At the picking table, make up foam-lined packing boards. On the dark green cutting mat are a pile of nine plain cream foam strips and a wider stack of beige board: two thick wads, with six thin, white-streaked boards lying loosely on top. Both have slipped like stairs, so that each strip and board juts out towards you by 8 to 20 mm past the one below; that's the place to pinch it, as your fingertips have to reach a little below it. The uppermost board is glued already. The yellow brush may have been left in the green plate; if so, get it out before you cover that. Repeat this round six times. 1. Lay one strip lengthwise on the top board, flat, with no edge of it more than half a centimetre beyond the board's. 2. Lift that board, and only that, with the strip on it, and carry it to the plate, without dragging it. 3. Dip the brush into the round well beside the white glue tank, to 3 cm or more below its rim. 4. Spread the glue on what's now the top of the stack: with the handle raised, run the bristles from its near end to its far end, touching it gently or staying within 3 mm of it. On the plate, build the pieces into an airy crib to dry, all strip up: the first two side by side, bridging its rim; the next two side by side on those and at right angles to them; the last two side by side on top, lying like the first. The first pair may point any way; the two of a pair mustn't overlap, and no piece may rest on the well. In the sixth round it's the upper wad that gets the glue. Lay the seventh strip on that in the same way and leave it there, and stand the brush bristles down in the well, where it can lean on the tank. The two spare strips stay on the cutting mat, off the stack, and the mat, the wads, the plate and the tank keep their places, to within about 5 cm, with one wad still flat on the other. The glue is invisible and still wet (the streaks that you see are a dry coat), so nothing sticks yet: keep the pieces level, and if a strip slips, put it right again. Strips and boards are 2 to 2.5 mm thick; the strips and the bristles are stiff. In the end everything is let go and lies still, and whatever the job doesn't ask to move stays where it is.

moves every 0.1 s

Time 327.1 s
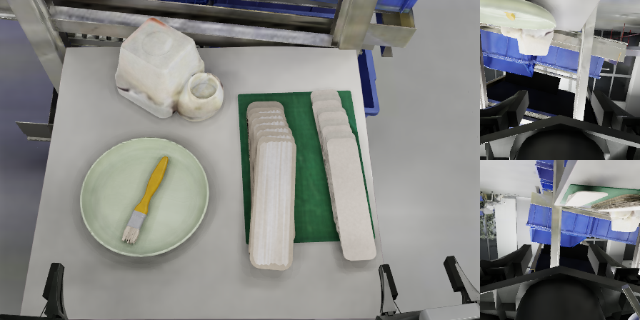C564 R568687301489519597401505488085 L427680299507509599401507507085

R499501501496500501500 L501497502496501501500
R498502502493499501500 L503494504493501501500
R494504504483499502500 L509486512483504503490
R491501506477498504500 L516473519476507504490
R487501510470498504500 L523468532470508506486
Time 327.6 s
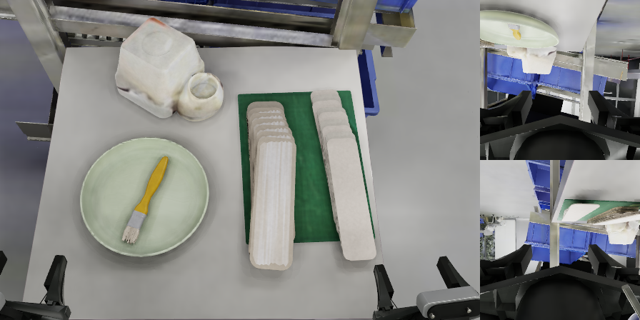C564 R566691301487540591401500486085 L430680303511534593401506510073

R484505512465498503500 L527471541467508507490
R483510515462500501500 L533483548465508508487
R483514515461502500500 L537493552465508509491
R484519515461504496495 L542507551465509510487
R484522515461504493495 L546517548465510510491
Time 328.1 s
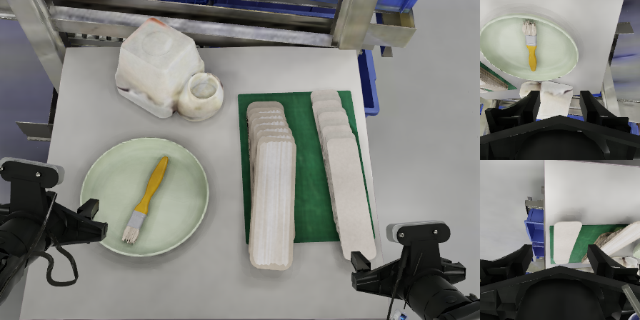C564 R558696307487581557401492489082 L443680324513579560402501520051

R484526511463504492500 L548528541466510511489
R487527508466504490500 L548532534468510510492
R494525501475503492500 L543535523471510510491
R499520496482502495500 L539535514474509509494
R503511492490501497500 L525523503480507507500
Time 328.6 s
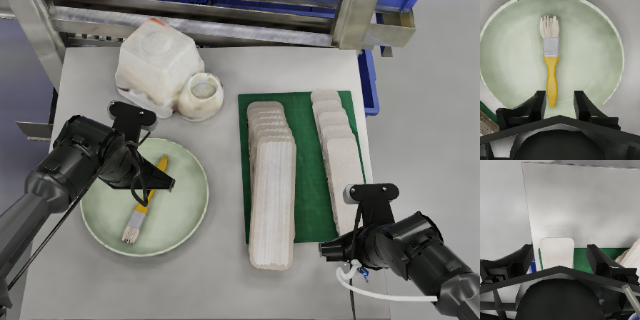C564 R552708311496597524400498494080 L461702340505598519405499532037

R505503491493501497500 L513511495486504504500
R506497492496500497500 L504494491492502502500
R506496492497500498500 L501483490496501500500
R506495492497500498500 L501477490
R506495492497500498500 L500476490
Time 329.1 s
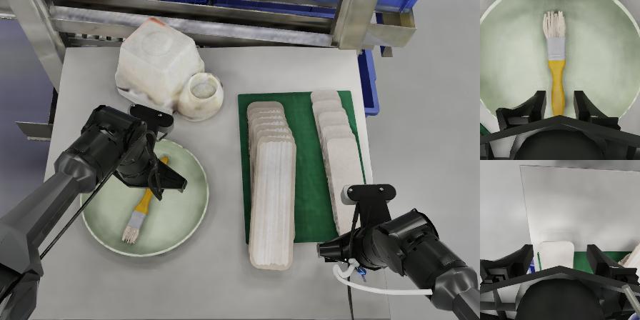C564 R551709311497598522400498494080 L463708341503599510406499535037

R506496493497500498500 L500476489
R505496494 L500476489
R503497497 L499479490
R502498498 L499485492
L499492495
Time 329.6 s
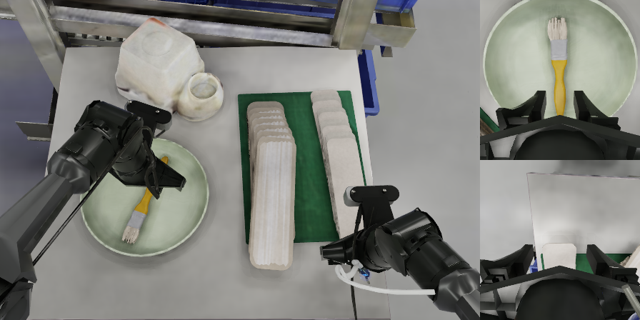C564 R553708309498598519400499495080 L463703339504599510406500535037

L499498497
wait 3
L500505499
L500509499498500501500
L500517498496499502500
L500524498495499502500
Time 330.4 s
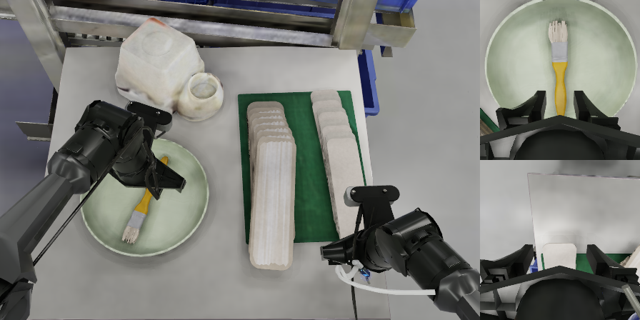C564 R553708309498598519400499495080 L463704339503600508406500535037

L499530498494499503500
L499532498493499503500
L499528498494498503500
L499524497495498502500
L499516498497498501500
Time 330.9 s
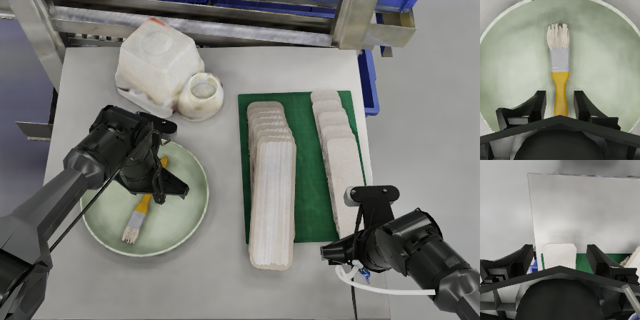C564 R553708309498598519400499495080 L463712338500600501406500535037

L499511498
L499509498
L499508498
L499507498
L499504499
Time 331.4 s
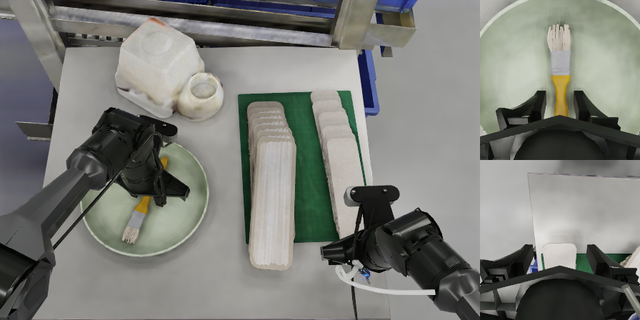C564 R553708309498598519400500495080 L463714338500600500406500534037

L499502499
hold
L500500500500500500463
L500500500500500500463
L500499500500500500479
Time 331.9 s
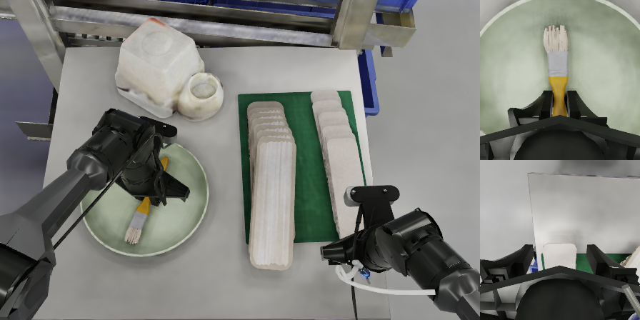C564 R553708309498598519400500495080 L463715337500600500406500534019

L500499500500500500481
L500500500500500500481
L500500500500500500481
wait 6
L500494500
L500489500502500499490
L500484500
L500479501504500498490
L500482501503500499490
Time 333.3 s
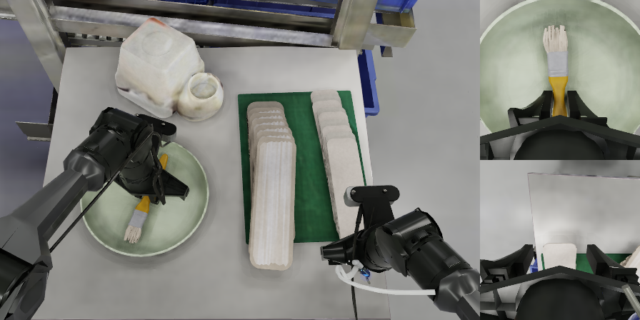C564 R553708309498598519400500495080 L463713338500600501406500534019

L500487501
L500492501
L500492501
L501492501
L500493501
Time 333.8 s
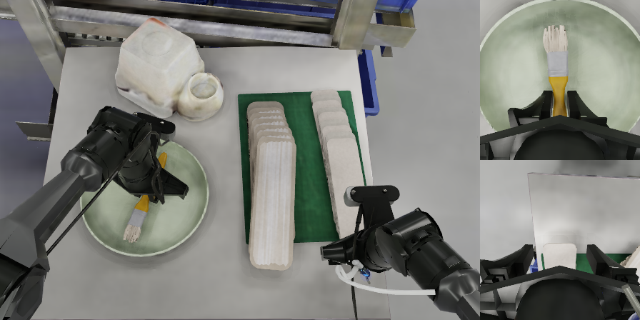C564 R553708309498598519400500495080 L463711337501600502406500533019

L500494502
L501496501
L500497501
hold
hold
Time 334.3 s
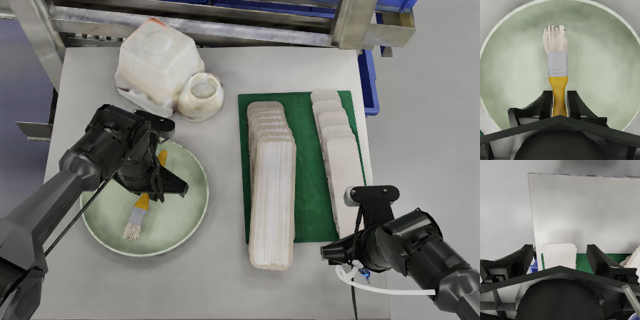C564 R553708309499598519400500495080 L463709338501600503406500533019

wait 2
L500500500500505500490
L500500500500509500490
L500501500501520501490
L500500500501528502490
L500501500501536502490
L500501499501541502490
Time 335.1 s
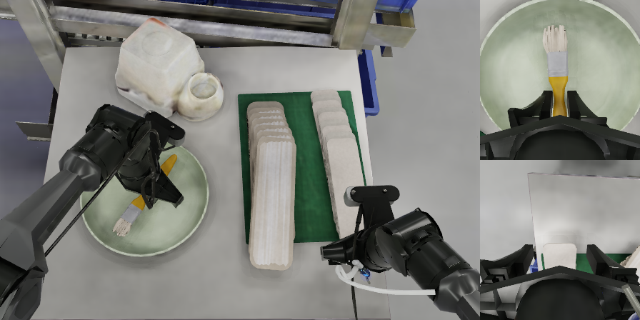C564 R553708309499598519400500495080 L463709338501600503421499561019

L500501499501544502490
L500501499501545502490
L500501499501545502490
L500501499501545502490
L500501499501544502490
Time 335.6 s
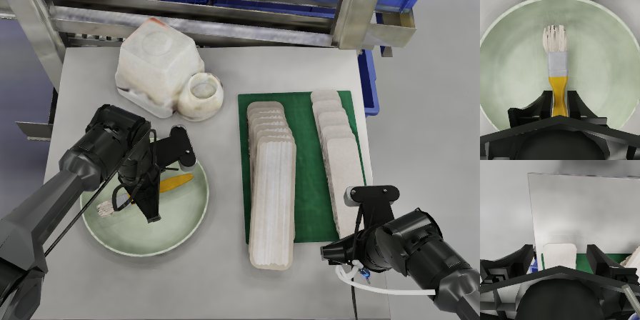C564 R553708309499598519400500495080 L463709338501600503471497596019

L500501498501544502490
L500501498501544502490
L500501498501545502490
L500502498501545503490
L500503498500545503490
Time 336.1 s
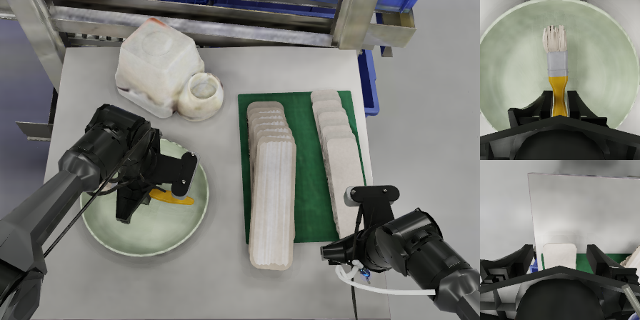C564 R553708309499598519400500495080 L463709338501600504532496595019

L500503497500543503490
L499503497500542502490
L499509497499532502490
L499515498498524502490
L499520498497512502490
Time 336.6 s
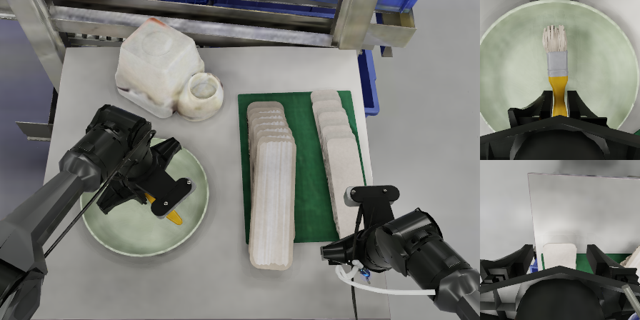C564 R553708309499598519400500494080 L463709337501600504571497570019

L499523497496506502490
L499520497496502502490
L499515497497501501490
L499511497
L499509497
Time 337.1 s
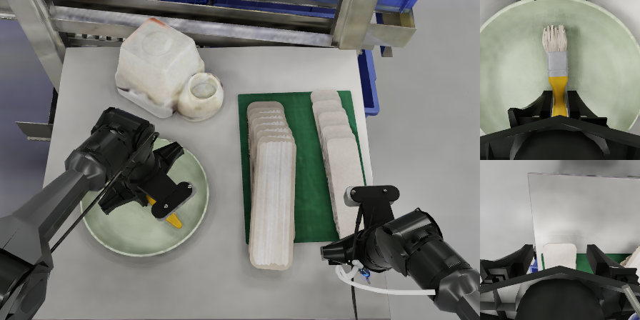C564 R553708309499598519400500494080 L464713338501600502573498568019

L499509496498501501517
L498509496498501501517
L499508497498501501514
L499506498
L500503499
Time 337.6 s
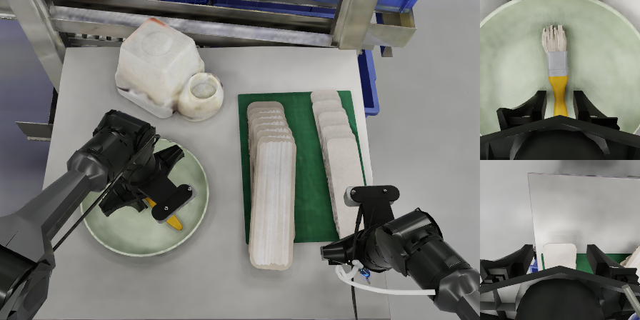C564 R553708309499598519400500494080 L463715337500600501573499568036

hold
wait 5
L500492499501500499500
L500485499502500499500
L499480499503498498500
L499477498503496498500
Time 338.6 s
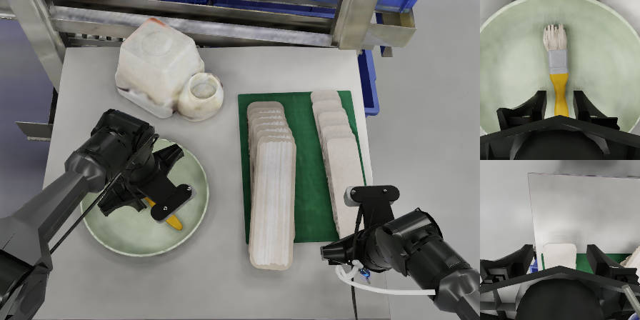C564 R553708309499598519400500494080 L463713337500600502573499568036

L499482499503497498500
L499489499502497499500
L500493500
L500495500
L500495500
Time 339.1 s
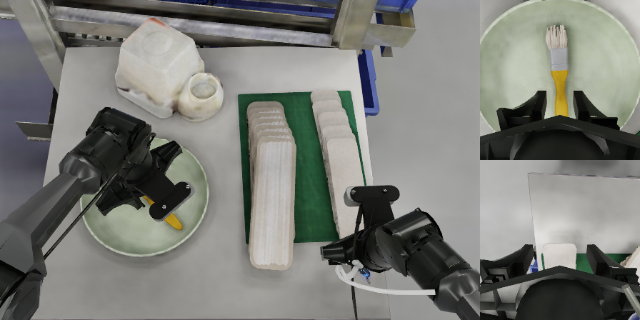C564 R553708309499598519400500494080 L463710337501600504572497569036

L500495500
L500496500
L500497500
hold
hold
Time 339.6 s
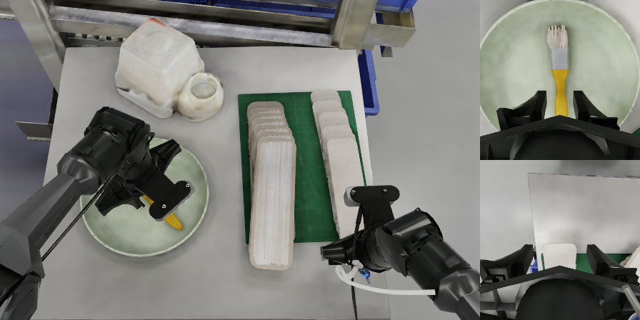C564 R553708309499598519400500494080 L463709336501600504571496570036

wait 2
R500504500 L505498495503500503500
R499507500 L511495490506499506500
R499510500 L523493478513498513505
R499512501 L531491470520497518505
R498510501 L526498476518497517500
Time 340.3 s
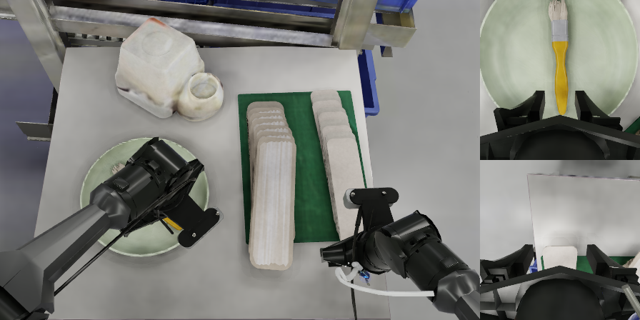C564 R553710309499598519400500494080 L472706328486598517571498570040

R498507501 L515506487513496514500
R498504501 L503507498507497508500
R499504500 L496508502503498506500
R499504500 L495507502501500504500
R499503500 L495506502500500504500
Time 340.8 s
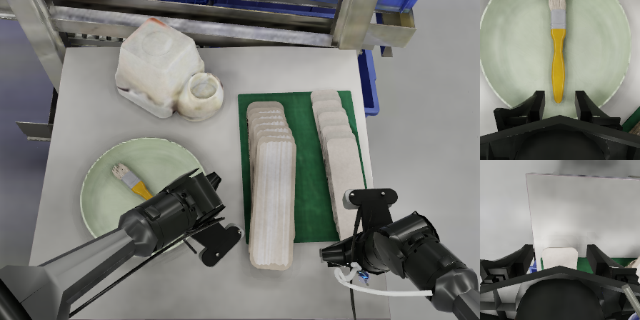C564 R553711309499598519400500494080 L476706326479595525569496572040

R499502500 L495506502500501504500
L496505503500501504500
R500500500500500500461 L496504502
R500500500500500500461 L497503501
R500500500500500500476
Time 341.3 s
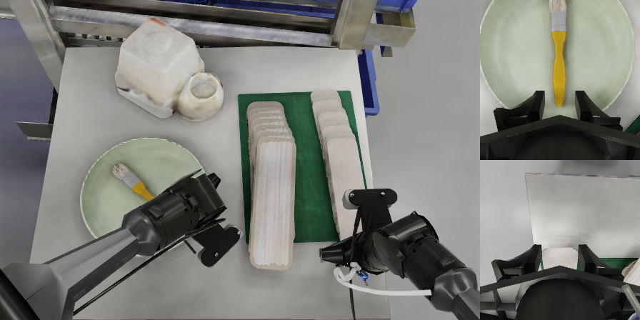C564 R553711309499598519400500495054 L475707326477594525570498572040

R500500500500500500487
R500500500500500500488
R500500500500500500488
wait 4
R500495500
R500490500
R500480500
R500471499
R499470500
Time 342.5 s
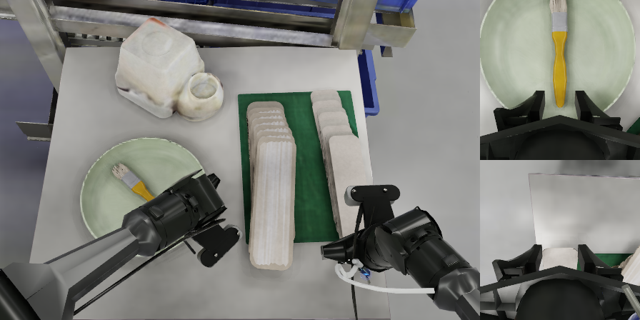C564 R553708309499598519400500495054 L475707326476594525570499572040

R499474500
R499483499
R499489499
R499492500
R498493500
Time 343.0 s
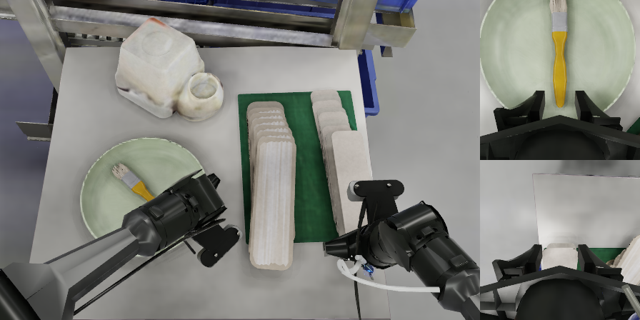C564 R553703309500598518400501496054 L475707326476594525570499572040

R498493500
R498493500
R498494500
R499496500
hold
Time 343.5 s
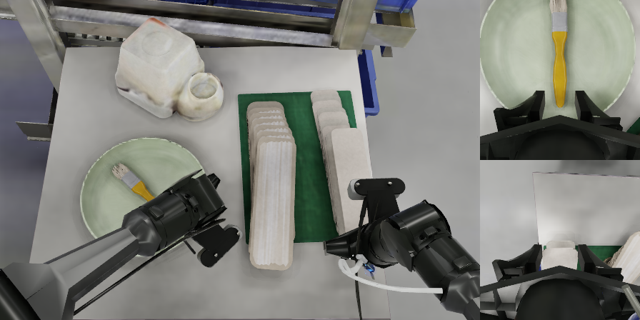C564 R553701309499598519400500495054 L475707326476594525570499572040

hold
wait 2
L500503501
L499507501
L499512502499500500500
L499516504
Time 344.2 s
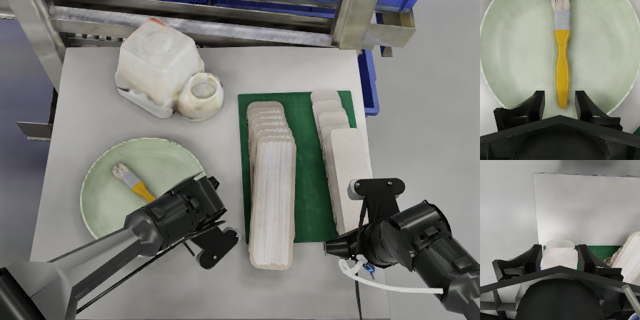C564 R553701309499598519400500495054 L474709326475594524570501571040

L500515505
L500513505500499499500
L501507505
L501503504
L502500503
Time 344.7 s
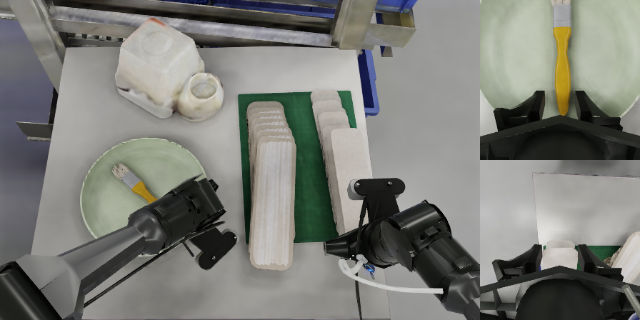C564 R553701309499598519400500495054 L473714326474594523570502571040

L502500503
L502500503
L502500503
L502500503
L501500502
L501500501501500499460
L501500501500500499460
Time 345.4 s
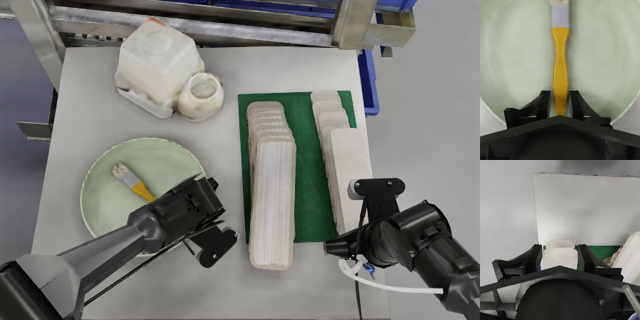C564 R553701309499598519400500495054 L474714327475594523569500572022

L500500500500500500475
L500500499500500500482
L500500499500500500482
L499500500500500500482
L500500500
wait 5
L500492500
L500485500500501499490
L499478500
L500472500501501498490
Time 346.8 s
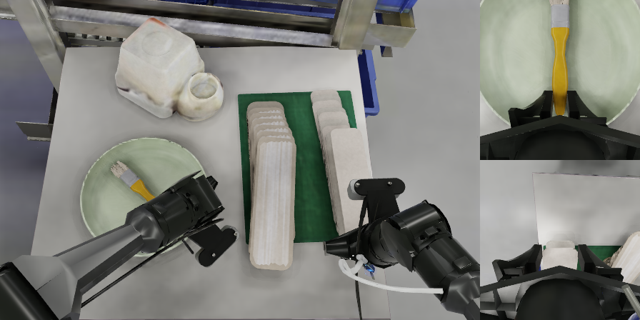C564 R553701309499598519400500495054 L473712327475594524570500572018

L501477499
L501485499
L502491499
L502492500
L502492500
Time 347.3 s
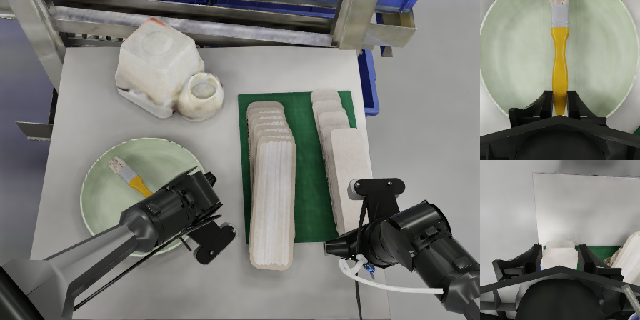C564 R553701309499598519400500495054 L473708327476594524570499571018

L502493500
L502494500
L501496500
hold
hold
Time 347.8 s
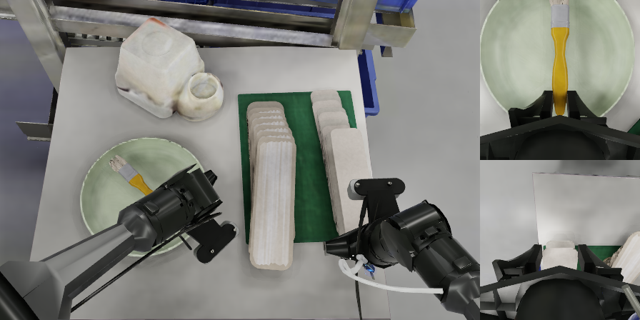C564 R553701309499598519400500495054 L473707327477594524570499571018

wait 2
R493500500 L503497500499498497490
R487501500501501500490 L505494501499496493490
R469501499500504500490 L512486503497489484490
R457503499500506500490 L519478505495484476490
R444504499500508500490 L526469511494480469490
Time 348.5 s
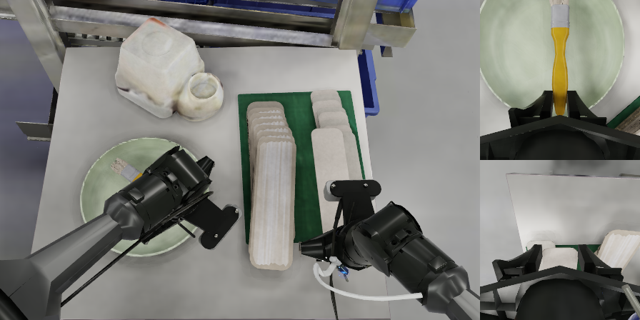C564 R541701308498598520400498497054 L477702329491598519559489580018

R439505497500509500490 L531464514493478465490
R440504497500509499490 L534460520494476463490
R444504497500509499490 L535456524494475462490
R461503499500507498490 L535453532493474460490
R476502500500505498490 L535451538493474459490
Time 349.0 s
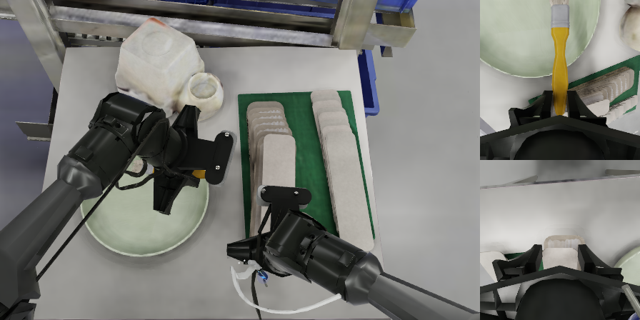C564 R518702306498598520400497506054 L486687337527595516525477594018

R492501501500503498490 L532450545491475459490
R500500501501502498490 L527450551490476458490
R504499501 L519448557491477456490
R505499501 L512445560493477455490
R505499502 L501443562497477454490
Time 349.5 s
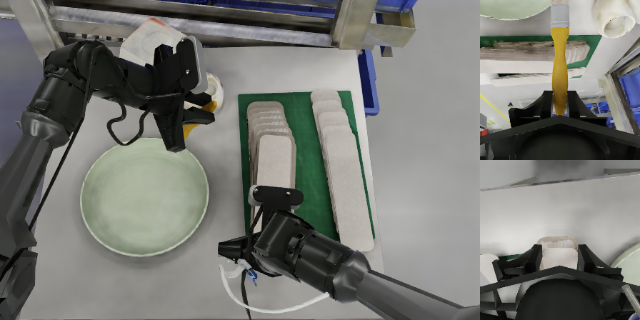C564 R515703306499598519400497508054 L490670359567571522480488597018

R505499502 L492441564500475453490
R504499501 L490444566503478459490
R503499501 L491448568505482465490
R502503500 L499460555504488475490
R501506500 L504468541503493483490
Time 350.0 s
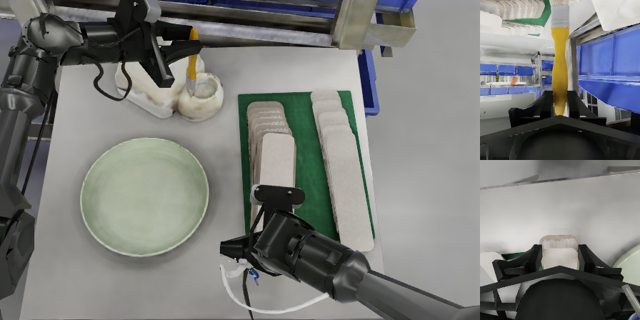C564 R516703306501598520400499509054 L485660384581543541456497590018

R500508500499500499490 L506472523501495487490
R500511499 L506472510501497489490
R500510499 L505472503502497490490
R500507499 L504471502503497491490
R500505500500500500531 L504472502503497491490
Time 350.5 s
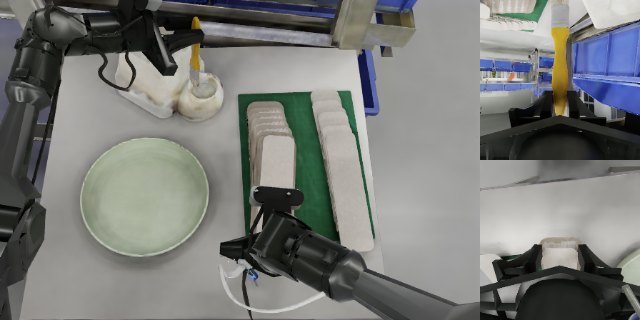C564 R516704306502598520400500509058 L485661387581541541455499589018

R500504500500500500531 L504471502503497491490
R500503499500500500522 L504473502503497491490
R500502499 L503476501502498492490
R501500499503500501500 L503483500502499495490
R501498500506500502500 L502491499
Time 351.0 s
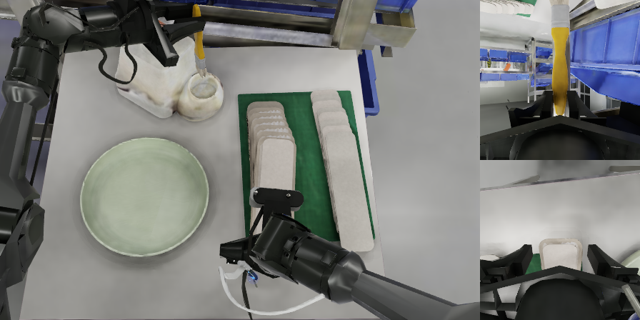C564 R516705306502598520400500509084 L486655388583535544453500588018

R500495500514500504500 L501497499
R500491501520500506500
R499491502519501507500
R499492503516501506500 L501502500
R498494503510500504500 L500502500
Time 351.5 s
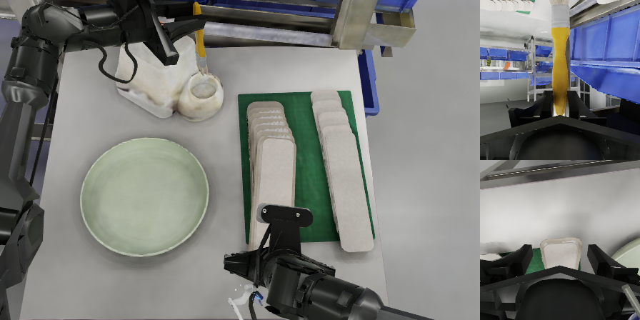C564 R516704306496591541401492509084 L486653388583534545452500588018

R499496503505500502500 L500502500
R499497502503499501500
R500497502
R500497502
R500497502
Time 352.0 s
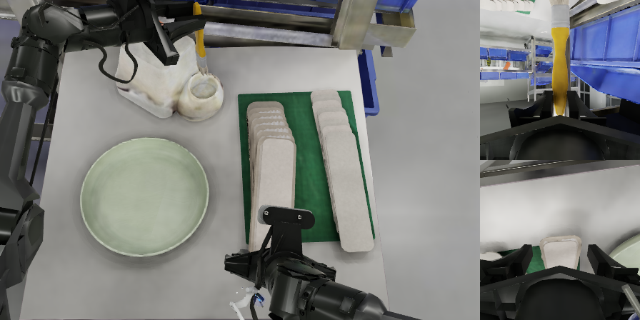C564 R516703306495590543401491508084 L486653388583534545452500588018

R500498502
hold
hold
hold
hold
R499504500
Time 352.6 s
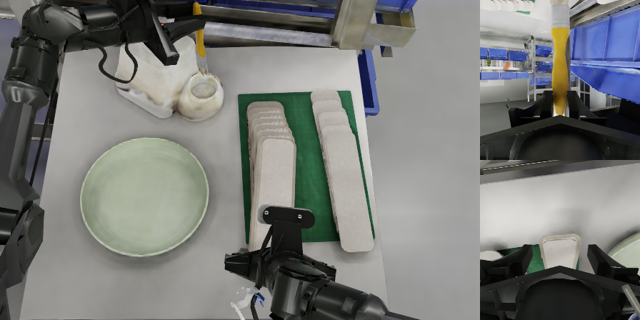C564 R516703306495590544401490508084 L486653388583534545452500588018

R499508499
R498513499
R498518500499501500500
R498519500
R499518500
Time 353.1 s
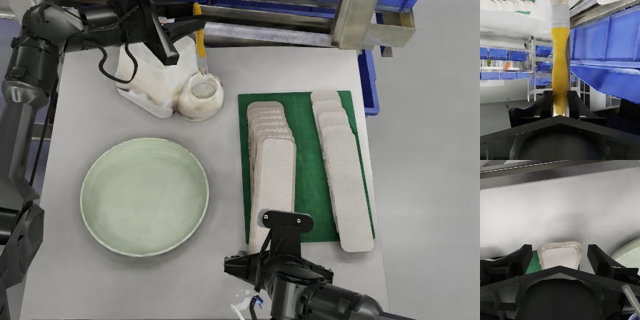C564 R516707306494589544401489508084 L486654388583534545452500588018

R499512500
R500507500
R500505500
R501504499
R501504499
R501504499
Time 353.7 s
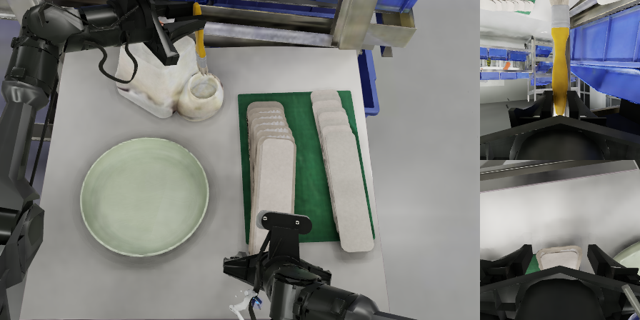C564 R515709306494589544401489508084 L486654388583534545452500588018

R501503500
R501502500
R501501500499500499472
R501501500500500500472
R500500500500500500484
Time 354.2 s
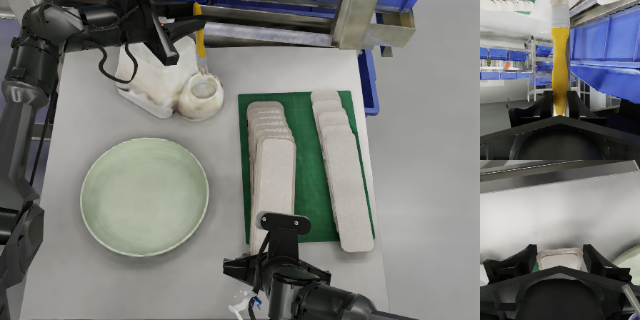C564 R515710306495590544401490508069 L486654388583534545452500588018

R500500499500500500488
R500500499500500500488
R500500500500501500488
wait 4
R501494500
R501488500
R496474500
R491460500500498501490
R467465500501495502490
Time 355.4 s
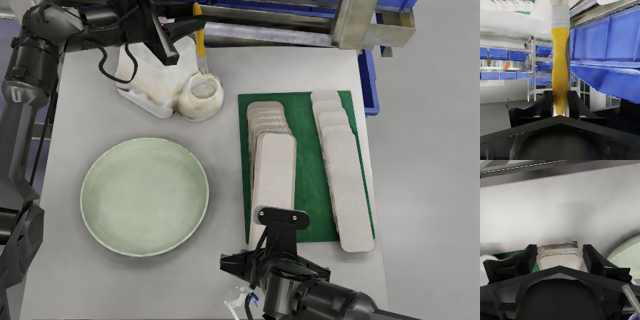C564 R515705306496590544401491510069 L486654388583534545452500588018

R447477499501493503490
R433488499501492503490
R429493499501491503490
R429492499501492503490
R429490499501492504490
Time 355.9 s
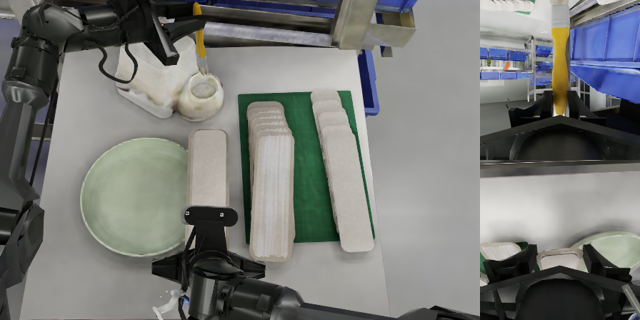C564 R487701305490590543401489499069 L486654388583534545452500588018

R430488499502491504490
R430487499502491504490
R436485499502491504490
R442483499502492505490
R459483499502493505490
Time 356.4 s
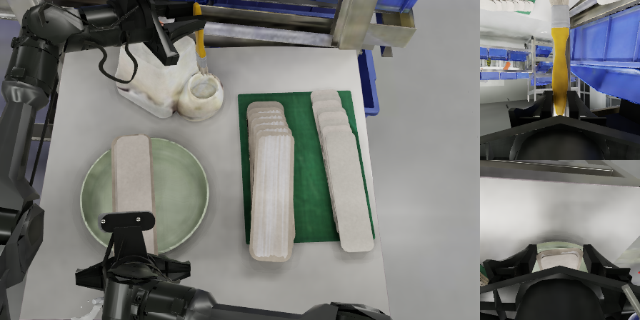C564 R460704304485589542401489488069 L486654388583534545452500588018

R472483500502495505490
R485480501502496505490
R492478501502498505490
R494475501502498505490
R495474501501498506490
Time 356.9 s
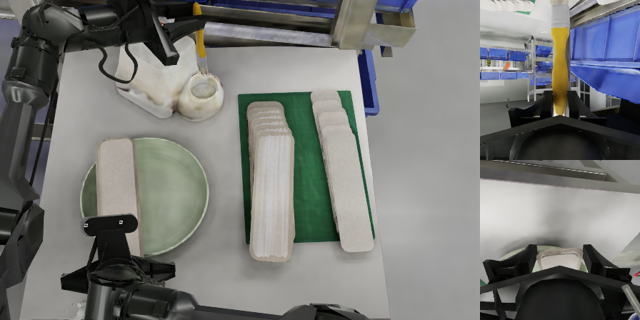C564 R456706303484590542402490485069 L486654388583534545452500588018

R495475501502498506490
R495475501502498506490
R496477501502499506490
R496481501501499505490
R497489501501499503490
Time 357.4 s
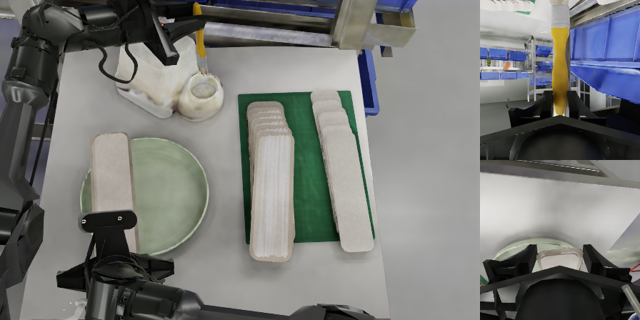C564 R455701303480589542402486484069 L486654388583534545452500588018

R498496501
hold
hold
hold
hold
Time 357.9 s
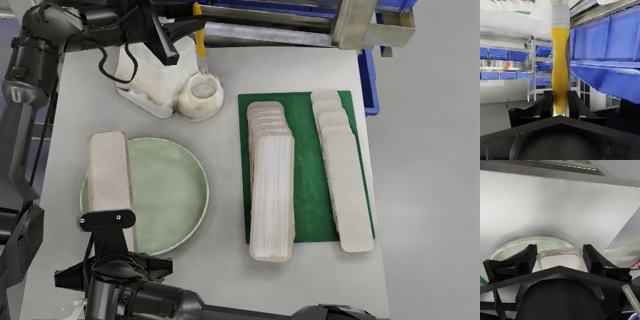C564 R455700303479588542403485484069 L486654388583534545452500588018

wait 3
R501505501500501499490
R501510501500501498490
R502520500500501496490
R502530500499502495490
R502531500499501495490 L500506500
R502527499500501496490 L500513500
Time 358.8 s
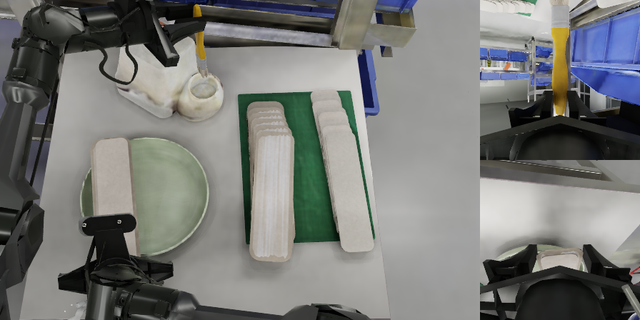C564 R455706303482589542402487484069 L486656388583535544453501588018

R502517500 L500521501
R501510500 L499524502
R501507499 L499525502502500499490
R501507499 L500525501
R501507499 L500525500
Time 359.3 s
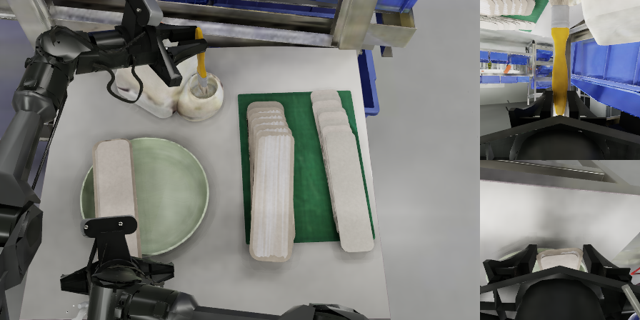C564 R455708304482589542402488485069 L486669388583535544453501588018

R501507499 L499527500
R501505499500500498514 L500522499501502499490
R502503499500500499512 L500518499
R502501500500500499508 L500511498
L500506497
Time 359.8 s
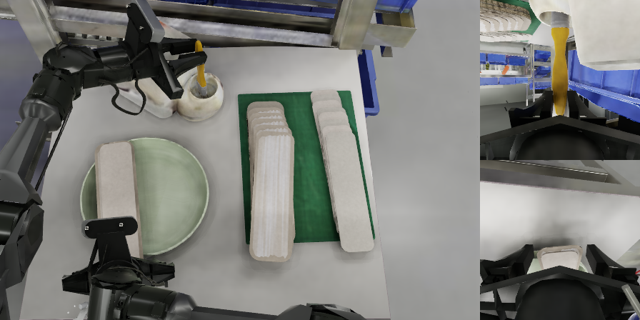C564 R455709304484589543402489485080 L486677389582535545452500588018

R501493497 L501502497
R502485494 L501501497
R514475492499501499500 L501493496
R525466491 L501485496
R547474496496501499500 L502465496
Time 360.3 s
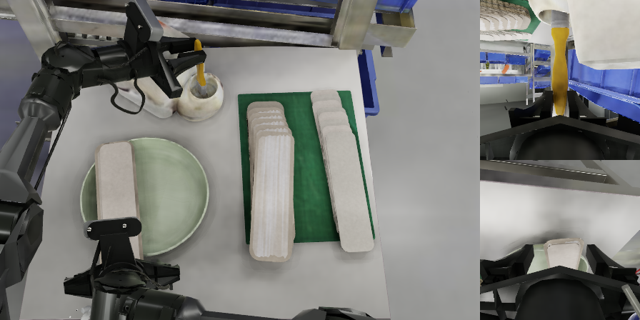C564 R460702301484589543402490485080 L485675389582534545452500588018

R566490501494502497500 L502450495
R576502506493502496500 L506450481499504500490
R577506509493502497500 L511457467499505501490
R576507509493502498500 L519476448500508502490
R575508508493502498500 L527493434500511502490
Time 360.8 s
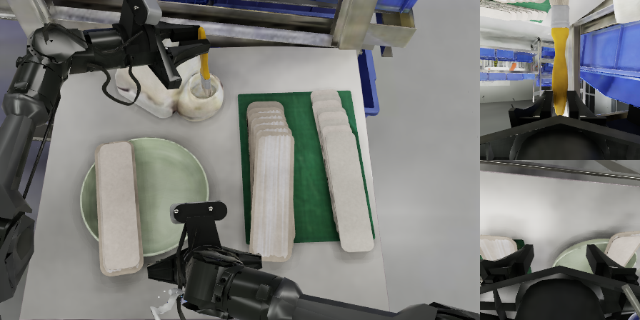C564 R492700305490593536401493489080 L489660379585535539458501591018

R575509508493502497500 L530506428500512503490
R574510507493501497500 L530510428500512502490
R574511506492501497500 L529509429500511501490
R574512506492501497500 L529510430500511501490
R574513506492501497500 L529511430500512501490
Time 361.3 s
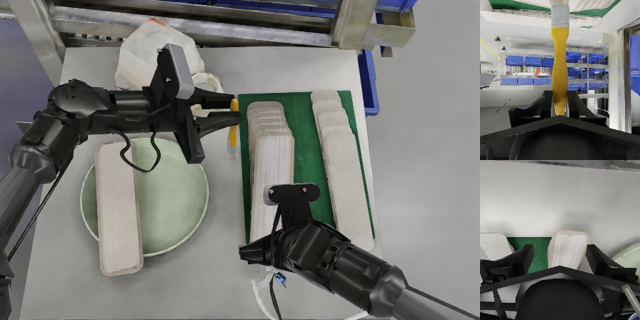C564 R525700310494595530400497492080 L502662348589537525473500596018

R574513505491501497500 L529512429499512502490
R569515505491501497500 L530514428499513502490
R565517504491501497500 L530515428498512502490
R544521501491501498500 L528517432498512502490
R525525499492501500500 L526519435498512502490
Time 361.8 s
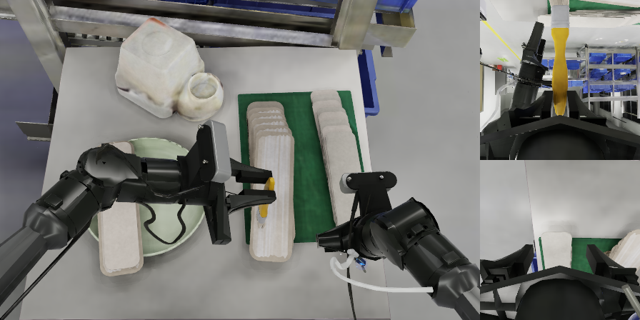C564 R552702313500597525400502494080 L514665319591539511488499599018

R507521498493501501500 L519522454498510502490
R499517498495501502500 L512524471498508502490
R496514498495501502500 L507520487498505502490
R496514498494502502500 L504514494498503502490
R496513498494502502500 L504512496497503502490
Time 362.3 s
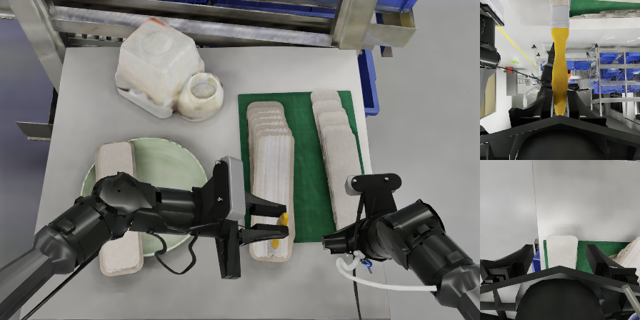C564 R553704313500597524400502493080 L518668311592539506494498600018

R496513498495502502500 L503511496497503502490
R497510499496501502500 L503511495497503502490
R498506499 L503511495497503502490
R499503499 L503511495497503501490
L502509496497503501490
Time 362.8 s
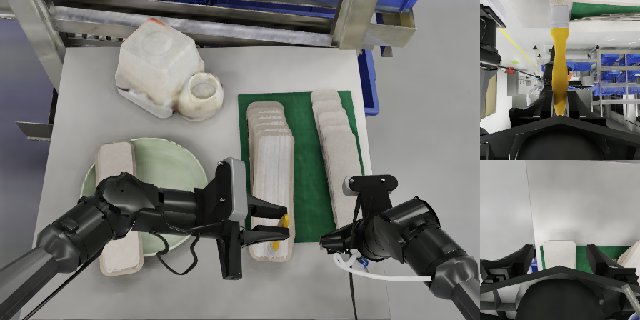C564 R552707313499598520400500494080 L518670310591540505495499600018

L501505496
L501501497
hold
hold
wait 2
R500505500 L500498508501499498490
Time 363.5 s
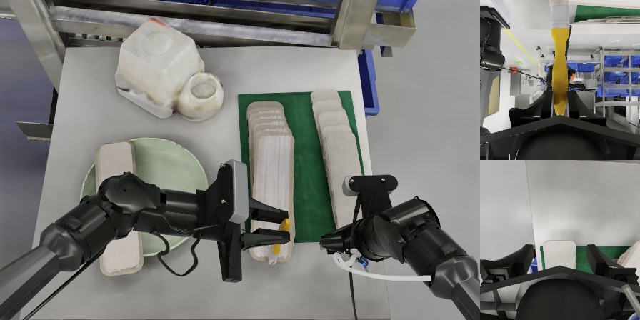C564 R552707313498598520400500494080 L518671309591540503497501600018

R500510500 L501495516501499497490
R500514500 L501494526502498496490
R500515501 L500493533502496496490
R500510501 L499492536502495496490
R500504501 L499491536501494496490
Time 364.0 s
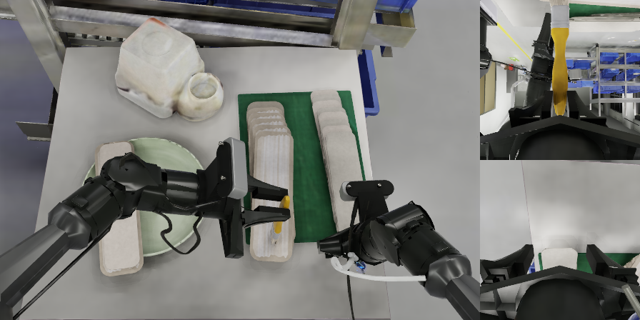C564 R552712313498598519400499494080 L519671319592538506494500600018

L499491535501494496490
L499490535501494496490
L499490535501494495490
L499489535501494495490
L499489535501493495490
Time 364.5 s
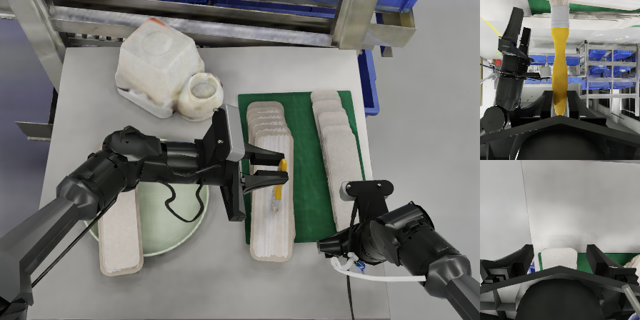C564 R552712313498598519400499494080 L518671332593535512487501599018

L498489536501493496490
R500501500501501500462 L497489537502492496490
R500501500501500500462 L496489539502491496490
R500500500500500500476 L496488541502490497490
R500499500500499500487 L495487543503490497490
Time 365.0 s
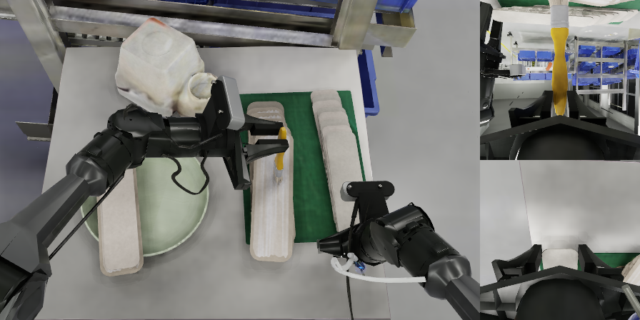C564 R552712313498598520400499495054 L519671347593532520479501598018

R500499500500500500488 L494486542503490497490
R500499500500500500488 L493485540503491497490
R500495500 L493485538504491498490
R500490500 L493485538504491498490
R500480500 L493483538504491498490
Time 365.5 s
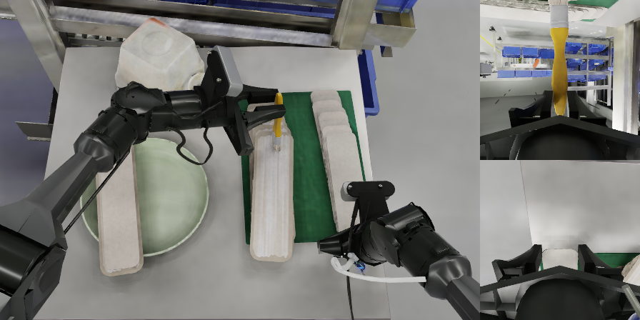C564 R553712313498598519400499495054 L518671360591529528471500596018

R500471500 L493481538504491498490
R500471501 L493475537504491498490
R500476500 L492469535504491497490
R499485500 L484458527504493498490
R499491500 L475450520503496499490
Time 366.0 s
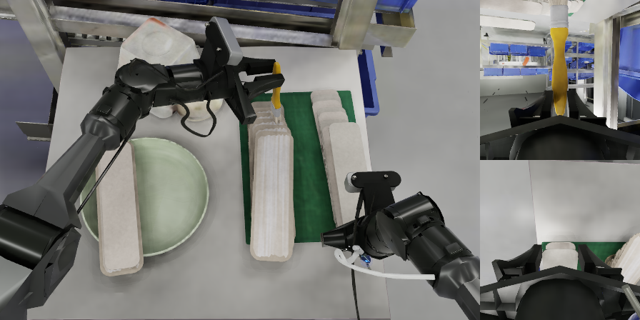C564 R553704313499598519400500495054 L516668374590528534464500593018

R499494500 L455452522503495501490
R499495500 L438458526503493502490
R499495501 L430466531503491503490
R499496501 L429468532503490503490
R499497500 L446475525504491502490
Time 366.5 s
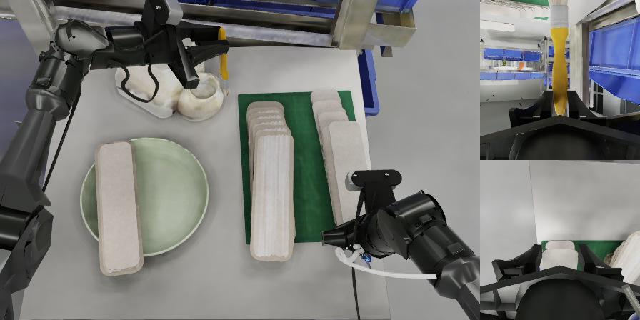C564 R553702313499598520400500495054 L495661383587533536461501592018

L462482517504492501490
L481482510505494500490
L490480506505495499490
L494478505506495498490
L494476505506495498490
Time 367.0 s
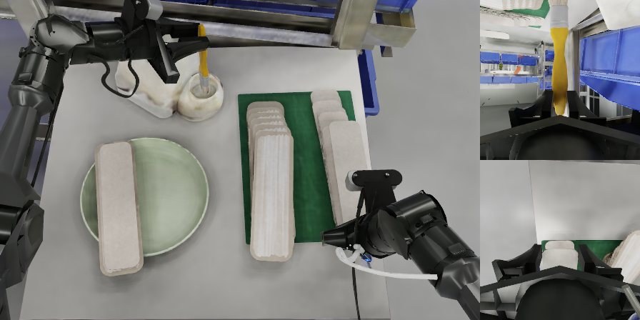C564 R552702313498598520400499495054 L487662385585536538459501591018

L494475506506495498490
L494475505506495497490
L494477505505495498490
L495481504504496498490
L497487503503498498490
L498493502
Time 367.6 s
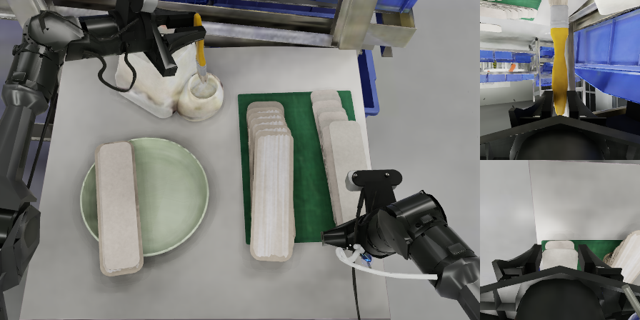C564 R552702313498598520400499495054 L486657387584533542456497590018

L499497501
hold
hold
hold
hold
R494501500
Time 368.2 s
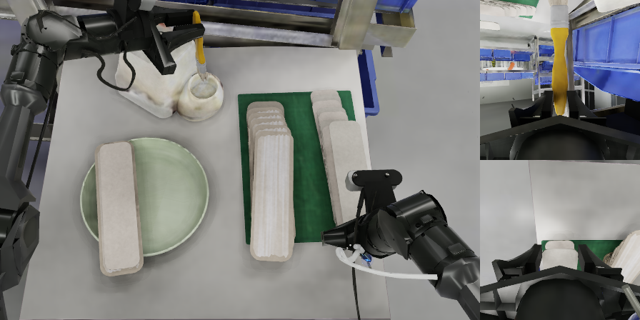C564 R552702313498598520400499495054 L486657387584533543455497589018

R487501500
R470501499500503500490
R456503498500504500490
R444505497499506499490
R438505496499506499490
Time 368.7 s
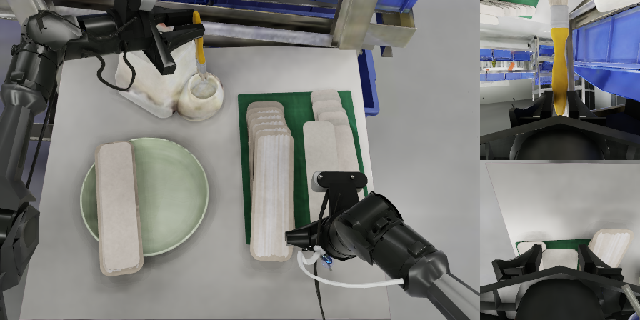C564 R536702312498598520400498499054 L486657387584533543456497590018

R440505496500506499490
R445504496500506499490
R461503497500505498490
R474502498500504497490
R490501500501502497490
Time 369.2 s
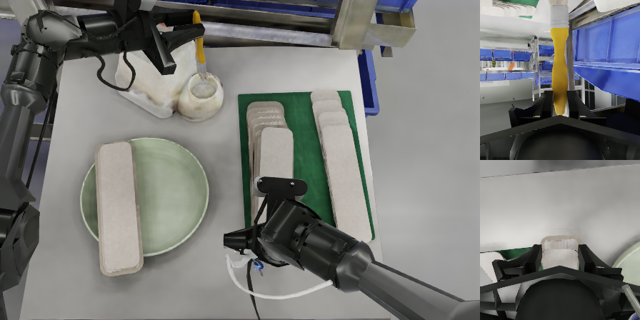C564 R516703309499598519400497507054 L486657387584533543456497590018

R498501500
R503500501
R504500501
R504500501
R504500501
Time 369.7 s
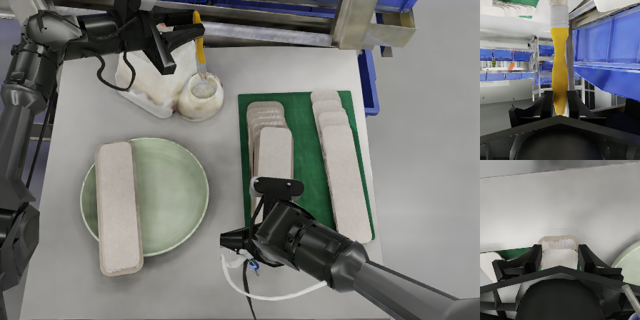C564 R515703310500598520400498507054 L486657387584533543456497590018

R503500501
R503500500
R501503500
R501506500
R501509499
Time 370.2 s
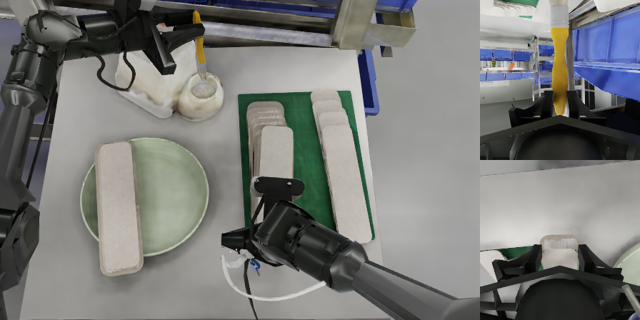C564 R516704310501598521400500507054 L486657387584533543456497590018

R500511499499499499490
R500509500
R499506500
R499504500500500501531
R499502500500500501531
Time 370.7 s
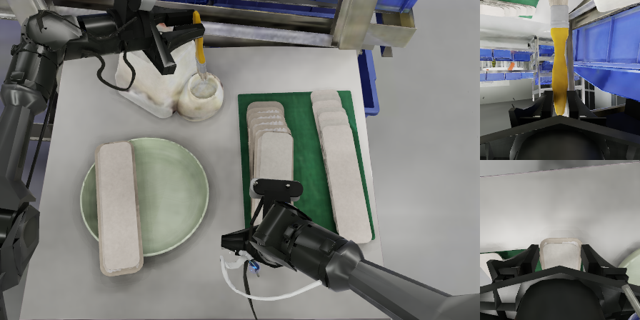C564 R516705310502598520400501507071 L486657387584533543456497590018

R500502500500500501521
R500502499
R500500499502500500500
R500499498504500500500
R499497498509500500500
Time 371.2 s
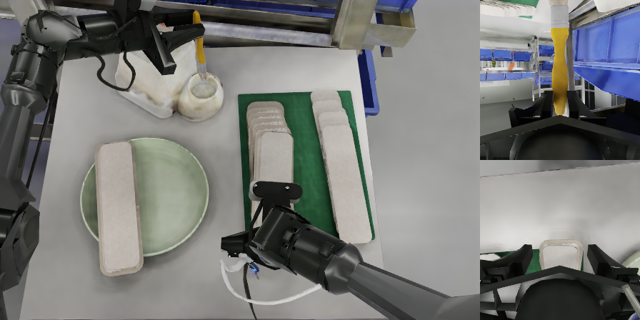C564 R516706310503598521400501507083 L486657387584533543456497590018

R499496499514500500500
R499495500514500500500
R500495502511500500500
R500495502507500501500
R501495503504500501500
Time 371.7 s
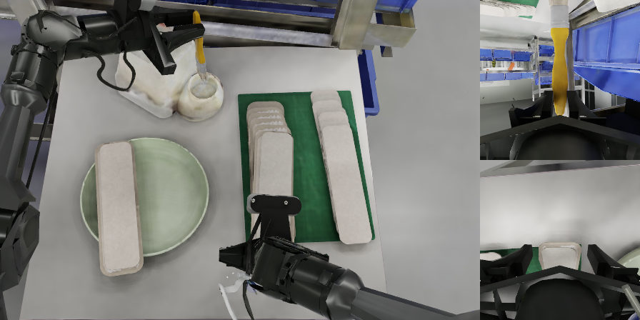C564 R516706309503594535400501506083 L486657387584533543456497590018

R501496502
R501496502
R501497502
R501497502
R501498501
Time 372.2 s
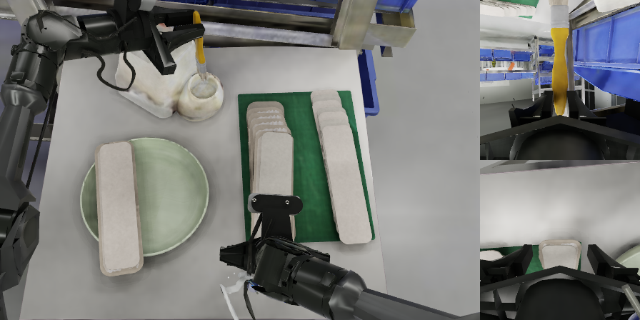C564 R516705309502593536400500506083 L486657387584533543456497590018

hold
hold
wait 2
R500505500
R500509500
R500513500
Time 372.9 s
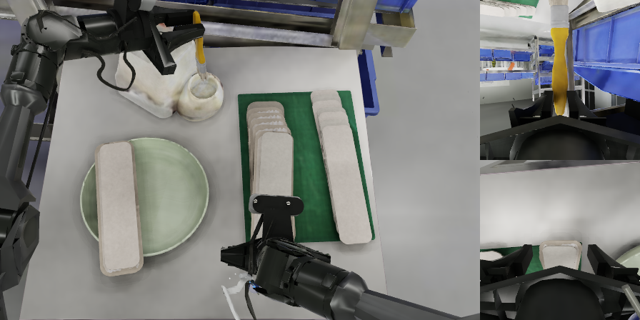C564 R516706309502593537400499506083 L486657387584533543456497590018

R499515500
R499512500
R499508500
R500505500
R500505500
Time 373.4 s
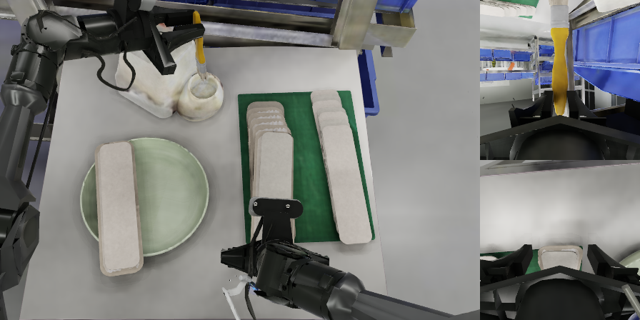C564 R516709309501593537400499506083 L486657387584533543456497590018

R500504499
R500502499
hold
hold
R500500500500500500472
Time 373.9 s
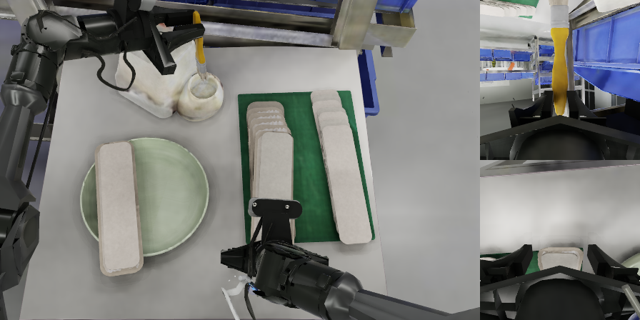C564 R516709309502593537400500506077 L486657387584533543456497590018

R500500500500500500472
R500500500500500500485
R500500500500500500488
R500500500500500500488
R500500500500500500488
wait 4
R500495500
R501490500
R493480500500499500490
R483470500500497500490
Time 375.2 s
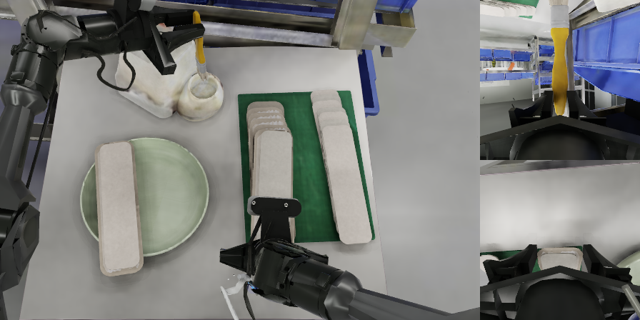C564 R516709309502593537400500506069 L486657387584533543456497590018

R462474499501494501490
R446485497501491502490
R437495496500489501490
R433497496500489502490
R440496497500490502490
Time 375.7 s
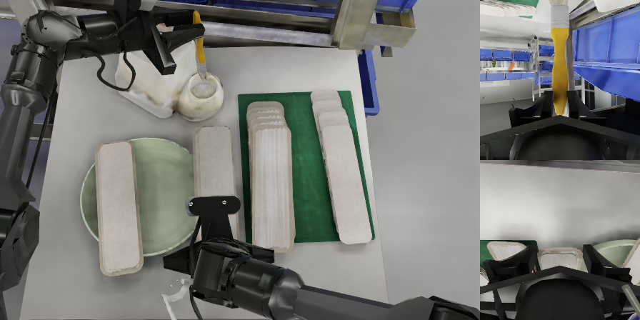C564 R495704308497593537400499494069 L486657387584533543456497590018

R447494497500491502490
R463494498500493502490
R476493499501495502490
R488491499501498502490
R493489500
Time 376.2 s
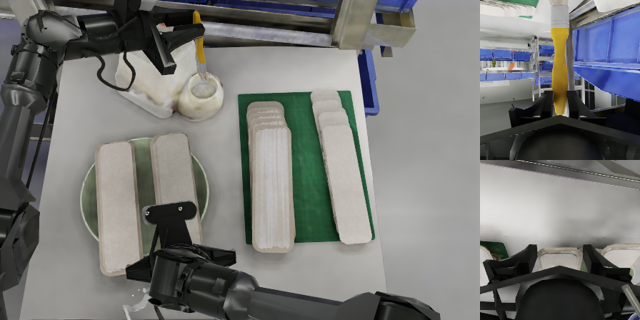C564 R480708307494593536401500484069 L486657387584533543456497590018

R496487501
R497486501
R498486501
R498486500
R498487500
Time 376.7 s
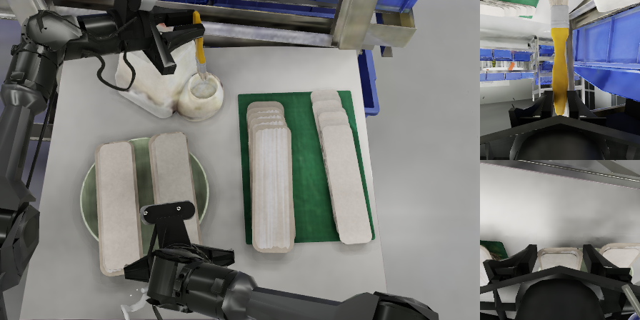C564 R480707307494593537401500484069 L486657387584533543456497590018

R498489500
R499492500
R500497500
hold
hold
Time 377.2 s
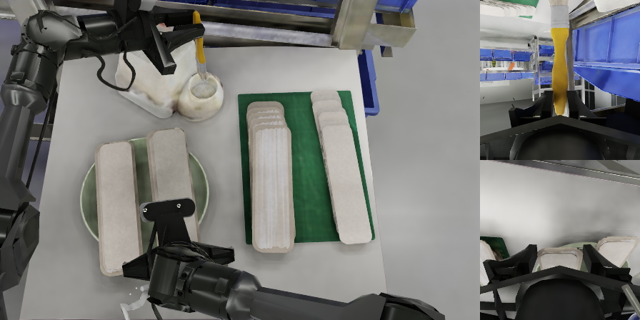C564 R479704307492593537401498484069 L486657387584533543456497590018

hold
R499505500499500499490
R499509500
R499512500499500498490
R499515500
R499513500 L500505502499497500490
R499510501 L500511505498495500490
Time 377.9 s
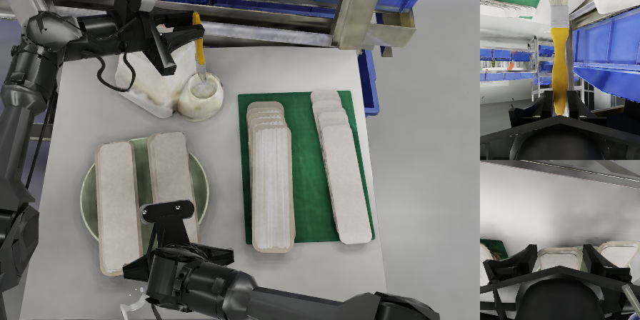C564 R479706307494593536401500484069 L486658387584533544454498589018

R499508501 L500523506498495500490
R499507501 L500532505499497500490
R499507500 L501538503
R499507500 L501540502
R500506500499500500514 L502535501
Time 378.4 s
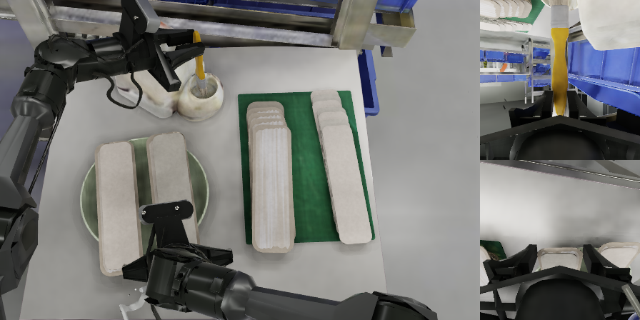C564 R479707307494593536401500484070 L485670388582533547450499587018

R501504500499500500512 L503530500
R501502500500500500508 L503521499
L504513497
R502494497 L504508496500503501490
R502486494 L504506496499503501490
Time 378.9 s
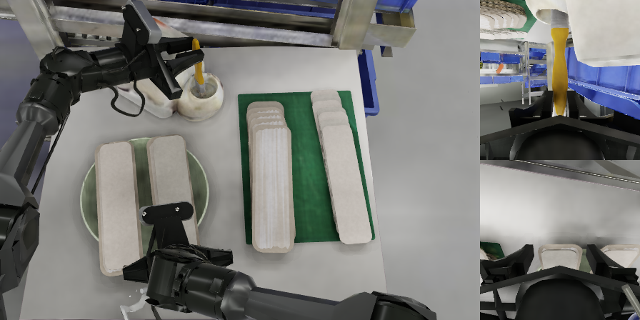C564 R479708307494593536401499484080 L484676389581533549449498586018

R518479493499501499500 L504497495499503501490
R535474494498502499500 L505487495499503500490
R556482499496502499500 L504467495499503500490
R571494506495502498500 L504448494500503500490
R578502511495503498500 L511453473500507501490
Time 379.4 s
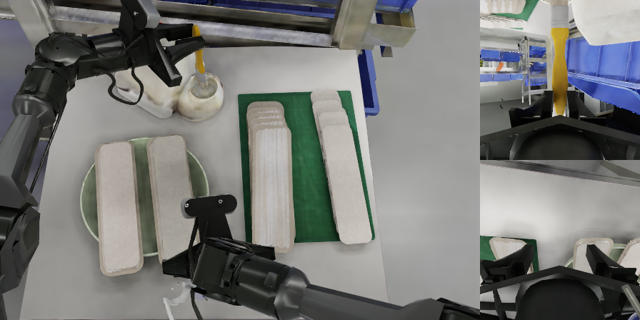C564 R498701307496594533401500487080 L485666389581532549449499586018

R576504512495502499500 L519465454499509502490
R575505512495502500500 L528487435500512503490
R574506511495501500500 L533505426499514504490
R574506511494501500500 L534515423500514504490
R573507511494501499500 L533516423499514503490
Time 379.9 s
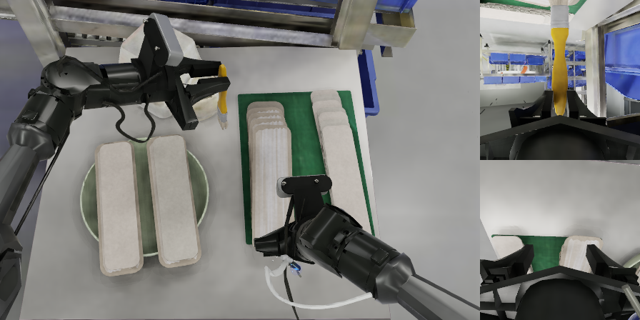C564 R531702313498596527400500492080 L497660362587536534464498593018

R570509510494501500500 L533515424499513502490
R566511509494500500500 L532516425499513502490
R544516506495500500500 L533517426499514502490
R524519504496499501500 L533518425499514502490
R507515502497500502500 L532520427498514503490
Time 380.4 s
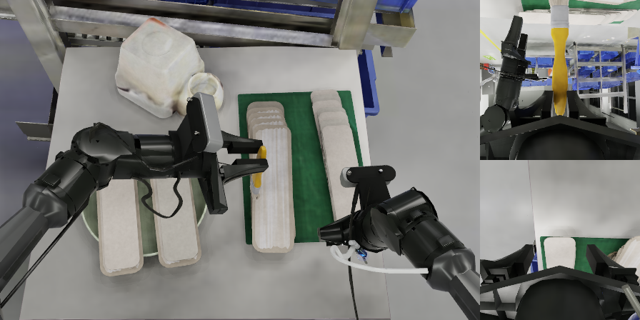C564 R552705316500598522400501493080 L512664330591537519481497598018

R500511502498500502500 L531523429498513503490
R497509501497500502500 L522525450498511503490
R497509500497501502500 L515527468498509503490
R497509500497501501500 L508522486498506502490
R497508500497501501500 L504517494498504502490
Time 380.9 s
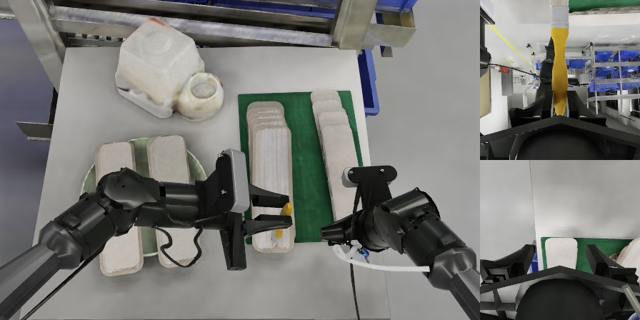C564 R553706317499598522400501492080 L519668314592538510491496600017

R497506500 L503514496498503502490
R498504500 L503514496497503502490
L503515496497503502490
L503514496497504502490
L503512496497504502490
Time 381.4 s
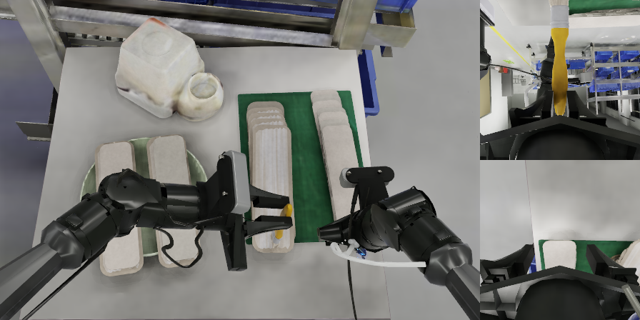C564 R552708317498598520400500493080 L519670314592539509492496600017

L502509496497503502490
L501504497
L500501498
hold
hold
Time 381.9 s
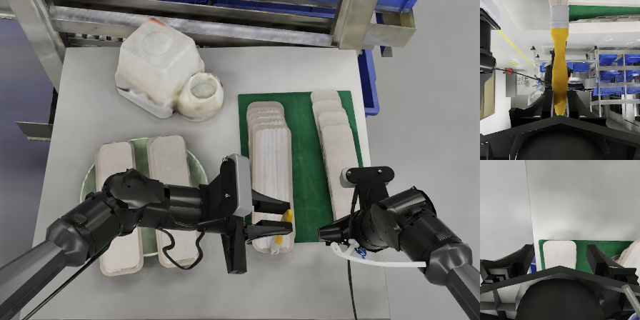C564 R552708317498598520400500493080 L519672313591540506494498600017

hold
hold
hold
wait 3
R500504500 L500499507501502499490
R500509500 L499498515502504498490
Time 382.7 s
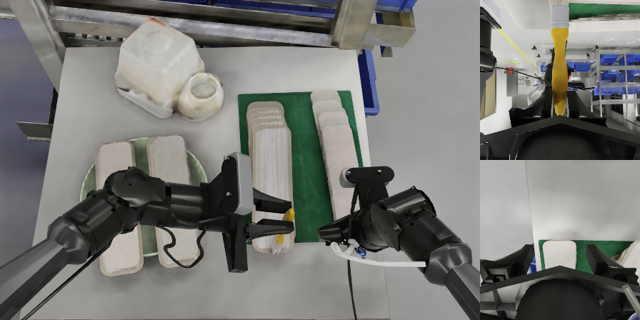C564 R552708317498598520400500493080 L520671313592540506495498600017

R500513500 L498496524502502497490
R500515499 L497495530501499496490
R500511499 L497494532501497496490
R500506499 L498493533501496495490
R500502500 L498492533501495495490
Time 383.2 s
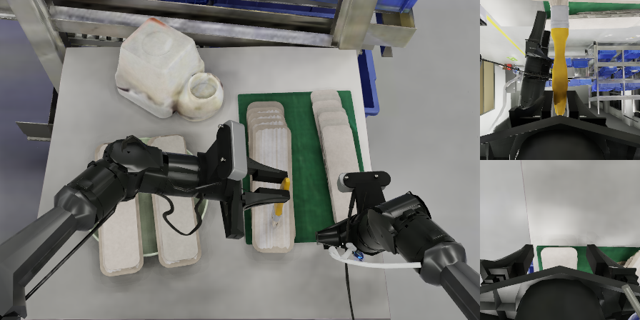C564 R552712317498598520400500493080 L519671326593537507494498600017

L498491533500494495490
L497491533500494495490
L497491533500494495490
L497491533500494495490
L497490533500494495490
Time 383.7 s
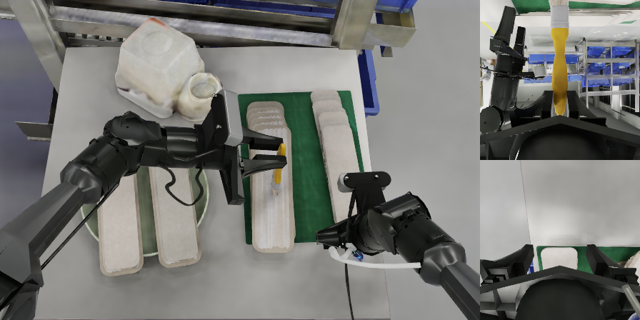C564 R552712317498598520400500493080 L518671340593533513487498599017

R500500499500500500462 L497489534500493495490
R500500500500500500462 L496488535501493495490
R500500500500500500476 L495487536501492496490
R500500500500500500487 L495486537502492496490
R500500500500500500488 L494486538502491497490
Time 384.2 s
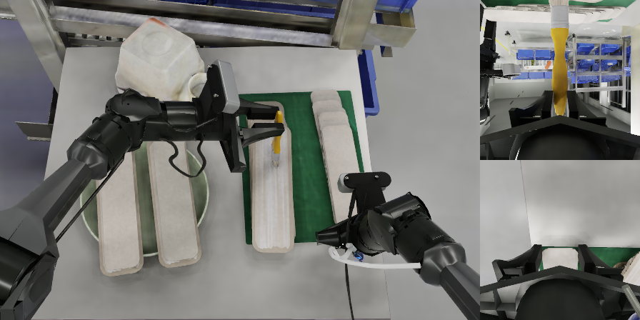C564 R552712317498598520400500493054 L517671354593530520479499598017

R500500500500500500488 L493487539503490497490
R500495500 L492487538503490498490
R500490500 L492486538504491498490
R500481500 L492483538504491497490
R500471499 L492481537504491497490
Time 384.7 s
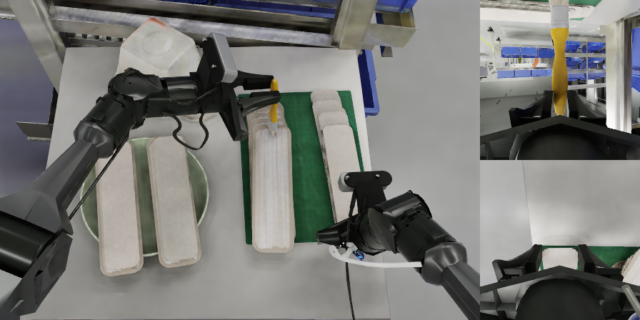C564 R552710316499598519400500494054 L516671368591528529471498596017

R500470500 L492476536503491497490
R499474500 L491471535503491496490
R499483499 L486459525503493497490
R499489499 L481449516503496498490
R499493500 L462446514503495501490
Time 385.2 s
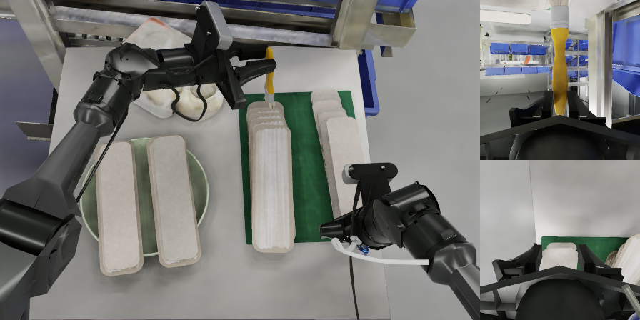C564 R553704316499598519400500494054 L513665378590527533466498594017

R499493500 L444447516503493502490
R498493500 L432459520503491503490
R499495500 L428465523504490503490
R499497500 L445474518505491501490
L462481513505492500490
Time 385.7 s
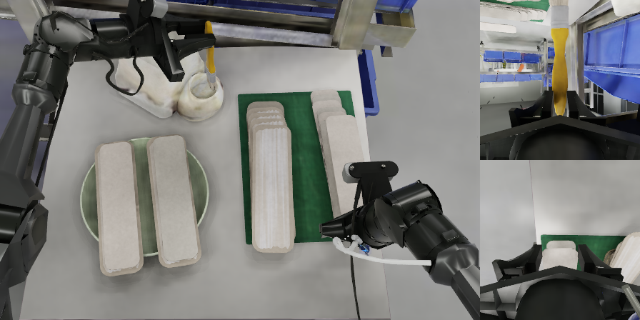C564 R552703316499598520400500493054 L489660385586534537461499592017

L481482507506494499490
L491480503506495498490
L495477502506496498490
L495475502506495498490
L495473502506495497490
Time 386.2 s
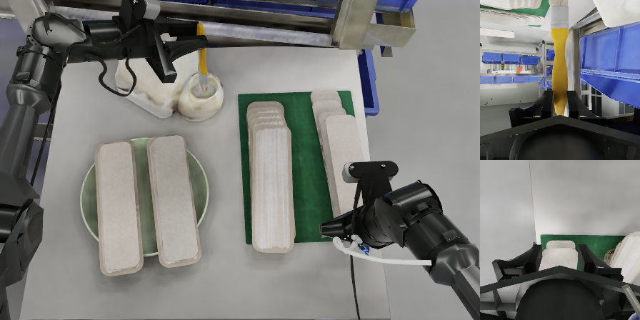C564 R552703316499598519400500493054 L487661385586535537460499592017

L495474502506495497490
L495478503506496498490
L496486504504497498490
L498494504501498499490
L499498503
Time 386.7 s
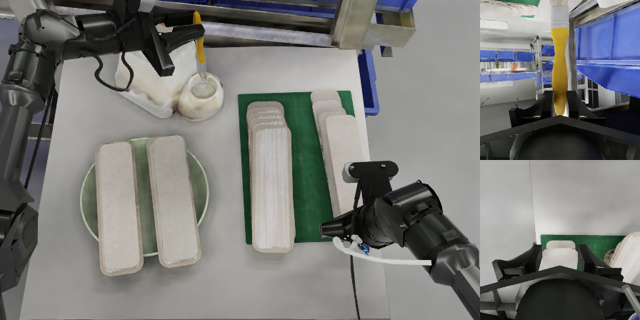C564 R552703316499598519400500493054 L486656386585532542458495590017

L499499502
hold
hold
hold
hold
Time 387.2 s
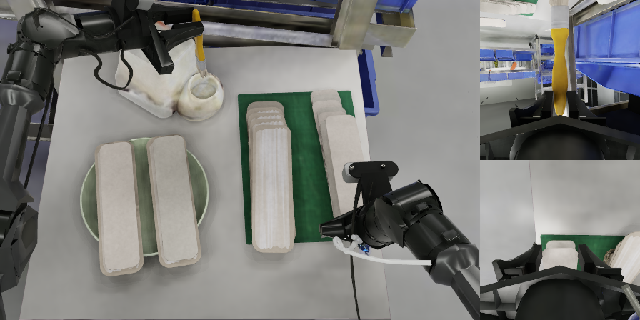C564 R552703316499598519400500493054 L486654386585532542457495590017

L500502500
L500503500
L500503500
R494500500 L500503500
R488500500 L500502500
R471501498500502501490
R458503497500504500490
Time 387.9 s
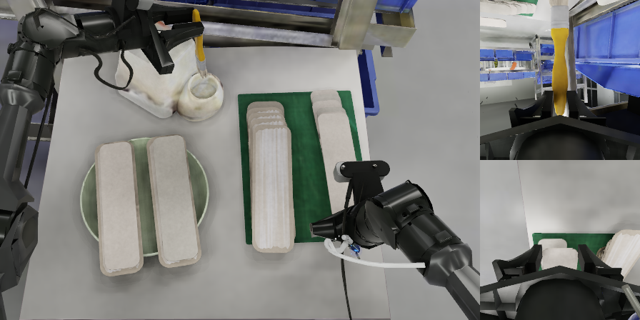C564 R546702316497598521400498494054 L486655386585532542457495590017

R446505496499505500490
R439506496499506499490
R441505496499506499490
R446505496499506499490
R462504496500504498490
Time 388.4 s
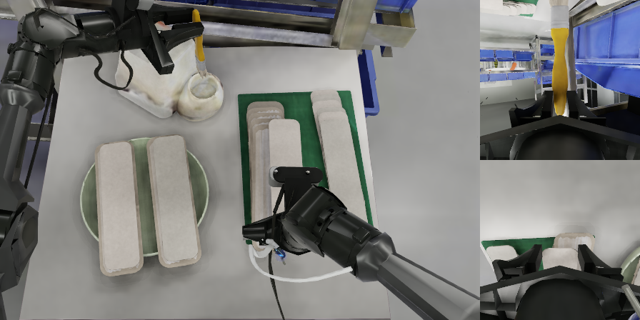C564 R521703314497598520400497500054 L486655386585532542457495590017

R475503498500503498490
R490502499500502498490
R498501500
R502501500
R503500499
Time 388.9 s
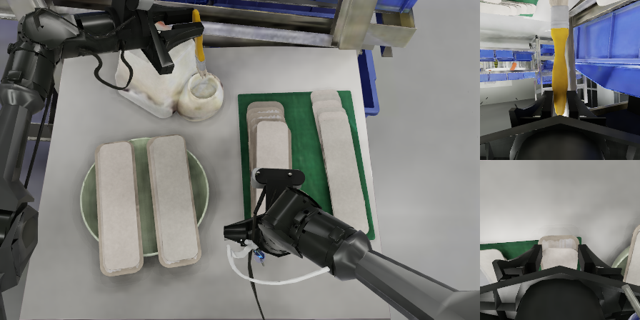C564 R516704313498598519400497503054 L486655386585532542457495590017

R503500499
R503500500
R503500500
hold
R501503500
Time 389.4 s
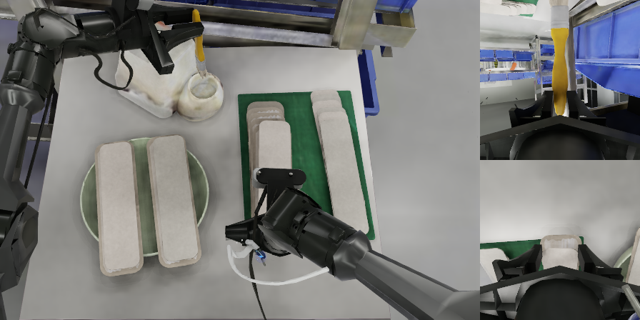C564 R517704314499598520400499503054 L486655386585532542457495590017

R500506500
R500509500
R500511499500500499490
R500509499
R500507499
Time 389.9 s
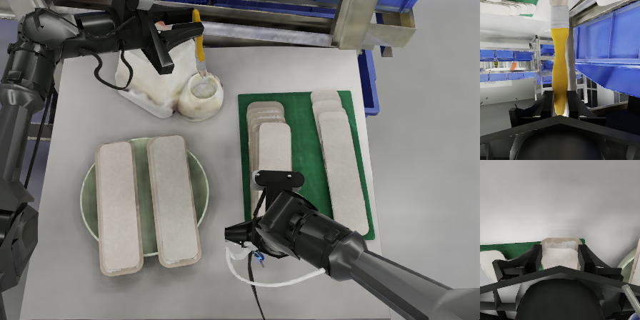C564 R517706314501598520400500503054 L486655386585532542457495590017

R500504500500500500531
R500503500500499500531
R501503500500499500522
R500502500
R500501500503500500500
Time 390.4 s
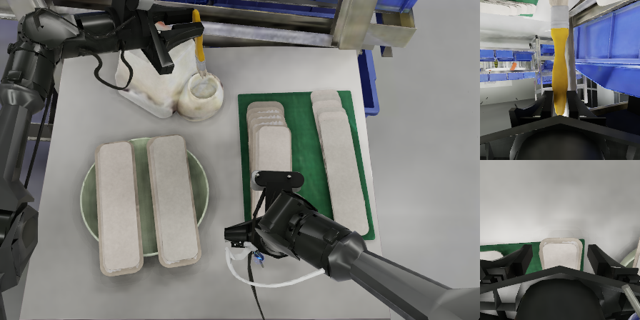C564 R517706314501598520400500503084 L486655386585532542457495590017

R500499499506500499500
R500497500513500498500
R499494501520500497500
R499492502525500497500
R499492503527500497500
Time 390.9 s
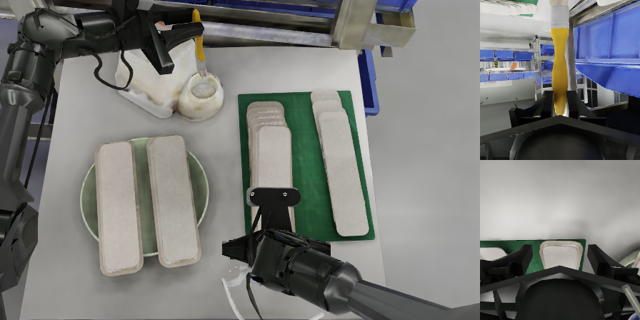C564 R517707313505593537400504502084 L486655386585532542457495590017

R500492504522500498500
R501492505517500499500
R502493505510500499500
R503494504506500499500
R503494503503500499500
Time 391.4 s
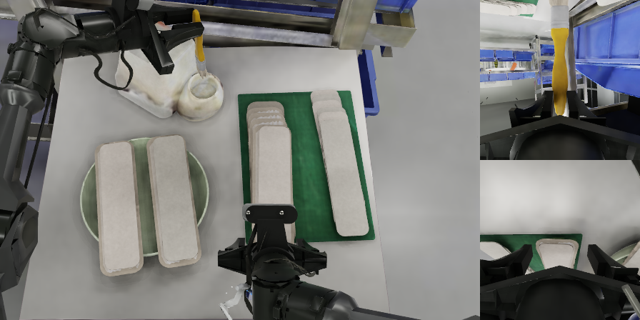C564 R516706313504583555400504502084 L486655386585532542457495590017

R504495503
R505495503
R505495503
R504496502
R504498502
R504499501
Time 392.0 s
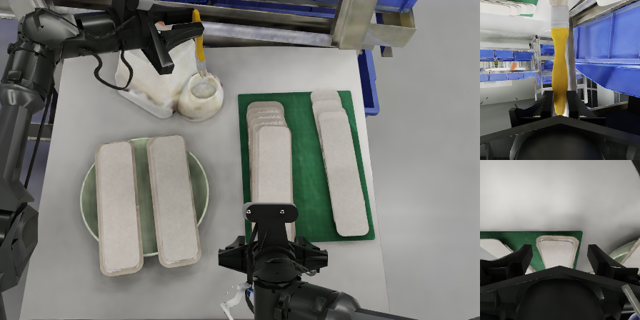C564 R516705313503583556400504501084 L486655386585532542457495590017

R503499501
R502500500
hold
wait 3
R500503500
R501507500
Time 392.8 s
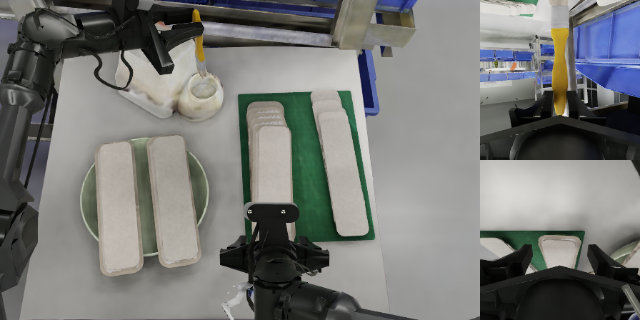C564 R516705314505582557400505502084 L486655386585532542457495590017

R501513500
R499517501
R498518501
R497517500
R498512500
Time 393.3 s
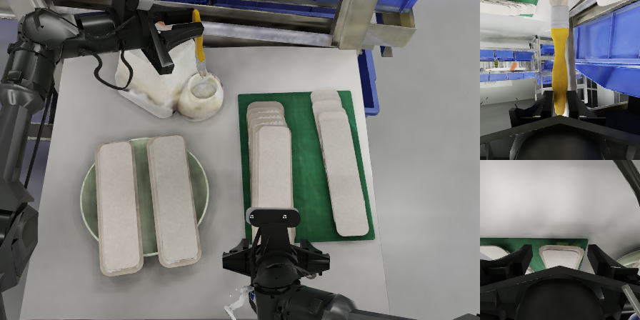C564 R517709314505582557400505502084 L486655386585532542457495590017

R498508500
R498506500
R498505500
R499505500
R499504500
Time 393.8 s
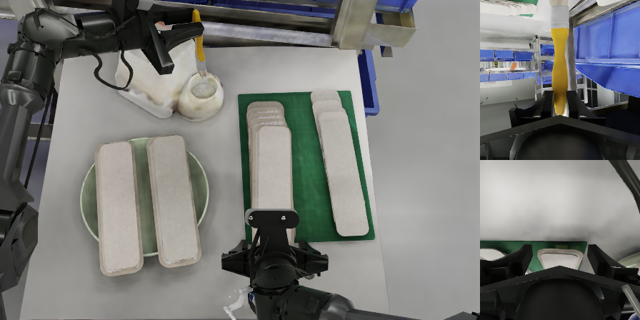C564 R517710314505582557400505501084 L486655386585532542457495590017

R500503500
hold
R501501500500501500472
R500500500500501500472
R500500500500500500484
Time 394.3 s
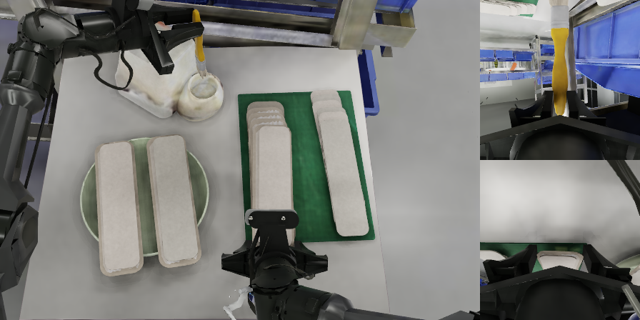C564 R517711314505582557400505502069 L486655386585532542457495590017

R500500500500500500488
R500500500500500500488
R500500500500500500488
R500494500
R500488500
R498474503500497500490
R496461506501494500490
R490463515502483500490
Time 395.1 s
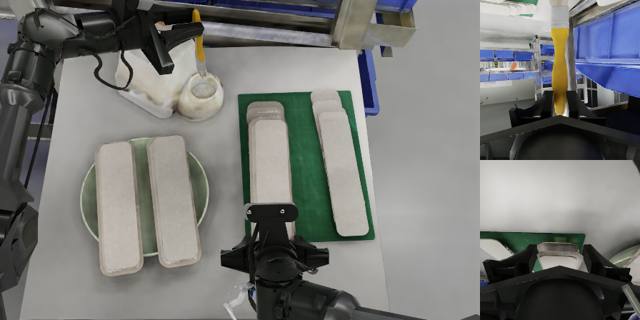C564 R516705315503582557400506497069 L486655386585532542457495590017

R485473521502474500490
R479482526502466501490
R472483528503463503490
R470482528504463504490
R469480526504465505490
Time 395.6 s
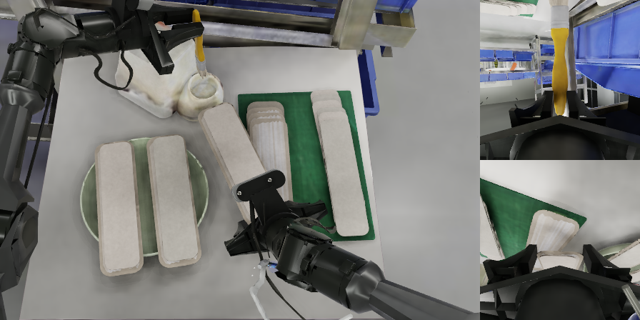C564 R513702324484584552411510456069 L486655386585532542457495590017

R470481525504468505490
R470481524505471506490
R470480524505473508490
R469477526506474509490
R469475529507473509490
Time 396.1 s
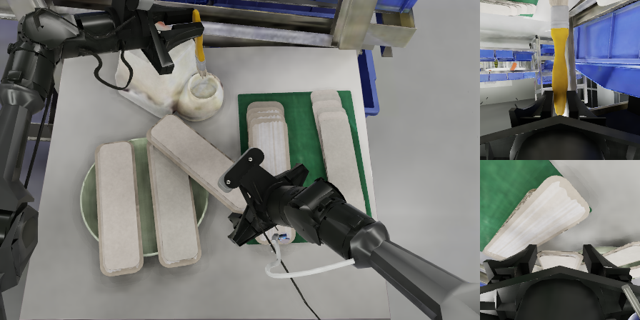C564 R507702331466586537436507424069 L486655386585532542457495590017

R470473531507472509490
R470473532507470508490
R469472533506468509490
R469471532506467509490
R470470531505466509490
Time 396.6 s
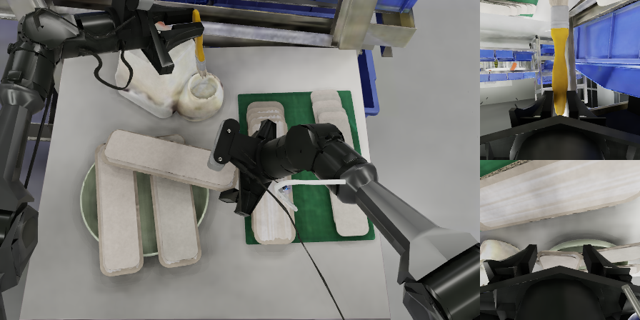C564 R499701343451586517478506403069 L486655386585532542457495590017

R472471525505469509490
R474471520504472509490
R477472511503480510490
R480472505503487510490
R483471501502494511490
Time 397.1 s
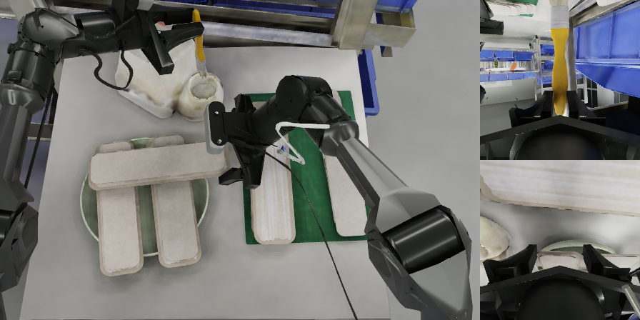C564 R495702350449586499511506401069 L486655386585532542457495590017

R483470500502498511490
R483469499502500511490
R483468499503501511490
R483468499503501511490
R483468500503501512490
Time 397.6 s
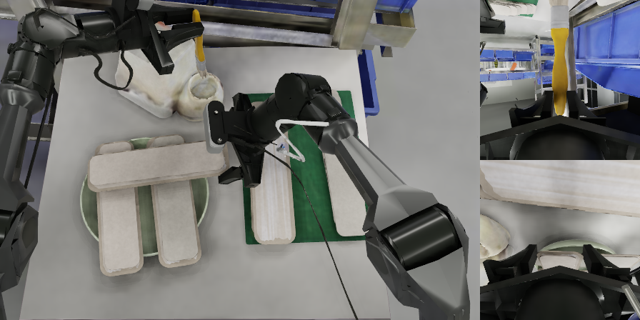C564 R494701350448585499513506401069 L486655386585532542457495590017

R485471499502501511490
R488476499502501509490
R492485499501501505490
R496493500
R498499501
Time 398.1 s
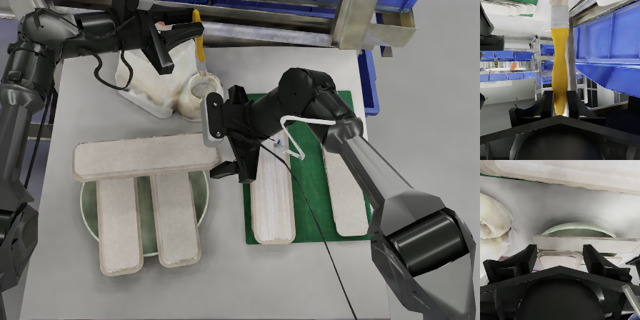C564 R491694349442581500512509401069 L486655386585532542457495590017

hold
hold
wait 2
R500508501499500500490
R500516501
R500530502496500498490
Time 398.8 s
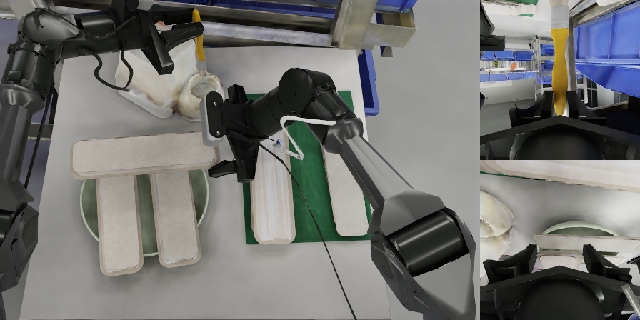C564 R491695350441580501511510401069 L486655386585532542457495590017

R502543501494500497490
R503543500495500497490 L500502503498497500490
R503536499496500498490 L500503506496495500490
R503523499 L500515506496494500490
R502513498 L501526506497495500490
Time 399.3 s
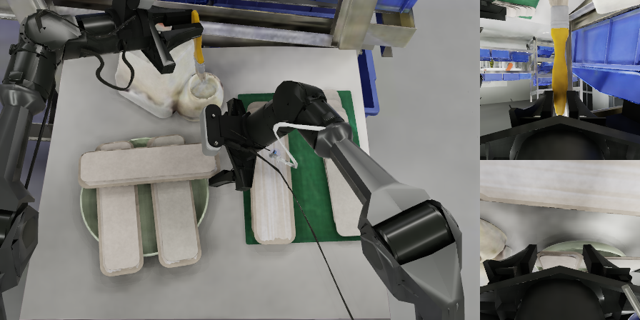C564 R491706351442581498511506401069 L485656387583534544454498589017

R503509497 L501534504499497500490
R503508497 L502532502
R503508497 L503530501
R503508497 L503529500
R503507497498499499514 L503525499
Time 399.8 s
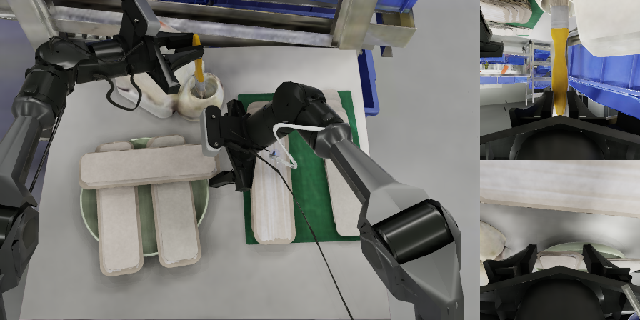C564 R491707350442582498511505401070 L484673388582534546451499587017

R503505498499499499512 L504522498
R502503498499499499508 L504514497
R501501499 L505507496
R505493499 L505502494
R508484500 L505501494
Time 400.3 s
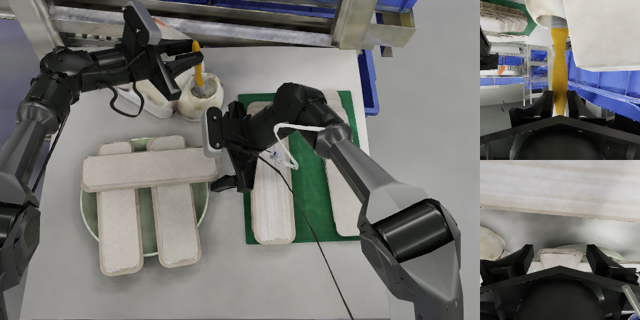C564 R492708350443582497511504401080 L484677389581534548449498586017

R521479495498508498500 L505493494
R532473490497516497500 L505484494
R540481483495526495500 L505464494
R543492481494531494500 L504447493
R544501481494534493500 L511449476500506500490
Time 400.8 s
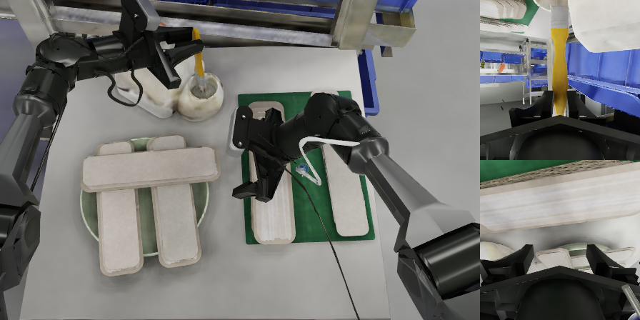C564 R503701344447584504489497401080 L484670390581534548449499586017

R545504482494535493500 L517457460499508500490
R545505483495536493500 L526479442499511500490
R546505483495536493500 L531498431498512500490
R546506484495536493500 L533510426498513500490
R547507484494535492500 L534512425499513500490
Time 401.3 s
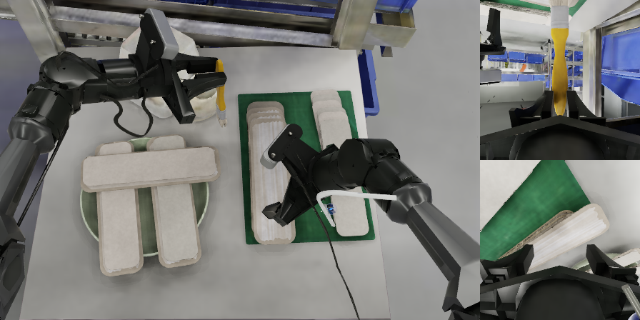C564 R521702334461590517442491419080 L495661368587535535462502592017

R547507485494535492500 L533512427499513499490
R548508485495535491500 L533512428499512499490
R548508484495535491500 L533513428498513499490
R549509484495535490500 L533515426497513499490
R547512485494534490500 L531517429497513499490
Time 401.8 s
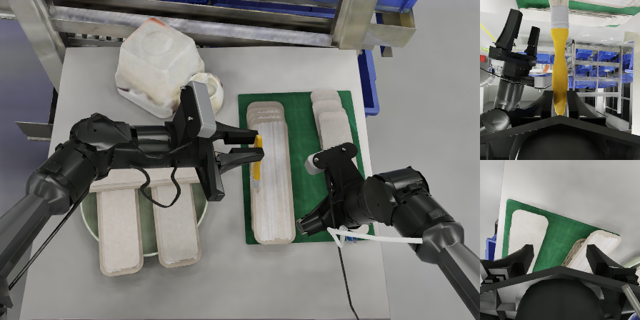C564 R540702324482596523408491463080 L510665335592535519479503598017

R546514484493533490500 L530519432497513499490
R535518490494525491500 L522521451497511500490
R525520496496518492500 L514522468498509500490
R516516501498509493500 L507517484498506500490
R511512504499503494500 L504512491498504500490
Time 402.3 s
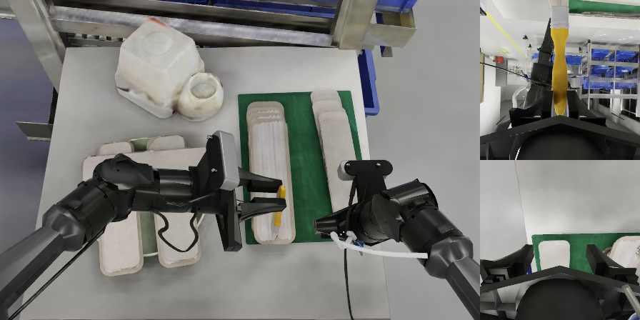C564 R549706318494598519400494495080 L517670321593534511487503599017

R508509506500499494500 L503509493497504500490
R508509506500498494500 L503509493497504500490
R507509506500498494500 L503509492497504500490
R507509506500497494500 L503509492497504500490
R505507506501497495500 L502509492497504500490
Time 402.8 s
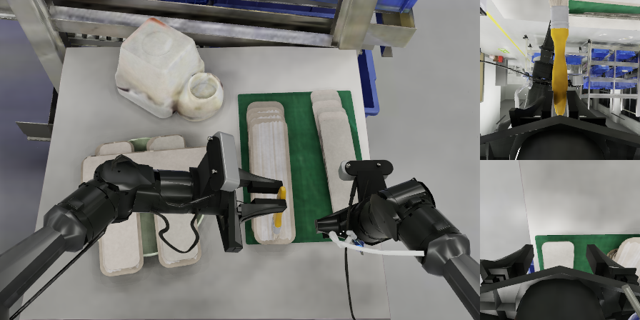C564 R551707319497598519400498495080 L517671321594534510488504599017

R503504505501498497500 L502507494498504500490
R501502503 L501503496
L501501498
hold
hold
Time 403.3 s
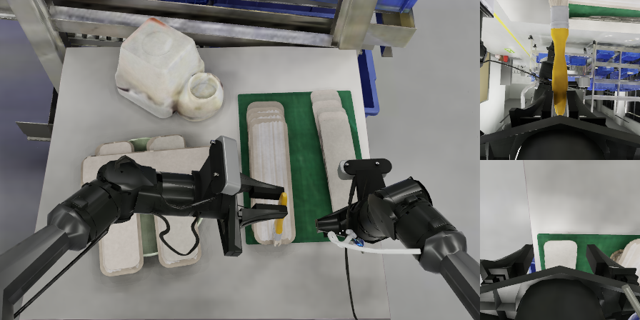C564 R552708320499598520400500493080 L518672319594534507491506599017

hold
R500504500 L499497508501499499490
R500509500 L499494517502499497490
R499513500 L498493527503497497490
R499515499 L497493534504495497490
R500510499 L496494537504493498490
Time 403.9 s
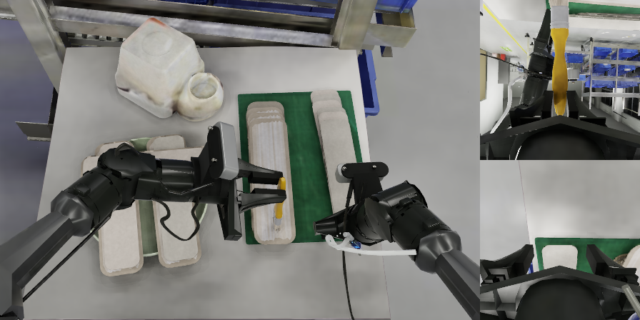C564 R551711320498598520400500493080 L518672325594532509489504599017

R500505499 L496494539504492498490
L496495540504491499490
L495495542505490499490
L494494542505491499490
L494493541505491499490
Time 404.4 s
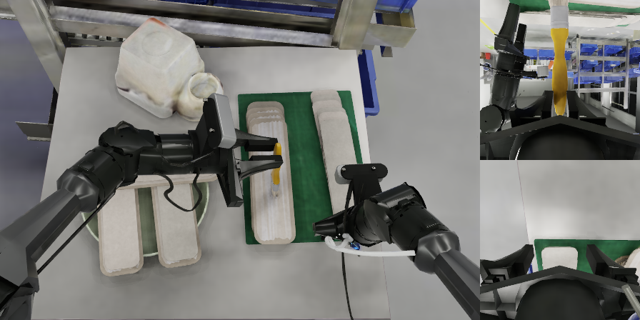C564 R551713320498598520400500493080 L517672339594530518481501598017

L494493539504492498490
L494492539504491498490
R500500500500500500462 L494491539504491498490
R500500500500500500462 L494491539504491499490
R500500500500500500476 L493490539504491499490
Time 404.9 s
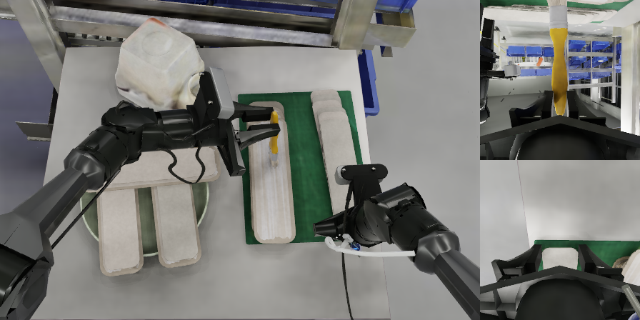C564 R551713320499598520400500493055 L516672354592528527473498596017

R500500500500500500487 L492489539504491499490
R500500500500500500488 L492489539505491500490
R500500500500500500488 L492488539505491500490
R500495500 L492487538506491500490
R500491500 L491486538506491500490
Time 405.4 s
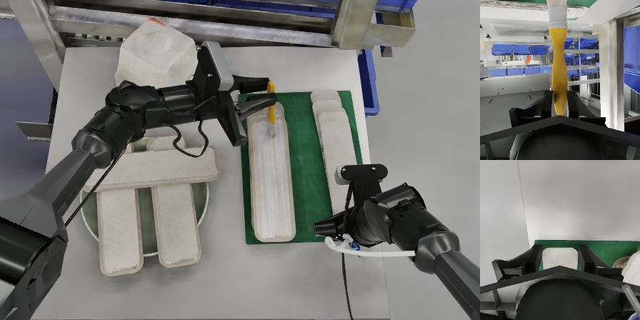C564 R551713320499598520400500493054 L515672368590525535465495594017

R500481500 L490483538506491500490
R500472500 L490480539505490500490
R500471500 L487466529504493500490
R500474500 L485453519503495500490
R500483500 L464447516501495501490
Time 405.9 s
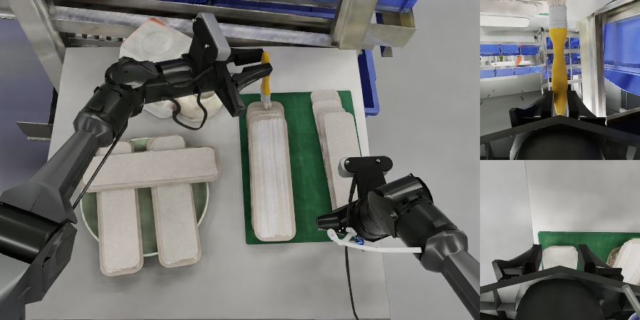C564 R552706320499598519400500494054 L512668379588526540460494592017

R499489500 L445447517501494502490
R498492500 L433454519500493503490
R498492500 L430456521500491504490
R499492500 L446464516501492503490
R499492501 L462472511502492502490
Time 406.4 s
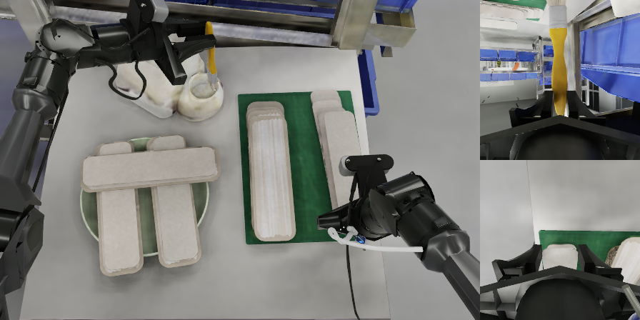C564 R552705320499598519400501494054 L490660385586533540458498591017

R499494500 L480478507504494500490
R498497500 L489478507505494499490
L492476507505494498490
L493476508506493498490
L492476508506493498490
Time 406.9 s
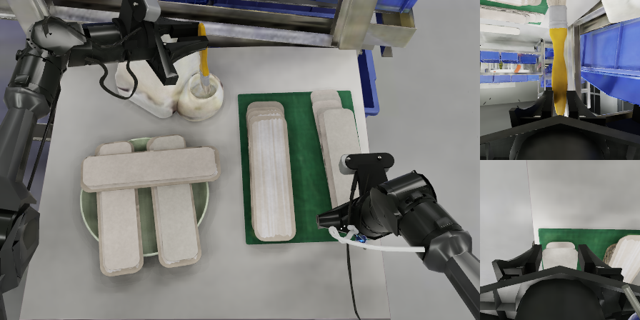C564 R551703320499598520400500493054 L487660384585534539459498591017

L492477508505493498490
L493479508505493498490
L495483506504495499490
L496490504502497499490
L498496502
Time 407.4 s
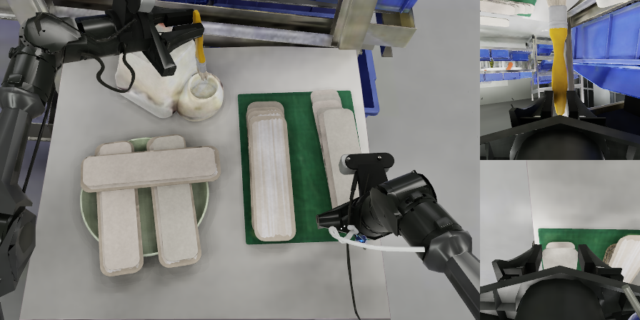C564 R551703320499598520400500493054 L486655386584532545454495589017

hold
hold
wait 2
R491501500
R483501500
R460503499500502500490
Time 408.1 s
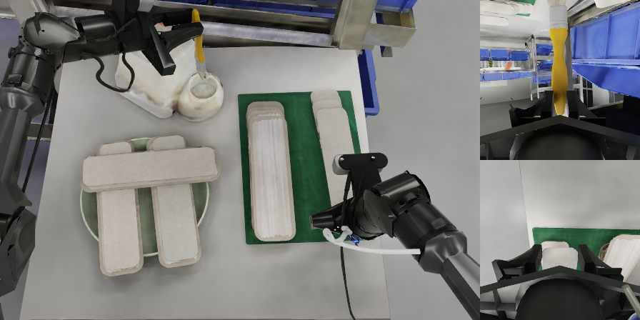C564 R547703320498598520400499492054 L485655386583532545454495589017

R444505499499503500490
R434507499499504499490
R432507499499505499490
R448505499499504498490
R464504499499503498490
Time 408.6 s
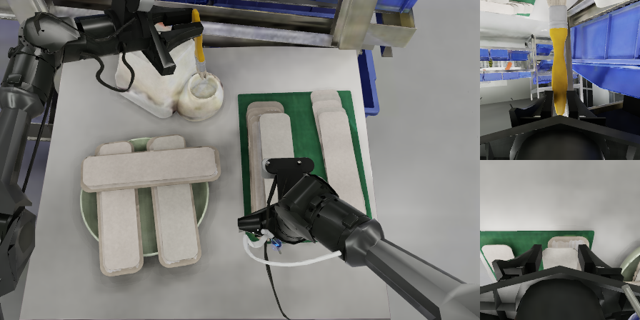C564 R520705318498598519400499495054 L485655386583532545454495589017

R485502500500502498490
R498501501
R504500501
R505500502
R504500502
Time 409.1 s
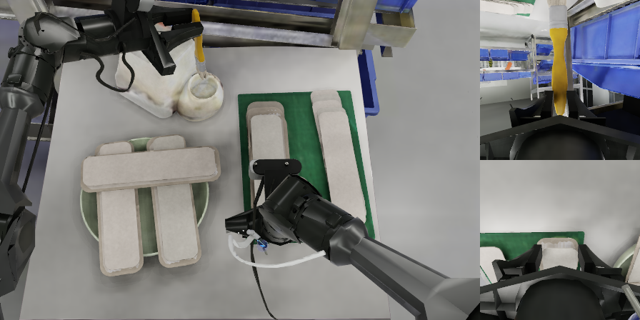C564 R517705318498598519400499496054 L485655386583532545454495589017

R504500502
R504500501
R502500501
R501504500
R501509500
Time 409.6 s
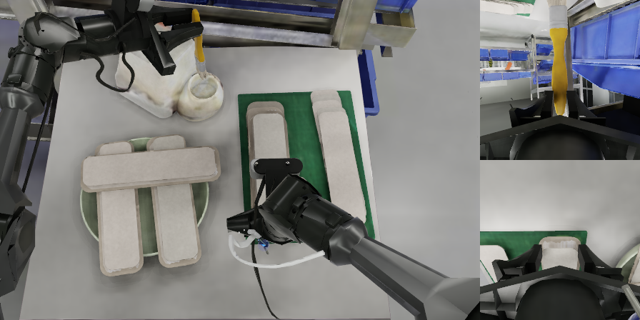C564 R518706319500598519400501497054 L485655386583532545454495589017

R500508500
R500507500
R500504500500500500531
R500503499500500500531
R500503499500500500521
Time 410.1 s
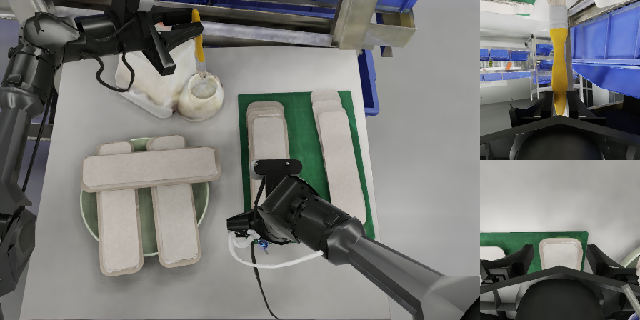C564 R518707319500598519400501497082 L485655386583532545454495589017

R500502499
R500501499502500500500
R500500499504500501500
R500498499510500501500
R499496498515500502500
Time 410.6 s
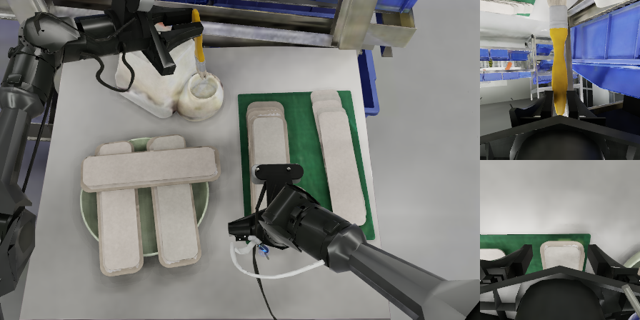C564 R519708318501597524400502497083 L485655386583532545454495589017

R498494499514500502500
R498494501512500502500
R499495502507499502500
R500496503504500501500
R499496502
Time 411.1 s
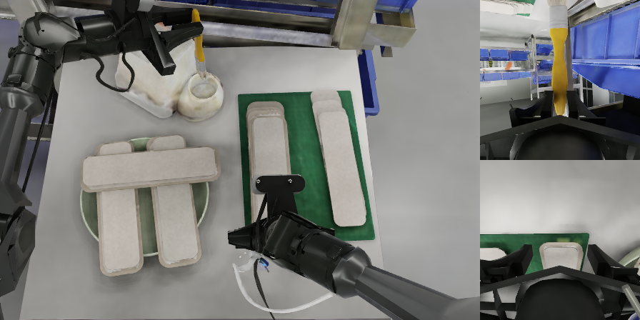C564 R518708317500594535400501497083 L485655386583532545454495589017

R499496502
R499496502
R500496502
R499497501
R499498501
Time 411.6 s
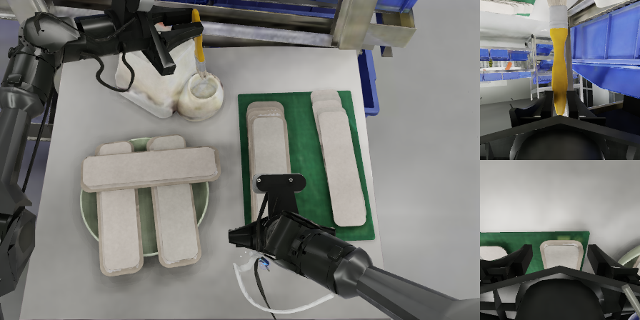C564 R518707318500593536400500497083 L485655386583532545454495589017

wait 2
R499503500
R499508500
R499512501
R501516500
R502515499
R502511498
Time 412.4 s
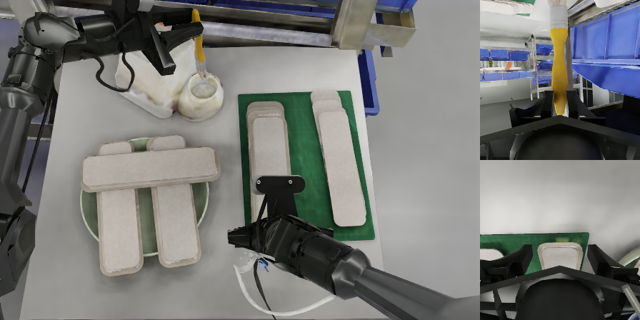C564 R518709319498593537400499497083 L485655386583532545454495589017

R501508498
R501507498
R502507498
R502507498
R501506498
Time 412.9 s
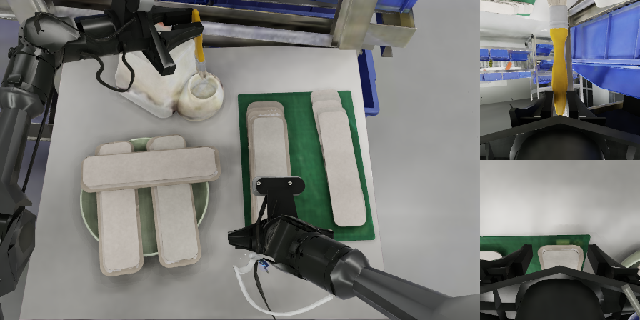C564 R518710318499593537400500497083 L485655386583532545454495589017

R501504499
R501502500500500500472
R501500500500500500472
R500500500500500500485
R500500499500500500488
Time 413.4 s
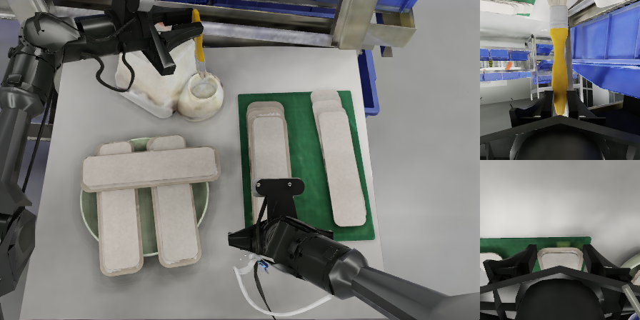C564 R518711318499593537400500497069 L485655386583532545454495589017

R500500500500500500488
R500500500500500500488
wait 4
R500495500
R501489500
R498478501501495500490
R495467501501490500490
R488469504501480501490
R484476506501473501490
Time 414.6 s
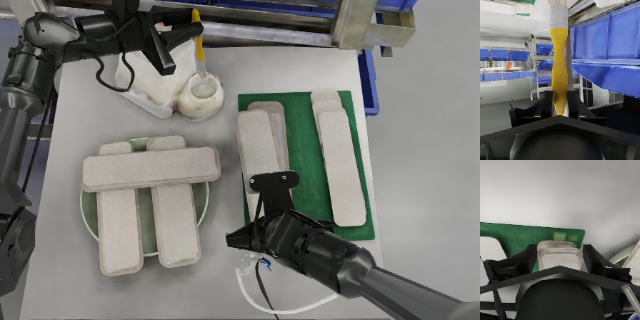C564 R517705318496593536401501487069 L485655386583532545454495589017

R483483508502468501490
R480484509503466502490
R477483511503465503490
R475483511503465504490
R474485512503466504490
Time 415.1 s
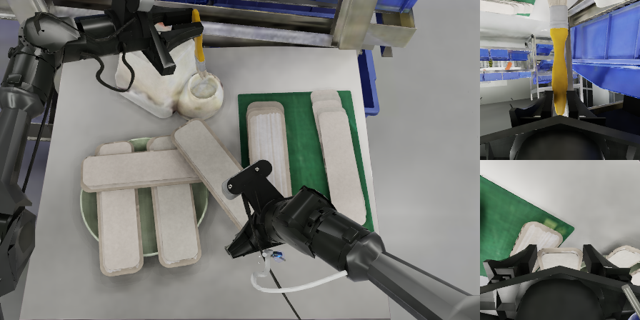C564 R511702320480594528421502439069 L485655386583532545454495589017

R474488511503466504490
R475489511503466504490
R475490510502466504490
R476491509502466504490
R476491507501467504490
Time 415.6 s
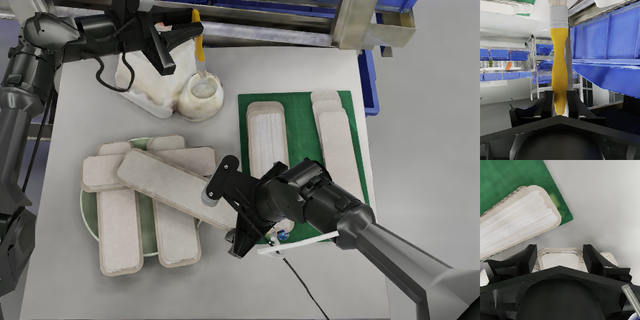C564 R504702323470594517456503410069 L485655386583532545454495589017

R476491507501467504490
R476491506500467505490
R478491504500470505490
R481491502500473505490
R485490500499481505490
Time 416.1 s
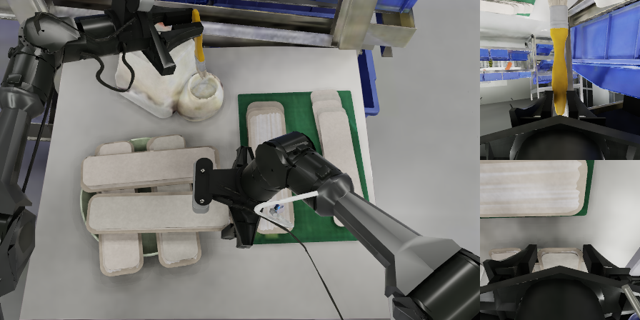C564 R498704326466594502504503400069 L485655386583532545454495589017

R488490498499487506490
R491488497498494506490
R492487497498498506490
R492485497498500506490
R492485498498501507490
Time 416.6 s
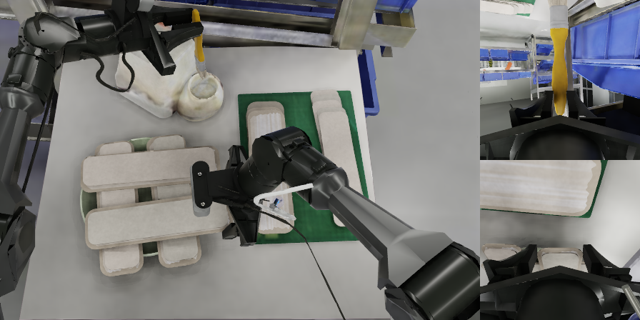C564 R497705327467594499513503401069 L485655386583532545454495589017

R492485497498501507490
R492486497498501506490
R492487497498501505490
R495489498499500504490
R497493499
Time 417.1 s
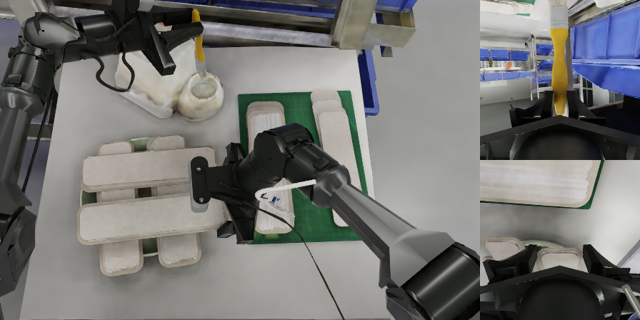C564 R495702326462593497512502401069 L485655386583532545454495589017

R499496500
R499498500
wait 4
R500506500499501499490
R501513500498502498490
R500517500498502498490
R500522500498502498490
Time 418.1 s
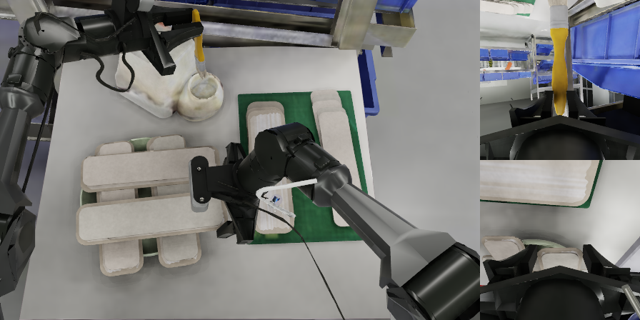C564 R495702326462592497512501401069 L485655386583532545454495589017

R500520500499502498490 L500504503499499500490
R500516500 L500508506498498500490
R500511499 L500519506
R500510498 L499530506
R500510498 L499540505
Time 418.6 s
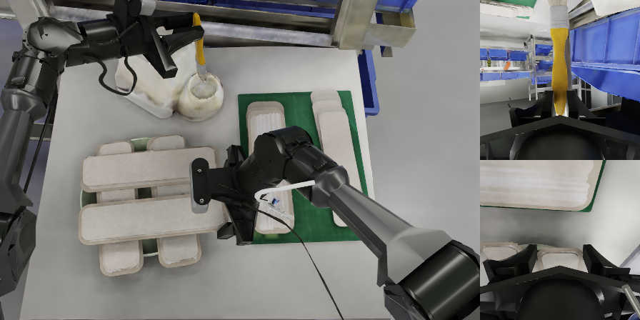C564 R495705326462593497511501401069 L485659387583532546453497588017

R500509498 L500542504
R500508499499501499514 L500540503
R500505499499500499512 L500540502
R500502500499500500508 L501535500
L501530499
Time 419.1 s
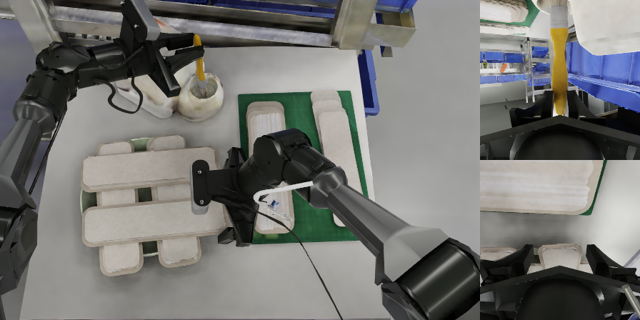C564 R495707327463593497510500400080 L485673388582532548450496587017

R503493499 L502520498
R507485499 L502513496
R519479499499507499500 L502509495498503500490
R531473500499515499500 L502508495498503500490
R541481500498525498500 L502500495498503500490
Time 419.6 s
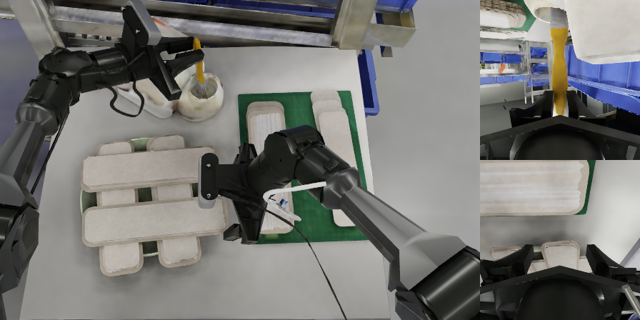C564 R500701326463593500500500400080 L484675389581532549450495586017

R545493499497531497500 L502492494498503500490
R546502499496534496500 L502473494
R545504503498535497500 L502456494
R545504504498536497500 L508454480499505500490
R545504505499536497500 L513459467499506500490
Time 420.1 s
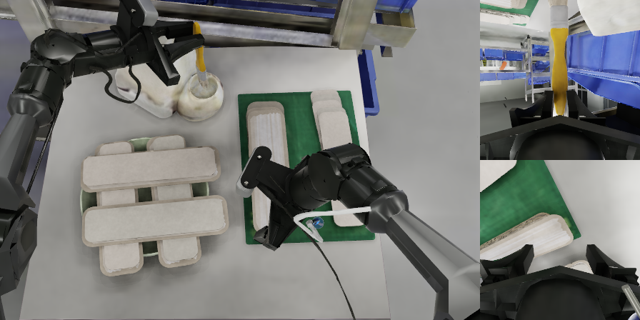C564 R518702324470595510454494411080 L486663387583531547451497587017

R545504505499535497500 L522481449499509501490
R545505505499535497500 L529501437498511501490
R546505505499535496500 L533515430497512501490
R546505504498535496500 L534518430497512500490
R547506504498535496500 L533516431498511500490
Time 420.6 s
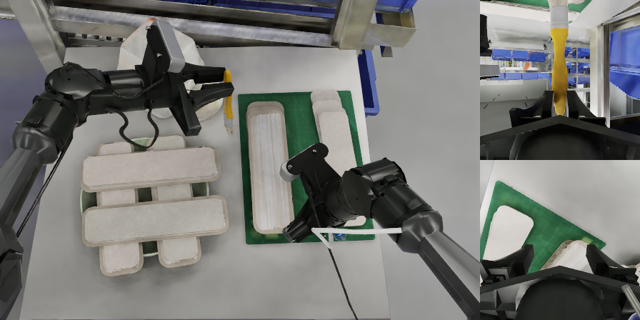C564 R534703324481597517417494445080 L499662361588533533465500594017

R547507504499535495500 L532516433498511499490
R545509504499534495500 L531517432498511499490
R544511505499533495500 L532519431497512500490
R533513505499526495500 L531520434497512500490
R523515505500519496500 L529522437496512500490
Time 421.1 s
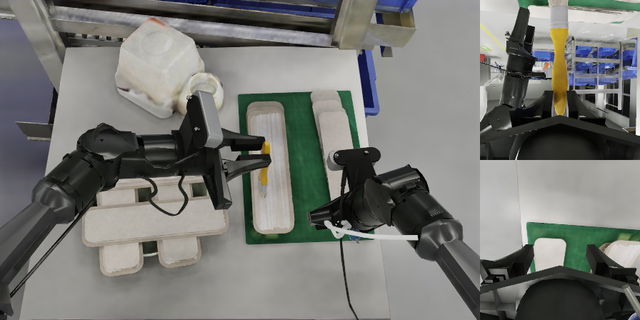C564 R548706323494598519401496488080 L513666334592533520478501598017

R514512506501510496500 L521524455497510500490
R511509506501504496500 L513525472497508500490
R509506506500500496500 L506519486498505500490
R508506505500499496500 L503514492498504500490
R508506505500499496500 L502513493497504501490
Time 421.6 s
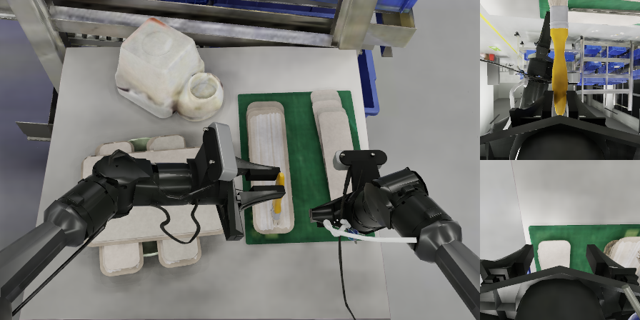C564 R549707324495598520400497495080 L517670326593532516482501598017

R508506505500499496500 L502512492497504501490
R507504504500499497500 L502512492497504501490
R505502503 L502512492497505501490
R502501502 L503510493497504501490
L502507494498504500490
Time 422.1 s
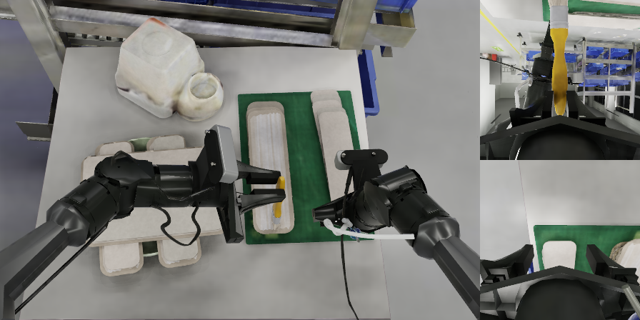C564 R551709325498598520400499494080 L517671325594532514484503599017

L501505496
L500502497
hold
hold
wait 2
R500504500 L498499511500498499490
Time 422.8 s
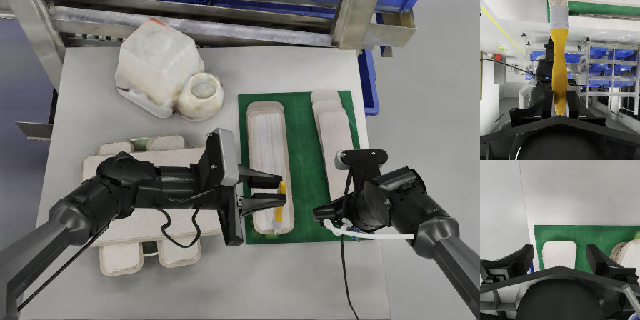C564 R551709325498598520400499494080 L518672324594532512486504599017

R499509500 L497498521501496498490
R499513500 L497496528501495497490
R500516498 L497493533502495496490
R500512497 L497492535502495496490
R500507497 L497491535502495496490
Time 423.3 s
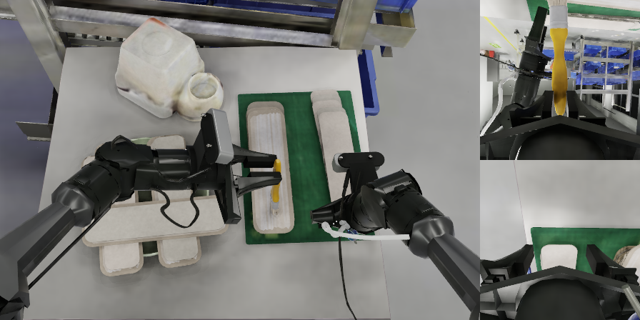C564 R551713326498598521400499493080 L516673333594530515483504598017

R500503497 L497490535502494496490
R500503497 L497490536502493496490
R500502497 L496489537502493496490
R500501498 L495489538502493496490
L495489539502492496490
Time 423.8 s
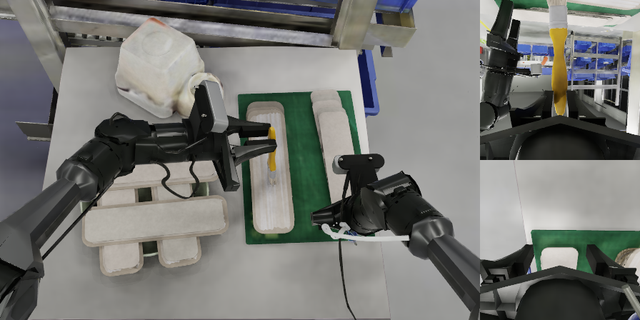C564 R551713325498598520400499494080 L514673348594527523476503597017

L494489539502491496490
R500500500500500500462 L494488540502490497490
R500500500500500500462 L493488542502490497490
R500500500500500500476 L493487542502490497490
R500500500500500500487 L492486541503490497490
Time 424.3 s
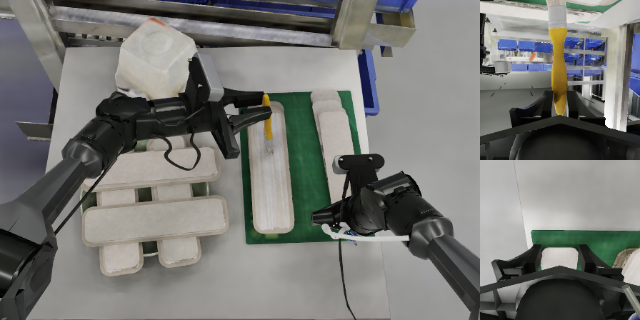C564 R551713325498598520400499494055 L512673362592524531467502594017

R500500500500500500487 L492486539503491498490
R500500500500500500487 L492486538504491498490
R500495500 L491484538504491498490
R500491500 L491483538504491498490
R500481499 L491481538504491498490
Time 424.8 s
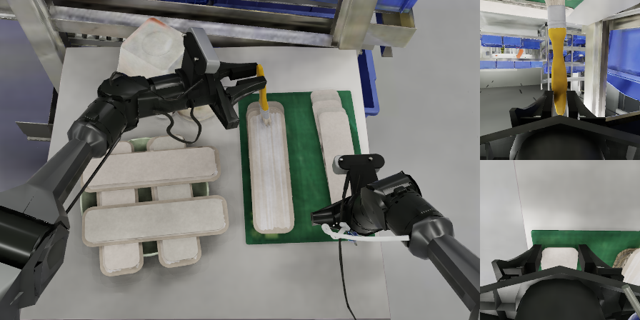C564 R551713325498598520400500494054 L510673376589522539460501592017

R500472499 L491480538504491498490
R500470500 L491468533504492498490
R499474501 L491456528503492498490
R499483500 L476444516503494501490
R499489500 L461436505504496503490
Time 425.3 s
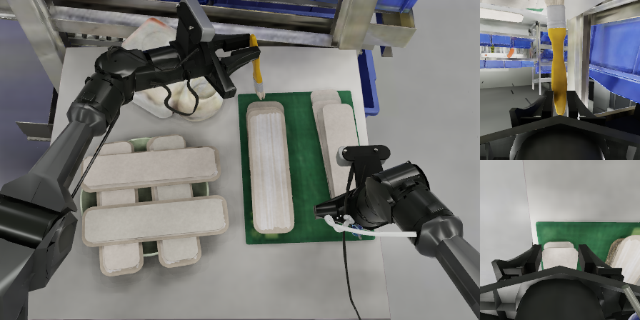C564 R551706325499598520400500494054 L506668386587523543456502590017

R499492500 L446444500503496506490
R498493501 L435450501504495508490
R498493501 L447464502505495506490
R498494501 L462476504505494504490
R499496500 L481478504506495501490
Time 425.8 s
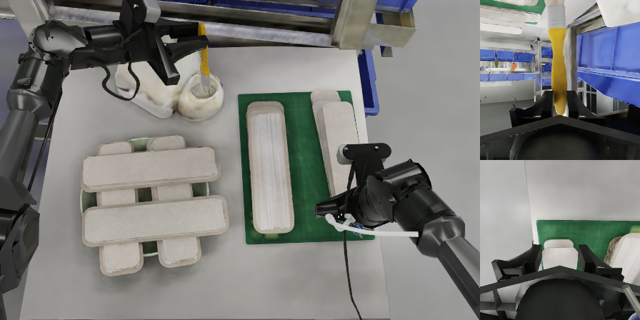C564 R551704325499598520400500494054 L487662385585534541457499590017

L492478504506495499490
L495476504506495498490
L496475505506494498490
L495475505506494498490
L495475505506494498490
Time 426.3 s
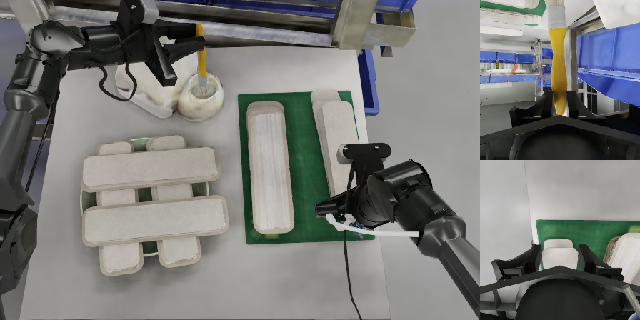C564 R551704325498598520400500494054 L486661385585534541457498590017

L496478506505494498490
L497486505503495498490
L499493504502497499490
L500497502
hold
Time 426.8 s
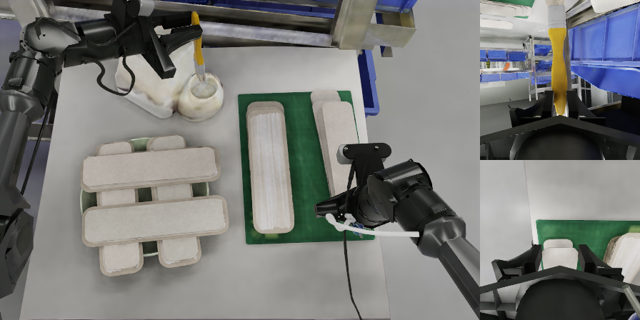C564 R551704325498598520400500494054 L485657386583532547453494588017

hold
hold
R491501500
R482501499
R460503498
R444505498499502500490
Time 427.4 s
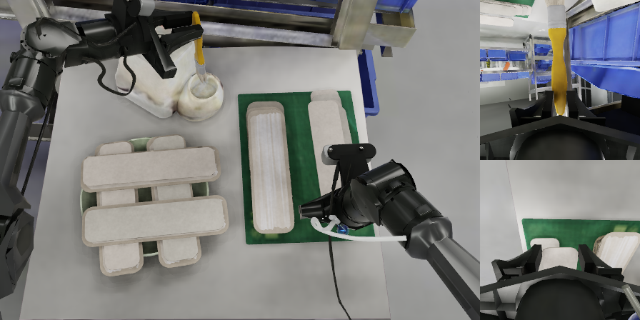C564 R542703324497598521400498492054 L485656386583531547453494588017

R434507497499503499490
R432508497499504499490
R449507497500503499490
R465505498500503498490
R486503500500502498490
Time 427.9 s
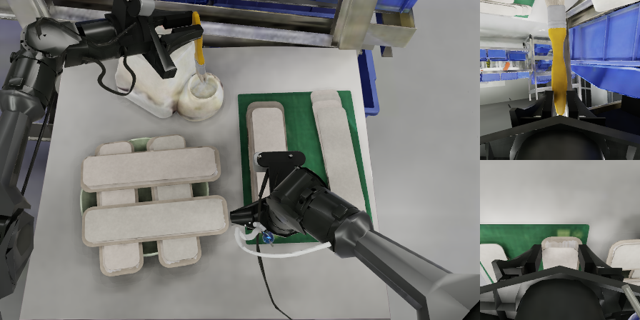C564 R518705322497598520400498494054 L485656386583531547453494588017

R497502502500502498490
R503502502
R504501502
R504501502
R504501501
R504501501
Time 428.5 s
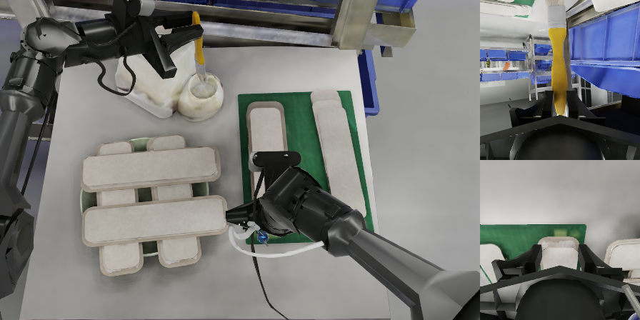C564 R517706322498598520400499495054 L485656386583531547453494588017

R503501501
R502505500
R501510500
R501509500
R500507500
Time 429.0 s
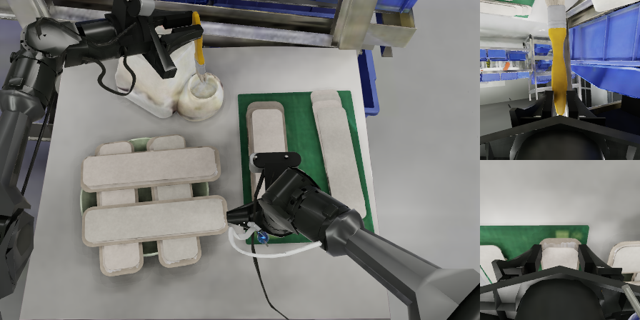C564 R518707322499598520400500496054 L485656386583531547453494588017

R500504500501499500530
R500502500501499500530
R500502500500500500521
R499501499
R499499499504500502500
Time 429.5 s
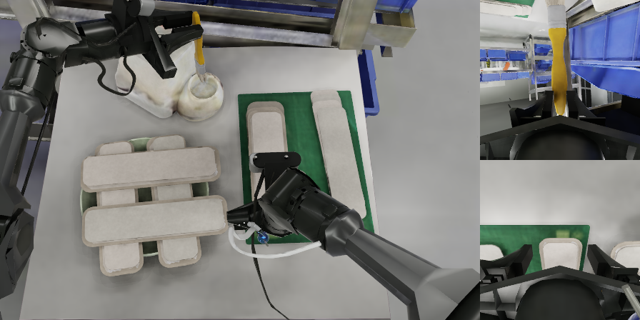C564 R518708322500598520400500496083 L485656386583531547453494588017

R500497499508500503500
R500494499517501506500
R499491500525501509500
R497491502524501509500
R496491503519500509500
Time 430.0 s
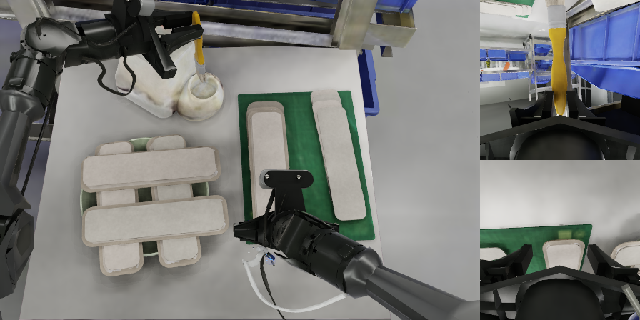C564 R519707321494591540400495497083 L485656386583531547453494588016

R496492504512500506500
R497494503506499503500
R497496502503499502500
R497497502
R497497502
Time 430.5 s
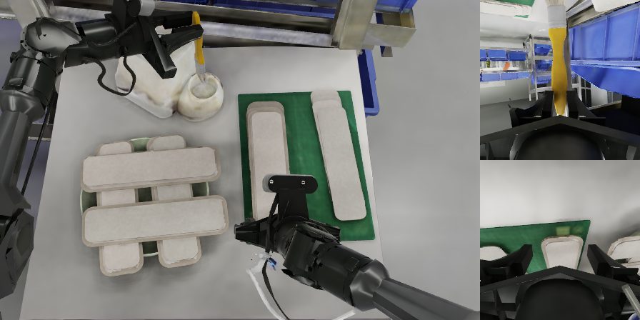C564 R519706322490587548400491497083 L485656386583531547453494588016

R497497502
R498497501
R499498501
hold
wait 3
R499504500
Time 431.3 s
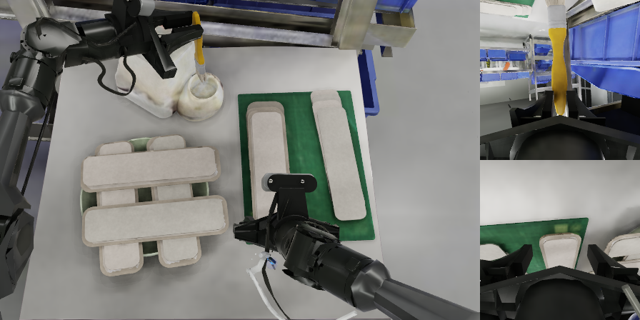C564 R518706322489586549401490496083 L485656386583531547453494588016

R499508500
R498514500
R498519500
R498520500
R499518500
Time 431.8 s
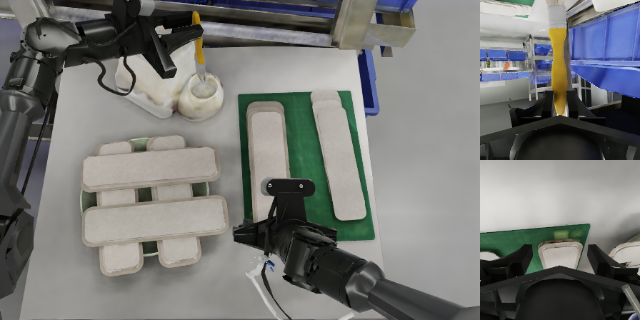C564 R518710322488586550401489496083 L485656386583531547453494588016

R500512500
R500508499
R501506499
R501505499
R502505499
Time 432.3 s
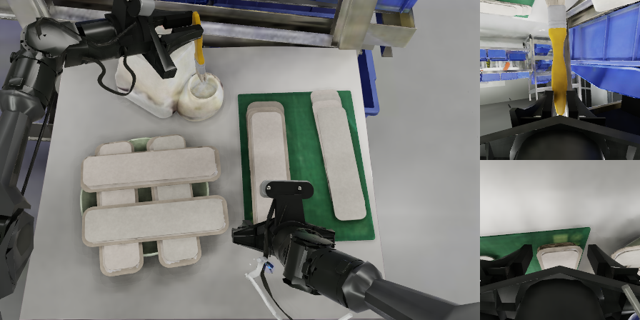C564 R517711322488586550401489496083 L485656386583531547453494588016

R502505499
R501504500
R501503500
R501501500500501499472
R501500500500501499472
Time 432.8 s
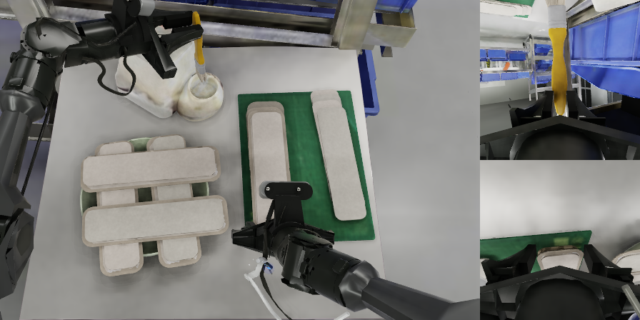C564 R517713322489586549401489496070 L485656386583531547453494588016

R501500500500500499485
R502500500500500499488
R502500500500500499488
R501500500500500499488
R501495500
R501490500
R499476500
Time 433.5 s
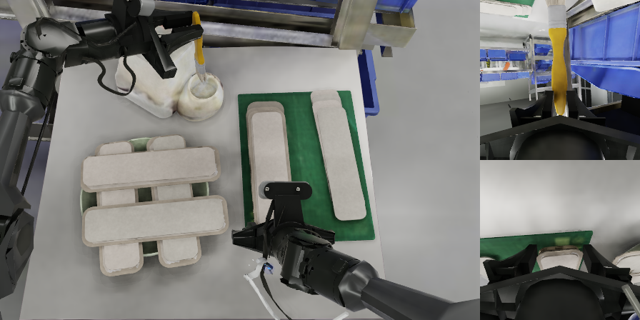C564 R518712322491587549400492496069 L485656386583531547453494588016

R497463499
R477462494501499503490
R458468489501497504490
R443476485501496504490
R438482484500497504490
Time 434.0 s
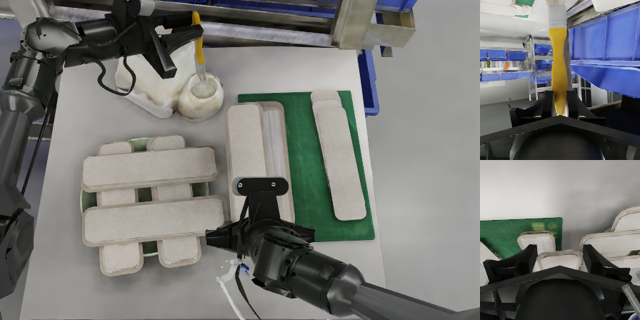C564 R505701318488586549401491493069 L485656386583531547453494588016

R437486484500498504490
R437487483500498504490
R437489484501498504490
R437489484501498504490
R438490484501497504490
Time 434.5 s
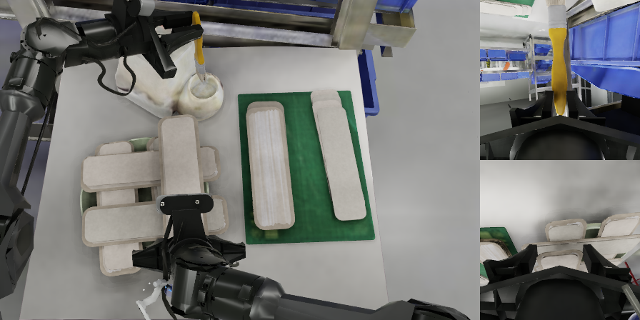C564 R479700310485586548401489488069 L485656386583531547453494588016

R438490484501497504490
R445490486501497504490
R451489488501498504490
R466489491501498504490
R478488496502499504490
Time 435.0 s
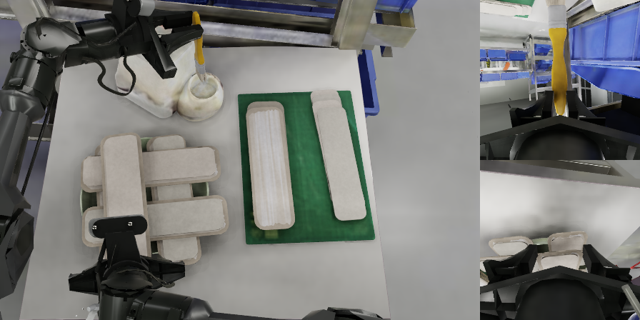C564 R460702304483587547402489484069 L485656386583531547453494588016

R489486499502499504490
R494483501502500504490
R497481502502500504490
R497480502502500505490
R497480502502500505490
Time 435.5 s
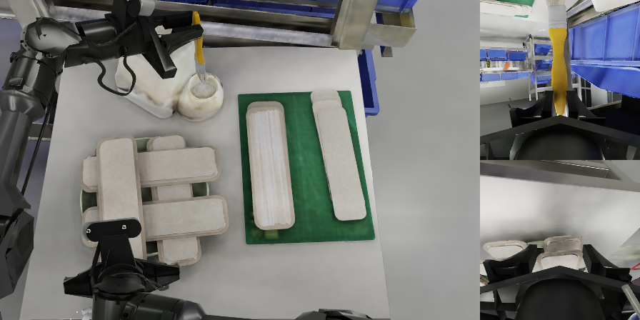C564 R458703303483587547402490484069 L485656386583531547453494588016

R497480502502500505490
R497481502502500504490
R498484502502500504490
R499490502
R500496501
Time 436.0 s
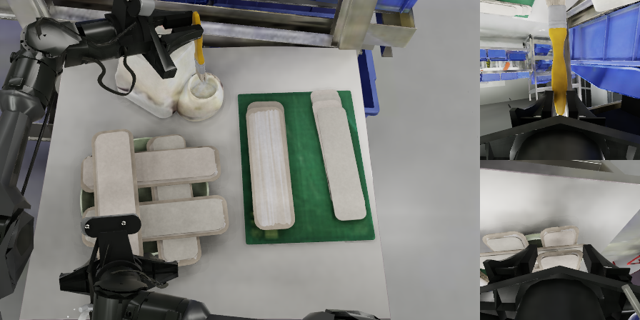C564 R457699303480585548402486484069 L485656386583531547453494588016

hold
hold
hold
hold
hold
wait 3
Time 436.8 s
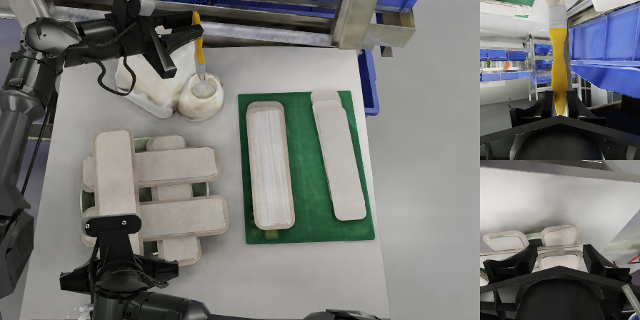C564 R457699303480585548402486484068 L485656386583531547453494588016

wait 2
R500509501500500498490
R500517501500500496490
R500523501499500496490
R500528500499500496490
R500521500499500497490
R500513500
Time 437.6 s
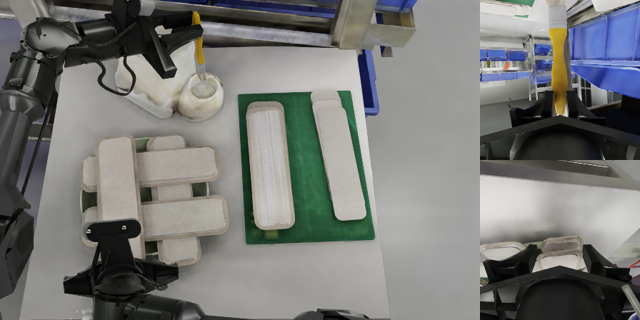C564 R457705304482586548402489484068 L485656386583531547453494588016

R500507500 L500507503
R501505500 L500514506500498499490
R501505500 L500526506
R501505500 L500539505
R500503500500500499514 L500544503
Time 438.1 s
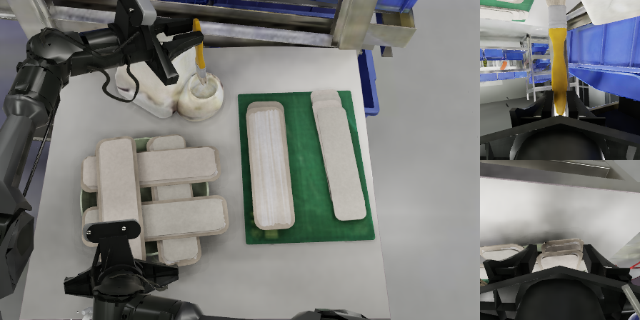C564 R457706304483586548402489484068 L485661387582530548451494587016

R500502500500500499513 L501545501
R501500500500500500508 L501541500
L502537499
R501492497 L503525498498503500490
R501484494 L503515496498503500490
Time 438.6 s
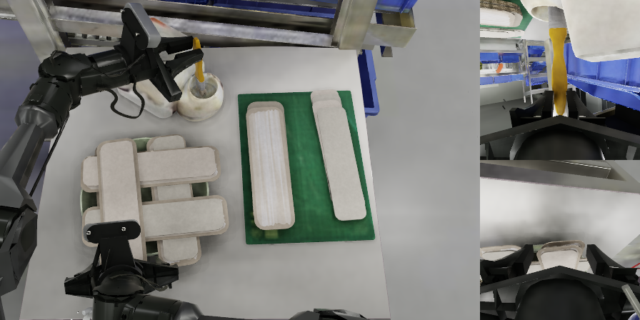C564 R457706304483586548402490484080 L484675389581530551449492586016

R514475494499501499500 L503509495498503500490
R526466494 L503507494498503500490
R548477502496501498500 L503500494498503500490
R565494511493501497500 L503492493498503500490
R576507519492502496500 L503473493498503500490
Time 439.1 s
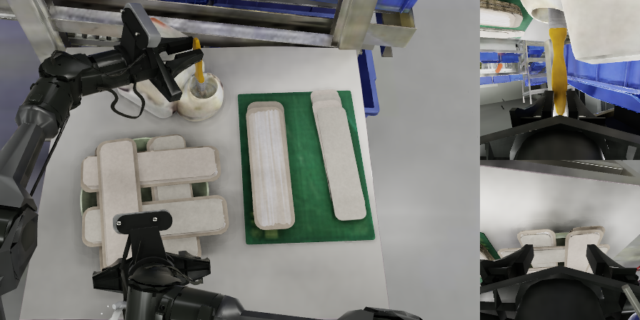C564 R473698304486588545401492485080 L484674389580530551448494585016

R576511521492502497500 L503455493499503500490
R574511520492501497500 L509451480499506501490
R573512519492500497500 L515457467499508501490
R572512518492500497500 L526481449498510502490
R572514518492501498500 L533502438497512503490
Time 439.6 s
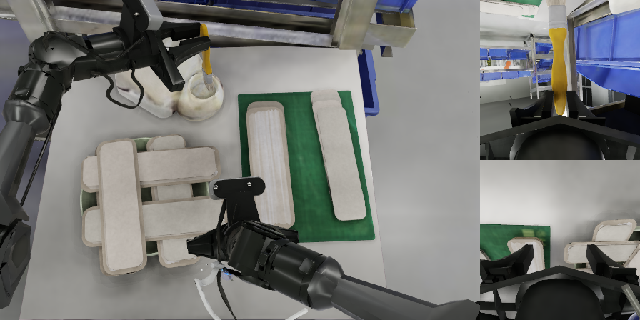C564 R505700315491592538401496488080 L490658379584531545455494589016

R572514517491501498500 L537516433496512503490
R572515517491501498500 L537520433496512502490
R571515517491501498500 L536519434497512502490
R571515517490501498500 L535518435497511502490
R567517516490500498500 L535519435497511502490
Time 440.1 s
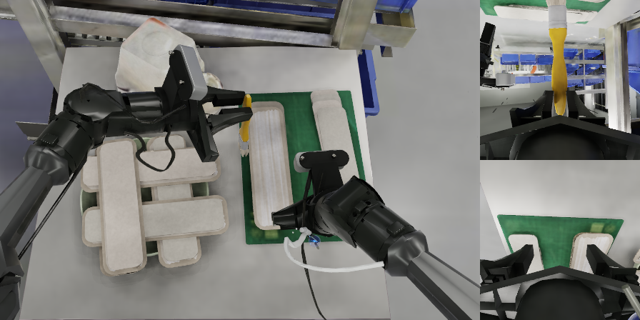C564 R537702324497595529400500490080 L506663351589535529470497595016

R563518515490500499500 L535520434497512502490
R542522508491501500500 L534522437496512502490
R523526503492501501500 L532524441496512502490
R507524498493501502500 L522526458496509502490
R499519498494501502500 L513526474497507502490
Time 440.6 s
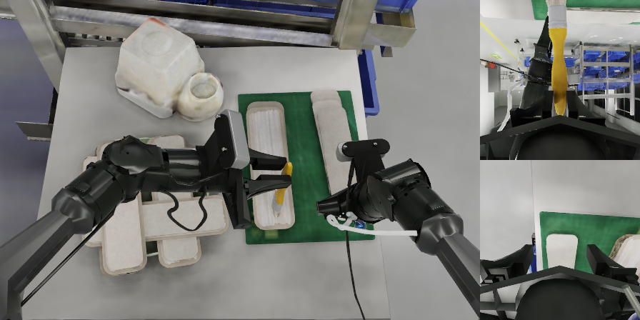C564 R552706328500597524401503489080 L519669329592537516483499599016

R496514498495502503500 L505521488498504502490
R495513498496502503500 L502515494498503502490
R495512498496502503500 L502513495498503502490
R495512498496502503500 L502512495497503501490
R496510498497502503500 L502512494497504501490
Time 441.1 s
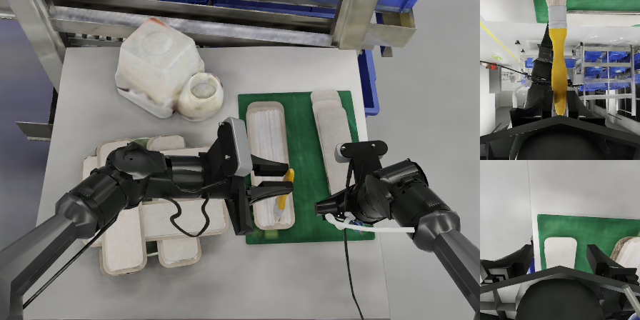C564 R552708328499598522401501490080 L520670328592537516484498599016

R498506499498502502500 L502512494497504501490
R499503499 L502511495497503501490
L501509496498503501490
L501506497
L500503498
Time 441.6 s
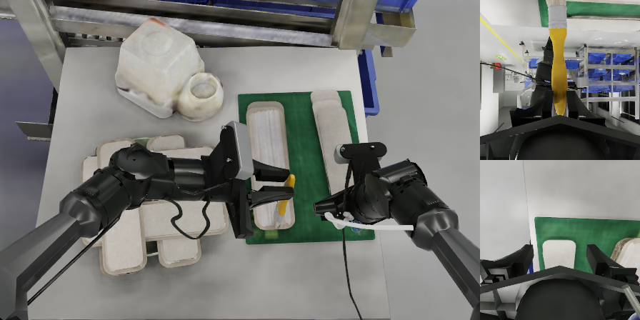C564 R551709328498598521400500491080 L520673326592538513486500599016

hold
hold
hold
hold
R500505500 L499498509500498499490
R500510500 L498497518501497497490
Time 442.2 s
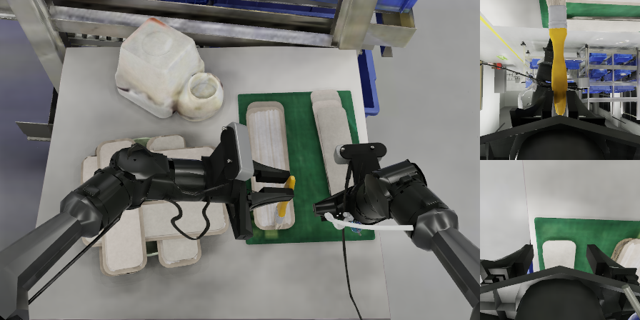C564 R551710328498598521400500491080 L520673327592538512487501599016

R500514501 L497495526501497496490
R500514502 L496493532502496496490
R500509502 L495492535503495496490
R500504501 L496492535503495496490
L496491535503495496490
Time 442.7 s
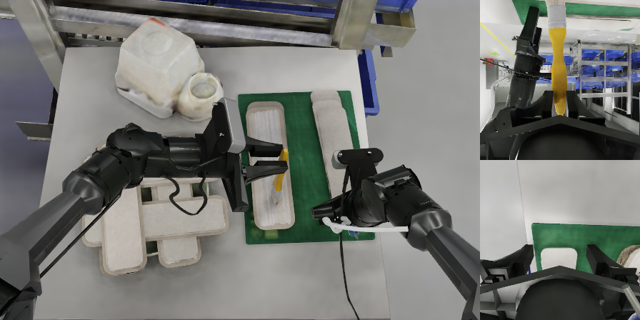C564 R551714328498598520400499491080 L518674339592534517482500598016

L496490535503494496490
L495490535502494496490
L495489536502494496490
L495488536502493496490
L494488537503493496490
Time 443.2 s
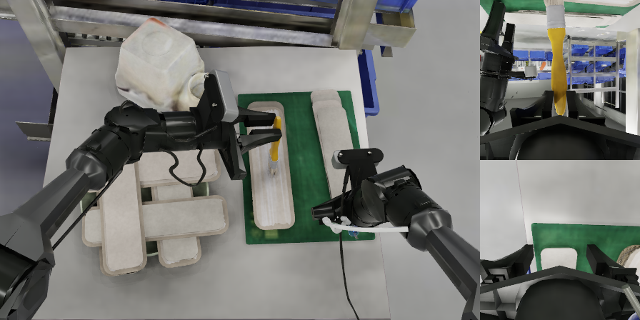C564 R551714328498598520400499491080 L516674352592531524475499597016

R501500501500499500461 L493487538503492497490
R501500500500499500461 L493487539503492497490
R501500500500500500476 L492487540503491498490
R500500500500500500487 L491487540504491498490
R500500500500499500487 L490486540505491499490
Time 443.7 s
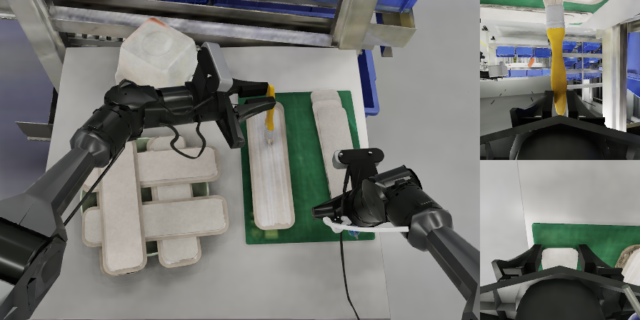C564 R551714328498598521400499492055 L514674367591528532467498594016

R500500500500500500487 L490485539505491499490
R500495500 L490484539505491499490
R500491500 L490482538505491498490
R500481500 L490480538505491497490
R500472499 L490479539505490497490
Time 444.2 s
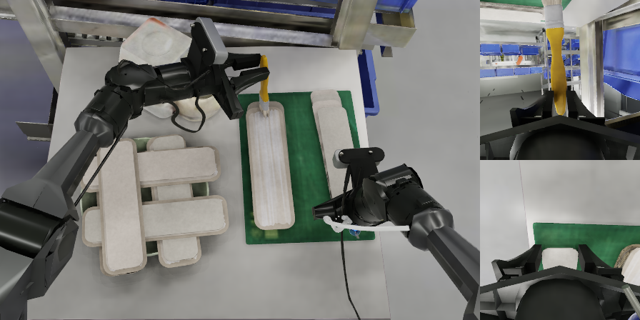C564 R552712328498598520400500491055 L512674381588525540460496592016

R500470500 L491467531504492497490
R499474500 L493455523503495498490
R499483500 L474451512502495500490
R499489500 L455451502502495502490
R499492500 L439455498502495503490
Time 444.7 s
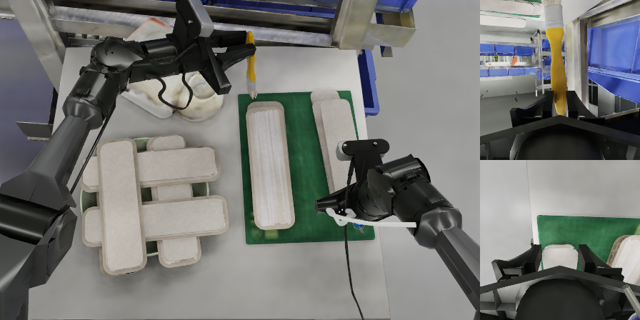C564 R552706328498598520400500492055 L503668387586528542457497590016

R499493501 L431455499504493504490
R499494501 L445464500504493502490
R499497501 L462474501504494501490
R500498500 L481480500504495500490
L492481500504496500490
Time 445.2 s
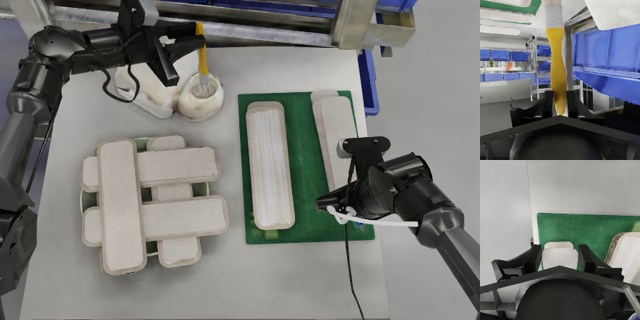C564 R551705328498598520400500492055 L486663387584532544454497589016

L496479501505496499490
L496477502505496499490
L496477502505496499490
L496476502505496499490
L497480502505497499490
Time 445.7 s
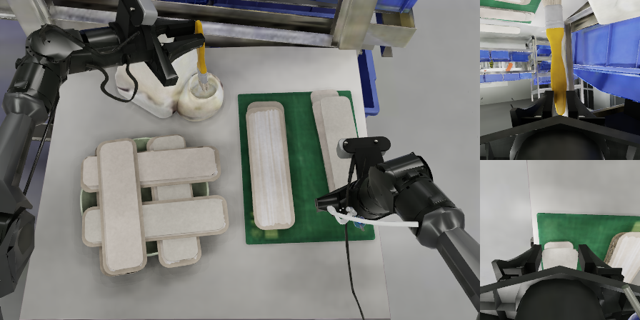C564 R551705328498598520400499492055 L486661386584532545454495589016

L497487503503497499490
L498493504502498499490
L499497503
L499498502
L500498501
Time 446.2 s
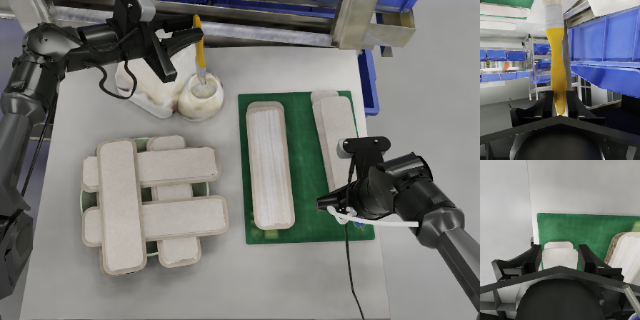C564 R551705328498598520400499491055 L485658386583530547452493588016

hold
hold
hold
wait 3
R491501500
R482501499
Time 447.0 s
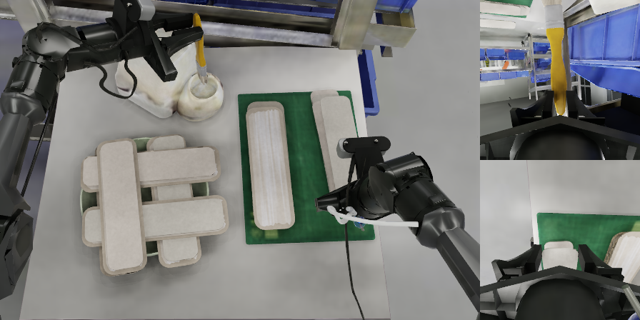C564 R550704328497598521400499492055 L485658386583530547452493588016

R459503497
R441505495499501500490
R430507494
R428507493499502499490
R445506494
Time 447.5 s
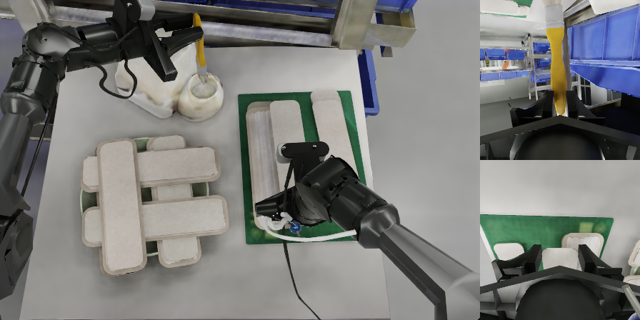C564 R525705325496598520400498492055 L485658386583530547452493588016

R461505496500502499490
R482503498
R494502500
hold
hold
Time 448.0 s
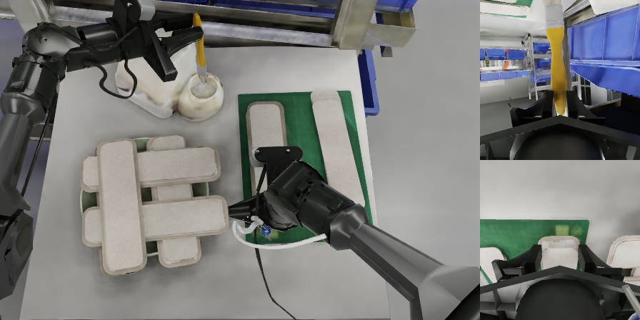C564 R518706324496598520400497494055 L485658386583530547452493588016

hold
hold
hold
hold
R500505500
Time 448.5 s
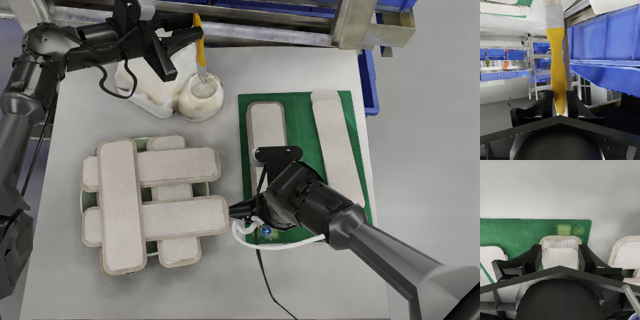C564 R518707325498598520400499493055 L485658386583530548452493588016

R500509500
R500508500
R500506499
R500504499500500500530
R500503499500500500530
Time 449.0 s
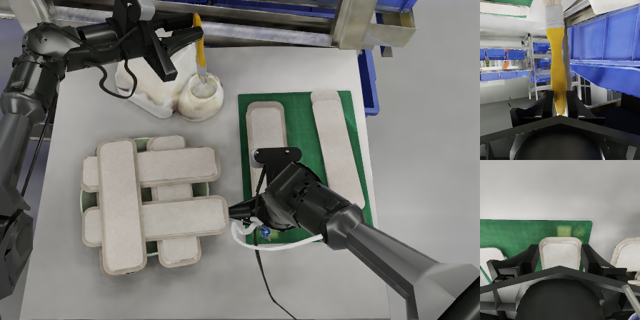C564 R518708325498598520400500494071 L485658386583530548452493588016

R500502499500500500521
R501502499
R500501499503500500500
R500499499506500501500
R500498498513500501500
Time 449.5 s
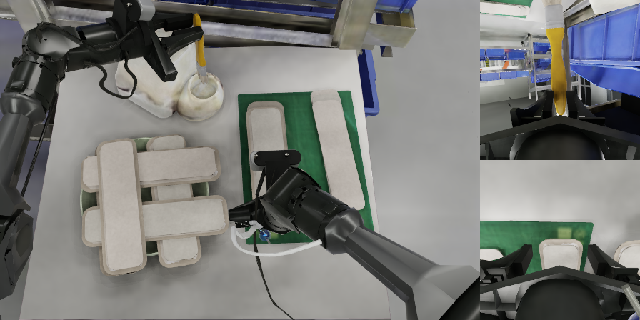C564 R518709324499598522400501494083 L485658386583530548452493588016

R499496498519500502500
R499495499519500502500
R498496501516500502500
R498496502510500502500
R499497502505500502500
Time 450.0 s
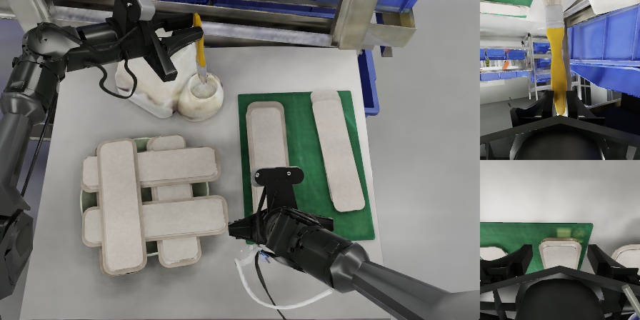C564 R518708323498591542400500495083 L485658386583530548452493588016

R500497502
R500498501
R501498501
R501498501
hold
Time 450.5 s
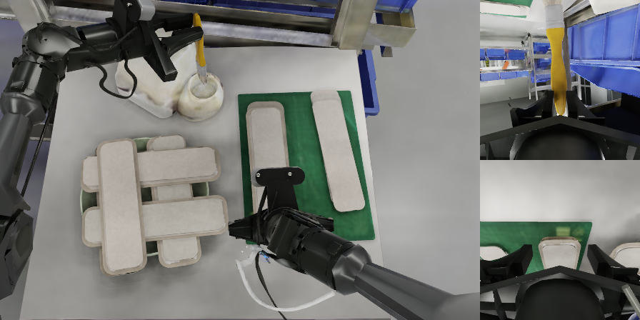C564 R518708323497590543400499494083 L485658386583530548452493588016

hold
hold
hold
R501505501
R500510501
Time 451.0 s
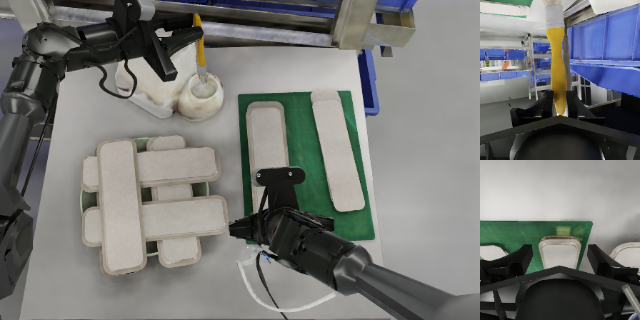C564 R518708323496590543400499494083 L485658386583530548452493588016

R500513501
R500516500
R500514500
R500510500
R500506500
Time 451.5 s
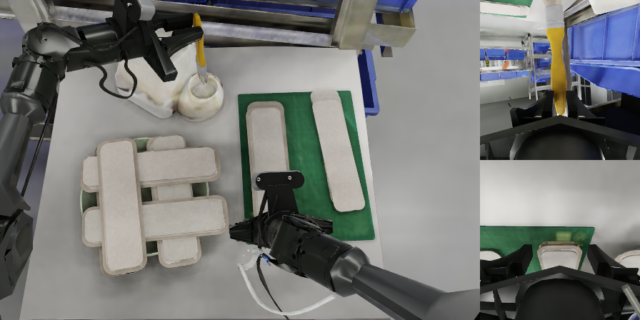C564 R518711324496590544400499493083 L485658386583530548452493588016

R500505500
R501505499
R500504500
R500502500
hold
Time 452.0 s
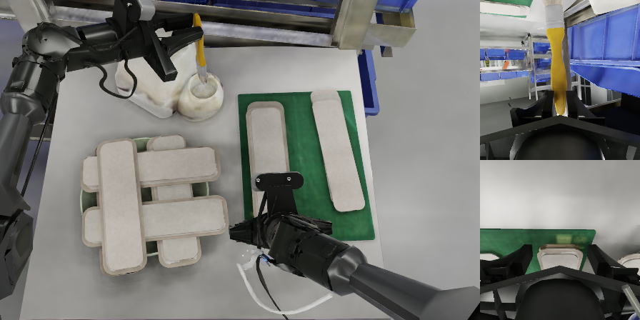C564 R518712324497590543400499494083 L485658386583530548452493588016

R500500500500500500472
R500499500500500500472
R500500500500500500485
R500499500500500500488
R500499500500500500488
R500500500500500500488
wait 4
R500495500
R500490500
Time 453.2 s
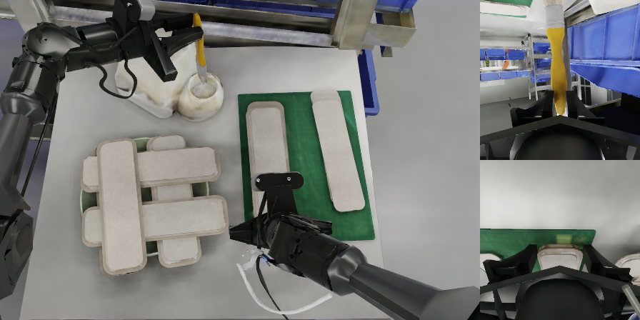C564 R518712324497590543400499494069 L485658386583530548452493588016

R501476500
R501463500
R484463493501499500490
R467470486500497501490
R450483478500496501490
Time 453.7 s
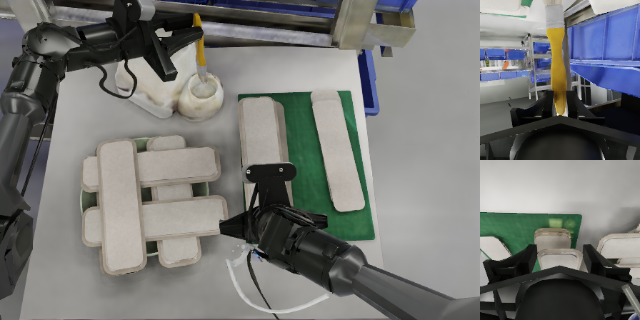C564 R512702322496590544400500492069 L485658386583530548452493588016

R442492474500496501490
R440498473499497501490
R441499474500496501490
R447498477501496500490
R454497480501497500490
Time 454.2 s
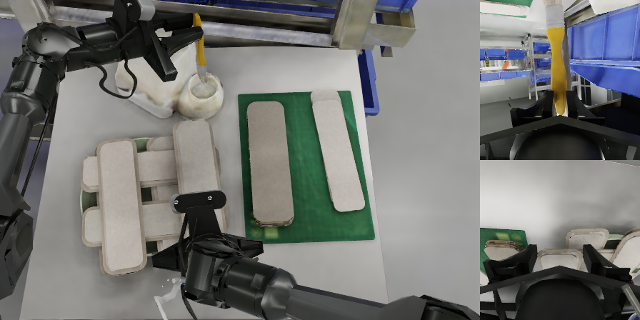C564 R488703310492590542401498485069 L485658386583530548452493588016

R469497487
R480496492501499500490
R491495496
R497493499
R500492499
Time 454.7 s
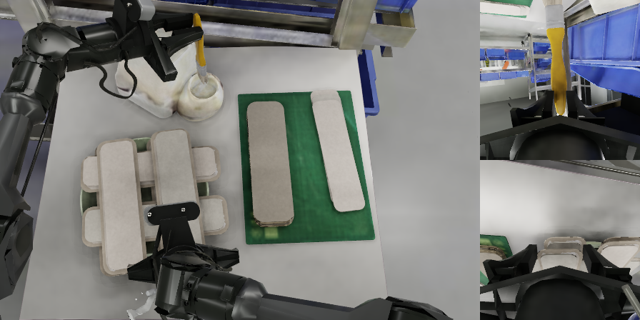C564 R481704307492591542401499484069 L485658386583530548452493588016

R500491499
R500491499
R500492499
R500492500
R500493501
R500494501
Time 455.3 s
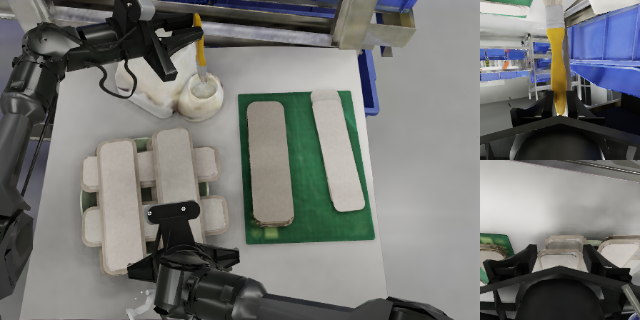C564 R481703307493590542401499484069 L485658386583530548452493588016

R500496500
R500498500
hold
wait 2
R500504499501500500490
R500508498
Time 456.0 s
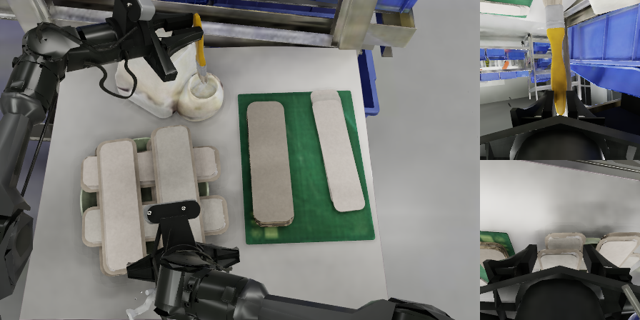C564 R481702308492590543401499484069 L485658386583530548452493588016

R500511497501499499490
R499514498
R499511499 L499507501
R499510499 L500514501
R500509499 L499526502
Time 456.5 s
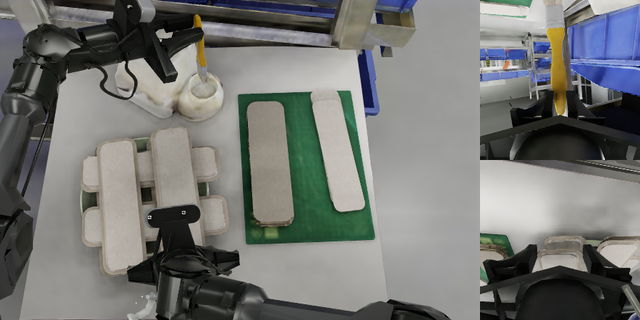C564 R481704307492589544401499484069 L485659386583529547453492588015

R500509499 L499536503
R500509499 L499541503500499501490
R500508499 L499543503
R500507499499500499514 L500538502
R500505500500500499512 L501531500
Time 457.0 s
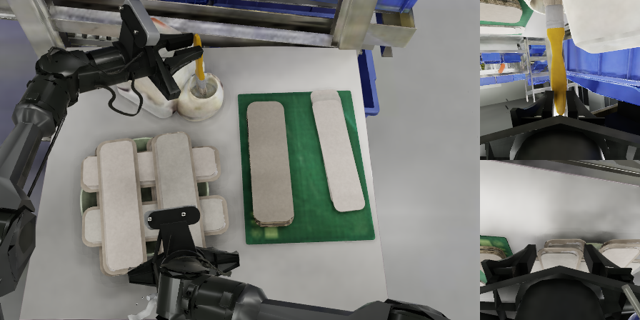C564 R481705307492589544401500484076 L484673388581529551450490586015

R500502500500500500508 L502520497
L502512496
R501493496 L502507495499503500490
R502485492 L502506494499503500490
R519480496498501499500 L503497493499503500490
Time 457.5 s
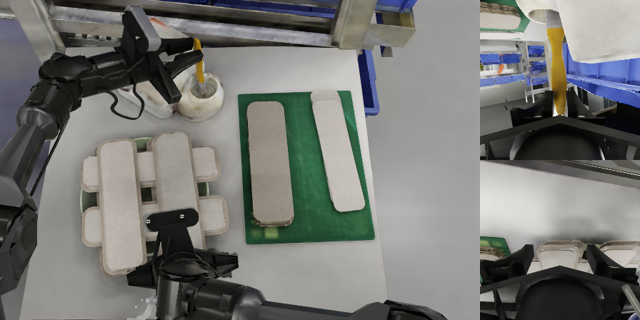C564 R481704306491589544402499483080 L484675389581529551450489586015

R536476501496501499500 L502488493498503500490
R557486512493501498500 L502468493498503500490
R571498522491502498500 L502448493499503500490
R577507527490502497500 L512451475499506500490
R573508528490501499500 L521463458497509501490
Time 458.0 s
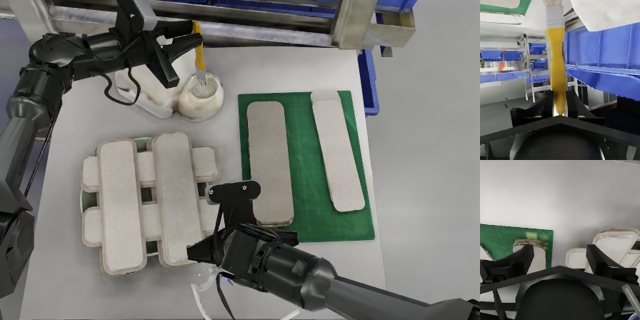C564 R506701314496593535401502486080 L485662387582529549451491587015

R571508527490500500500 L533488441496512502490
R570509526490500500500 L542508431494514503490
R570509526490500500500 L545520427493514503490
R569510526490500501500 L544521427494514502490
R566511525490500501500 L543520428494513502490
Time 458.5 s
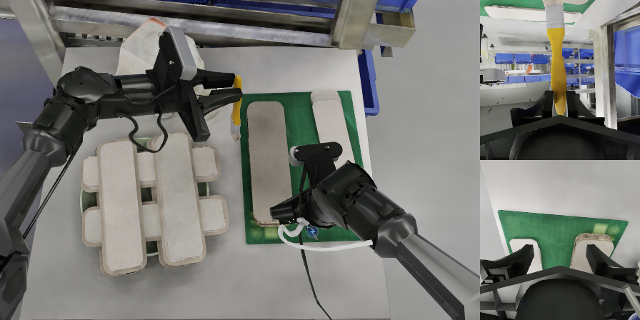C564 R537703327499597524401502487080 L503664359589534531468497595015

R563512523490500501500 L542519430495513501490
R542517515491500501500 L540520432494513501490
R522519509492500502500 L538522435494513502490
R506514504495500503500 L528524453495510502490
R497508502497500504500 L518525469496508502490
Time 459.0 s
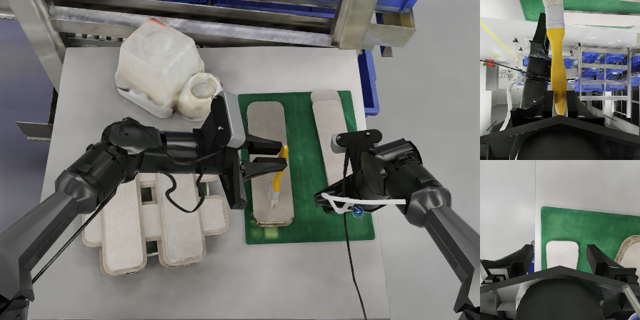C564 R553709332501599515401504486080 L518670335592537515483502598015

R495503503499501504500 L508519485498505501490
R494502502499502504500 L503513492498503501490
R494502502499502504500 L502511494498503501490
R494502502499502504500 L502511494497503501490
R495501503499502503500 L502511494497503501490
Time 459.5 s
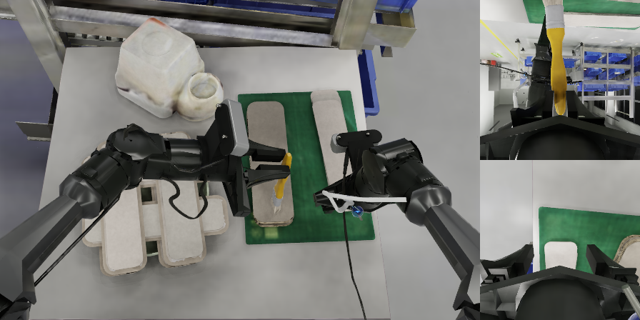C564 R552709332499599513401501487080 L519671334592537515484502599015

R497500502 L502511493497503501490
L502510494497503501490
L502507494498502501490
L502504496
L501501497
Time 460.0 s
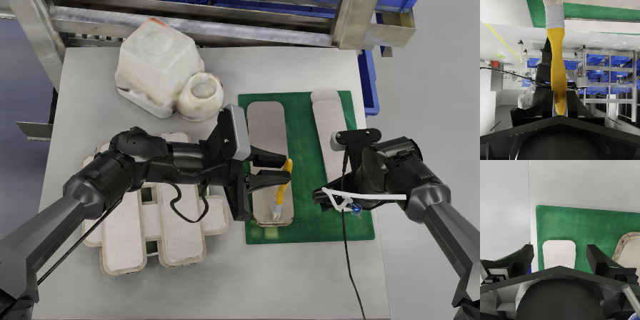C564 R551709332498599513401500488080 L519674333592538512485504599015

hold
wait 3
R500505500 L499499509501499498490
R500510500 L497498519502498497490
R500514500 L495497528503496496490
R500517500 L494494535504494496490
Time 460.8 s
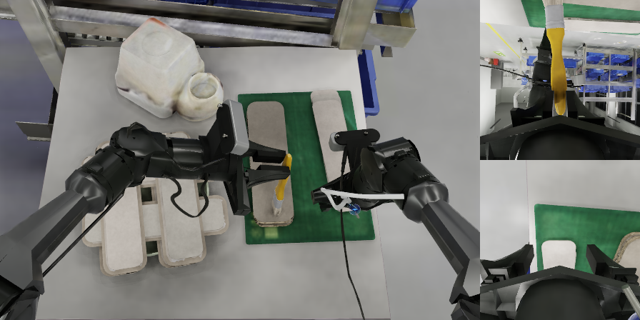C564 R551711333498599514401500487080 L519674337592536513484504599015

R501513498 L494493538504493497490
R501509498 L494493539505493497490
R501505498 L493493541505492497490
R501504497 L492492542505492498490
R501503497 L492491542505491498490
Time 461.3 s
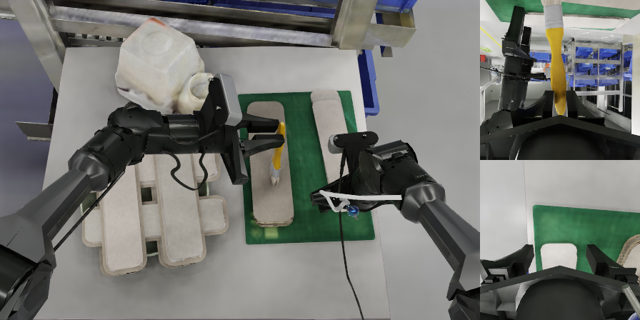C564 R551714333498599514401500488080 L517674350592532521477501597015

R501503497 L492491542504491498490
R501502498 L491490540504491497490
R500502499 L491489540504491497490
R500501499501500500462 L491488539504491497490
R500500500501500500462 L491487540504491497490
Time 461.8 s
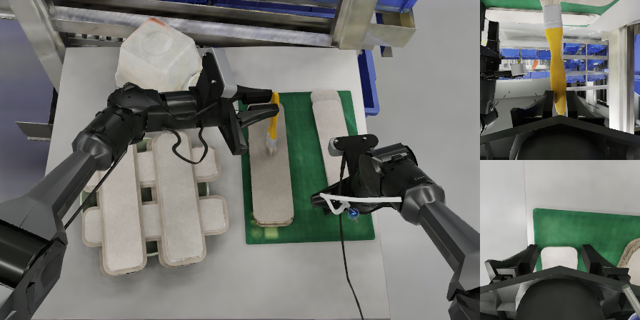C564 R551714332498599513401500488066 L516674362591530529471498596015

R500500500500500500476 L490487540505491497490
R500499500500500500487 L490487539505492498490
R500499500500500500488 L489486539506492499490
R500499500500500500488 L488485540506491499490
R500495500 L488483539506491499490
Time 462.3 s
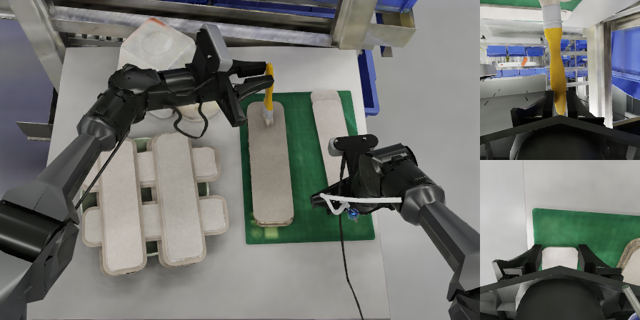C564 R551715332498599514401500488054 L514674376589527536464496593015

R500491499 L488482540506490498490
R500481499 L488480540506490498490
R500472500 L487477540507490498490
R500472501 L487465530506493498490
R500476501 L488452520504495498490
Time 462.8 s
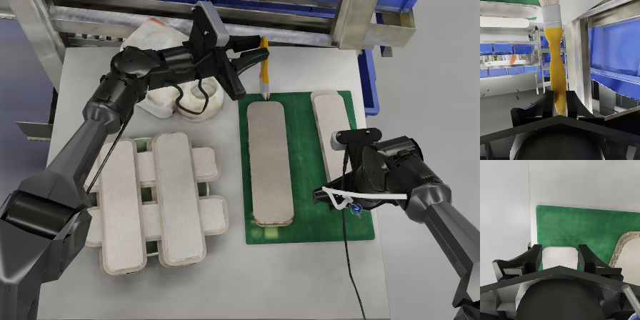C564 R551709332498599513401500488054 L512674389587524543457493590015

R500485500 L468450506503496500490
R500490500 L448453495502496503490
R500493501 L435458492503495504490
R500494501 L428458494504493504490
R500494502 L444467497505493503490
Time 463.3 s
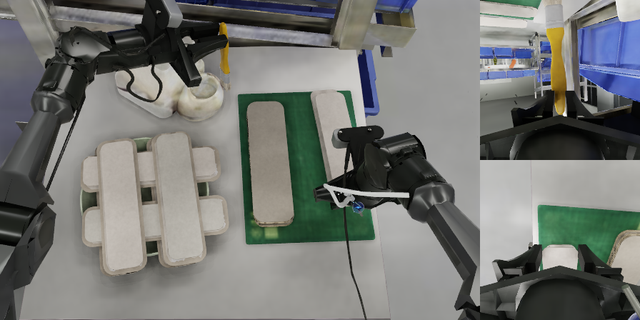C564 R551707332498599513401500488054 L492663388585529543456495590014

R500494502 L461477498506494502490
R499495501 L479483500506496501490
R499497501 L490485501505497500490
L493481502505496499490
L493480503505496498490
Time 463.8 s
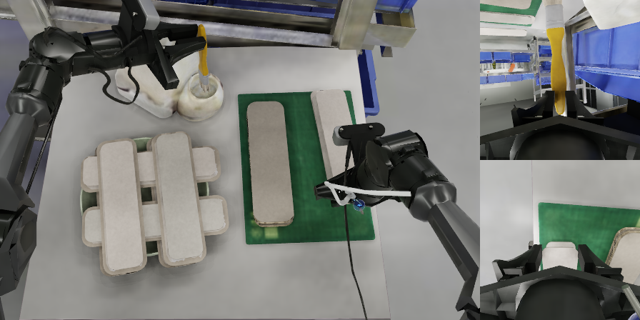C564 R551705332498599513401500488054 L486664386584531544456493590014

L493480504505496498490
L493479505505495498490
L495482504504496498490
L496487504503497499490
L497495504
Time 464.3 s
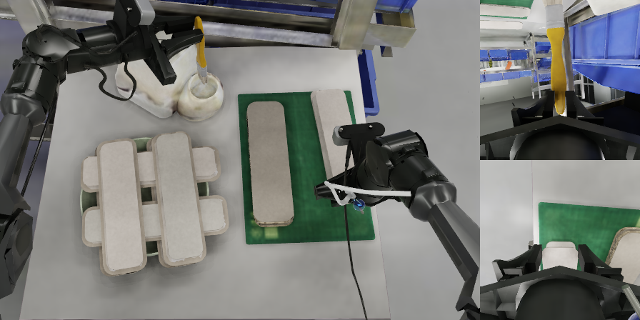C564 R551705332498599513401500488054 L485659386584529547454490588014

L498499503
L499499502
hold
hold
hold
hold
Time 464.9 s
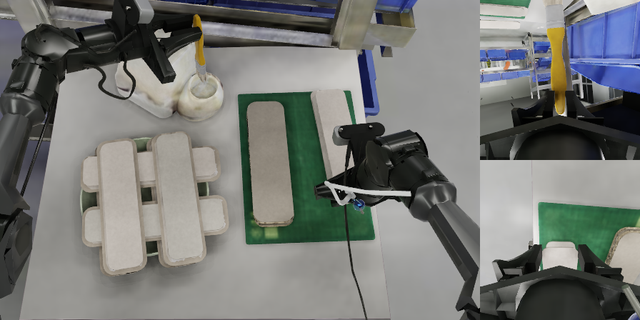C564 R551705332498599513401500488054 L485658387583528547453490588014

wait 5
R491501499 L498506502497500498490
R482501498 L495511505495500495490
R459503495500503501490 L491520508492501492490
R442505493499505500490 L487527510490502489490
R432507492499506500490 L487531510489502488490
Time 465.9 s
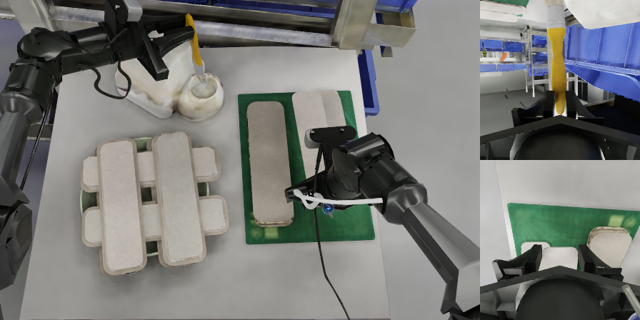C564 R537705330497599514401498489054 L481664391585524548451500587014

R430506492499506499490 L488530508489503487490
R446505494500505499490 L492527504490503488490
R463504496500505499490 L495525500491503489490
R484502499500503498490 L496523499492502491490
R497501501500502498490 L497521497493502492490
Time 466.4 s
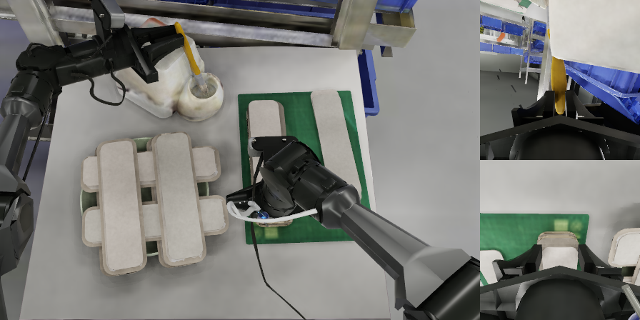C564 R517707327497599513400498494054 L477673394587517547450517585014

R503500501 L497518496494503493490
R504500501 L498516495495503493490
R504500501 L500511494497503495490
R504500501 L500508493498503497490
R503500501 L501506493499504498490
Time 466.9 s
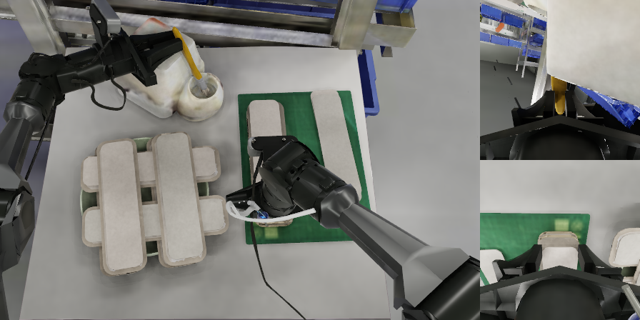C564 R517707327498599513400499494054 L476677395587513548450524583013

R502500501 L501505493499504499490
R501504500 L501504492499504499490
R500509500 L501503492500504499490
R500508500 L501502493500503499517
R500507500 L501501495500503499517
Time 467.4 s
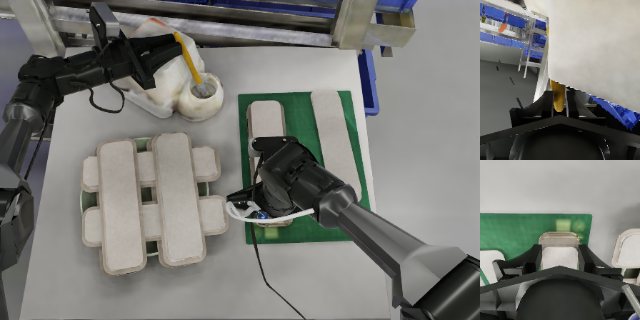C564 R518708328499599513400500494054 L475678394588513546452525584016

R500505500 L501500496499502499513
R500504500 L503499497
R500504500 L503499498
R500504500 L503500498
R500503500501500500518 L503500499
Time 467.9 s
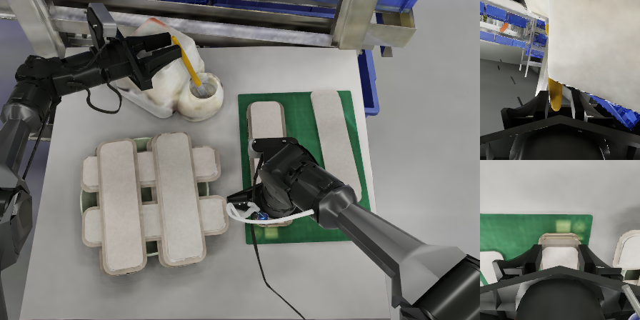C564 R518709328499599513400500494054 L474678394588513546453525584029

R500501500501500500518 L503500499
R500499500500500500513 L502500499
R499498499 L502499499
R499490498 L495496498
R499483497501500500500 L489492497
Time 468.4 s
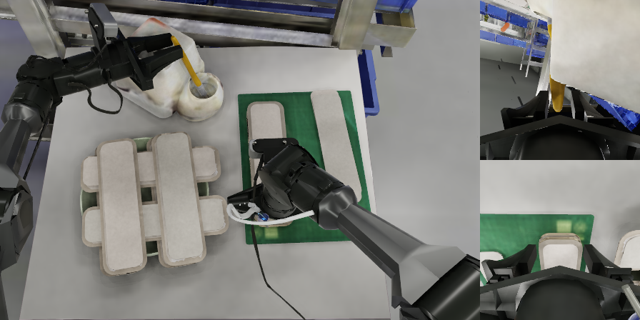C564 R518709328499599513400500495071 L475678393589512545454526585029

R500470485507500500500 L478485494
R500459473514501501500 L469478491
R500463471515501501500 L460469487501497502500
R501474477513501501500 L457464483501495503500
R501486490508501501500 L466471485501495503500
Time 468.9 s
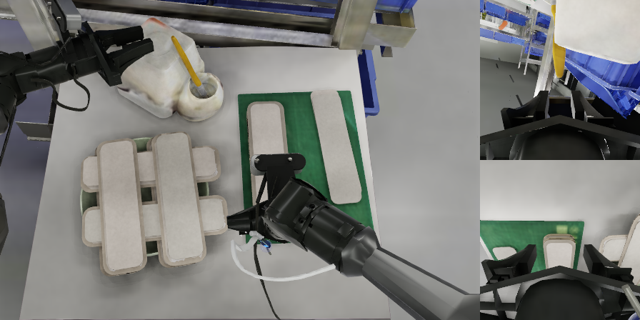C564 R518697318499596528400500495071 L463668389587513547451525583029

R501493498504500500500 L475479489500496502500
R500497502 L487491494
R500498502 L493499497
R500498502 L496503499
R500498502 L496503499
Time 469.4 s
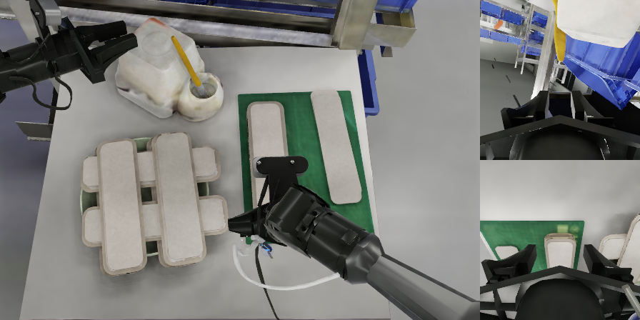C564 R518697318499596529400500495071 L459663387586513549449525582029

R500498502 L496502499
R500498501 L496502500
L497501500
L498501500
hold
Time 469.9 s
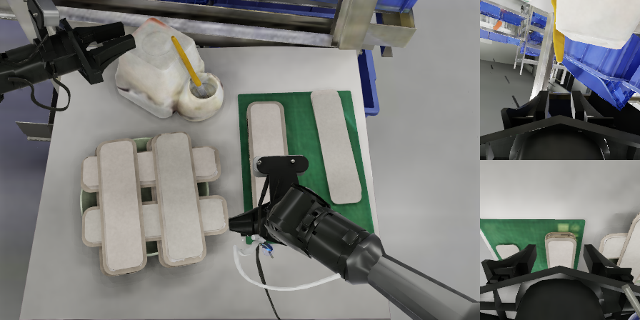C564 R518696318499595530400501495071 L458664387586514550449525582029

hold
hold
hold
hold
hold
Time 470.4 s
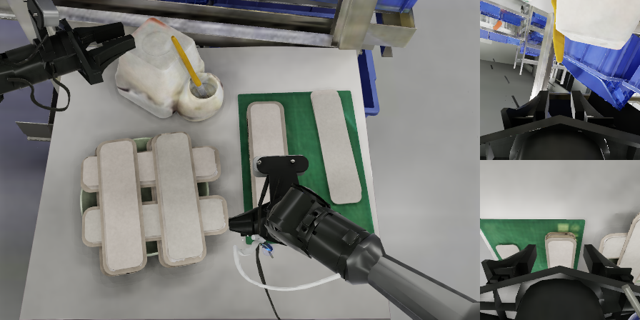C564 R518696318499595530400501495071 L458664387586514550449525582029

hold
hold
hold
hold
hold
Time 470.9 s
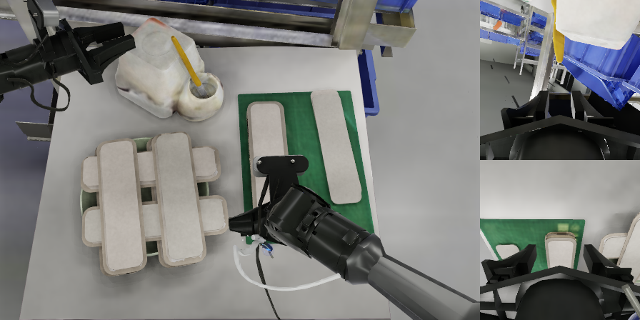C564 R518696318499595530400500495071 L458664387586514550449525582029

hold
hold
hold
hold
hold
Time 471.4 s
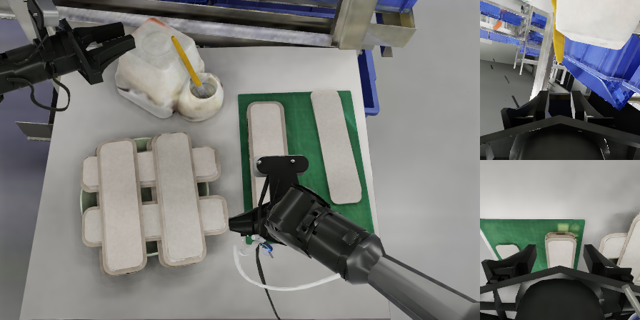C564 R518696318499595530400500495071 L458664387586514550449525582029

done
